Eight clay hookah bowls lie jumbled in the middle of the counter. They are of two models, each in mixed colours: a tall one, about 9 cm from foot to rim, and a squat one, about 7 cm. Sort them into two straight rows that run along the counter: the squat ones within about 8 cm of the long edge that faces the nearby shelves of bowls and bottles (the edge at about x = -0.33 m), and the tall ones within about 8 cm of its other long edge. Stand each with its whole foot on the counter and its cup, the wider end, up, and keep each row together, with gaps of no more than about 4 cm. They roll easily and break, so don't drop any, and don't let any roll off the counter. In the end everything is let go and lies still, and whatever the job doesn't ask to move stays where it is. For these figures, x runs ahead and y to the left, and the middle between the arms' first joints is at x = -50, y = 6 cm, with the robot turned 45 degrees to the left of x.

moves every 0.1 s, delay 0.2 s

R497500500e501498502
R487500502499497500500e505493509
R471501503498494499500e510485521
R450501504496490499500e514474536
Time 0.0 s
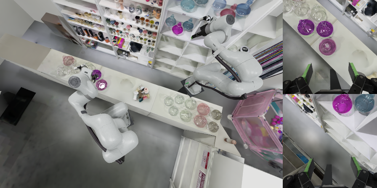C575 R627716463480587545590498543088e677674321 L386718347481588543589497545088e467674221

R428502504495486499500e516464553
R407502502493484498500e513454569
R388505496492481497500e504448583
R372509486491479496500e491446593
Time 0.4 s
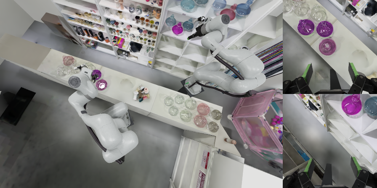C575 R614718462477588541585498552088e681670328 L386718347481588543589497545088e467674221

R360516472491477495500e475447598
R396513479493484496500e473461574
R392518465493483495500e459466571
R385523446493481494500e447471566
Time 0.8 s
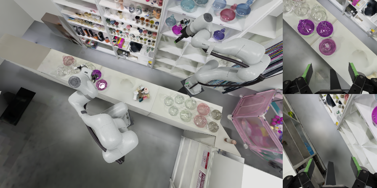C575 R580722454472592529571499571088e682658350 L386718347481588543589497545088e467674221

R410516454495486496500e457480549
R398525431495483495500e443482548
R394534411495481494500e431487543
R418526429496486496500e443491531
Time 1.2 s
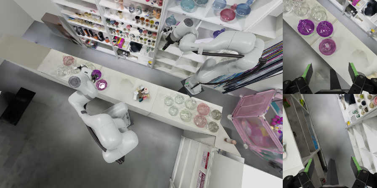C575 R551729439473595519555499583088e671650367 L386718347481588543589497545088e467674221

R414535407496484495500e431495525
R418542391496482494500e423500516
R438532414497486495500e440502510
R441539396497485495500e434506502
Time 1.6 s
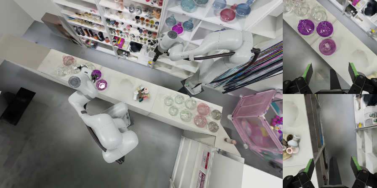C575 R527740412476596511538499593088e655647376 L386718347481588543589497545088e467674221

R449544387497485494500e432510493
R456549373498484494500e431514484
R467537404498489496500e447512487
R475536411498490496500e452514483
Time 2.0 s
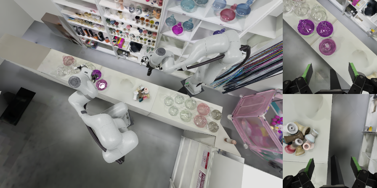C575 R513752379481598505519499598088e638648376 L386718347481588543589497545088e467674221

R482531424499491497500e460514481
R487527432499492497500e466514480
R490520447499495498500e474511484
R490511469e483508490
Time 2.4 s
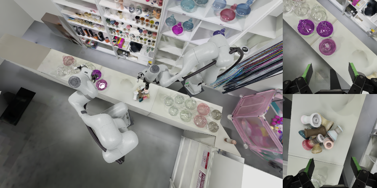C575 R508765350485599502505499600088e625652372 L386718347481588543589497545088e467674221

R490503488
R490498498
R492496499499503501500
R493497499499503501500
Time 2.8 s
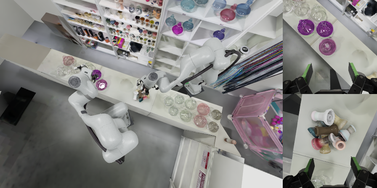C575 R508769339487599501500499600088e620654368 L386718347481588543589497545088e467674221

R494497498
R495498498
R496499498
R498501498
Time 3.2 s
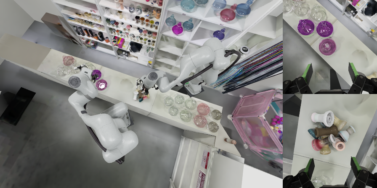C575 R507768340486599501501499600088e620654368 L386718347481588543589497545088e467674221

R499502498
R500501498
hold
hold
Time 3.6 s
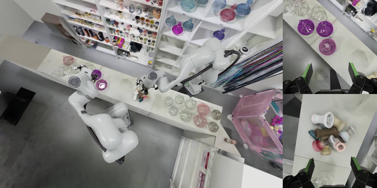C575 R506768339486599501503500600088e619654368 L386718347481588543589497545088e467674221

hold
hold
hold
R501502498503492498460
R502505496507485497460
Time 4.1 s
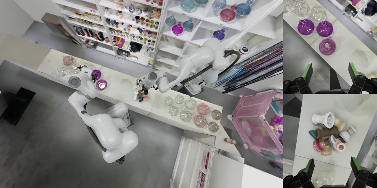C575 R506769339486599500503500600088e619655368 L386718347481588543589497545088e467674221

R503507495510477496460
R503509496513473495476
R502510498514472495491
R501509499515471495500
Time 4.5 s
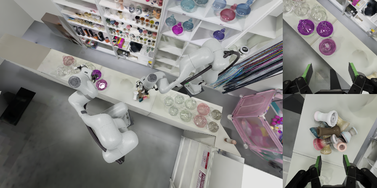C575 R507770337488599504488495599047e618655367 L386718347481588543589497545088e467674221

R500509499515471495500
R500508499515471495500
R500508499515471494500
R500507499515471494500
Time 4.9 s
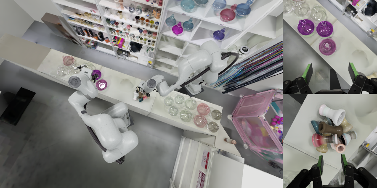C575 R508773335490599512466486593046e615657365 L386718347481588543589497545088e467674221

R500507499515470495500
R500507499515470495500
R500507499515471495500
R500506499515471494500
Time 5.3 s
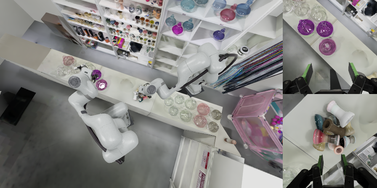C575 R508775333490597521442477578046e613658362 L386718347481588543589497545088e467674221

R500506499515471495500
R499506499515471495500
R500506499515471495500
R500506500515471494500
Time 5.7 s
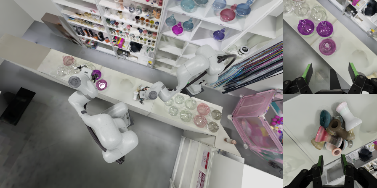C575 R509778331488595529423472557046e611660360 L386718347481588543589497545088e467674221

R500505499515471494500
R499505499515471495500
R499505499515471495500
R500505499515471495500
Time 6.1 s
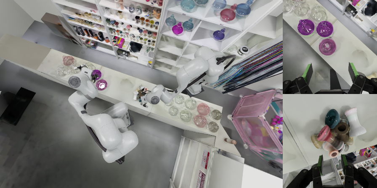C575 R510781329483592536410471532046e610661357 L386718347481588543589497545088e467674221

R501506499515470495500
R502506499515470495500
R503504501512478496500
R505504501511479496500
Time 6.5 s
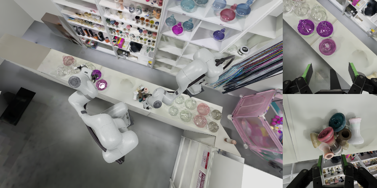C575 R509783327475587543404473500046e609662355 L386718347481588543589497545088e467674221

R504504502511478496500
R504503503510480497500
R505504501510479496500
R505505500511477496500
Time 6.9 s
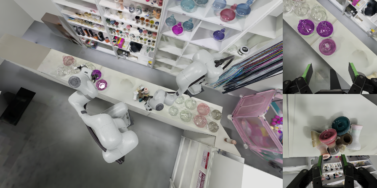C575 R509784325471585545404476484046e609663354 L386718347481588543589497545088e467674221

R504504500509479497500
R504503501507484498500
R504502502504489499500
R503500503503492499500
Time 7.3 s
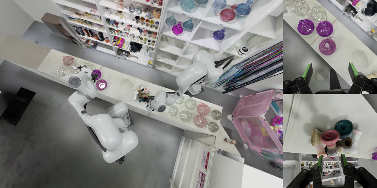C575 R510786325467582547408481467046e609663353 L386718347481588543589497545087e467674221

R503499504503494499500
R503499504503494499500
R503499504503494500500
R503499504502496500500
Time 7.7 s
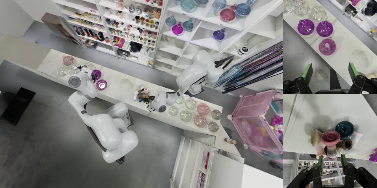C575 R510786324465581547409482463046e609663353 L386718347481588543589497545087e467674221

R503498503
R502497503
R501496503
R501495502
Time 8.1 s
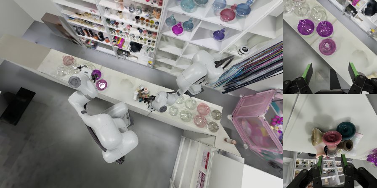C575 R511787325464580547410484459046e609663353 L386718347481588543589497545087e467674221

R501495501
R502496500
R501498500
hold
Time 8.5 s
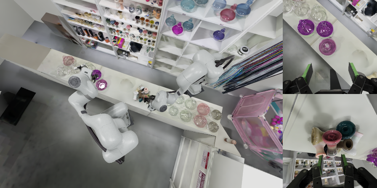C575 R510786325464581547410483459046e609663354 L386718347481588543589497545087e467674221

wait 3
R497508503501501500500
R495516507502502501500
R490525512504503502500
R487532515504504502500
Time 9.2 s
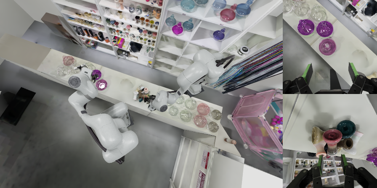C575 R511786326464580547410483459046e610663354 L386718347481588543589497545087e467674221

R486533513504504503500
R485531510502504503500
R483526506501503503500
R482521504500503503500
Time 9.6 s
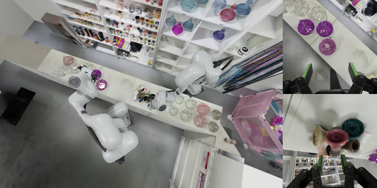C575 R510793331464578551410485459046e607665353 L386718347481588543589497545087e467674221

R482516501500502503500
R483515500500502503500
R483515500500502503500
R484516501500502502500
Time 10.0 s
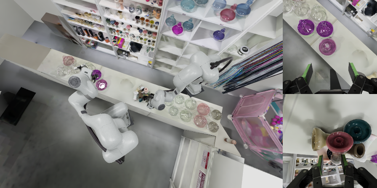C575 R509796333464578551410485459046e605667353 L386718347481588543589497545087e467674221

R484515500500503502500
R485517501500503502500
R485519502500502502500
R486519502500502502500
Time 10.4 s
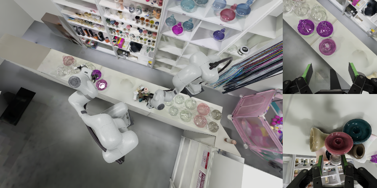C575 R508797334464578551410485459046e604667353 L386718347481588543589497545087e467674221

R488518501500503502500
R490518501500503502500
R490516499500503502500
R490514498500503502500
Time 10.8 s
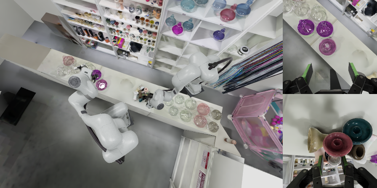C575 R507798335463578551410484459046e603668352 L386718347481588543589497545087e467674221

R490513497
R491512498
R492507498
R494502498
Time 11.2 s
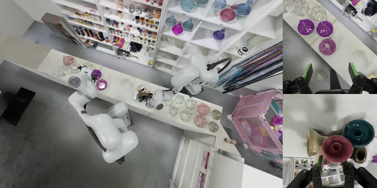C575 R506800335464578552409484461046e601669352 L386718347481588543589497545087e467674221

R497497498
R499495498
R501495499
R502496501
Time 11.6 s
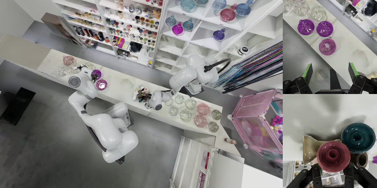C575 R504803334464577552409483462046e599672351 L386718347481588543589497545087e467674221

R503496502
R503497502
R503497502
R503497502
R503497502
R503497502
R503497502500500500460
R503498502500500500460
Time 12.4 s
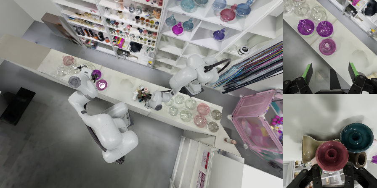C575 R504802334463577552409483462046e599672350 L386718347481588543589497545087e467674221

R503498501500499499460
R503499501500499499465
R503499501500499499465
R502499501500499499465
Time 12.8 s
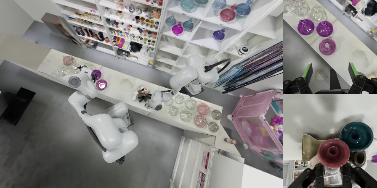C575 R504802334463577552409483462035e600672350 L386718347481588543589497545087e467674221

hold
hold
hold
hold
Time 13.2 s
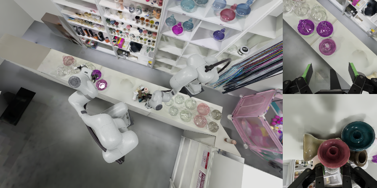C575 R504802335463577552409483462035e600671351 L386718347481588543589497545087e467674221

R499496499
R500492500
R500484500
R501479500
R502472501
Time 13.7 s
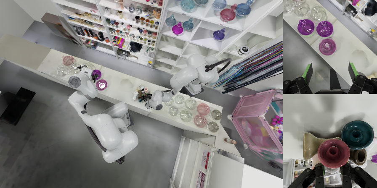C575 R504800334463577552410483461035e601670351 L386718347481588543589497545087e467674221

R503468501
R505467501
R506469500499503498490
R507480500499503497490
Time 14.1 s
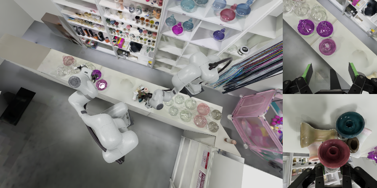C575 R503792334461576552411482459035e604667352 L386718347481588543589497545087e467674221

R507491500499503497490
R507500500498503497490
R507504499498503497490
R506505499498503497490
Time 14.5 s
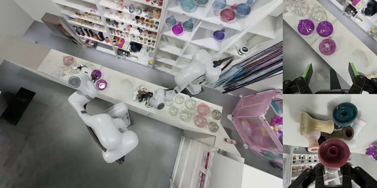C575 R503785335460575552411481459035e608664354 L386718347481588543589497545087e467674221

R505504498498503497490
R503502498499502497490
hold
hold
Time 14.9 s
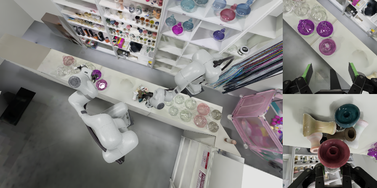C575 R504786335462577552410482461035e608664354 L386718347481588543589497545087e467674221

R497499499
R496499499
R496499499
R497499499
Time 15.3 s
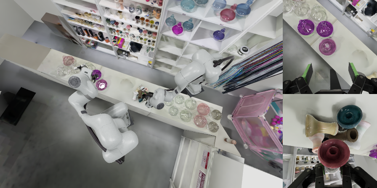C575 R505786335464577552409484461035e608664355 L386718347481588543589497545087e467674221

R498500499
R499501499
R499502499
R499502499
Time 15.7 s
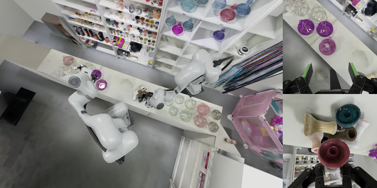C575 R505785335464577552409483461035e607664355 L386718347481588543589497545087e467674221

R493494498493501500490
R486486496486503499490
R478477495479503499490
R473468496476504500490
R471465496474504501490
R470467494474504501490
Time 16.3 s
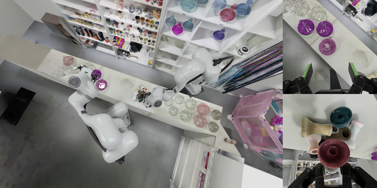C575 R501783333468585543407481467035e607663357 L386718347481588543589497545087e467674221

R468473492474504500490
R465479491474505500490
R461486490474505500490
R457491489474505501490
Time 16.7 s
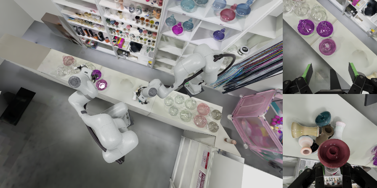C575 R492773332471594520405476478035e608661364 L386718347481588543589497545087e467674221

R453499488474505500490
R450504488474506500490
R448508488473506500490
R446510488473507500490
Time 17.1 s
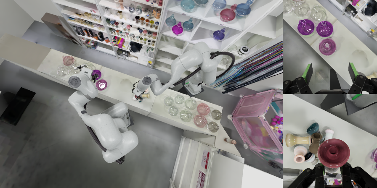C575 R481768329474596492404474491035e603664370 L386718347481588543589497545087e467674221

R446513489473507500490
R447515489473507500490
R448520490473507500490
R450524490472507500490
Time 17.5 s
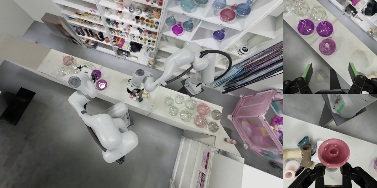C575 R471770326475592471403475502035e594671375 L386718347481588543589497545087e467674221

R454529491472508500490
R457533492472508500490
R461537493472508500490
R464539494472508499490
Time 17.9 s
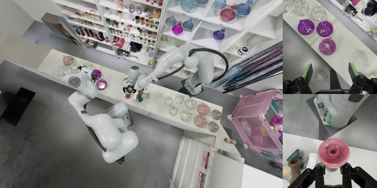C575 R460776323476582448403480513035e585683383 L386718347481588543589497545087e467674221

R467540495472508499490
R469540496472509499490
R474537496475508499490
R478534496477508499490
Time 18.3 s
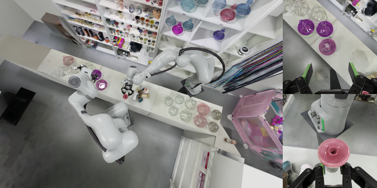C575 R453787321474564428404488524035e577701392 L386718347481588543589497545087e467674221

R483530497483506499490
R488525496488504499490
R491517497493503499490
R494513496496502499490
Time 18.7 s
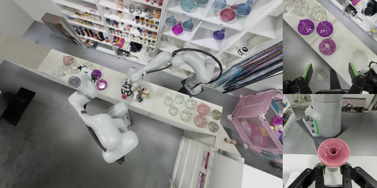C575 R449796321470551419405493530035e574714396 L386718347481588543589497545087e467674221

R496512496497502499490
R497510496
R498512495
R498514495
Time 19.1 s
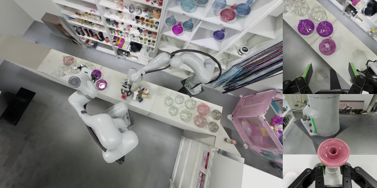C575 R447799322470548418405495532035e573720396 L386718347481588543589497545087e467674221

R498513495
R498512495
R497511495
R497510495
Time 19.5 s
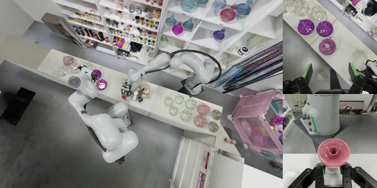C575 R447800322470548418405495532035e573721396 L386718347481588543589497545087e467674221

R498509495
R498507496
R499506497
R499505498
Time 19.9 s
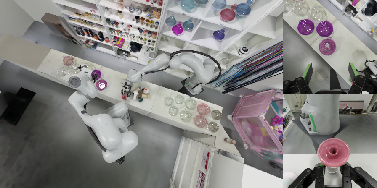C575 R447802321469547417405495532035e572722396 L386718347481588543589497545087e467674221

R499506498
R499506498
R499507498
R499508497
R499508497
R499507497500501500528
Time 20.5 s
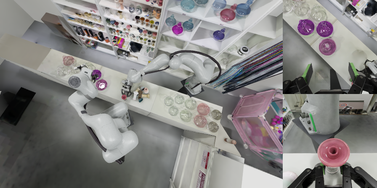C575 R447803321469547417405495532035e572723396 L386718347481588543589497545087e467674221

R499506497500501500528
R499505497500501500528
R499505498500501500520
R499506498500501499508
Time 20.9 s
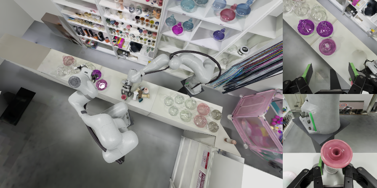C575 R447803321469547417405495532049e572724395 L386718347481588543589497545087e467674221

R500507499
R499506499
R499505500
R498502500
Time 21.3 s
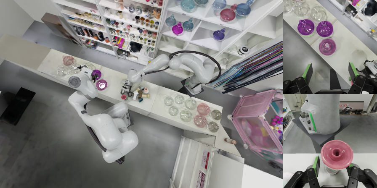C575 R447804320469547417405495532063e572724395 L386718347481588543589497545087e467674221

hold
hold
hold
hold
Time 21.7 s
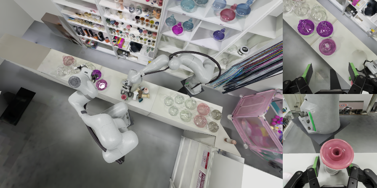C575 R447805320469547417406495533063e572725395 L386718347481588543589497545087e467674221

hold
hold
hold
hold
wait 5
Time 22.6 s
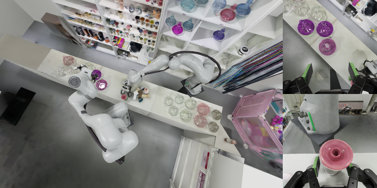C575 R447805320469547417406496533063e572725395 L386718347481588543589497545087e467674221

R505496509
R508491517
R514481527504498500500
R522473535507497501500
R530466531515493501500
R538465526522490500500
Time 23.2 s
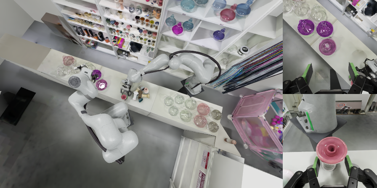C575 R446803324467547418406495535063e573723396 L386718347481588543589497545087e467674221

R542466518527488500500
R545467512530488499500
R546470510531489499500
R547472510532489499500
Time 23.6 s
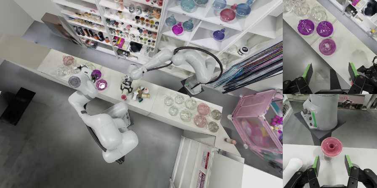C575 R450790331471561426404486526063e577706398 L386718347481588543589497545087e467674221

R550477511532489499500
R552480512532489499500
R556486514531490499500
R558489515531490499500
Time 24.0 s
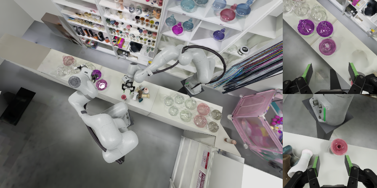C575 R458782332475577441403479514063e582690392 L386718347481588543589497545087e467674221

R561494516531490499500
R561497517531490499500
R562500517531490499500
R561502517531490499500
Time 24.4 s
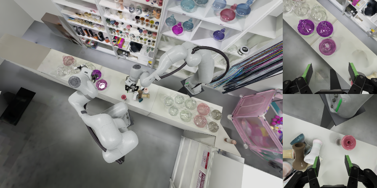C575 R469777333478590463403476498063e590676383 L386718347481588543589497545087e467674221

R561504518531490499500
R561505518530491499500
R560507518530491500500
R560508518530490500500
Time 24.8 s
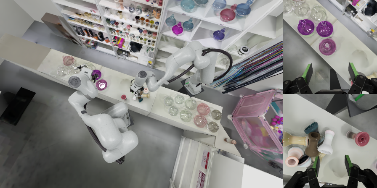C575 R482777334479597488404477483063e599667375 L386718347481588543589497545087e467674221

R558511518530490500500
R557514518530490499500
R553518518530490500500
R547521518528491500500
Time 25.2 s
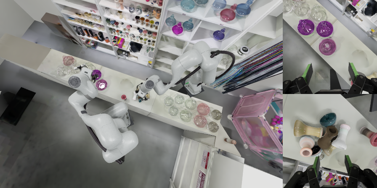C575 R495779336477596513407482469063e606662369 L386718347481588543589497545087e467674221

R536516516521493500500
R530515516519493500500
R524513517518493500500
R522514516518494500500
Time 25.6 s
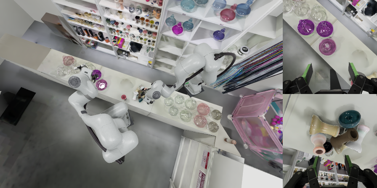C575 R506785337474591533409489459063e609661364 L386718347481588543589497545087e467674221

R521514513516495499500
R516512511512496499500
R512513510510496499500
R510513511510496499500
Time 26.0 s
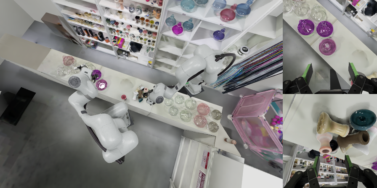C575 R510787339472585544411494454063e609661362 L386718347481588543589497545087e467674221

R511514511510496499500
R512514510511496499500
R512514509511495500500
R511513509510496500500
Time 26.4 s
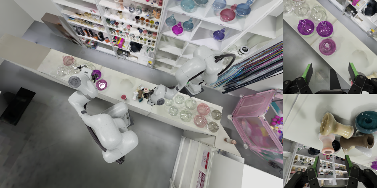C575 R512789340471583548412497452063e609661360 L386718347481588543589497545087e467674221

R509511509508496499500
R507508510506497499500
R505506510505497499500
R504505510505498499500
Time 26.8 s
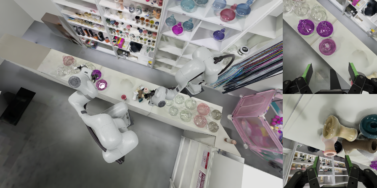C575 R514791340470580552413499451063e608662359 L386718347481588543589497545087e467674221

R505505509505498499500
R505505509504498499500
R505505507504498499500
R504504505
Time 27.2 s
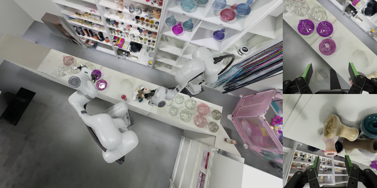C575 R514791341470579553413500450063e608662359 L386718347481588543589497545087e467674221

R502502502
hold
hold
hold
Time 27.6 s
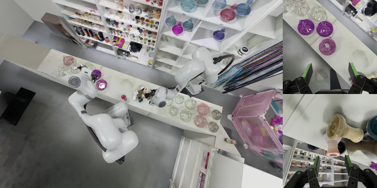C575 R515793342470578555414503449063e607663358 L386718347481588543589497545087e467674221

hold
R496506504499502501500
R493512507499504501500
R490521512499506500500
R488526513499507500500
R486525510499506500500
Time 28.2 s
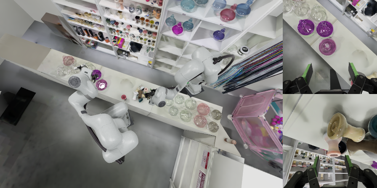C575 R515794344470578556413502451063e607663358 L386718347481588543589497545087e467674221

R485523507498504500500
R486519505
R487516504
R489511502
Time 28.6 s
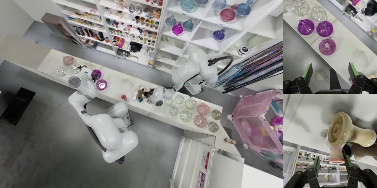C575 R514800349474577558410503456063e602666358 L386718347481588543589497545087e467674221

R489510501
R489510501
R489510501
R490509500
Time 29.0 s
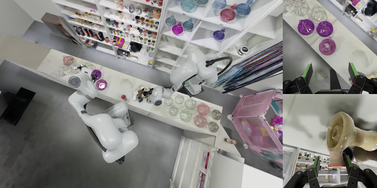C575 R513803350474577558410503457063e600668357 L386718347481588543589497545087e467674221

R491510500
R490510501
R491509500
R491507499
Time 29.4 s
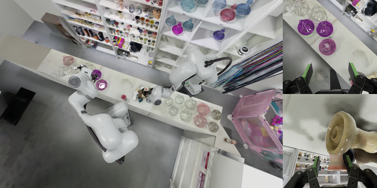C575 R512804351474577558410503457063e599669357 L386718347481588543589497545087e467674221

R492506497
R492504497
R492504496
R492504497
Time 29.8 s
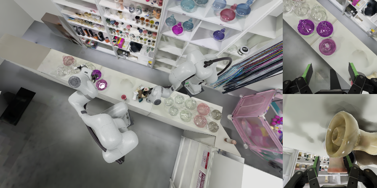C575 R512805352474577558410503457063e599670358 L386718347481588543589497545087e467674221

R493504497
R496503498
R498502498
R500501498
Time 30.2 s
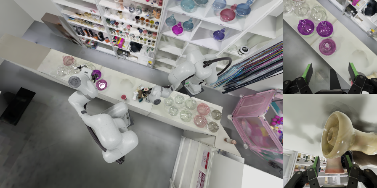C575 R510806352474578557410501457063e598670358 L386718347481588543589497545087e467674221

R501499498
hold
hold
R501498501
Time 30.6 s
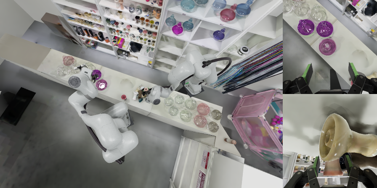C575 R510807351474579556410501457063e597671358 L386718347481588543589497545087e467674221

R501498502
R501498502
R501498501
R501498501
hold
R501498501501499500460
R501498501501499500460
R501499501501500500460
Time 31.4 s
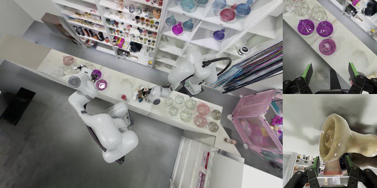C575 R509807351474579556410501457063e597671358 L386718347481588543589497545087e467674221

R502499500501500500460
R502499500500500500460
R502499500500500500460
R502499501500500500460
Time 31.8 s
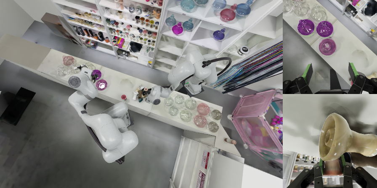C575 R509807351474578556410501456041e597671358 L386718347481588543589497545087e467674221

R502499501
R502499501
R502499501
hold
R503495500
R505492499
R508485498
R511478497
R514470496
R518464495
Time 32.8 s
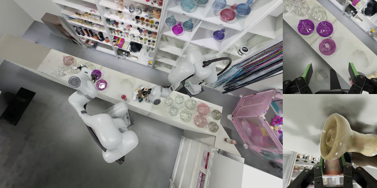C575 R510806351473578556410501456041e598670358 L386718347481588543589497545087e467674221

R520464495
R521465495
R518475496
R514485498499502498490
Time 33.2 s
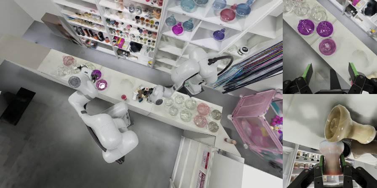C575 R512798350472577557411500455041e603665359 L386718347481588543589497545087e467674221

R510493498499502498490
R508497499499502498490
R506498498499502498490
R505498497498502498490
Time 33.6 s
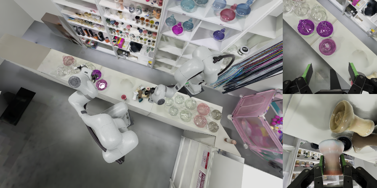C575 R515793350471577557411500455041e607662360 L386718347481588543589497545087e467674221

R504497497
R502496498
R500497499
hold
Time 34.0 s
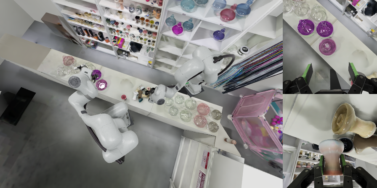C575 R516793349474578556410502456041e608662360 L386718347481588543589497545087e467674221

hold
hold
hold
R494493501494503500490
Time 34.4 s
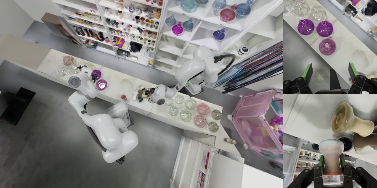C575 R516792349474578556410501456041e608661360 L386718347481588543589497545087e467674221

R487484502487505499490
R477475503479506500490
R468468504475507501490
R462467506474508501490
R460470505474508501490
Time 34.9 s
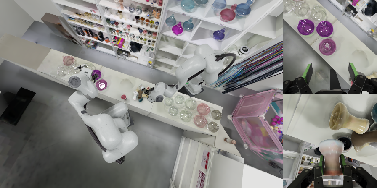C575 R515789349479586547408499461041e610660363 L386718347481588543589497545087e467674221

R457477502474508501490
R454483500473508501490
R450490500473508501490
R447494501473508501490
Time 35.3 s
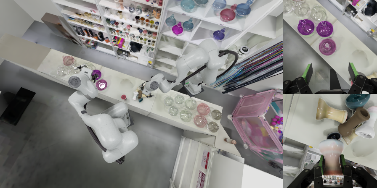C575 R506780351484596524405491471041e613657369 L386718347481588543589497545087e467674221

R443500501474509501490
R440505501474509501490
R438510501473509501490
R437512501472509501490
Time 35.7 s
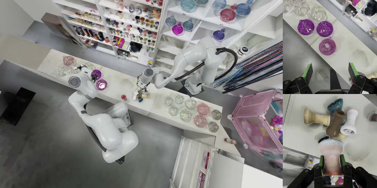C575 R497774351485599499403485483041e611658375 L386718347481588543589497545087e467674221

R436515503472510500490
R436517504472510500490
R439520504472510499490
R441523504471510499490
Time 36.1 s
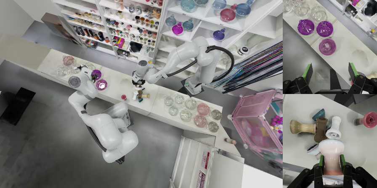C575 R484775352485595474402483495041e602665381 L386718347481588543589497545087e467674221

R444527504470510499490
R447531506470511499490
R451535507470511499490
R454537507469511499490
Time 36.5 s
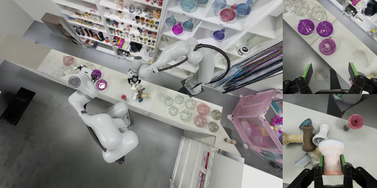C575 R473781351483586451401485507041e592675390 L386718347481588543589497545087e467674221

R457539507469511499490
R459539508469512499490
R463538509471512500490
R467536510472512500490
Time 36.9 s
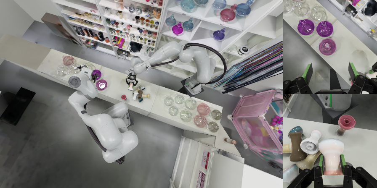C575 R465791351481571432402491518041e584690400 L386718347481588543589497545087e467674221

R473525511480509500490
R477521511485508500490
R479517511488507501490
R482512510491506501490
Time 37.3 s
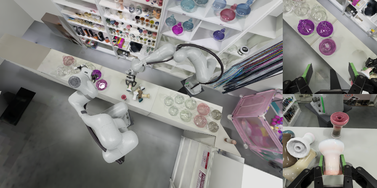C575 R461801351477555420404498526041e579705407 L386718347481588543589497545087e467674221

R485513511493505501490
R487515512494504500490
R487513512495504500490
R488514512495504500490
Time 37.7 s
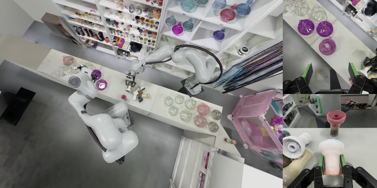C575 R459803350475551418404499528041e578711408 L386718347481588543589497545087e467674221

R488515512496504500490
R488515511496504500490
R488514511496504500490
R488513511497504500490
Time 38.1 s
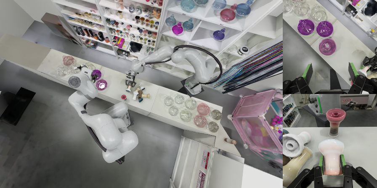C575 R459805351475550417404499528041e578713408 L386718347481588543589497545087e467674221

R489512511497504500490
R489511511497504500490
R489511511497504500490
R489511511497504500490
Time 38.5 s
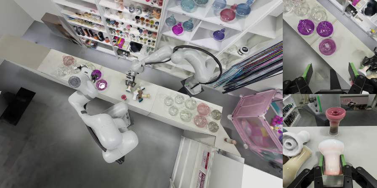C575 R458806351475549417404499528041e578714408 L386718347481588543589497545087e467674221

R489512511497504500490
R489512511497504500490
R489512511497504500490
R489512511497504500490
R489513511497504500490
R489513511497504500490
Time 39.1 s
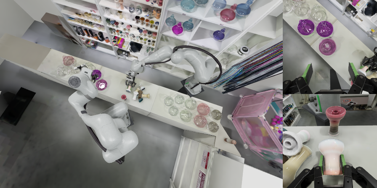C575 R459807350475549417404499528041e578714408 L386718347481588543589497545087e467674221

R489512511497504500528
R489511511497504500528
R489510511498504500528
R489510511498504500521
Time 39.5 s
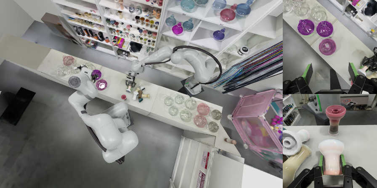C575 R458808350475549417404499528044e577715408 L386718347481588543589497545087e467674221

R491511510498504500509
R494511508498503499500
R496508505
R498503503
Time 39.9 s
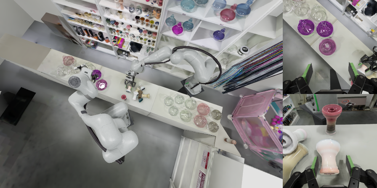C575 R456809352473548417405499530069e577717408 L386718347481588543589497545087e467674221

hold
R502497500
R503497500
R504499500
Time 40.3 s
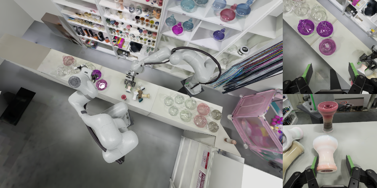C575 R455811353471546416405500532069e577721408 L386718347481588543589497545087e467674221

R504500501
R504500501
R504499501
R503499500
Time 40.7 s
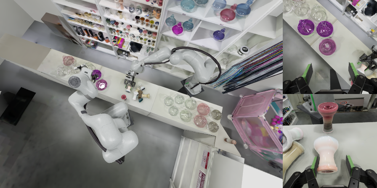C575 R455811353471546416405500532069e577721408 L386718347481588543589497545087e467674221

R503498500
R503498500
R503499500
R503500500
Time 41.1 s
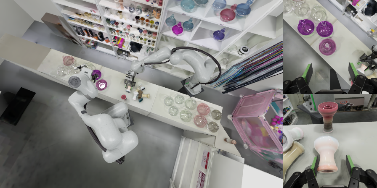C575 R455811353472547416405500532069e577721408 L386718347481588543589497545087e467674221

R504502500
R504502500
R503502500
R502501501
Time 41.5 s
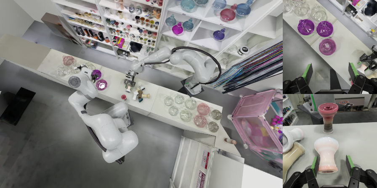C575 R455810353472547416405500532069e577720408 L386718347481588543589497545087e467674221

hold
hold
hold
hold
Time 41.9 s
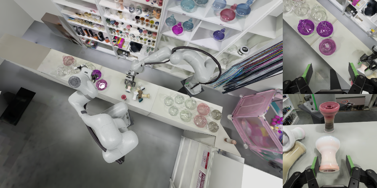C575 R456810353473547416405500531069e577719409 L386718347481588543589497545087e467674221

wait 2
R505497505
R511493511
R514488520504501500500
R515483526507501500500
R512481522515501499500
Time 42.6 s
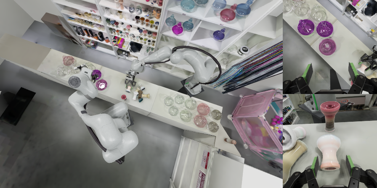C575 R457810355473548417405501532069e578717410 L386718347481588543589497545087e467674221

R511483515521501497500
R508484505526501495500
R506484496528502494500
R504485491529502494500
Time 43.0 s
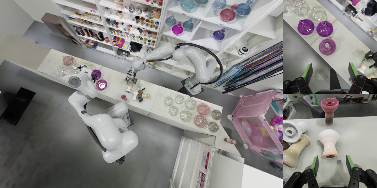C575 R460805363472558424406498533069e581707410 L386718347481588543589497545087e467674221

R502486488529502495500
R501488488528502495500
R500489488528502495500
R499490488527502495500
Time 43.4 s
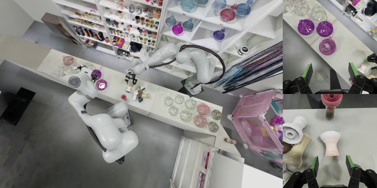C575 R461801361475579444406494533069e581694398 L386718347481588543589497545087e467674221

R497490487527502496500
R496491485527502496500
R496491484527501495500
R496491482527501495491
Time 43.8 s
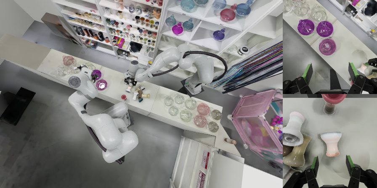C575 R462798359479593469406490534069e582687384 L386718347481588543589497545087e467674221

R494490482526501495491
R491489482526501495491
R490490481527501495500
R488495484519500496500
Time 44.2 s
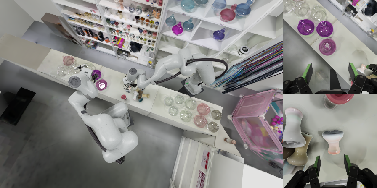C575 R463795356484599496407486533060e583685371 L386718347481588543589497545087e467674221

R485501485512499498500
R484508489506498500500
R485511494504498500500
R487510493503498500500
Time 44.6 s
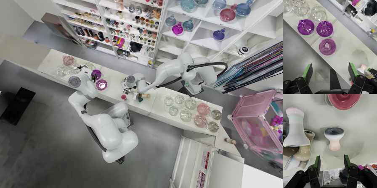C575 R464790354488598514406484532060e584686362 L386718347481588543589497545087e467674221

R488509490
R488506488
R487501489
R488496492
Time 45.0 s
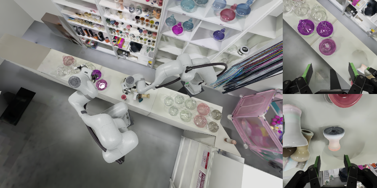C575 R463794354489598516406485530060e582689361 L386718347481588543589497545087e467674221

R490491496
R494491500
R498493502
R501497502
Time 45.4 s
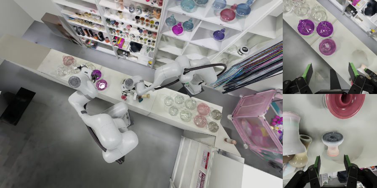C575 R461794352488598517406483529060e581692360 L386718347481588543589497545087e467674221

R503500501
R504501500
R504501500
R504501500
R504501500
R504501500
R503500500
R503500500
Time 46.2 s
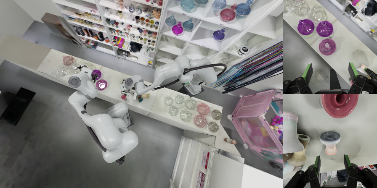C575 R460793352487598517406483529060e581692360 L386718347481588543589497545087e467674221

R502499500
R501498499
R501497499
R501497499
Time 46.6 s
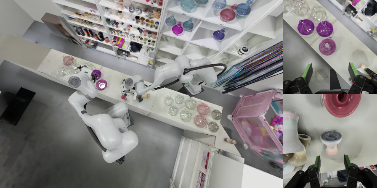C575 R460794352488598517406483529060e581692360 L386718347481588543589497545087e467674221

R501497499
hold
hold
hold
hold
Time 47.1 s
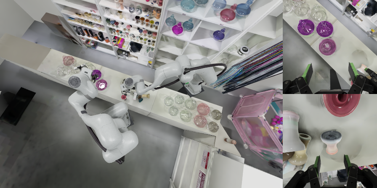C575 R461793352488598517406483529060e581691360 L386718347481588543589497545087e467674221

R498510500499500500500
R497517502
R495527504498500501500
R493534505
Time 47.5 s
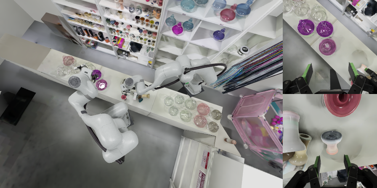C575 R461793352487598517406483529060e581691360 L386718347481588543589497545087e467674221

R491533505
R491532504
R490527503
R489523502
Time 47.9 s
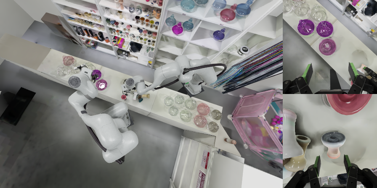C575 R461800354487598516406483529060e580693361 L386718347481588543589497545087e467674221

R489517501
R488515501
R487515500
R487516501
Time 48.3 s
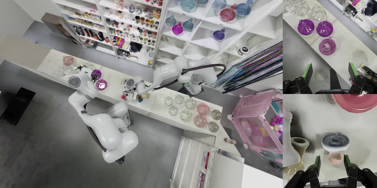C575 R462805354487598516406483529060e579695361 L386718347481588543589497545087e467674221

R487514500
R486515501
R485515501
R485513500
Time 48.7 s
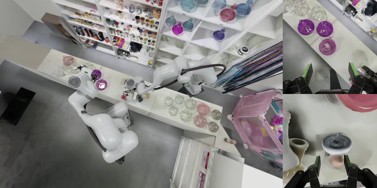C575 R462807355487598516406483529060e578696361 L386718347481588543589497545087e467674221

R485511500
R486509500
R486508500
R487507499
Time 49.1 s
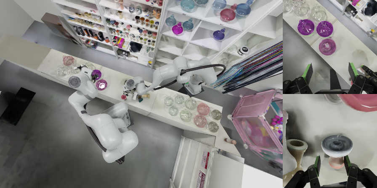C575 R461809355487598516406483529060e578698361 L386718347481588543589497545087e467674221

R487502498
R488495497
R490490497
R495490498
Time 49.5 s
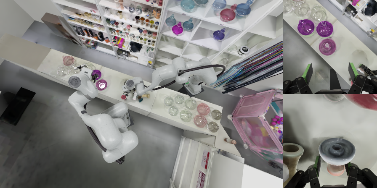C575 R460813355488598515406483530060e576701362 L386718347481588543589497545087e467674221

R499493499
R502497499
R503499500
R504500500
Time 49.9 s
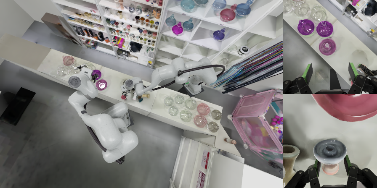C575 R457811355486598515406482530060e576702362 L386718347481588543589497545087e467674221

R503500500
R503500500
R503499500
R503499500
R503499500
R503499500
R503499500
R503499500499499500460
R503499500499499500460
R502498501499499500460
R501498501499500500460
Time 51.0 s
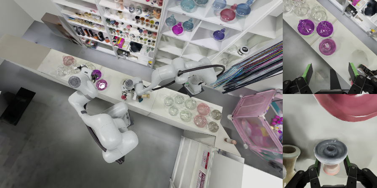C575 R458811355487598515406483530050e576702362 L386718347481588543589497545087e467674221

R500498500500500501462
R499498499500500501462
R498498499500500501462
R498498499
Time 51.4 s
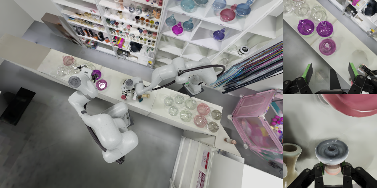C575 R459811355487598514406483530039e576701362 L386718347481588543589497545087e467674221

R498498500
hold
hold
R499496500
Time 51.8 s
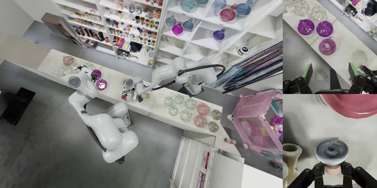C575 R458811355487598514406483530039e576701362 L386718347481588543589497545087e467674221

R499492501
R499485501
R500479501
R502472501
R504468501
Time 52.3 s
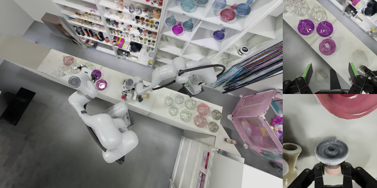C575 R457808354485598514406482530039e577700362 L386718347481588543589497545087e467674221

R505467502
R506468502
R506479502
R506489502
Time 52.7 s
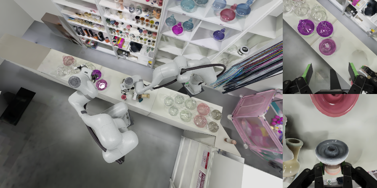C575 R457799354485598514407481530039e578696362 L386718347481588543589497545087e467674221

R505498501
R505502502
R504502502
R503501502
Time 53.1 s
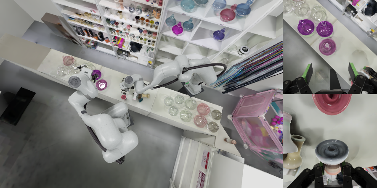C575 R457795354485598514407481530039e580693363 L386718347481588543589497545087e467674221

R502500501
hold
hold
R499499501
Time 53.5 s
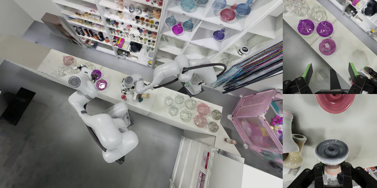C575 R458796355486598514406483530039e580693363 L386718347481588543589497545087e467674221

R498499501
R498499501
R498499501
R498499501
R498499501
R498500501
R499500507493500503490
R500501513485500505490
R502501518477501508490
R508502521473501508490
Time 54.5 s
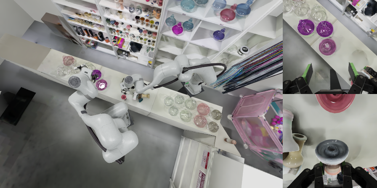C575 R458795355486598512406483530039e580692364 L386718347481588543589497545087e467674221

R512501521472502509490
R514500517472502509490
R515500514472503509490
R514500514472503509490
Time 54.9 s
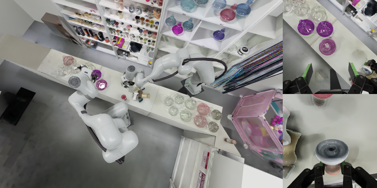C575 R456796363478597488407483533039e581689377 L386718347481588543589497545087e467674221

R513500515473503509490
R511501517473504509490
R509502518473504509490
R506505518473505509490
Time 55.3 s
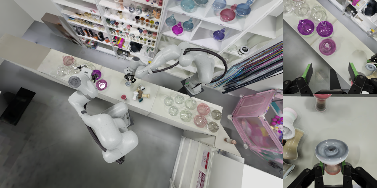C575 R459795368471587461408486537039e584687393 L386718347481588543589497545087e467674221

R503509518473505508490
R501511517472505508490
R501512516471505508490
R499511515470505508490
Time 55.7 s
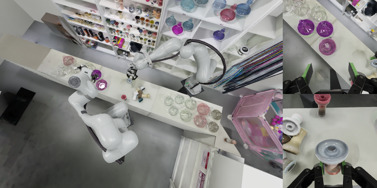C575 R462794375463570439410489541039e589691411 L386718347481588543589497545087e467674221

R497511516469505508490
R494510516468505508490
R491512516468506509490
R489515515468506509490
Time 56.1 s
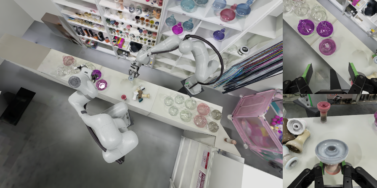C575 R466796380460553425410493543039e592699423 L386718347481588543589497545087e467674221

R488519511475506507490
R487521507481506505490
R486516502488506502490
R487513498492505501490
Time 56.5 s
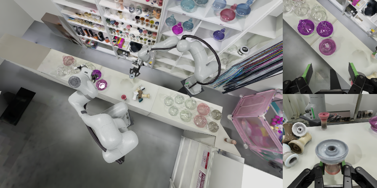C575 R467800385457530415411497545039e594714433 L386718347481588543589497545087e467674221

R489510497494504500490
R490509497495504499490
R491511497495504499490
R492514497495504499490
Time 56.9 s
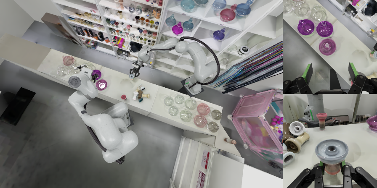C575 R465803386455525414411498546039e594720434 L386718347481588543589497545087e467674221

R493515497495504499490
R493515497496504499490
R493513497496503499490
R493512497496503499490
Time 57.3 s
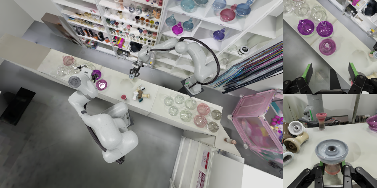C575 R465804386455524414411498546039e594721434 L386718347481588543589497545087e467674221

R494511497496503499490
R494512497496503499490
R495512497497503498490
R495513497497503498490
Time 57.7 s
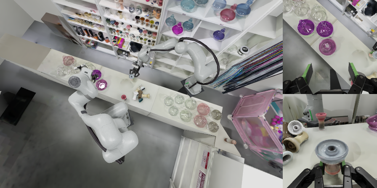C575 R465804385455524414411498546039e594722434 L386718347481588543589497545087e467674221

R495513497497503498490
R495514498497503498490
R495515498497503498490
R495515498497503498490
R495515498497503498528
R495514497497503499528
R495513497497503499528
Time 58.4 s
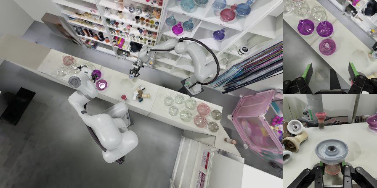C575 R464805386454524414411498546039e593723433 L386718347481588543589497545087e467674221

R495513497497503498521
R495513497497503498508
R495512498497503498500
R496510499498503499500
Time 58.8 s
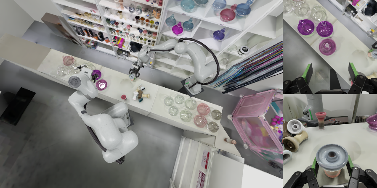C575 R464806385454523414412498547067e593724433 L386718347481588543589497545087e467674221

R497506500
R498502501
R499499502
R500498502
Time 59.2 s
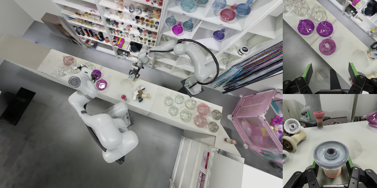C575 R463809384453521415413501549067e592727433 L386718347481588543589497545087e467674221

R500498500
R501498499
R501498499
R502498499
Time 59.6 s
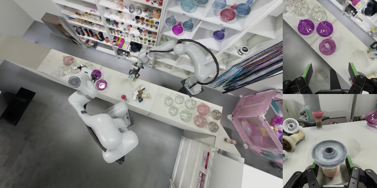C575 R463809385452521415413500549067e592727433 L386718347481588543589497545087e467674221

R502497499
R502497499
R502498499
R503498499
R503499499
R503500499
R503500499
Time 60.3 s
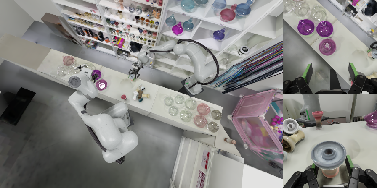C575 R462808385452522415413500549067e592726432 L386718347481588543589497545087e467674221

R503501499
R503501500
R502500501
R502500501
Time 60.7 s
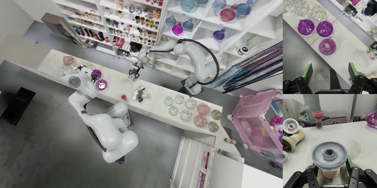C575 R463808385452522415413500549067e592726432 L386718347481588543589497545087e467674221

R502500502
R501500502
hold
hold
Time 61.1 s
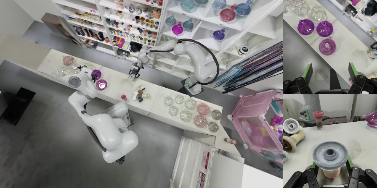C575 R463808385452522415413500549067e592726433 L386718347481588543589497545087e467674221

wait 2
R505496507
R509491515
R516484524502498500500
R522477530505496500500
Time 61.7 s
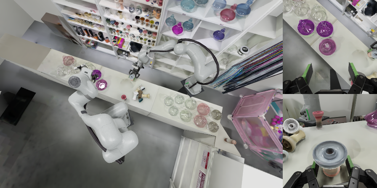C575 R463808386452522415413500550067e593724434 L386718347481588543589497545087e467674221

R525472524512492500500
R526471515519489501500
R525471501524486501488
R524472491527484500488
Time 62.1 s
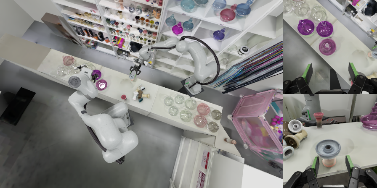C575 R468801395453527416412495548067e597716435 L386718347481588543589497545087e467674221

R522475484529484500489
R521479482530485500500
R521483479530486500500
R522486478530486500500
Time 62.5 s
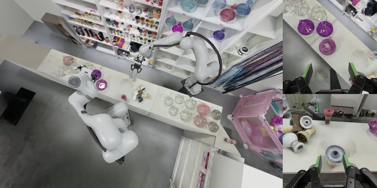C575 R473792393462543418407484534054e599702432 L386718347481588543589497545087e467674221

R523491478530486500500
R523493477530487500500
R523496476529487501500
R523497476529487501500
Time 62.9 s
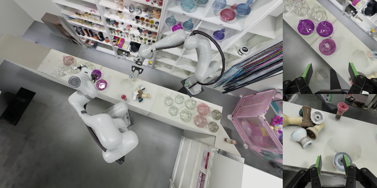C575 R479787386472563428404475516054e600687423 L386718347481588543589497545087e467674221

R523499475529487501500
R522499475529487501500
R521500475529488502500
R520500474529488502500
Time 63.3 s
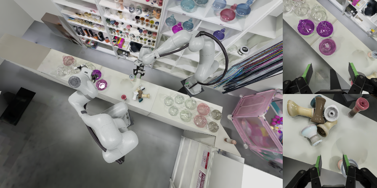C575 R486787379478579443404471496054e602675412 L386718347481588543589497545087e467674221

R519502474529487502500
R517503474528487502500
R510500481520491502500
R507502483518492503500
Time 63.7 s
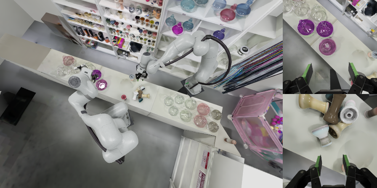C575 R493789372483592464406474477054e604667400 L386718347481588543589497545087e467674221

R504503487516492503500
R503506487516492503500
R501505485514493502500
R500503484512494502500
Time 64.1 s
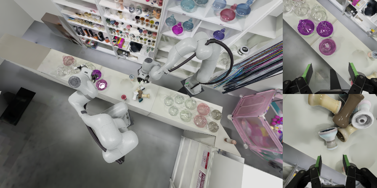C575 R498791368484596479409477465054e605663392 L386718347481588543589497545087e467674221

R498501485510494502500
R498501487510495502500
R497501487510495503500
R498502487510495503500
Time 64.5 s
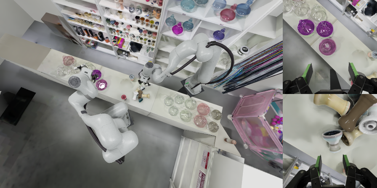C575 R500793366484598489411481458054e605663387 L386718347481588543589497545087e467674221

R497501487508495502500
R496499488506496502500
R494497490504497502500
R493497492503498502500
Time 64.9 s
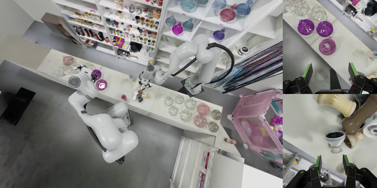C575 R501795364484598494413483455054e605663385 L386718347481588543589497545087e467674221

R493497492503498502500
R493497492503498502500
R494498492502498502500
R495498494
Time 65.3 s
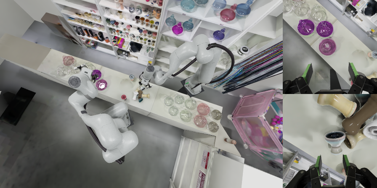C575 R501795364483598495413483454054e605662384 L386718347481588543589497545087e467674221

R495499497
R496499500
R496500501
R497500501
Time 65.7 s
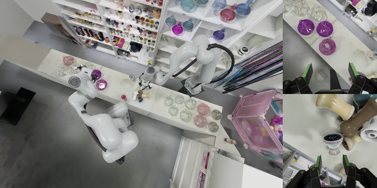C575 R501794362482598496414482452054e605662384 L386718347481588543589497545087e467674221

R498500500
hold
hold
R499502499
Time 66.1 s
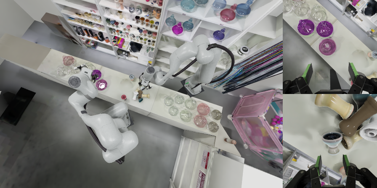C575 R500794362481598497414482452054e604663384 L386718347481588543589497545087e467674221

R500502499
R500502499
R500502499
R500502499
R500502499
R500502499
R498510498501499500500
R496518497502497500500
R494528497503496501500
R491532497503496502500
R489530498502497503500
R489526498501498502500
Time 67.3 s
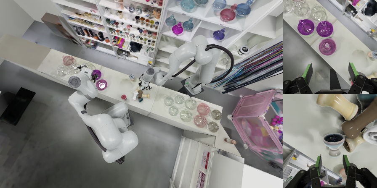C575 R500798362482598499415484449054e602664383 L386718347481588543589497545087e467674221

R490521499
R490517499
R491511500
R492510499
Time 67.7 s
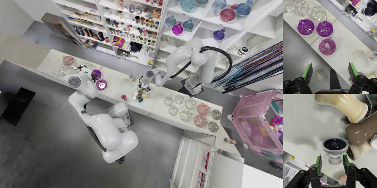C575 R499805362482598500417485447054e597668383 L386718347481588543589497545087e467674221

R493509499
R493510499
R494508499
R494509500
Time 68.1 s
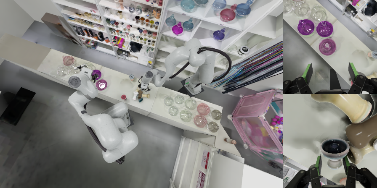C575 R498809362482598500417485447054e595670383 L386718347481588543589497545087e467674221

R494509500
R494507500
R495505499
R495503499
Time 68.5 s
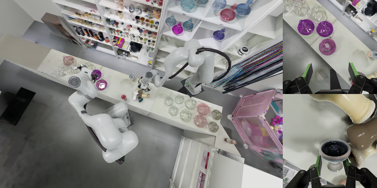C575 R497810362482598500417485447054e594672383 L386718347481588543589497545087e467674221

R495502499
R495501499
R496501500
R497502500
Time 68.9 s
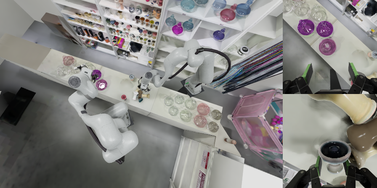C575 R497811361482598500417485447054e593672383 L386718347481588543589497545087e467674221

R498502500
hold
hold
hold
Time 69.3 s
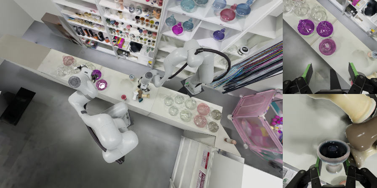C575 R496812362480598500417483447054e593673382 L386718347481588543589497545087e467674221

hold
hold
R500499499500500500460
R500499500500500500460
R500499500500500500460
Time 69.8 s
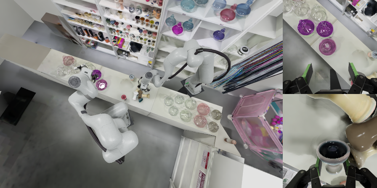C575 R496812361480598500417483447053e593673382 L386718347481588543589497545087e467674221

R501500500500500500462
R501500501500500500462
R501500501500500500462
hold
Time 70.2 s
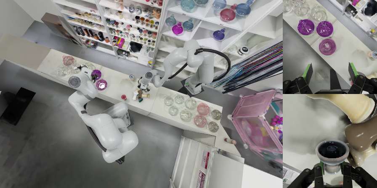C575 R496812361480598500417483447039e593673382 L386718347481588543589497545087e467674221

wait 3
R501496501
R501492501
R501484501
R501476501
R501466501
R503458501
R505454501
R507454500
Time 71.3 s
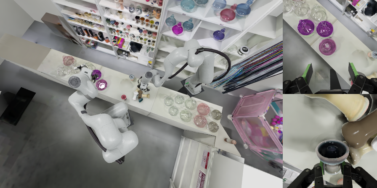C575 R495809361479598500417482447039e594672383 L386718347481588543589497545087e467674221

R510465500
R511477499
R513487499499498497490
R513492499499498497490
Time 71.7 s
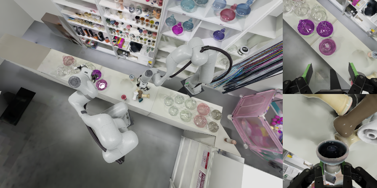C575 R493799362478597501417481448039e598668383 L386718347481588543589497545087e467674221

R513492499499498497490
R513492499498498498490
R511492499
R509492500
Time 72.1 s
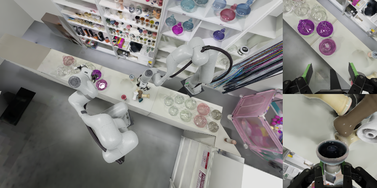C575 R494798361478598501417482448039e599667383 L386718347481588543589497545087e467674221

R506494501
R503497500
hold
R499501499
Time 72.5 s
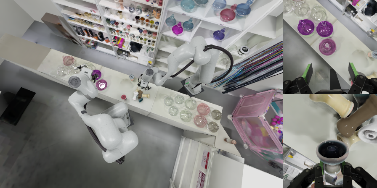C575 R496796362479598500417482447039e601665383 L386718347481588543589497545087e467674221

R498502499
R497502500
R497502500
R497502500
R497502500
R497502500
R497502500
R497502499
R495502503493503498490
R493502506485506497490
R490502509479509496490
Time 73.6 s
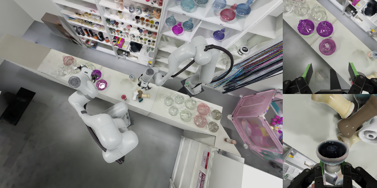C575 R497796361480598499417482448039e602665385 L386718347481588543589497545087e467674221

R488503512477510495490
R486504511476510495490
R484504507475510495490
R483504504474510495490
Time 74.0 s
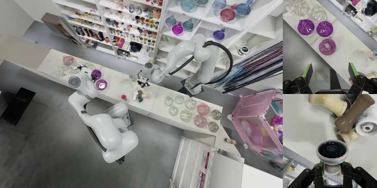C575 R496795365483597482412477459039e602666391 L386718347481588543589497545087e467674221

R482503503473510495490
R482502504473510495490
R482501505472510495490
R482501505472510495490
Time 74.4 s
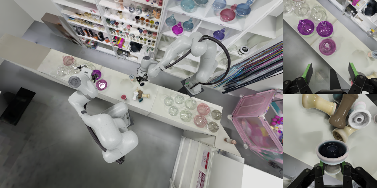C575 R494796368485591461407474475039e601671404 L386718347481588543589497545087e467674221

R482501505472510495490
R481500504472510496490
R481500504472511496490
R482500505471511496490
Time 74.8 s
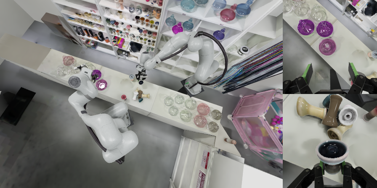C575 R492797372485579441404475491039e600679416 L386718347481588543589497545087e467674221

R482500505471511495490
R483501506471510495490
R482502506471510496490
R483503506471511496490
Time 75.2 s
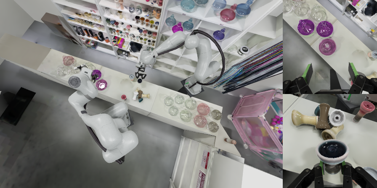C575 R489797374481562424402480508039e600690427 L386718347481588543589497545087e467674221

R483504505471511496490
R485505504471511496490
R486506504471511496490
R488509502477508497490
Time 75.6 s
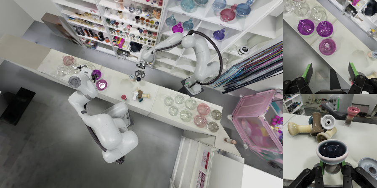C575 R486799377474543413403489523039e601702435 L386718347481588543589497545087e467674221

R490512501483506498490
R492512499489503499490
R493510497493501500490
R494505497495500500490
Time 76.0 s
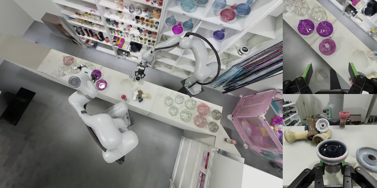C575 R485803379468526409405497532039e602714440 L386718347481588543589497545087e467674221

R495505496497500500490
R496506496
R497505495
R497505495
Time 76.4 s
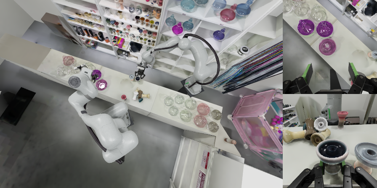C575 R484805379467523409406498534039e602718440 L386718347481588543589497545087e467674221

R497506495
R497506495
R497506495
R497506496
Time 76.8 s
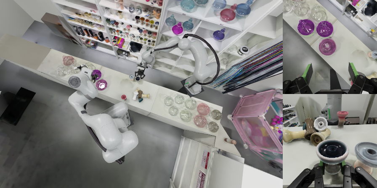C575 R484806379467523408406498534039e602719440 L386718347481588543589497545087e467674221

R497506496
R498506496
R499505497
R500504499
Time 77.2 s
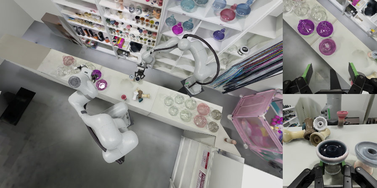C575 R483807378467522408406498534039e601720440 L386718347481588543589497545087e467674221

R501504501
R502503501
R503504501
R503503500500498499528
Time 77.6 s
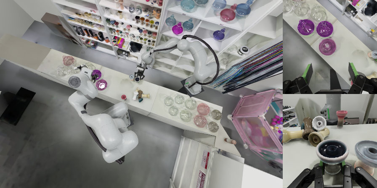C575 R482808378466521408406498534039e600722440 L386718347481588543589497545087e467674221

R504503500500498499528
R503502500501498499528
R503503501501499499520
R503503501501499499508
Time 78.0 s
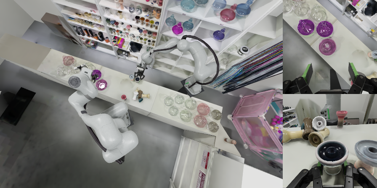C575 R482808378466520408406499534052e600723440 L386718347481588543589497545087e467674221

R504503500
R504503500
R504503500
R503503500
R503502500
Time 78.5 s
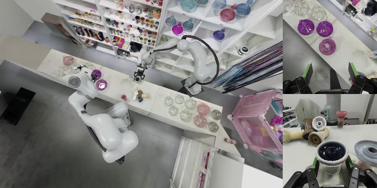C575 R482808378467520408406499534066e600723440 L386718347481588543589497545087e467674221

R502501500
hold
hold
hold
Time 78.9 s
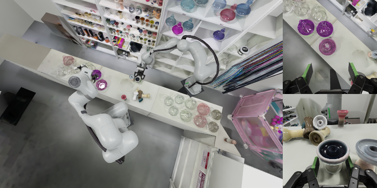C575 R483809378467521408406498533066e600723440 L386718347481588543589497545087e467674221

hold
hold
R503495508
R506491517
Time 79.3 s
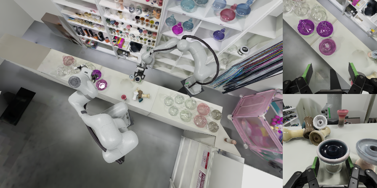C575 R483809378467521408406499533066e600723440 L386718347481588543589497545087e467674221

R511483527503498501500
R515476535505497502500
R517470528511492505500
R517467517516488508500
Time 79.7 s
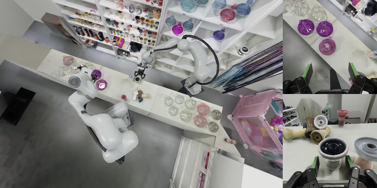C575 R484808382468521408405499532066e602722441 L386718347481588543589497545087e467674221

R516468501520485510500
R516469489522484511500
R517473481523483512492
R519476478524483512492
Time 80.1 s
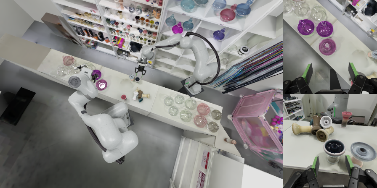C575 R488799388477532408403487520066e604712440 L386718347481588543589497545087e467674221

R519481477524483513493
R519484478524484514500
R519487477524484514500
R520489477524484514500
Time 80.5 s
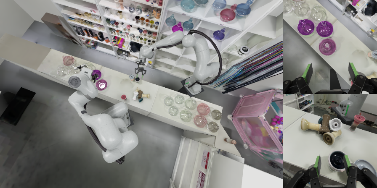C575 R490792382487546412403476502058e603702436 L386718347481588543589497545087e467674221

R520491477524483514500
R521493477524483514500
R521494477524483514500
R521496478523483514500
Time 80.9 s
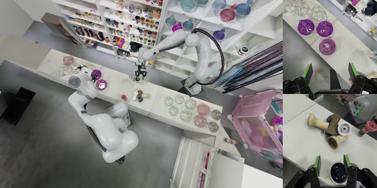C575 R494789374494562422408466481058e603691430 L386718347481588543589497545087e467674221

R521497478523483514500
R521498479524483514500
R520498480524483514500
R520498480524482514500
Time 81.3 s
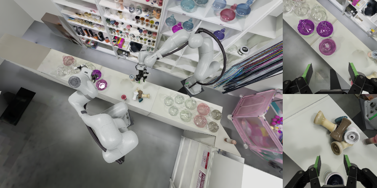C575 R497788365497576435417462459058e603681422 L386718347481588543589497545087e467674221

R520498481524482514500
R520498482524482514500
R520499483524482514500
R519500484524483514500
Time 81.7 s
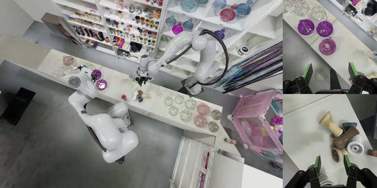C575 R501788356497587451430463438058e604673412 L386718347481588543589497545087e467674221

R518500486524484514500
R517499486524485514500
R517499486524485514500
R517498486524485514500
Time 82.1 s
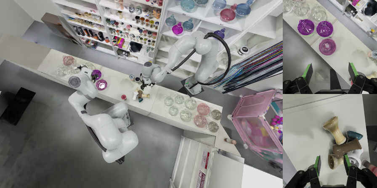C575 R506790347492595471450471418058e605666400 L386718347481588543589497545087e467674221

R516498485523486514500
R515498485522486514500
R514498485522486514500
R514499485521485513500
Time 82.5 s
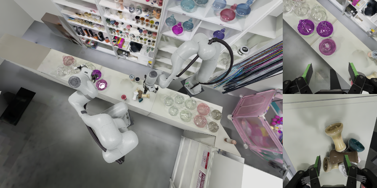C575 R509792341484598488466483408058e606662389 L386718347481588543589497545087e467674221

R511496491514490510500
R510496492512491509500
R508496494511491509500
R508498495511491508500
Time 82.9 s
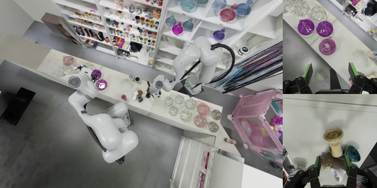C575 R512794335474597504480499402058e607661379 L386718347481588543589497545087e467674221

R509497495509493506500
R509496496508494505500
R508496498508495505500
R508496499508495505500
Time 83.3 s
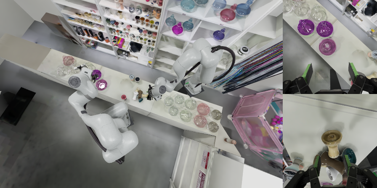C575 R513795331467594510489507401058e607661375 L386718347481588543589497545087e467674221

R508497498508496505500
R508497497508496505500
R507496499506497504500
R505496501504498502500
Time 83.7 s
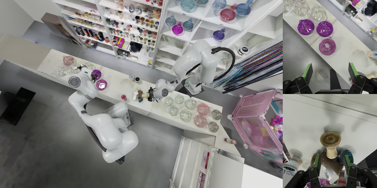C575 R514796330462592515493513401058e607661373 L386718347481588543589497545087e467674221

R504495503
R503495505
R503495504
R503495504
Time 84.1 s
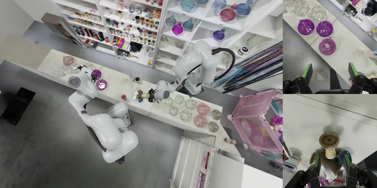C575 R515797328461590517495516401058e607661371 L386718347481588543589497545087e467674221

R503494503
R504494503
R504495503
R504497502
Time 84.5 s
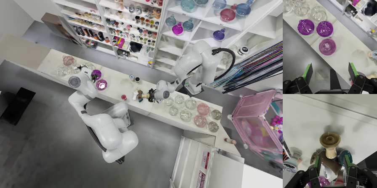C575 R515796329460590517495517402058e607661371 L386718347481588543589497545087e467674221

R503499502
R502501501
hold
R500502499
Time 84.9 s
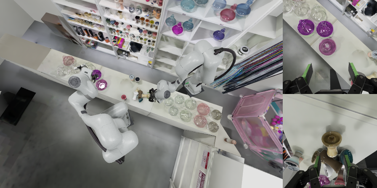C575 R516795330460590518495518402058e609660371 L386718347481588543589497545087e467674221

R499501498
R499501498
R499501498
R499501498
R499501498
R499501498
R499501498
R495509500500499503500
R492516501500499506500
R487525502499499510500
R485533501498499511500
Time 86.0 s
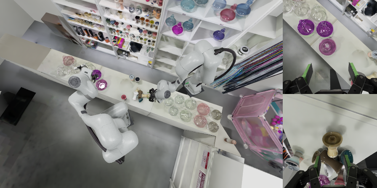C575 R516795330458589519496519402058e609660371 L386718347481588543589497545087e467674221

R488530499498500508500
R485529497498500505500
R482525496498500503500
R483519496498501503500
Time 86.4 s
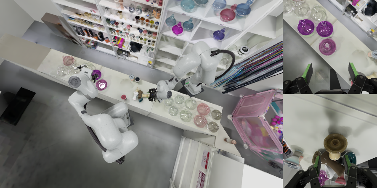C575 R514802333449584519496519402058e605662370 L386718347481588543589497545087e467674221

R483519497498501502500
R485518497
R486517497
R487517497
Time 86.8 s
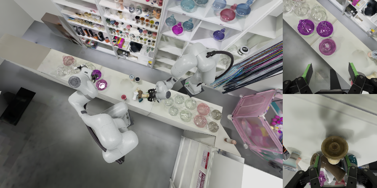C575 R511805333448583518496519402058e601665370 L386718347481588543589497545087e467674221

R487517497
R488516497
R488515497
R488515498
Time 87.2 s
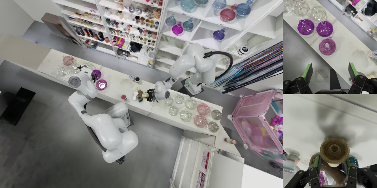C575 R510807333448583518496519402058e599667370 L386718347481588543589497545087e467674221

R489513497
R490512497
R492510496
R492509496
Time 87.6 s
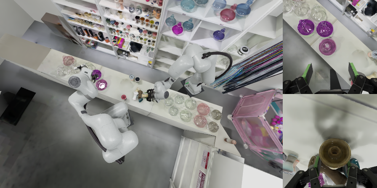C575 R509809333448584518496519402058e597668370 L386718347481588543589497545087e467674221

R493508497
R493508497
R494508497
R495507498
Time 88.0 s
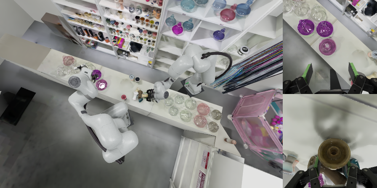C575 R508809333448583518496518402058e597669370 L386718347481588543589497545087e467674221

R497504499
hold
hold
R501497501
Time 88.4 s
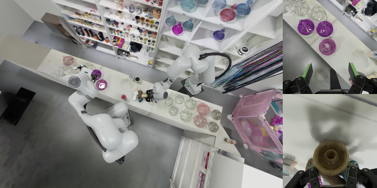C575 R506812332448583517495517402058e595671369 L386718347481588543589497545087e467674221

R501497501
R501497501
R502497501
R502497501
R502497501
R502497501
R502497501
R502497501500500500460
R502497501500500500460
R502497501500500500460
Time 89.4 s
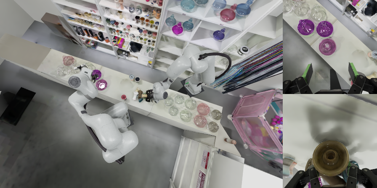C575 R506812332447583517495517402058e594671369 L386718347481588543589497545087e467674221

R502498501500500500460
R502498501500500500463
R502498501500500500463
R502498501500500500463
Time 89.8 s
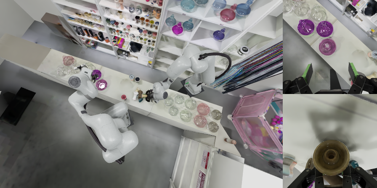C575 R506812332447583517495517402037e595671369 L386718347481588543589497545087e467674221

R502498501
R501498501
hold
hold
R499497500
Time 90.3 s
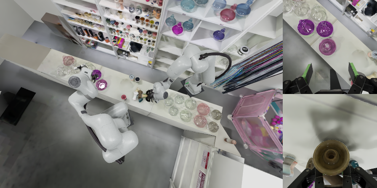C575 R507811332447583517495518402037e595670369 L386718347481588543589497545087e467674221

R499494500
R499487500
R500481500
R501473500
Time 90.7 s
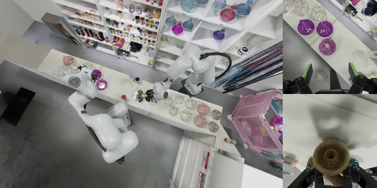C575 R506810333447583517495518402037e596670369 L386718347481588543589497545087e467674221

R503468500
R504467500
R504468500
R502474499496506499490
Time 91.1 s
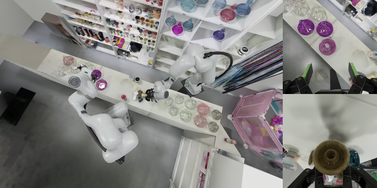C575 R505803333445582518494517402037e600666369 L386718347481588543589497545087e467674221

R499480498491512501490
R496484497487517502490
R495487496485521503490
R494487495484522503490
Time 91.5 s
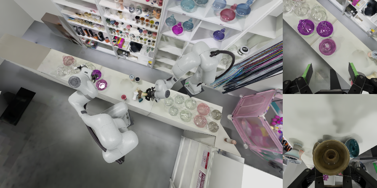C575 R505794333445581518487513402037e605662369 L386718347481588543589497545087e467674221

R493487494484523504490
R491485494484523505490
R489485494484523505490
R488484495484523505490
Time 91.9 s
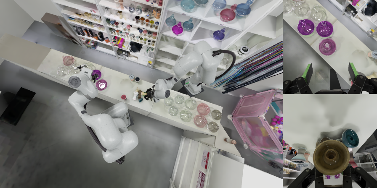C575 R504790332444581518466498406037e608660369 L386718347481588543589497545087e467674221

R486484494484524506490
R484485493484524506490
R483486492484524506490
R481487491484523506490
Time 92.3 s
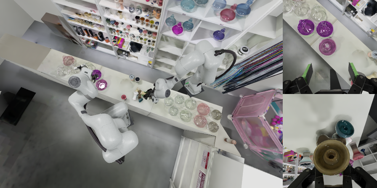C575 R502786332443580518446480418037e610659369 L386718347481588543589497545087e467674221

R480488490484523506490
R478489490484523506490
R478490489484523506490
R476493489484523506490
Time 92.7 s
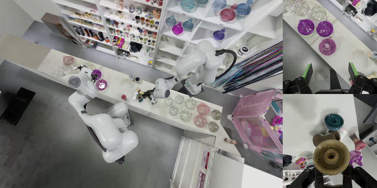C575 R499781330441579518430462439037e610659369 L386718347481588543589497545087e467674221

R476495489484523506490
R475498489485522506490
R476502490486519505490
R477505490487517503490
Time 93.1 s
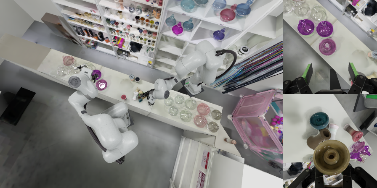C575 R495777329439577520423448463037e610659368 L386718347481588543589497545087e467674221

R477509491489515502490
R476511491489514502490
R476511490490513502490
R478512490491512501490
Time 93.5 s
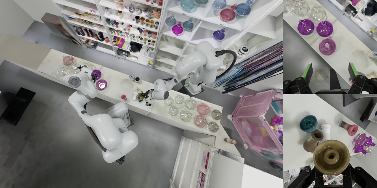C575 R492775328437575520422441479037e610659368 L386718347481588543589497545087e467674221

R480512491493508500490
R483512492496505499490
R485512493497503498490
R486511494498502498490
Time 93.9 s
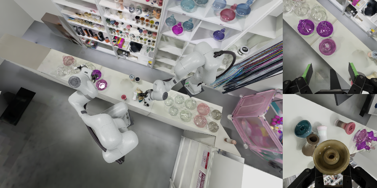C575 R490775327437575521423437490037e608660367 L386718347481588543589497545087e467674221

R487511494498502498490
R487511494498502498490
R488511494
R490509495
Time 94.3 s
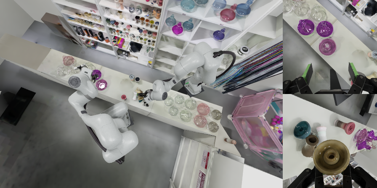C575 R489775327437575521423437492037e607661367 L386718347481588543589497545087e467674221

R493505497
R497501499
R500498501
R502496502
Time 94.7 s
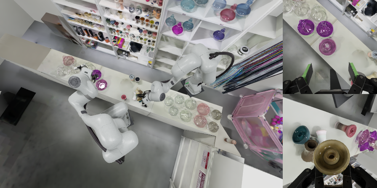C575 R486779325439576520422438495037e604663366 L386718347481588543589497545087e467674221

R503496502
R503496502
R503496502
R503496502
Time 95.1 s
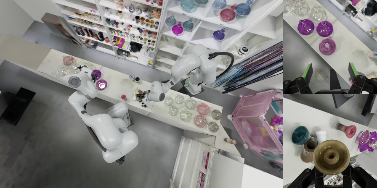C575 R486779325439576520421438494037e603664366 L386718347481588543589497545087e467674221

R503496502
R503497502
R503497502
R503499502
R504500502
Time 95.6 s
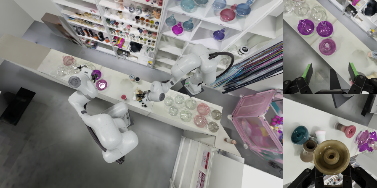C575 R486778325438576520422438494037e603664366 L386718347481588543589497545087e467674221

R504501502
R504501502
R503501501
hold
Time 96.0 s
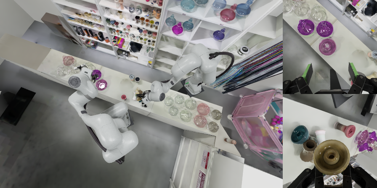C575 R486778325438576520422438494037e604663366 L386718347481588543589497545087e467674221

hold
hold
hold
R495503498495506502490
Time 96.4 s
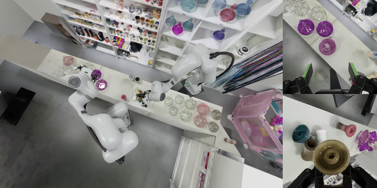C575 R487778326439576520421438493037e604663366 L386718347481588543589497545087e467674221

R491506497489512505490
R486508496484517507490
R482511493482519509490
R478514490481519509490
R474516487481518510490
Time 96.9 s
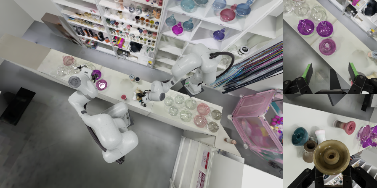C575 R486778327439576521424436508037e604663366 L386718347481588543589497545087e467674221

R471518485480518510490
R469519485480518511490
R468520485480518511490
R468520485480517511490
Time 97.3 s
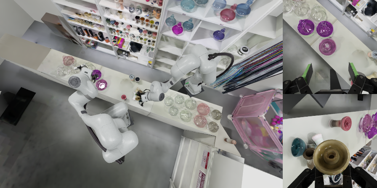C575 R484780326437575521433434536037e602665365 L386718347481588543589497545087e467674221

R468520485480517511490
R468520485480517511490
R468520485481518510490
R469520485481518510490
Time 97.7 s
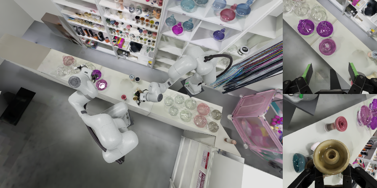C575 R479783325435573521451439562037e598669364 L386718347481588543589497545087e467674221

R469520485481518511490
R469520486481518511490
R470521487481518511490
R470521488481518511490
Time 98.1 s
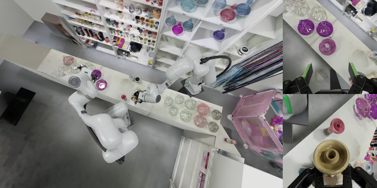C575 R475785323434572520468448579037e595672363 L386718347481588543589497545087e467674221

R470521489482518511490
R471522489482519511490
R471523489482519512490
R472523489482519512490
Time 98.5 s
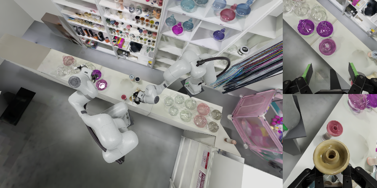C575 R471788322432571521489462592037e592676361 L386718347481588543589497545087e467674221

R473524489482519512490
R473524490482518511490
R474525490482518511490
R475526491482518511490
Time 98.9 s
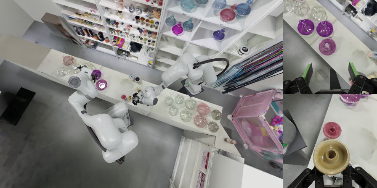C575 R467792320431569523512480597037e588680359 L386718347481588543589497545087e467674221

R478528492487514510490
R480530492491510508490
R483525493495505506490
R484524493497502505490
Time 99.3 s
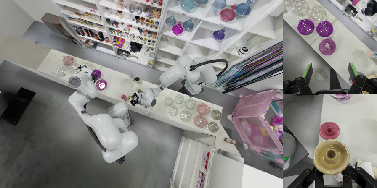C575 R464797320431568525531497595037e585685357 L386718347481588543589497545087e467674221

R485522494498500505490
R486519495499500505490
R487520495499500504490
R489521494499499503490
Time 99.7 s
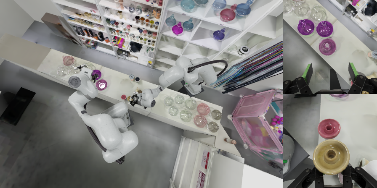C575 R463800319430567525533500594037e584688356 L386718347481588543589497545087e467674221

R489520494499499503490
R488518494499499504490
R488516494499499504490
R488514494499499504490
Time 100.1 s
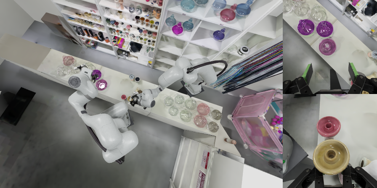C575 R463802319430567525534500594037e583689356 L386718347481588543589497545087e467674221

R488514494499499504490
R488514494499499504490
R488514494500499504490
R490514495
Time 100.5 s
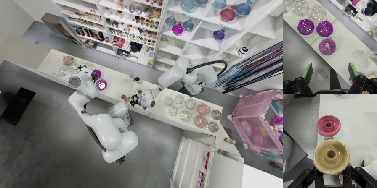C575 R463803319430567525534500594037e583690356 L386718347481588543589497545087e467674221

R491512495
R491510496
R491509497
R492509497
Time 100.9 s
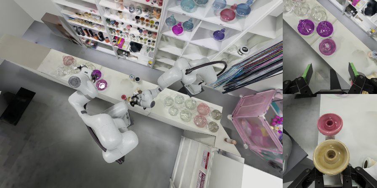C575 R462805319430566525534500594037e582692355 L386718347481588543589497545087e467674221

R492510497
R492510497499499502520
R492509497499499502520
R492508497499499502520
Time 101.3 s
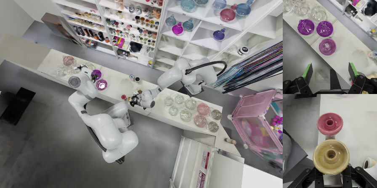C575 R462806319430566525534500594037e582692355 L386718347481588543589497545087e467674221

R493508496499499502513
R494510497
R495511497
R496509497
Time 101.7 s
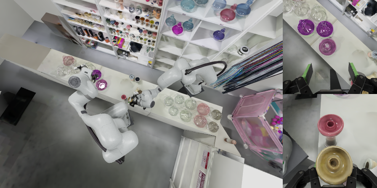C575 R461805319429566525533501594057e582692355 L386718347481588543589497545087e467674221

R498507498
R500506499
R502505500
R503505500
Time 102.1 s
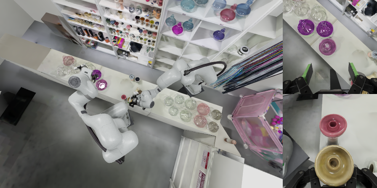C575 R460807318428565524533501594057e581694355 L386718347481588543589497545087e467674221

R503504501
R502501501
R501499500
R501498500
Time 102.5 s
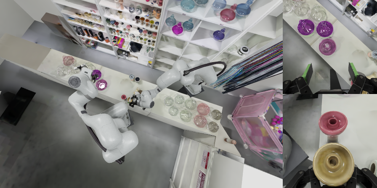C575 R460808318428565524533502594057e581695355 L386718347481588543589497545087e467674221

R501498500
R501498500
R501498500
R501498500
R501498500
R501498500
R501498501
R501498501
R501498501
R501498501
R509492498 L508506500496507500460
R516485496 L516511499493513500460
R525473495500502500500 L523516499490518500460
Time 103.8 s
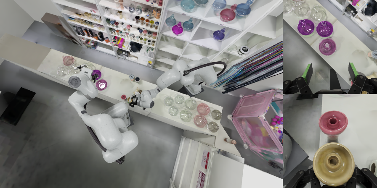C575 R460808317428565524533502594057e581694355 L386718347481588543589498545086e467674220

R533463496500504500500 L525517500488521500475
R533462498500504499500 L521515500490518501490
R533457506499508498500 L517514500490517501500
R532455513498511497500 L515514500490517501500
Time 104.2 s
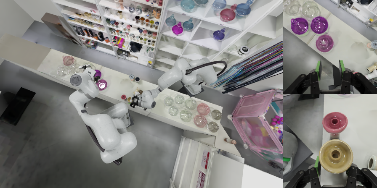C575 R463803315428566522533504594057e583690355 L393722346487591538595501531045e465674219

R530453517497513496500 L515515500490518500500
R525464515498510497500 L510511500492514500500
R524464517499509496500 L510510500492514500500
R523464520498510495500 L511510500491514500500
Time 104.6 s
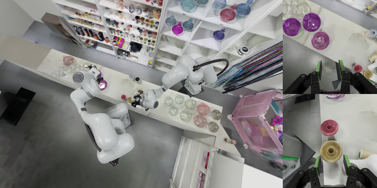C575 R469791316430567525542509590057e590680356 L399726346492594533599503515044e461673219

R523459522497511494500 L513511499490516500500
R519466518499508495500 L509509500492513500500
R520463518499508495500 L509509501492514500500
R522463518499509495500 L510510500491515500500
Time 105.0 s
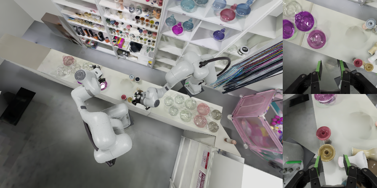C575 R473781319434570528551514585057e595673359 L403729346496596528600504502044e457671219

R523459519498510494500 L513512499490517499500
R520467516499507495500 L509509500492513499500
R521465517498507495500 L510509501492514499500
R522464518497508494500 L510509500492515500500
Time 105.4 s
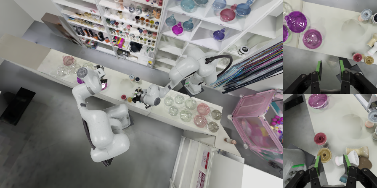C575 R475770323439573531560517579057e601667361 L407732346499598522599503488044e453669220

R523459519497510493500 L513511499491517500500
R520467515499507494500 L509508500492513500500
R520465515498507495500 L510509500492514499500
R522465515497508494500 L510510500491515499500
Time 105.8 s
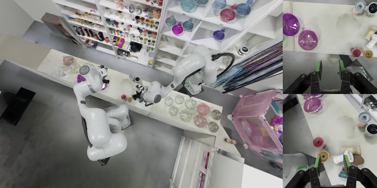C575 R478759328444576532567519571057e607662364 L412735346502599516597502475044e449667222

R523461517496509493500 L512511500491517499500
R520468514498506494500 L509509500492513499500
R520465514497506495500 L509509501492514499500
R521465515496507494500 L510509500492515499500
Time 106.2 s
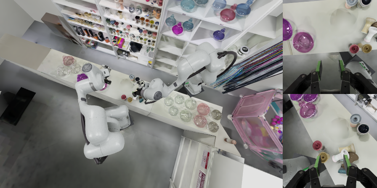C575 R481749332449579534574521563057e612658365 L416738345505599509593499462044e446665224

R523462517495509493500 L512511500491517499500
R519469514497506494500 L509508500492513499500
R521469517497506494500 L510509500492514499500
R524471519496507494500 L511510500492515499500
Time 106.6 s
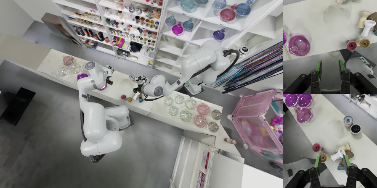C575 R485739336454582534581523554057e618655367 L420741345507600503587496450044e443662227

R528470524495508494500 L513511500491517499500
R523477519496505494500 L509508500492513499500
R527482523496506494500 L510509501492514499500
R532489528495507494500 L511509501492515498500
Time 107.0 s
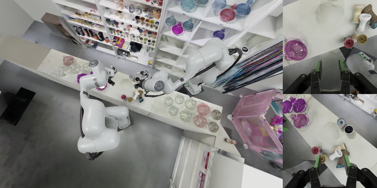C575 R489730342459584535586524545057e624652368 L424744345508600496579492440044e440660230

R537492534494508494500 L513511500491517498500
R532494527496505494500 L510508500492513498500
R535495528496505494500 L511509501492513498500
R537498529495506494500 L512509501491515497500
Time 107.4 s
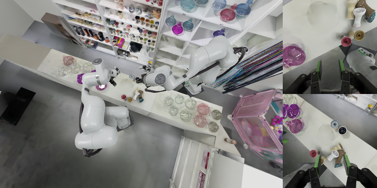C575 R495726351464587534591524535057e630651370 L428747345508599489570487430044e437657235

R540500533494507494500 L515511500491517497500
R534500526495505495500 L512508501492513497500
R535499527495505495500 L513509501492513497500
R537500528494506495500 L514509501491514497500
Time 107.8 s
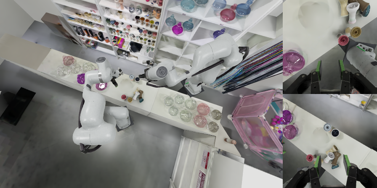C575 R502725360469589533594523525057e636649372 L432750344507598482560482422044e435654240

R540500532493507494500 L517511500490516496500
R533500525494504495500 L514508501492512496500
R534499526494505495500 L515509501492513496500
R536499526493505495500 L516510501491514495500
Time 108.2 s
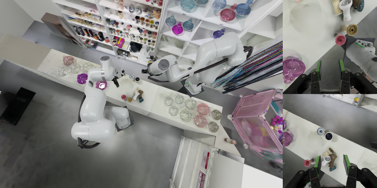C575 R509725370474592531596522514057e642648373 L436753344505597475549476416044e433652246

R538499528493506495500 L518510500491515495500
R532499522494504496500 L517508501492512496500
R530499519494503496500 L516507501492510496500
R528499514495502496500 L514506501493509496500
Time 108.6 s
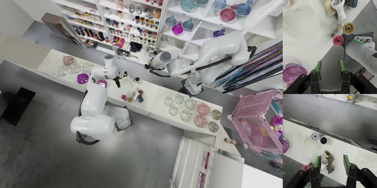C575 R516725379479594528598521504057e648647374 L439756344504595469537470412044e433650252

R526499512495502496500 L513505501493509496500
R523499510495501496500 L512505501494508496500
R520499508495500496500 L511504500494506497500
R518499505496499497500 L510503500495505497500
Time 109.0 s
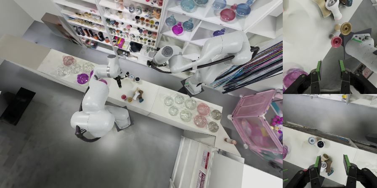C575 R521725386482595526598520496057e652647375 L442758344503593464528465411044e433649257

R517499503496499497500 L509502500495505497500
R516499502496498497500 L509502500495504497500
R516499502496498497500 L509502500495504497500
R516498503496498497500 L510502500496504497500
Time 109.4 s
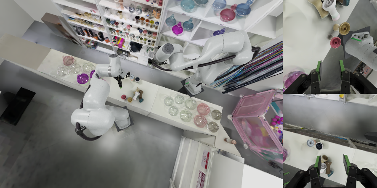C575 R524725389484595525598519492057e654647375 L443759344502592462524463410044e433648260

R514498500497498497500 L509502500496503497500
R512498498497497497500 L508501500497502498500
R511498495497496498500 L506500500497502498500
R510498494497496498500 L506500500497502498500
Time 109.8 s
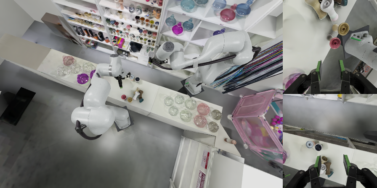C575 R525725391485596524598518490057e655647375 L444760344502592460521461410044e433648262

R510498495497496498500 L505499500497501498500
R509498495498496498500 L505500500497501498500
R508498496498496498500 L505500500
R506499497499498499500 L503500500
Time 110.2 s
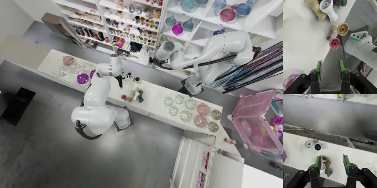C575 R526725391485596523598517491057e656647375 L445760344502591459520460411044e433648263

R503500499 L502500500
hold
hold
hold
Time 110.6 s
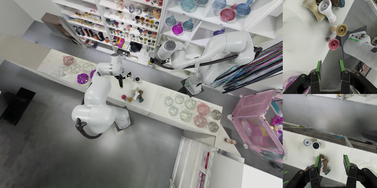C575 R528725390486597521598516493057e657647375 L446760344503590458519458411044e433648264

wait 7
R507500511498503499500 L505504499498505499500
R516501523496507498500 L511507499496509498500
R525501534494510497500 L516511499494513497500
R523500528495508498500 L513511500494511498500
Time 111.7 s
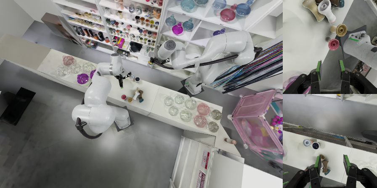C575 R529725391486597521598516491057e658647375 L446760344503590457517457411044e434648265

R526500528495508499500 L514513502492512498500
R529501527495509499500 L514514503491513497500
R534503531494510498500 L516515504490514497500
R528502524495508499500 L513513504492511498500
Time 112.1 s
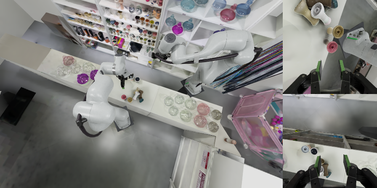C575 R535726402491598517597512479057e660648376 L451762343500588452503452412044e435647270

R528503525495508499500 L514513504492511498500
R529505526494509498500 L514513504492512497500
R532507531494510498500 L516514503491514496500
R525505524495507498500 L512511503492511498500
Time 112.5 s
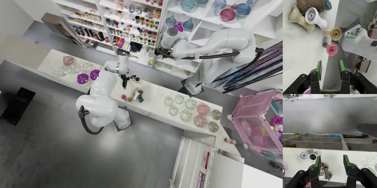C575 R541727410494599513595509471057e662648376 L455765343497585447492447416044e437647277

R526506525495508499500 L514513503492511498500
R527507525494509499500 L516514503491512497500
R530508528494510498500 L517515503490514496500
R532508530494510498500 L521518503487517495500
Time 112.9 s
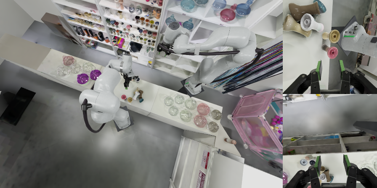C575 R548729420497600508592506461057e664648377 L459768343493581442480441421044e440648285

R531508530494510498500 L524521503486520495500
R522505519495507499500 L528524503484521494500
R513503509497504500500 L529526504483522494500
R506501500 L529526504482522494500
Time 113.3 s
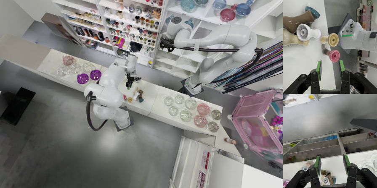C575 R556732430500600502587501451057e664648378 L465772342487575435463436433044e444650294

R503500497 L529526505482521494500
R502500496 L529526505481521494500
R502499497 L528526505481521494500
R502499497 L528526506481521494500
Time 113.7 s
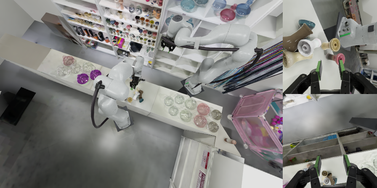C575 R558732432500600500586500449057e665648378 L475778341475564427443429458044e453657309

R502499497 L527526506481521494500
R502499497 L525527507481521494500
R501499498 L524527508481521495500
L523528509480521495500
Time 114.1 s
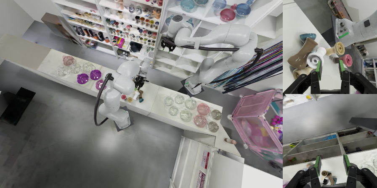C575 R558732431500600500586500449057e665648378 L484784340467553422432429481044e460666320

L523528510481521496500
L516523510486516497500
L514522510488514498500
L511519509489512498500
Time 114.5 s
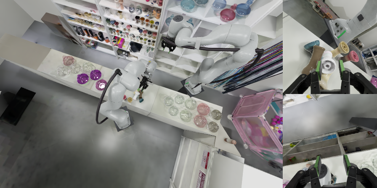C575 R559732431500600500586500450057e666648378 L493789340456540420425434508044e468679330

L509516509490512499500
L508515509492510499500
L506515509493509500500
L505514508494508500500
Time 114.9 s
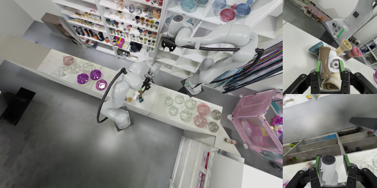C575 R559732431500600500586500450057e666648378 L498793340450532420424439523044e474689335

L503513508495508500500
L503513507495508500500
L503513507496508500500
L502512507497507501500
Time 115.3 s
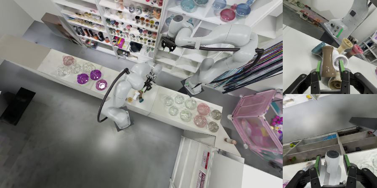C575 R559732431500600500586500450057e666648378 L501795341446527420424443531044e477696337

L500511507498506501500
L497509507500505501500
L495508507501504502500
L494506506501504502500
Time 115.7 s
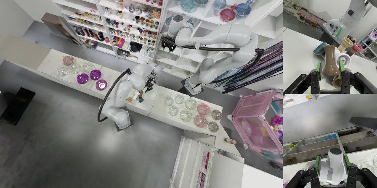C575 R559732431500600500586500449057e666648378 L503796341444525421424446537044e479700338

L494506506501504502500
L496506504501503501500
L498505502
L499503501
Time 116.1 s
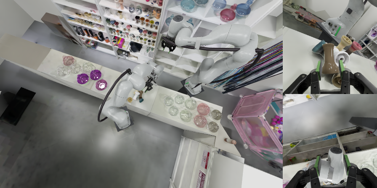C575 R559732431500600500586500449057e666648378 L502797342442525422426445538044e479702338

hold
hold
hold
hold
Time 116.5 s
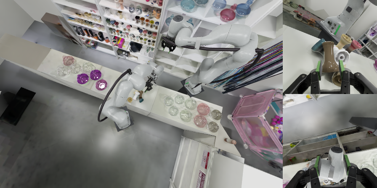C575 R559732431500600500586500449057e666648378 L501798343441524423427444539044e480703339

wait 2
L498505494503503503514
L495510488507506506514
L490513483510507508512
L487513478511508509500
L486508481509505508500
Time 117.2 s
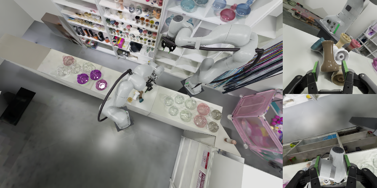C575 R559732431500600500586500449057e666648378 L501800342438525426429442540058e481703338

L484503483507503505500
L483500487505500503500
L483498489504499501500
L483497489504499501500
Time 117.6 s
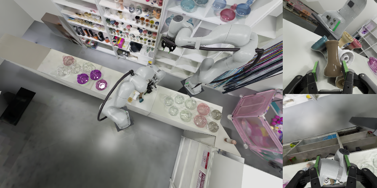C575 R559732431500600500586500449057e666648378 L499804338431525432436435541058e483702336

L484497489504499501500
L485497490504498501500
L485498490504498501500
L485498490503498500500
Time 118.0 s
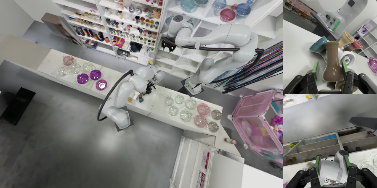C575 R559732431500600500586500449057e666648378 L497804336431525432436435541058e483700335

L487498491503498500500
L488497493503498500500
L490497494503498500500
L491496495503498500500
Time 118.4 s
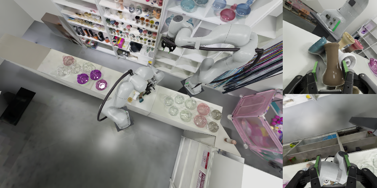C575 R559732431500600500586500449057e666648378 L496805334431525432437435541058e482699335

L492496495503498500500
L492496496503498500500
L493496495503498501500
L494496495
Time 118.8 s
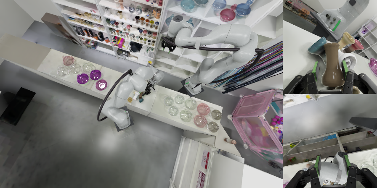C575 R559732431500600500586500449057e666648378 L495805334431526432436435540058e482698335

L496498495
L498500496
L501502497
L502502498
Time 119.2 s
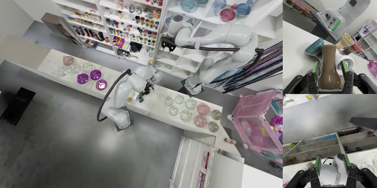C575 R559732431500600500586500449057e666648378 L493803333432527432436433538058e480695334

L503502499
L503502499
L503502499
L503502499
L503502500
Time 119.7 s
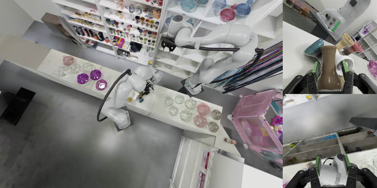C575 R559732431500600500586500449057e665648378 L493803333432527432436433538058e480694334

L502502500
L502502501
L502502501
L502502501500501500460
L502502501500501500460
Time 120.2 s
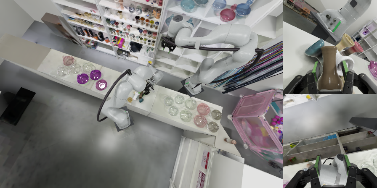C575 R559732431500600500586500449057e665648378 L493803333432527432436433538058e480695334

L501502501500501500460
L501501502500500500461
L500501502500500500464
L500501502499500500464
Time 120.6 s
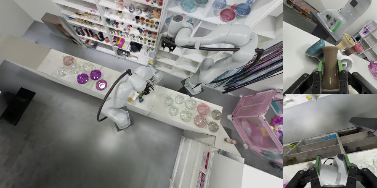C575 R559732431500600500586500449057e665648378 L493804332432527432436433538036e480695334

L500501502499500500464
L500501502
L500501502
L500501502
hold
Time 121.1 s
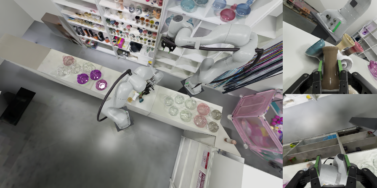C575 R559732431500600500586500449057e665648378 L493804332432526432436433538036e481695334

L501497502
L503494502
L506487503
L508480504
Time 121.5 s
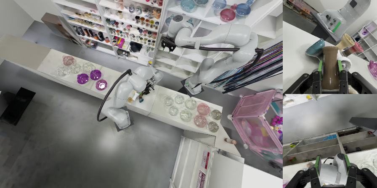C575 R559732431500600500586500449057e665648378 L494804333432526432436433538036e481696334

L511470504
L513462503
L514459502
L513457501
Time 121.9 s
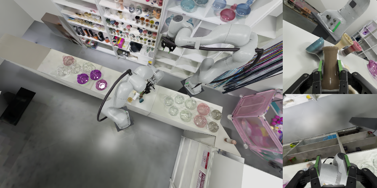C575 R559732431500600500586500449057e665648378 L496802335432527432436433537036e481696334

L509455499505498504490
L505453497511494509490
L499451495516491514490
L494449494518489516490
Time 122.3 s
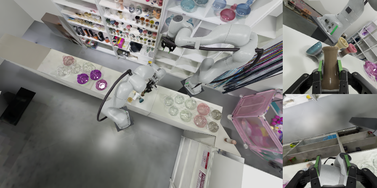C575 R559732431500600500586500449057e665648378 L500794337433527431436432536036e481694333

L483454492519489517490
L473459489519489517490
L466467486518489517490
L465473484516490515490
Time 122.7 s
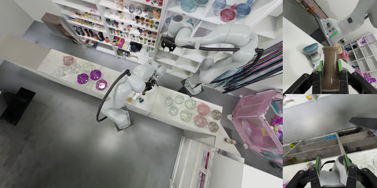C575 R559732431500600500586500449057e665648378 L500785339436529429445418516036e479688331

L468479483514491513490
L476483483510494508490
L480486484508495507490
L482487485507495506490
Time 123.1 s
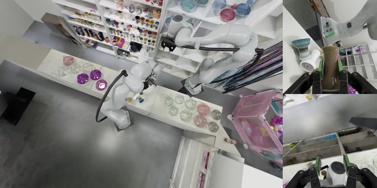C575 R559732431500600500586500449057e665648378 L493780338438530427457410499036e476681328

L483488486507495506490
L483488486507495506490
L483487486507495505490
L483486486507495505490
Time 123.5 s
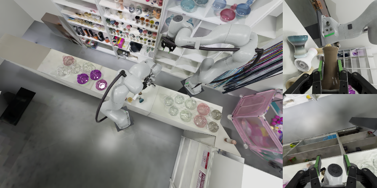C575 R559732431500600500586500449057e665648378 L489780337439530427463407492036e474678326

L485486487506496504490
L487486487505497503490
L490487487503498501490
L492488487503498501490
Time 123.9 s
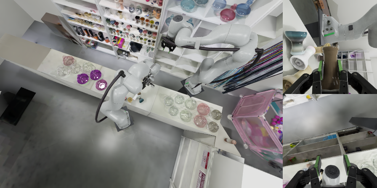C575 R559732431500600500586500449057e665648378 L487780337440531426468406487036e473677325

L492488488
L493488488
L493489489
L493490491
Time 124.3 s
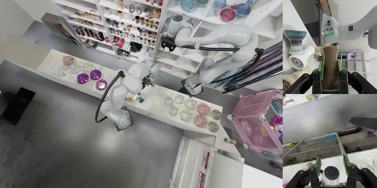C575 R559732431500600500586500449057e665648378 L486779336441531426469406485036e472675325

L495494494
L497497496
hold
L501502500
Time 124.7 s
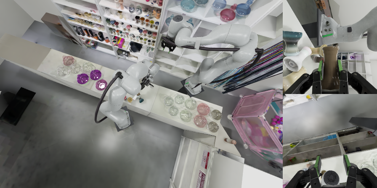C575 R559732431500600500586500449057e665648378 L484776334441533426469406483036e471672322

L502503501
L502502502
L502502502
L502502502
L502502502
L502502502
L502502502
L502502502
L502501502
L502500503
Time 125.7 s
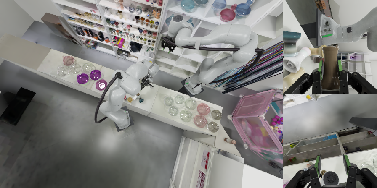C575 R559732431500600500586500449057e665648378 L484776333441533426469406483036e470671322

L502500502
L501499502
hold
L499498500
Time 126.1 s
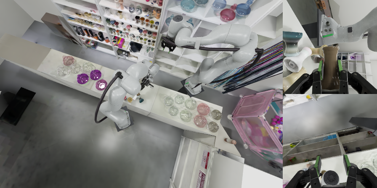C575 R559732431500600500586500449057e665648378 L485777334442533426469406483036e471672322

L499498499
L499498499
L499498499
hold
hold
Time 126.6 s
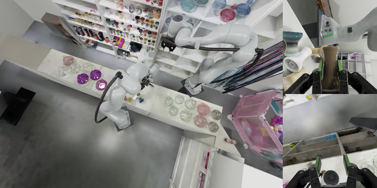C575 R559732431500600500586500449057e665648378 L485777334442532426469406483036e471672322

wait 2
L499489500504496504490
L500478500509492508490
L495468500513488511490
L490461498516486512490
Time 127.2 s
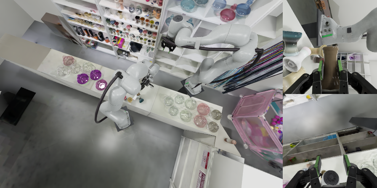C575 R559732431500600500586500449057e665648378 L485776334442532425472406482036e470672322

L477464496517484513490
L466470492518483514490
L457481487517483514490
L453489483516482515490
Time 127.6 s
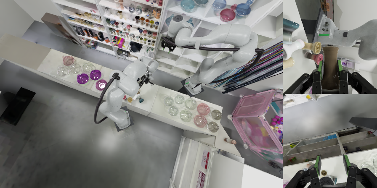C575 R559732431500600500586500449057e665648378 L482767336446534423490407466036e467668319

L453496483517482515490
L453500483517483515490
L452502484517484515490
L451502485517484515490
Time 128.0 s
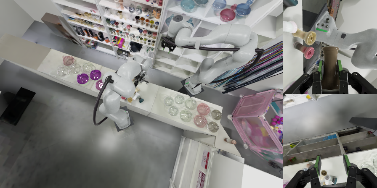C575 R559732431500600500586500449057e665648378 L470763334453536419514413453036e460661313

L450501487517485516490
L449501487517485516490
L450502487516485516490
L450504487516485516490
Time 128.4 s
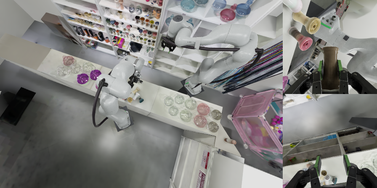C575 R559732431500600500586500449057e665648378 L456763332462540417541427446036e453657308

L452508487516485516490
L453513487515484517490
L457520488515484517490
L460526488514484517490
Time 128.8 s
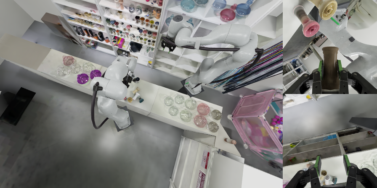C575 R559732431500600500586500449057e665648378 L445764330468543416561441447036e448654305

L467532489513484517490
L473536490513484518490
L479540492512484518490
L483544494510484518490
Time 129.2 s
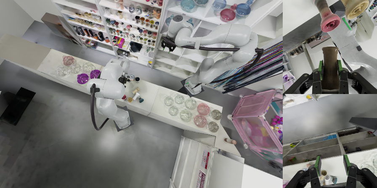C575 R559732431500600500586500449057e665648378 L435771328475548416580461454036e444653304

L485547495509484518490
L488548495508483518490
L491546495507483517490
L494542495506484515490
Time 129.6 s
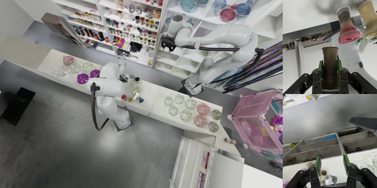C575 R559732431500600500586500449057e665648378 L431782328480552417593483466036e443655308

L496530495505488510490
L498525496504492506490
L499522497504494504490
L499517497503495502490
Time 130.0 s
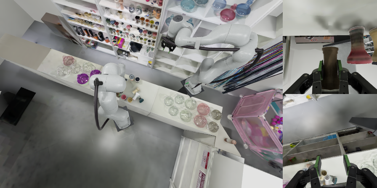C575 R559732431500600500586500449057e665648378 L429793327483553417598499479036e444659315

L499516497502497501490
L499516497
L499514497
L499514498
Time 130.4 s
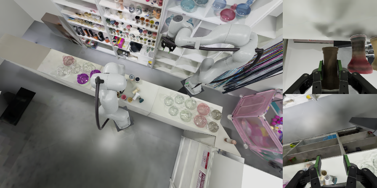C575 R559732431500600500586500449057e665648378 L429797327484554417598503483036e445660317

L499514498
L500513499
L500511499
L500509500
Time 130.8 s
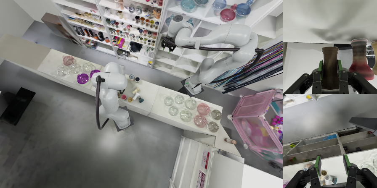C575 R559732431500600500586500449057e665648378 L429800326484554417598503483036e445662319

L500508500
L500507500
L500507501
L500507501
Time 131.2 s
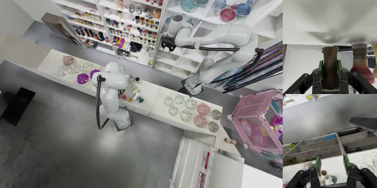C575 R559732431500600500586500449057e665648378 L428801326484554417598503483036e446662320

L500507501
L500507501
L500507501
L500508501
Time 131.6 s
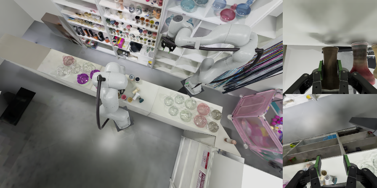C575 R559732431500600500586500449057e665648378 L428802326484554417598503483036e446663321

L500508501
L499508500
L499506500501499499528
L499504500501499498528
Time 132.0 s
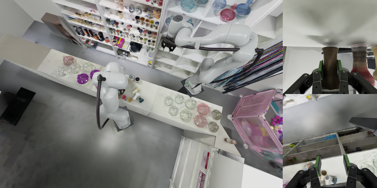C575 R559732431500600500586500449057e665648378 L429803326484554417599503483036e446663321

L499503500501499498528
L499503501501500498520
L500503501501500498507
L500503501
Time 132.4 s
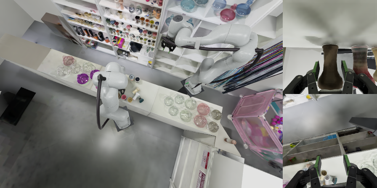C575 R559732431500600500586500449057e665648378 L429804326485554417599503484061e446663322

L499502500
hold
hold
hold
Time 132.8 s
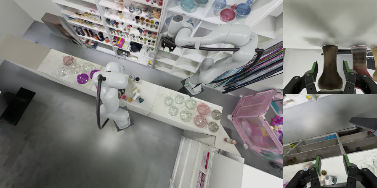C575 R559732431500600500586500449057e665648378 L429804326486555418599502484064e446663322

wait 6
R496505492500497500500 L502495507
R491509485500495500500 L504490515
R484516474500491500500 L503480525502499501500
R478522466499489500500 L503471534503498501500
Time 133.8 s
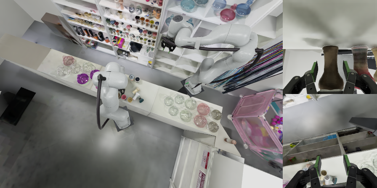C575 R558732430500600500586500450057e665648378 L428804326486555418599501484064e446664322

R477524467499489500500 L502469534503498501500
R476526466498488500500 L496463532508496501500
R474527465498487501500 L491458529511494501500
R473528462497486501500 L487453526514493501500
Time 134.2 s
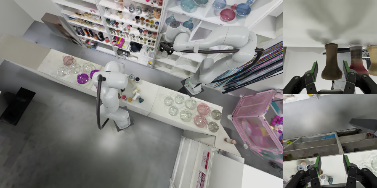C575 R554736422501600502591500458057e663648378 L429801334486557419599502484064e445663321

R478522470497489501500 L488459518512494502500
R479522469497489501500 L485458516513494502500
R477523468496488501500 L481458513513494503500
R474525463496487501500 L476456512514493504500
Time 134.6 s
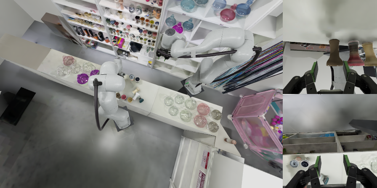C575 R548742413502600503594500467057e659648378 L427792343491567426599502490064e442658313

R479522470496489501500 L478463507511495504500
R479523469497489501500 L477462507512494504500
R477523467497488501500 L476460507514494504500
R475525463497487501500 L474457510515493504500
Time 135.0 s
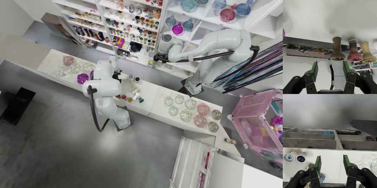C575 R542748404501600503597499478057e654647378 L422782348496576435600503497064e437652302

R479521470496489501500 L478465507513495504500
R478522469496489500500 L477463508514494504500
R476522468496488500500 L476463509514494505500
R472523464497487500500 L473460512516493505500
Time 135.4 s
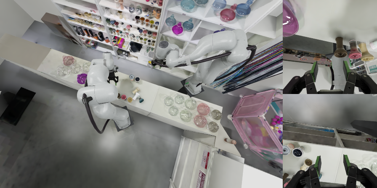C575 R537753395501600503599500486057e649647378 L417774352499582443600503503064e434650293

R475518470497489500500 L477467508513495505500
R474519469497489500500 L476464509514494504500
R472520468497488500500 L475462510514493505500
R470522464496487500500 L472459512516492505500
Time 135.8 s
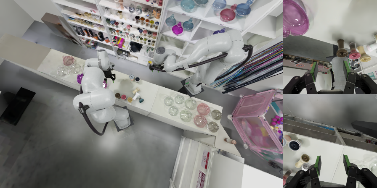C575 R532758387501600503600499496057e643648378 L412765356501589454600503508064e431648284

R475519470496490500500 L476465508513494505500
R474520469497489500500 L475462510513494505500
R472521468497488500500 L474460511514493505500
R469523463497487500500 L471457515515492505500
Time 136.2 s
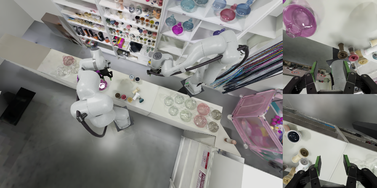C575 R526764377501600502600499507057e635649376 L407756360503594467599502515064e430648274

R474519470497490500500 L474463511512493505500
R473521469497489500500 L474461510512493505500
R472522468497488500500 L473460511513493506500
R470523464497487500500 L471456514514492506500
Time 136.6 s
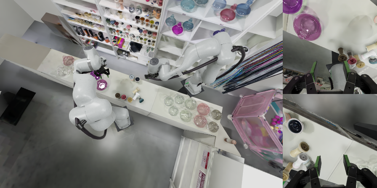C575 R521768369501600502599499516057e628651375 L403749364504598478598500520064e429648268

R475519470497490500500 L475463509511493505500
R474521469497489500500 L477465507510493505500
R473522468498488500500 L479468506509493505500
R470524464498487500500 L479468507510493505500
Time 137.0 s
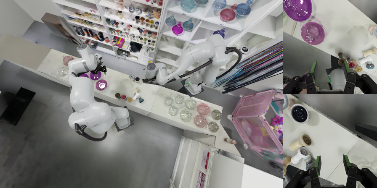C575 R516773360501600502597499526057e621653373 L398741368504599490597498525064e428648263

R475520471498489500500 L482472505507494504500
R473522470498489500500 L485478501505496504500
R472523470499488500500 L488483499503497504500
R469525466499486500500 L490486498502497504500
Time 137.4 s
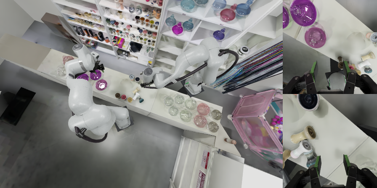C575 R510778351501600500594499535057e614657371 L394736371503600498596497528064e428649260

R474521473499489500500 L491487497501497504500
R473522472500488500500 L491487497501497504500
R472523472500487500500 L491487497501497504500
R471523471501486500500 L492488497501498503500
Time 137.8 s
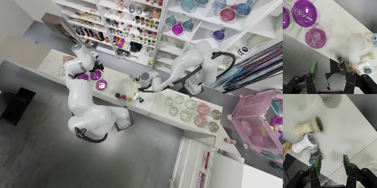C575 R505783342501600499590499544057e606662369 L394735371503600499596497528064e428649259

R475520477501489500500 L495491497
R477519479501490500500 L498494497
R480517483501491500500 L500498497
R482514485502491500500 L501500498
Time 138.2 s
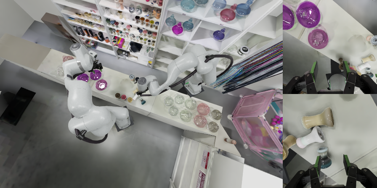C575 R499788334501600498586500552057e600667366 L391732371501600501595499530064e428649257

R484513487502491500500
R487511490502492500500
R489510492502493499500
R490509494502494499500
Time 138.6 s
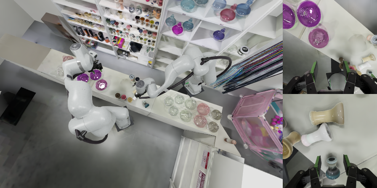C575 R495792328500600498582501557057e595671364 L392732370500600501595499530064e429649257

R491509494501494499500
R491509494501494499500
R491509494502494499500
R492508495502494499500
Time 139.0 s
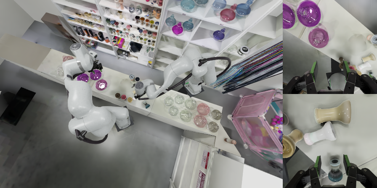C575 R493793326501600498581501559057e594673363 L392732370500600500595499530064e429649257

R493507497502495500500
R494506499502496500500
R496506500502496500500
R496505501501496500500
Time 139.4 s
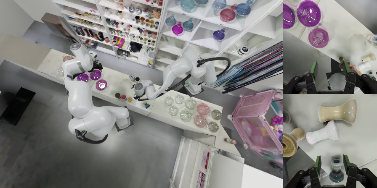C575 R492794325501600498580501560057e592674362 L392732370500600500595499530064e429649257

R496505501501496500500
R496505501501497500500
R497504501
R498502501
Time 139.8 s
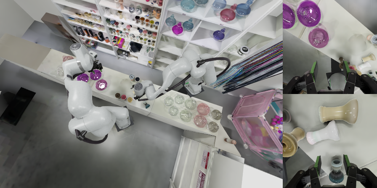C575 R492794325501600498578500562057e592675362 L392732370500600500595499530064e429649257

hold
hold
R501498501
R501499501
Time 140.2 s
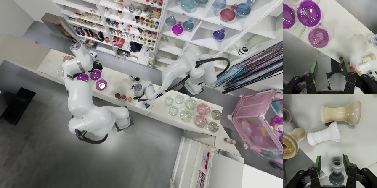C575 R491795325501600499577500563057e591676362 L392732370500600500595500530064e429649257

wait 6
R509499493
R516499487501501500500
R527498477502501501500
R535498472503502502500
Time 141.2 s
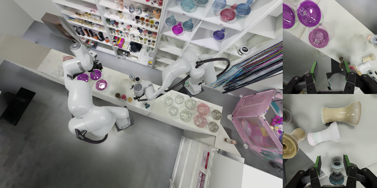C575 R491795324501600499577500564057e591676361 L392732370500600500595500531064e429649257

R537496475503503503500
R535495479503503503500
R531494486502504503500
R526494491502504503500
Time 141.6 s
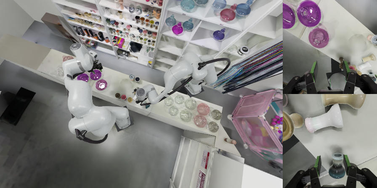C575 R498796315501600501576498564057e594675358 L391732370500600500595500530064e429649257

R522495494502503504500
R518496497501503504500
R516496498501503503500
R514496498501503503500
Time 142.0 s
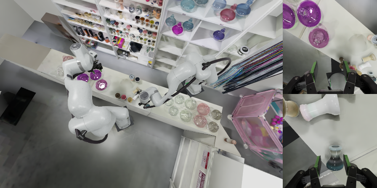C575 R505796310500600503577498564057e597672356 L391732370500600500595500530064e429649257

R513496498501503503500
R513496497501503503500
R514496497500503503500
R512496499500503503500
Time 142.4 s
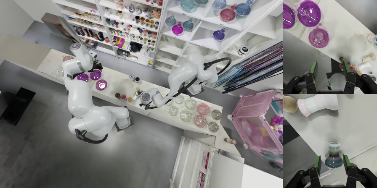C575 R507796308499600504577498564057e599671355 L391732370500600500595500530064e429649257

R510496501500503503500
R508496503500503503500
R507496503500503503500
R507496503500503502500
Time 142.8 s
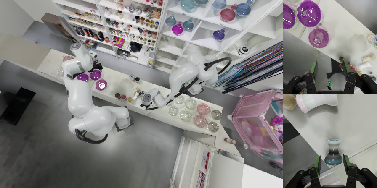C575 R509796307499600504577498564057e599670354 L391732370500600500595500530064e429649257

R507496503500503502500
R507496503
R505497502
R503499502
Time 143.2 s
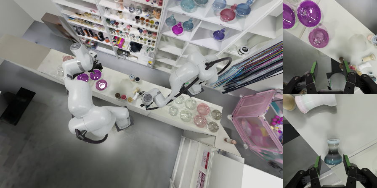C575 R509795307498600504578499562057e600669355 L391732370500600500595500530064e429649257

R501500501
hold
R498502499
R498501499
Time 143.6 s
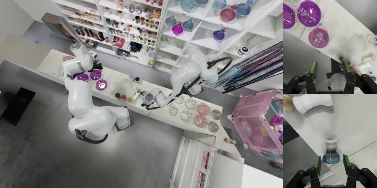C575 R511794308497600504579500561057e602668355 L391732370500600500595500530064e429649257

R498501499
R498501499
R498501499
R498501499
R498501499
R498501499
R498509499501500501500
R498518500
R498528500502502501500
R499535500502503501500
R499533500502503501500
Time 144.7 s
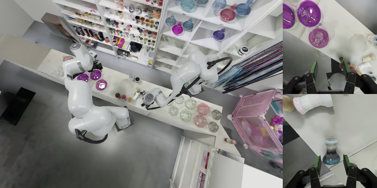C575 R510795308496600505579500561057e601668355 L392732370500600500595500530064e429649257

R499530500
R498524500
R498520500
R497514500
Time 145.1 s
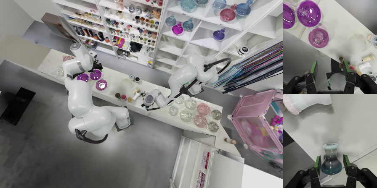C575 R511804308495600507580499560057e598672352 L392732370500600500595499530064e429649257

R497513500
R497512499
R497513499
R497512499
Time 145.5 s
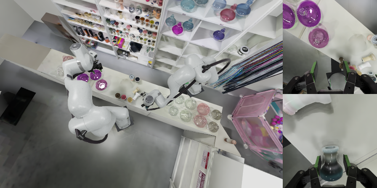C575 R511808309495600507580499559057e597673352 L392732370500600500595499530064e429649257

R497512499
R497513499
R497510498
R497508498
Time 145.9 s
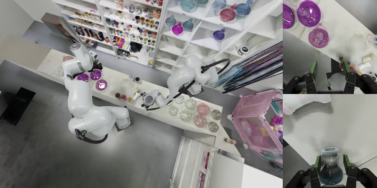C575 R511810309495600507580499559057e596674351 L392732370501600500595499530064e429649257

R497506498
R496505498
R496505498
R496505498
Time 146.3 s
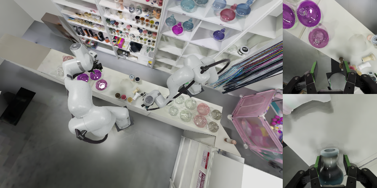C575 R511811309495600507580499559057e596675351 L392732370501600500595499530064e429649257

R497504498
R497502498
R498501499
hold
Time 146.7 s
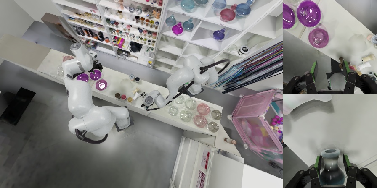C575 R510812309495600507581499559057e595676351 L392732370501600500595499530064e429649257

hold
hold
hold
hold
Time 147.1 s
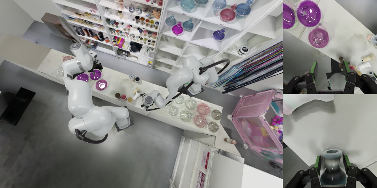C575 R510812308495600507581500559057e595676351 L392732370501600500595499530064e429649257

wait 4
R501499501500499500460
R501499501500499500460
R501499501500500500460
R501499501500500500461
R502499501500500500461
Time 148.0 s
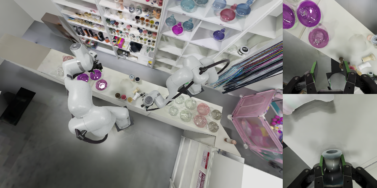C575 R509812308495600507581500559039e595676351 L392732370501600500595499530064e429649257

R502499501500500500461
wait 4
R502495500
R502491500
R502483500
R502476500
R502466501
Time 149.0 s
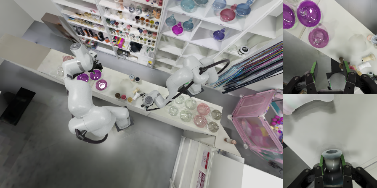C575 R509812308495600507581500559039e595676351 L392732370501600500595499530064e429649257

R503460501
R504459500
R505460500
R507472499
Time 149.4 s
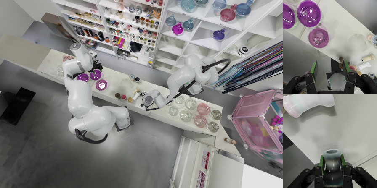C575 R508804309494599508581500559039e598673352 L392732370501600500595499530064e429649257

R508483498
R508491498498499498490
R508496497498499498490
R507496497498499498490
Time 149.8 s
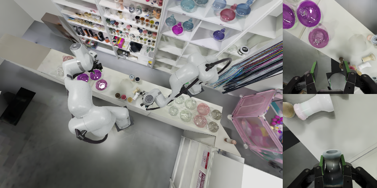C575 R508798309493599509581500559039e600670353 L392732370501600500595499530064e429649257

R506495497498499498490
R504495498
R503496499
R501498500
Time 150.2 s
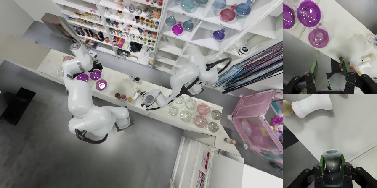C575 R509798309494599508581500559039e601669353 L392732370501600500595499530064e429649257

hold
hold
hold
hold
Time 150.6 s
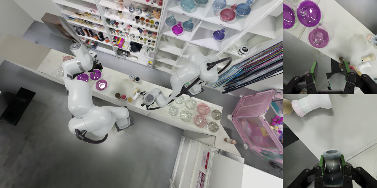C575 R510796309495600507580500560039e601669354 L392732370501600500595499530064e429649257

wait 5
R497496508494504499490
R496491517488507498490
R495486528482510498490
R494481537480512499490
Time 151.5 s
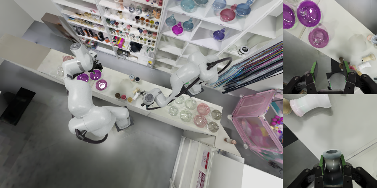C575 R510797309497600504582500558039e601668355 L392732370501600500595499530064e429649257

R496481541479513499490
R499482540479513499490
R500486538478514498490
R499489538479514498490
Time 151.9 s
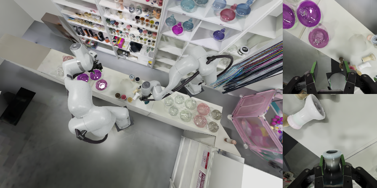C575 R507793319500598483588508546039e601666364 L392732370501600500595499530064e429649257

R498493538479514498490
R498494538479514498490
R499495537479513497490
R498496537478513496490
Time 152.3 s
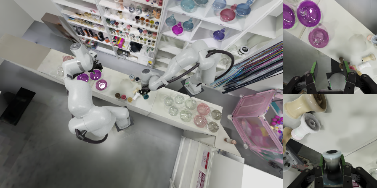C575 R506790331499591459594515530039e603664374 L392732370501600500595499530064e429649257

R497497537478513496490
R495499536478513496490
R493504536478513496490
R492507535477514495490
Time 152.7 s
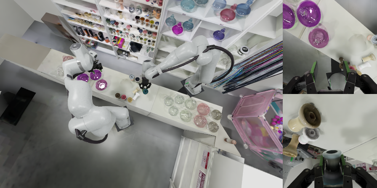C575 R505788343495580440598517513039e603664383 L392732370501600500595499530064e429649257

R490511535476514495490
R488513535476513496490
R485516534476513496490
R483519534475513496490
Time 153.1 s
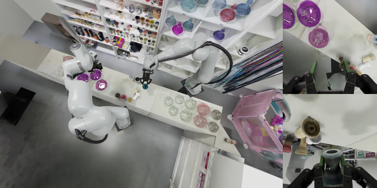C575 R506788355488564425599513495039e602666393 L392732370501600500595499530064e429649257

R483525532475513496490
R484530530475513496490
R486533524478512496490
R487535518479511496490
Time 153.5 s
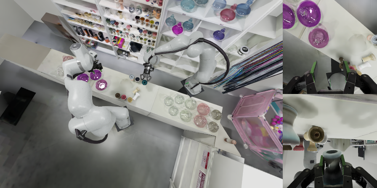C575 R504791365478546414598507479039e598674404 L392732370501600500595499530064e429649257

R489532511485507497490
R490530506490504498490
R491521503494502498490
R492517501496501499490
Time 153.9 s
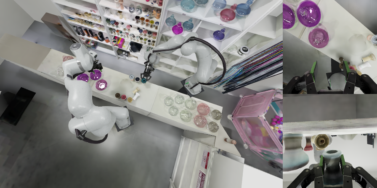C575 R503799370470530410595499468039e594684413 L392732370501600500595499530064e429649257

R493515500
R495513500
R496515500
R496517500
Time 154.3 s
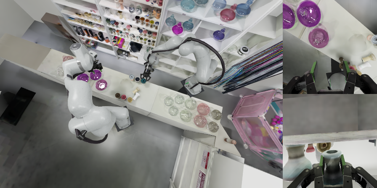C575 R501803371469527409594498467039e592689416 L392732370501600500595499530064e429649257

R496516500
R496515500
R496514501
R496513501
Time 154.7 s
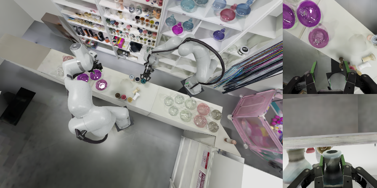C575 R501805370468527409594498467039e592690416 L392732370501600500595499530064e429649257

R497512501
R497512501
R497513500
R497513500
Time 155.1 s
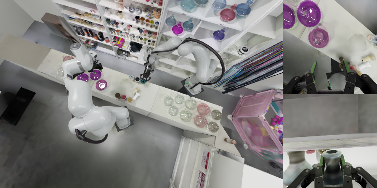C575 R501805370468527409594498467039e591691416 L392732370501600500595499530064e429649257

R497513501
R497514501
R497514501
R498514501
R498514501
R498514501500500498528
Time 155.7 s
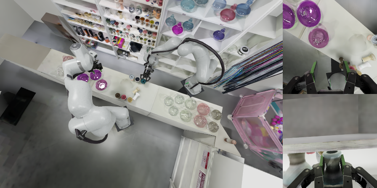C575 R501806370468526409594498467039e591692416 L392732370501600500595499530064e429649257

R497513501500500498528
R497512501500500498528
R497512501500500498521
R498513500500500498509
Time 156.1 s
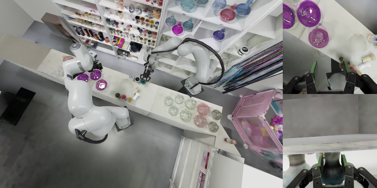C575 R501806370468526409594498467053e591692417 L392732370501600500595499530064e429649257

R499513500
R499511500
R499507500
R499502500
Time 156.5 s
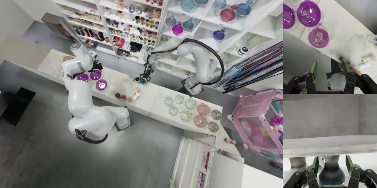C575 R501808371468527409594498467067e590693417 L392732370501600500595499530064e429649257

hold
R500497500
R501497500
R501498500
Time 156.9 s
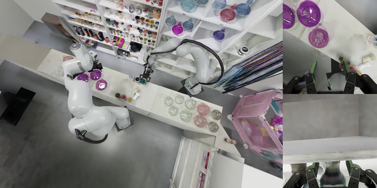C575 R500810371468527409594498467067e589695417 L392732370501600500595499530064e429649257

R501498500
R501498500
R501498500
R501498500
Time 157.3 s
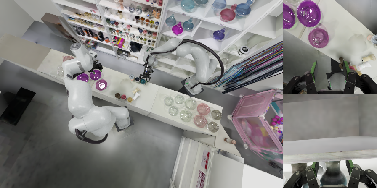C575 R500810371468527409594497466067e589695417 L392732370501600500595499530064e429649257

R501498500
R501498500
R501498500
R501498500
R501498500
R502498500
R502499500
R502500499
R503500499
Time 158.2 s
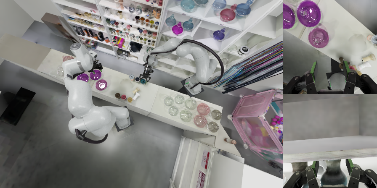C575 R500810371468527409594497466067e589695417 L392732370501600500595499530064e429649257

R503500499
R505496507
R508492514
R512481526502500499500
R515472534503500498500
R513455525509502495489
R510442511515503492489
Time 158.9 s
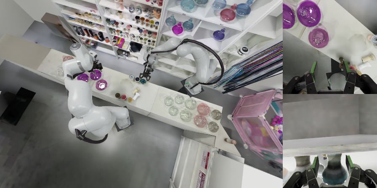C575 R500807375468527409594497466067e591692416 L392732370501600500595499530064e429649257

R504437488521504490489
R500437470525504488500
R497451458524504489500
R496466455522504490500
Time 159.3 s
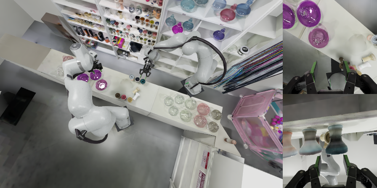C575 R499791379466538414592495461056e598678410 L392732370501600500595499530064e429649257

R496481460519504491500
R493496464518504492500
R490504466517504492500
R487507465517504492500
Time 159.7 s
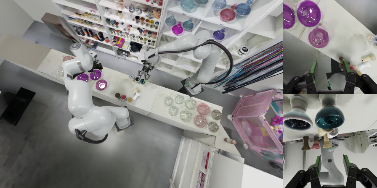C575 R495777364467558426589494455056e606663393 L392732370501600500595499530064e429649257

R484510463516504493500
R481511462516504493500
R478511463516503494500
R475517465516503494500
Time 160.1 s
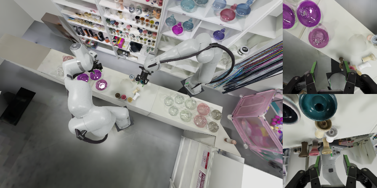C575 R493779352469572438586494450056e606661385 L392732370501600500595499530064e429649257

R473524469515504495500
R473530474514504495500
R475530483510502497500
R476531488509501497500
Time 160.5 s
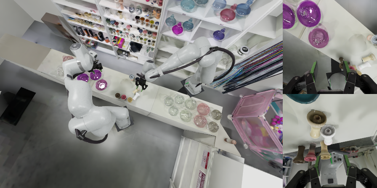C575 R490780340473583451584496446056e605662377 L392732370501600500595499530064e429649257

R477529493508501498500
R478527495507501498500
R479525494507501499500
R481521494506501499500
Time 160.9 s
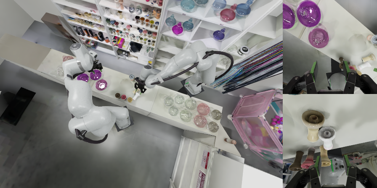C575 R488786336475588459582497443056e600665372 L392732370501600500595499530064e429649257

R482519495505500500500
R483518495505500500500
R483518496505500500500
R483519496505500500500
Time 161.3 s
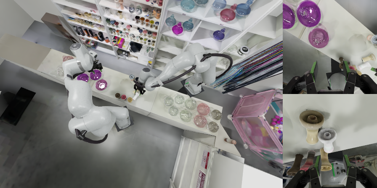C575 R486790333477590463581497442056e598668370 L392732370501600500595499530064e429649257

R483520495505500500500
R484518497504500500500
R485516499503499501500
R486513500503499501500
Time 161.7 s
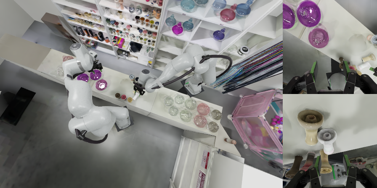C575 R486792332477591465581498441056e597669368 L392732370501600500595499530064e429649257

R486512501503499501500
R487511501503499501500
R487511500
R489511500
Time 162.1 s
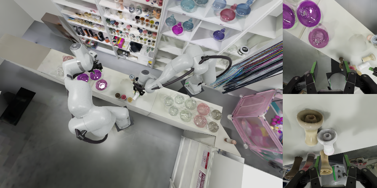C575 R485792332478591466581498441056e596670367 L392732370501600500595499530064e429649257

R491509500
R495505500
R498501500
R500497500
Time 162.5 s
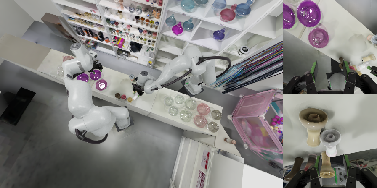C575 R482795332477592468581500441056e594672367 L392732370501600500595499530064e429649257

R502496500
R503497500
R504497501
R504498501
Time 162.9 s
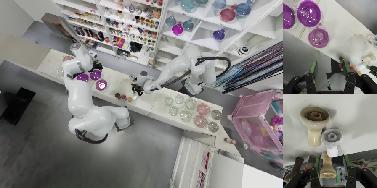C575 R481796332477592468581500441056e592674366 L392732370501600500595499530064e429649257

R504498501
R504498501
R504498501
R504498501
R502505498
R500513495499500500500
R497523492
R495530489
R492532489
R489531488
R487527488
R485523488497500502500
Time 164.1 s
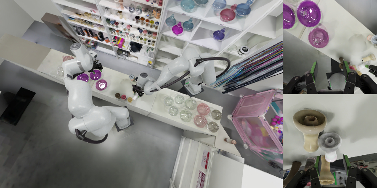C575 R483801330478592469581500442056e591675366 L392732370501600500595499530064e429649257

R485517490497500502500
R485516490497500502500
R486515491497500502500
R486515491497500502500
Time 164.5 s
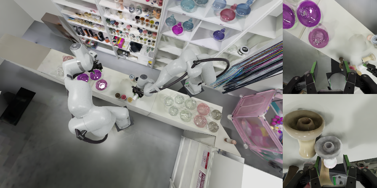C575 R482806329478593469581500442056e588678365 L392732370501600500595499530064e429649257

R487514491497500502500
R487514491497500501500
R487515491497500501500
R487513492
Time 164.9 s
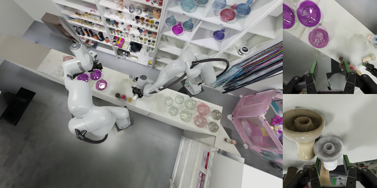C575 R481808328478592469581500441056e587680364 L392732370501600500595499530064e429649257

R488512492
R489510493
R490509493
R490508493
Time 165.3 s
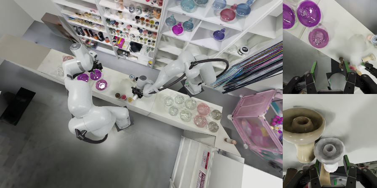C575 R480809328478592469581500441056e586682364 L392732370501600500595499530064e429649257

R491507494
R493506496
R496503498
R498501500
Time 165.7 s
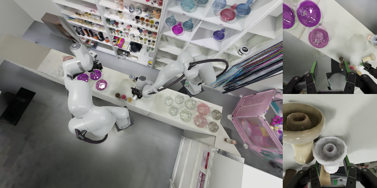C575 R479811326477592468581499441056e585683364 L392732370501600500595499530064e429649257

R500498501
R501497502
R502497501
R503498501
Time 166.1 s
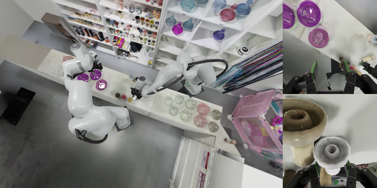C575 R477812326477591467581499441056e584685364 L392732370501600500595499530064e429649257

R503498500
R503498500
R503498500
R503498501
R503498501
R503498501501500500460
R503498501501500500460
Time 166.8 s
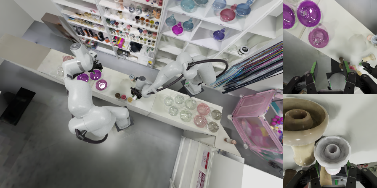C575 R477812326477591467581499441056e584685364 L392732370501600500595499530064e429649257

R503498501501500500460
R503498501501500500461
R503499501501500500462
R503498501501500500462
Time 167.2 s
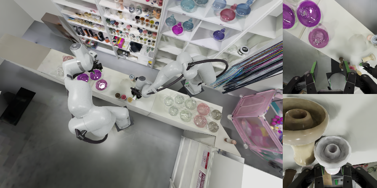C575 R477812326477591467581499441039e584685364 L392732370501600500595499530064e429649257

R502498501
hold
hold
hold
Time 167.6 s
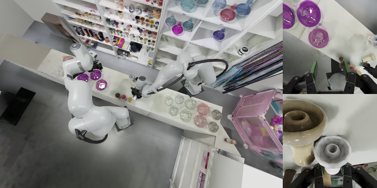C575 R478812326477591467581499442039e584684364 L392732370501600500595499530064e429649257

R499497501
R499493501
R499486500
R500479500
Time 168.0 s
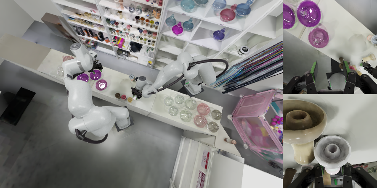C575 R478811326476591467581500442039e585683364 L392732370501600500595499530064e429649257

R501472500
R503468499
R504467499
R505468500
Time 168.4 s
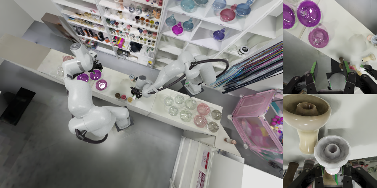C575 R477805326475591467581502442039e587681364 L392732370501600500595499530064e429649257

R505479500
R505490501
R505499501501500497490
R504504501501500497490
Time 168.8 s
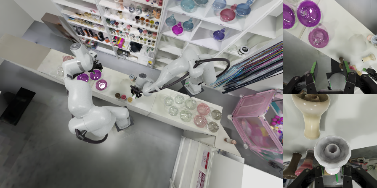C575 R477796326474591466581501442039e591676364 L392732370501600500595499530064e429649257

R502504501
R500503501
R499501501
R498501500
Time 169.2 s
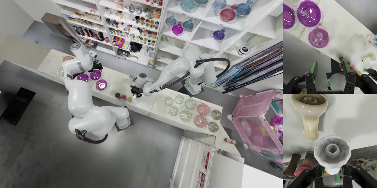C575 R478796326476591467581500442039e591675364 L392732370501600500595499530064e429649257

R497500500
R497500499
R496500499
R496500499
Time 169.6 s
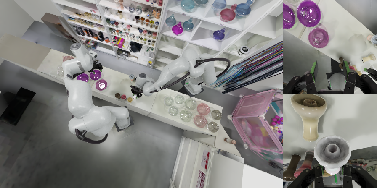C575 R479796326477592467581500442039e591675364 L392732370501600500595499530064e429649257

R496500499
R497500500
R497501500
R498501500
R498502499
R499502499
R499502499
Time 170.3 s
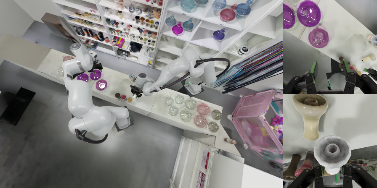C575 R478795326477592467581500442039e591675364 L392732370501600500595499530064e429649257

R499496499507496500490
R499489500513491501490
R499483500519488501490
R500478498521486501490
R502474497522486501490
R503472498522485501490
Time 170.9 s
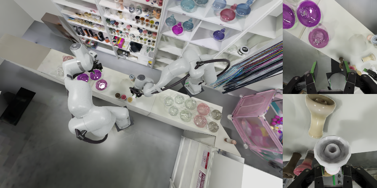C575 R477794327479595478586507450039e592676361 L392732370501600500595499530064e429649257

R504472497523485501490
R506473495523485501490
R507477490523485501490
R507480486522485501490
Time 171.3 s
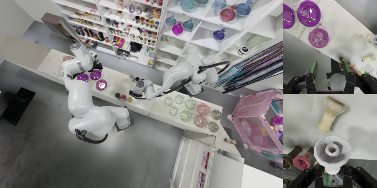C575 R477788326480598501593519470039e595675353 L392732370501600500595499530064e429649257

R507485483522485501490
R506490482522485501490
R504496481523485501490
R502501481523485501490
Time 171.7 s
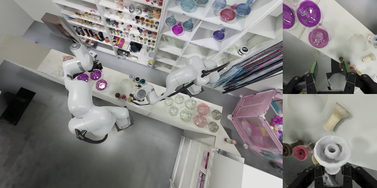C575 R479783322478596518596524488039e598675347 L392732370501600500595499530064e429649257

R500506481524484501490
R499509482524484501490
R498513485524484501490
R498515488524484501490
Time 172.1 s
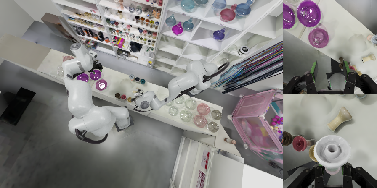C575 R481783317473589536596526509039e600678339 L392732370501600500595499530064e429649257

R497517492524484501490
R497518494524484501490
R497518496524484501490
R497518497524484501490
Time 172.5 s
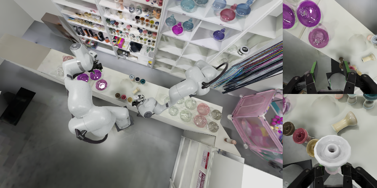C575 R481788313465579551593522530039e600685331 L392732370501600500595499530064e429649257

R498518498524483500490
R498518498525483500490
R498518499525483500490
R498517499525483500490
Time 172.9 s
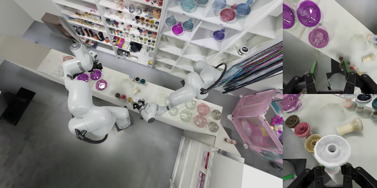C575 R481794313455565561586515548039e602692324 L392732370501600500595499530064e429649257

R499517499520487499490
R499517499515491499490
R498510500510494499490
R498508500507496499490
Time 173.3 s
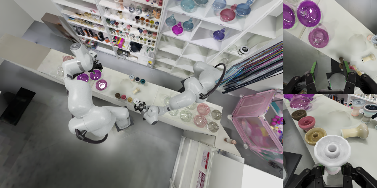C575 R481800312445551566578504562039e603699318 L392732370501600500595499530064e429649257

R498506501505498499490
R499504501503498498490
R500505501503498498490
R500507501503498498490
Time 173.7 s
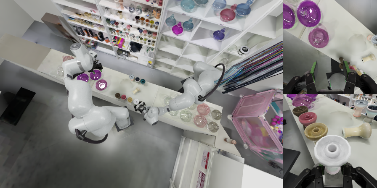C575 R480804312443547567577501564039e603704316 L392732370501600500595499530064e429649257

R500506502503499498490
R500506501502499498490
R500504501
R501504502
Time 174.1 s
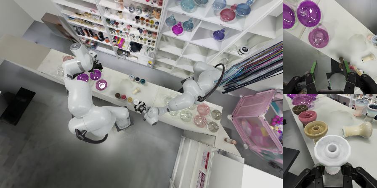C575 R480805312443547567576501565039e603705316 L392732370501600500595499530064e429649257

R501503503
R501503503
R501504503
R501504503
R501504502
R501505502
R501505502
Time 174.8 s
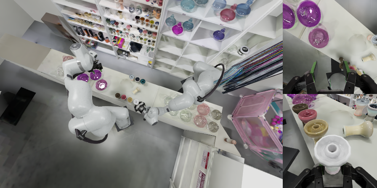C575 R480806312442546567576500565039e603706315 L392732370501600500595499530064e429649257

R501506502
R501506502
R501505502501499499528
R501504502501499499528
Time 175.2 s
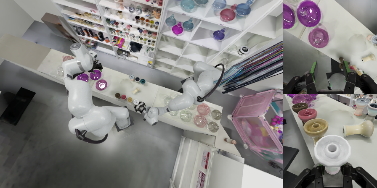C575 R480807312442546567576500565039e603706315 L392732370501600500595499530064e429649257

R501503502501499499528
R500503502501499499520
R501503502501499499508
R502504501
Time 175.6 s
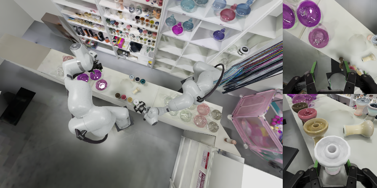C575 R480807312442546567576500565063e603707315 L392732370501600500595499530064e429649257

R502504500
R502503499
R502502500
R502501500
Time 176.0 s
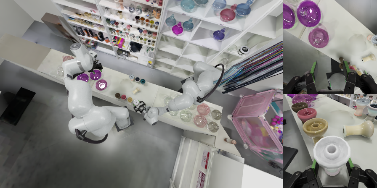C575 R480808312442545568576500565067e603707315 L392732370501600500595499530064e429649257

R502500501
R502501502
R502501502
R503501502
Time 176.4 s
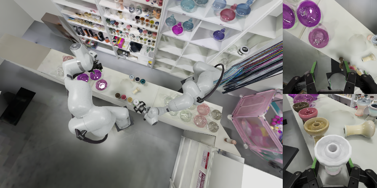C575 R480808312441545567575500566067e603708314 L392732370501600500595499530064e429649257

R503501501
R503501501
R502500501
R502500501
hold
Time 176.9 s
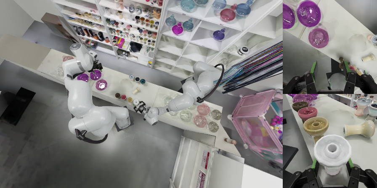C575 R480808312442545567575499566067e603708314 L392732370500600500595499530064e429649257

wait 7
R507494493
R513489486
R520481478497503500500
R525473474495505500500
R523468479489510500500
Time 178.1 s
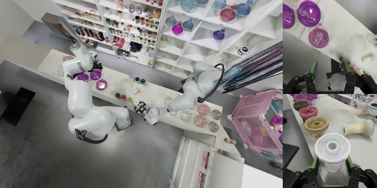C575 R481807310442546567575500566067e604706314 L392732370500600500595499530064e429649257

R520466485484514501500
R514465493481517501491
R509465499479519502491
R506467504478520502491
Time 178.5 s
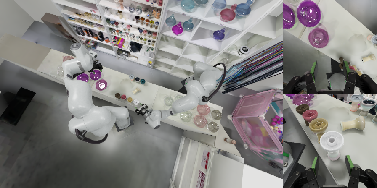C575 R487798302447553566580507559066e608700314 L392732370500600500595499530064e429649257

R504469508477520503500
R503473516477520503500
R503476521477520503500
R502483526477520503500
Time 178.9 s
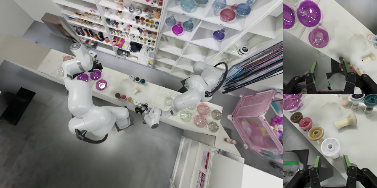C575 R488788303457567561589519542057e607690320 L392732370500600500595499530064e429649257

R502488529476520503500
R501493531476520503500
R501496532476520503500
R501498531476519503500
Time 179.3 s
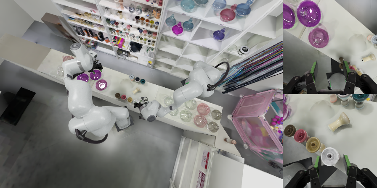C575 R487782312468580550595528516057e606680329 L392732370500600500595499530064e429649257

R501499531477519503500
R501499530477519503500
R501499529477520503500
R501498529477520503500
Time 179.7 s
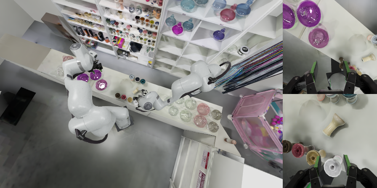C575 R486782322473589537595531495057e605674337 L392732370500600500595499530064e429649257

R500498529477520503500
R500499528477519503500
R499499528477519503500
R499501528478518503500
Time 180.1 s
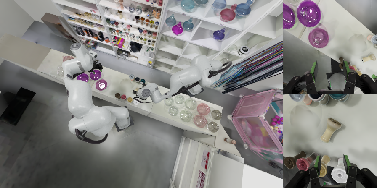C575 R486782332477595521591529470057e605669346 L392732370500600500595499530064e429649257

R498502528478517502500
R498507526478516502500
R497510523478515502500
R497507514484510502500
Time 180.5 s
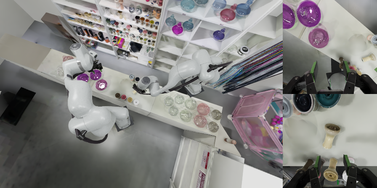C575 R485784342476597503582522446057e604667355 L392732370500600500595499530064e429649257

R497509507486509502500
R497509501487508502500
R496510498487508502500
R495509499490506501500
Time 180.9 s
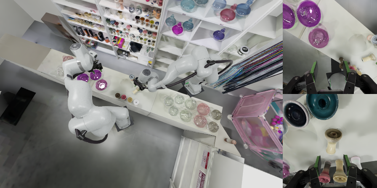C575 R485788349474596490573513433057e602666361 L392732370500600500595499530064e429649257

R494508500491505501500
R492508499492504501500
R491509498493504501500
R491510498493504501500
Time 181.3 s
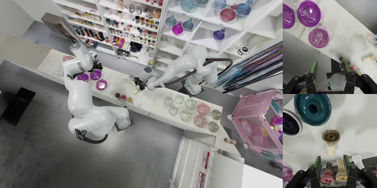C575 R486791350472594482567505426057e600666364 L392732370500600500595499530064e429649257

R490511498493504501500
R490511497494503501500
R489508497496501501500
R489505496497500501500
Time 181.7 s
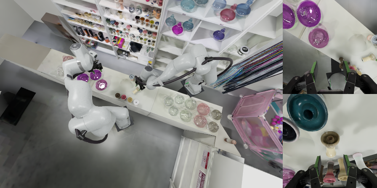C575 R487793351471593478563502423057e600667366 L392732370500600500595499530064e429649257

R489503495
R489502494
R489502495
R489502496
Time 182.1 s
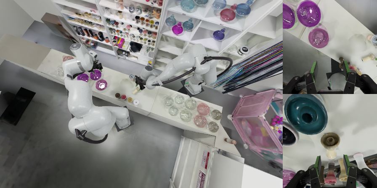C575 R487794352470593477563500422057e599667367 L392732370500600500595499530064e429649257

R489502497
R490501498
R493501498
R496501499
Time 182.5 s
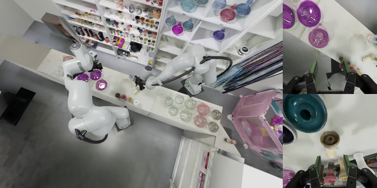C575 R485795351470592476563500422057e598668367 L392732370500600500595499530064e429649257

hold
hold
R502498500
R503498500
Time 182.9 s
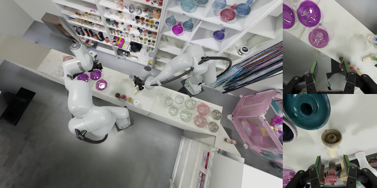C575 R483795350469592475563500422057e597669367 L392732370500600500595499530064e429649257

R503498500
R503498500
R503498500
R502498500
R502498500
R502498500
R499505499
R497513497
R493523494
R490531492500500501500
R488532493
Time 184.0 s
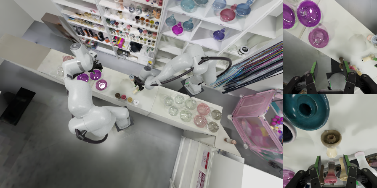C575 R484796350470592475563499422057e596670367 L392732370500600500595499530064e429649257

R485531494
R484527496
R485523497
R487517498
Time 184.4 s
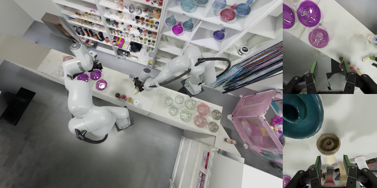C575 R483803348471592474564498423057e593673367 L392732370500600500595499530064e429649257

R488515498
R489514498
R489514498
R490513498
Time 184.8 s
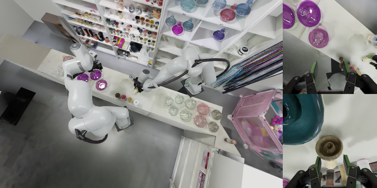C575 R481806347471592474564498423057e590676366 L392732370500600500595499530064e429649257

R490514498
R490515498
R490513499
R491511500
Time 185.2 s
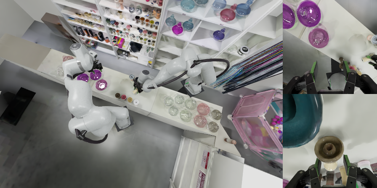C575 R481808346471592474564498423057e589678366 L392732370500600500595499530064e429649257

R492509500
R492507500
R493507500
R493507500
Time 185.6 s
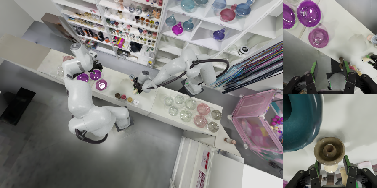C575 R480810346471592474564498423057e588679366 L392732370500600500595499530064e429649257

R494507500
R496506500
R497503500
hold
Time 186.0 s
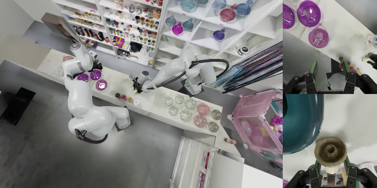C575 R479811346470592475563500423057e587680366 L392732370500600500595499530064e429649257

hold
R501497500
R502498500
R502499500
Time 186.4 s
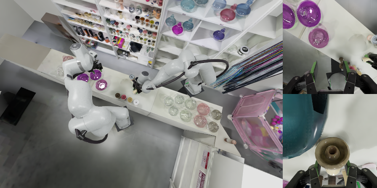C575 R478812346469592475563500422057e586681366 L392732370500600500595499530064e429649257

R502499500
R502499500
R502499500
R502499500
R502499500
R502499500500500500460
R502499500500500500460
R502499500500500500460
R502499500500500500461
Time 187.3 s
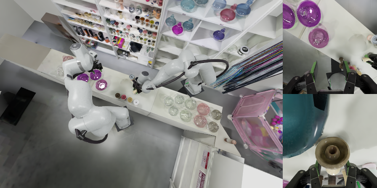C575 R478812346469592475563500422040e586681366 L392732370500600500595499530064e429649257

R502499501500500500463
R502499501500500500463
R502499501500500500463
R502499501
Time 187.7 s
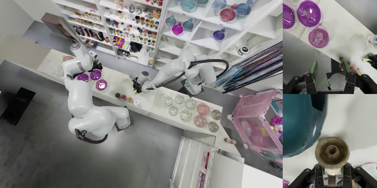C575 R478812346469592475563500422038e586681366 L392732370500600500595499530064e429649257

R502499501
R502499501
R502499501
R502495501
R502491500
R502483500
R501476500
R501468500
R501463500
R503463500
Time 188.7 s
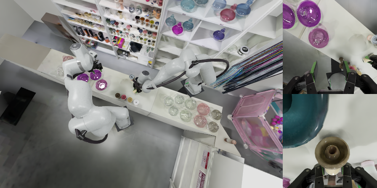C575 R478808346468591475563501422038e588679366 L392732370500600500595499530064e429649257

R503464499
R508473494503495495490
R512482490505491493490
R513489489506489492490
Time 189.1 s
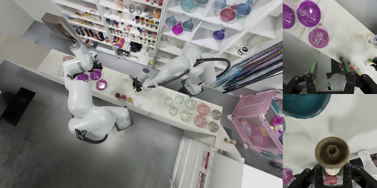C575 R477798346467591473564500424038e592674366 L392732370500600500595499530064e429649257

R509494493505492494490
R506495495506493495490
R504496496506494495490
R503495496506493495490
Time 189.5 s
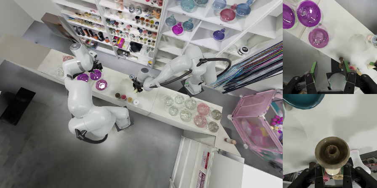C575 R481795342475593472572499431038e595671365 L392732370500600500595499530064e429649257

R502493495506493495490
R501492495506493495490
R499492496506494496490
R496493498505496497490
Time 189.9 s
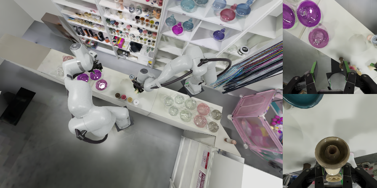C575 R484795341480594473578499437038e595671365 L392732370500600500595499530064e429649257

R494495500505498498490
R494496502504500498490
R493497503504500498490
R493497503504501498490
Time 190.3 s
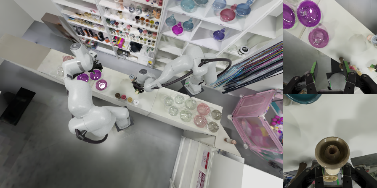C575 R485794339483595474581499441038e596670364 L392732370500600500595499530064e429649257

R493496503504501498490
R493497502503501499490
R494499500
R496502500
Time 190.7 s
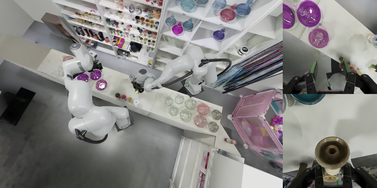C575 R485793340484596476581499441038e596670364 L392732370500600500595499530064e429649257

R498504500
R498505501
R498505501
R498504500
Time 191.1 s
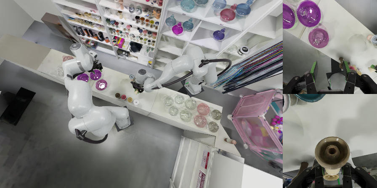C575 R484792340484596477581499441038e596670363 L392732370500600500595499530064e429649257

R498502500
hold
hold
hold
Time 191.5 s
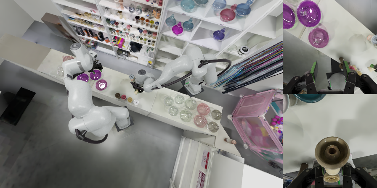C575 R484793340484596477580499441038e595671363 L392732370500600500595499530064e429649257

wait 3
R506500495504494497490
R511500490507487494490
R515500485511482491490
R515500483512480490490
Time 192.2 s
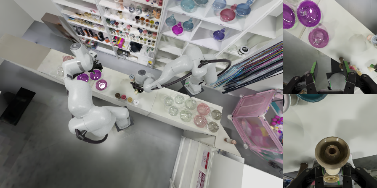C575 R484793340486597479582500443038e595671362 L392732370500600500595499530064e429649257

R514501483514480491490
R514503484515480491490
R514504485516480492490
R514504485517481492490
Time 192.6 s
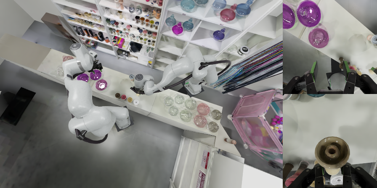C575 R489792335498599490592498461038e596672359 L392732370500600500595499530064e429649257

R514503485518481493490
R514502485519481493490
R514502485519482494490
R513502485520482495490
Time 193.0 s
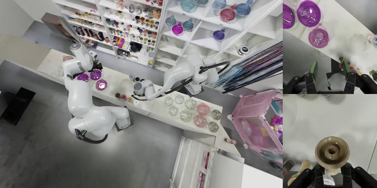C575 R494793330505600508598497480038e595675353 L392732370500600500595499530064e429649257

R513502485520482496490
R513502485521482497490
R512502484521483498490
R511502483522483499490
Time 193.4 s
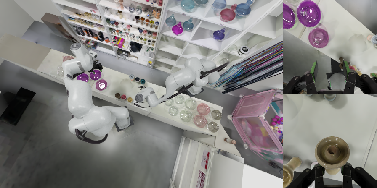C575 R499793325505595531600495501038e597678344 L392732370500600500595499530064e429649257

R509502483522484501490
R507502482522484502490
R504502482522484503490
R502502482522484504490
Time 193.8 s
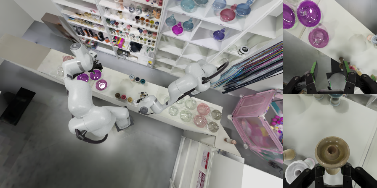C575 R502793319497587549599495515038e599681336 L392732370500600500595499530064e429649257

R497502482522485505490
R493502483522485507490
R490505484522485508490
R488508485522485509490
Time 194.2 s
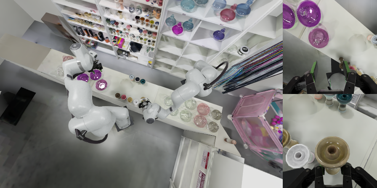C575 R503793313482574565595496530038e603686328 L392732370500600500595499530064e429649257

R490513488521486510490
R491516491521486511490
R494519496516490508490
R496520499511493505490
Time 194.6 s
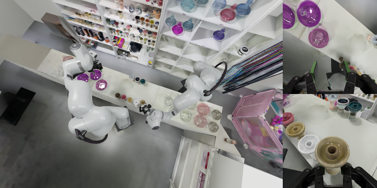C575 R500795307464557573590499544038e606693319 L392732370500600500595499530064e429649257

R496514502506497502490
R496511504504498501490
R496509504
R498508504
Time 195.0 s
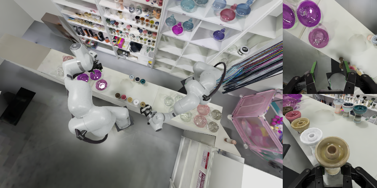C575 R499801305455547576586500550038e608700314 L392732370500600500595499530064e429649257

R499510503
R499512503
R499511503
R499510503
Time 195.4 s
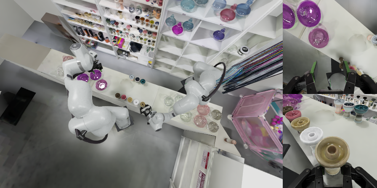C575 R499802306455546576586501551038e607702314 L392732370500600500595499530064e429649257

R499508504
R499507504
R499507504
R499507504
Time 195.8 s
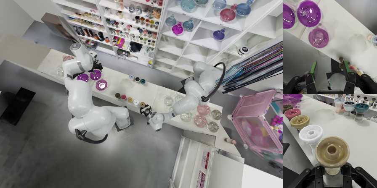C575 R499804306455546576586501551038e607703313 L392732370500600500595499530064e429649257

R499507504
R499507504
R499508504
R499507504
R500506502
R500505501
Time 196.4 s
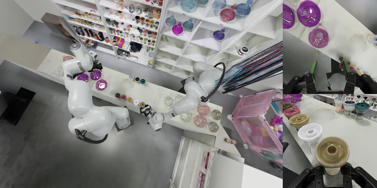C575 R499805306454545576586500551038e607704313 L392732370500600500595499530064e429649257

R500503501500500499528
R501503501500500499528
R501503501500500499528
R501504501500500499520
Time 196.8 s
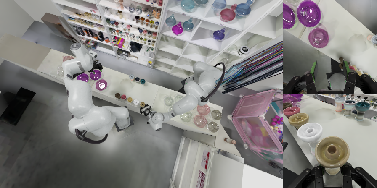C575 R498806306454545577586500551041e607704313 L392732370500600500595499530064e429649257

R501504501500500498508
R501504501
R501503501
R501503501
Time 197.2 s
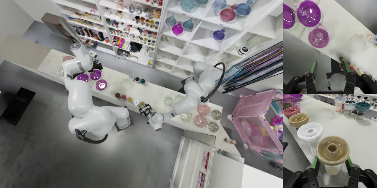C575 R498806306454545577586500551065e607704313 L392732370500600500595499530064e429649257

R501502500
hold
hold
hold
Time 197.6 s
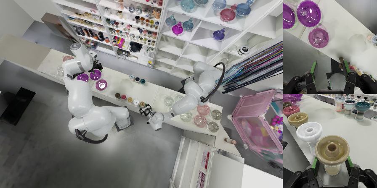C575 R498807307454545577586500551065e607705313 L392732370500600500595499530064e429649257

hold
hold
hold
hold
hold
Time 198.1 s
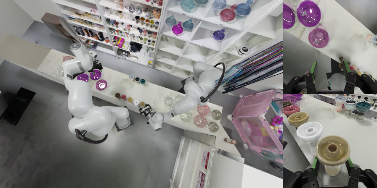C575 R498807307454545577586499552065e607705313 L392732370500600500595499530064e429649257

hold
hold
hold
hold
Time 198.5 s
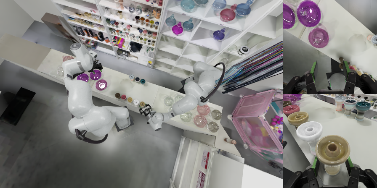C575 R498807306455546576586499551065e607705313 L392732370500600500595499530064e429649257

R504496494
R508491487
R514482477
R520473470
R523456468
R523442470
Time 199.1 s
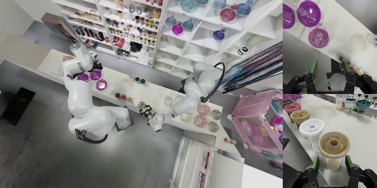C575 R500806302455547576586499552065e607704312 L392732370500600500595499530064e429649257

R519435478
R516434487
R513443494
R511452499
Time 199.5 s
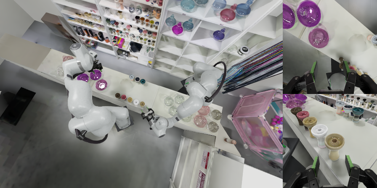C575 R505792292454546576585499552065e612700312 L392732370500600500595499530064e429649257

R510464502
R511472503
R510481504
R510488505
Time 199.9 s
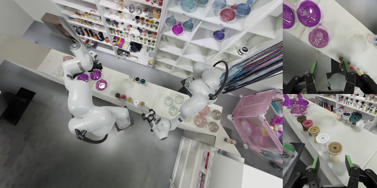C575 R506778289455547576586499552065e614694313 L392732370500600500595499530064e429649257

R509491505
R508493506
R508493506
R508493506
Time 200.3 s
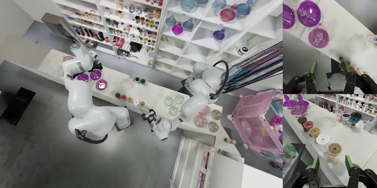C575 R506776289455547576586499552065e614693314 L392732370500600500595499530064e429649257

R507493506
R506494505
R504496504
R502498503
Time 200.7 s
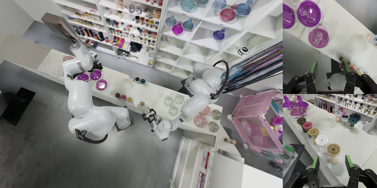C575 R507775290455546576586499551065e615692314 L392732370500600500595499530064e429649257

hold
hold
R498502499
R498502498
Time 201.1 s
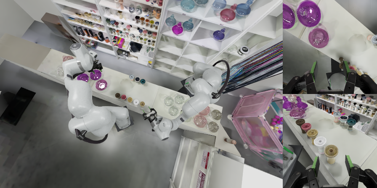C575 R508774291455546577586498551065e616690314 L392732370500600500595499530064e429649257

R498502498
R498502498
R498502498
R498502498
R498501498
R498501499
hold
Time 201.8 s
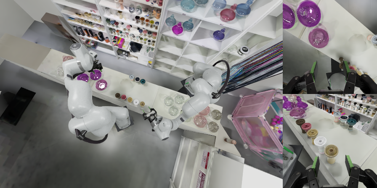C575 R508774291455546577586499551065e616690314 L392732370500600500595499530064e429649257

hold
hold
hold
hold
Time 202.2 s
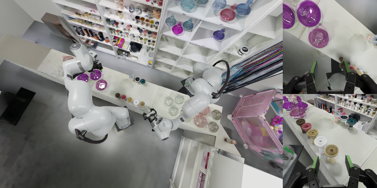C575 R508774291455546576586499551065e616690314 L392732370500600500595499530064e429649257

hold
hold
hold
hold
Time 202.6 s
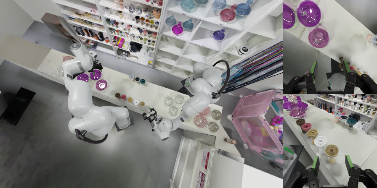C575 R508774291455546576586499551065e616690314 L392732370500600500595499530064e429649257

hold
hold
hold
hold
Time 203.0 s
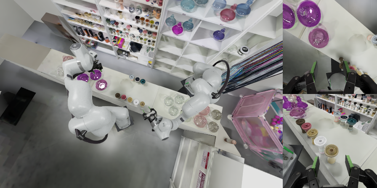C575 R508775291455546577586499551065e616690314 L392732370500600500595499530064e429649257

done
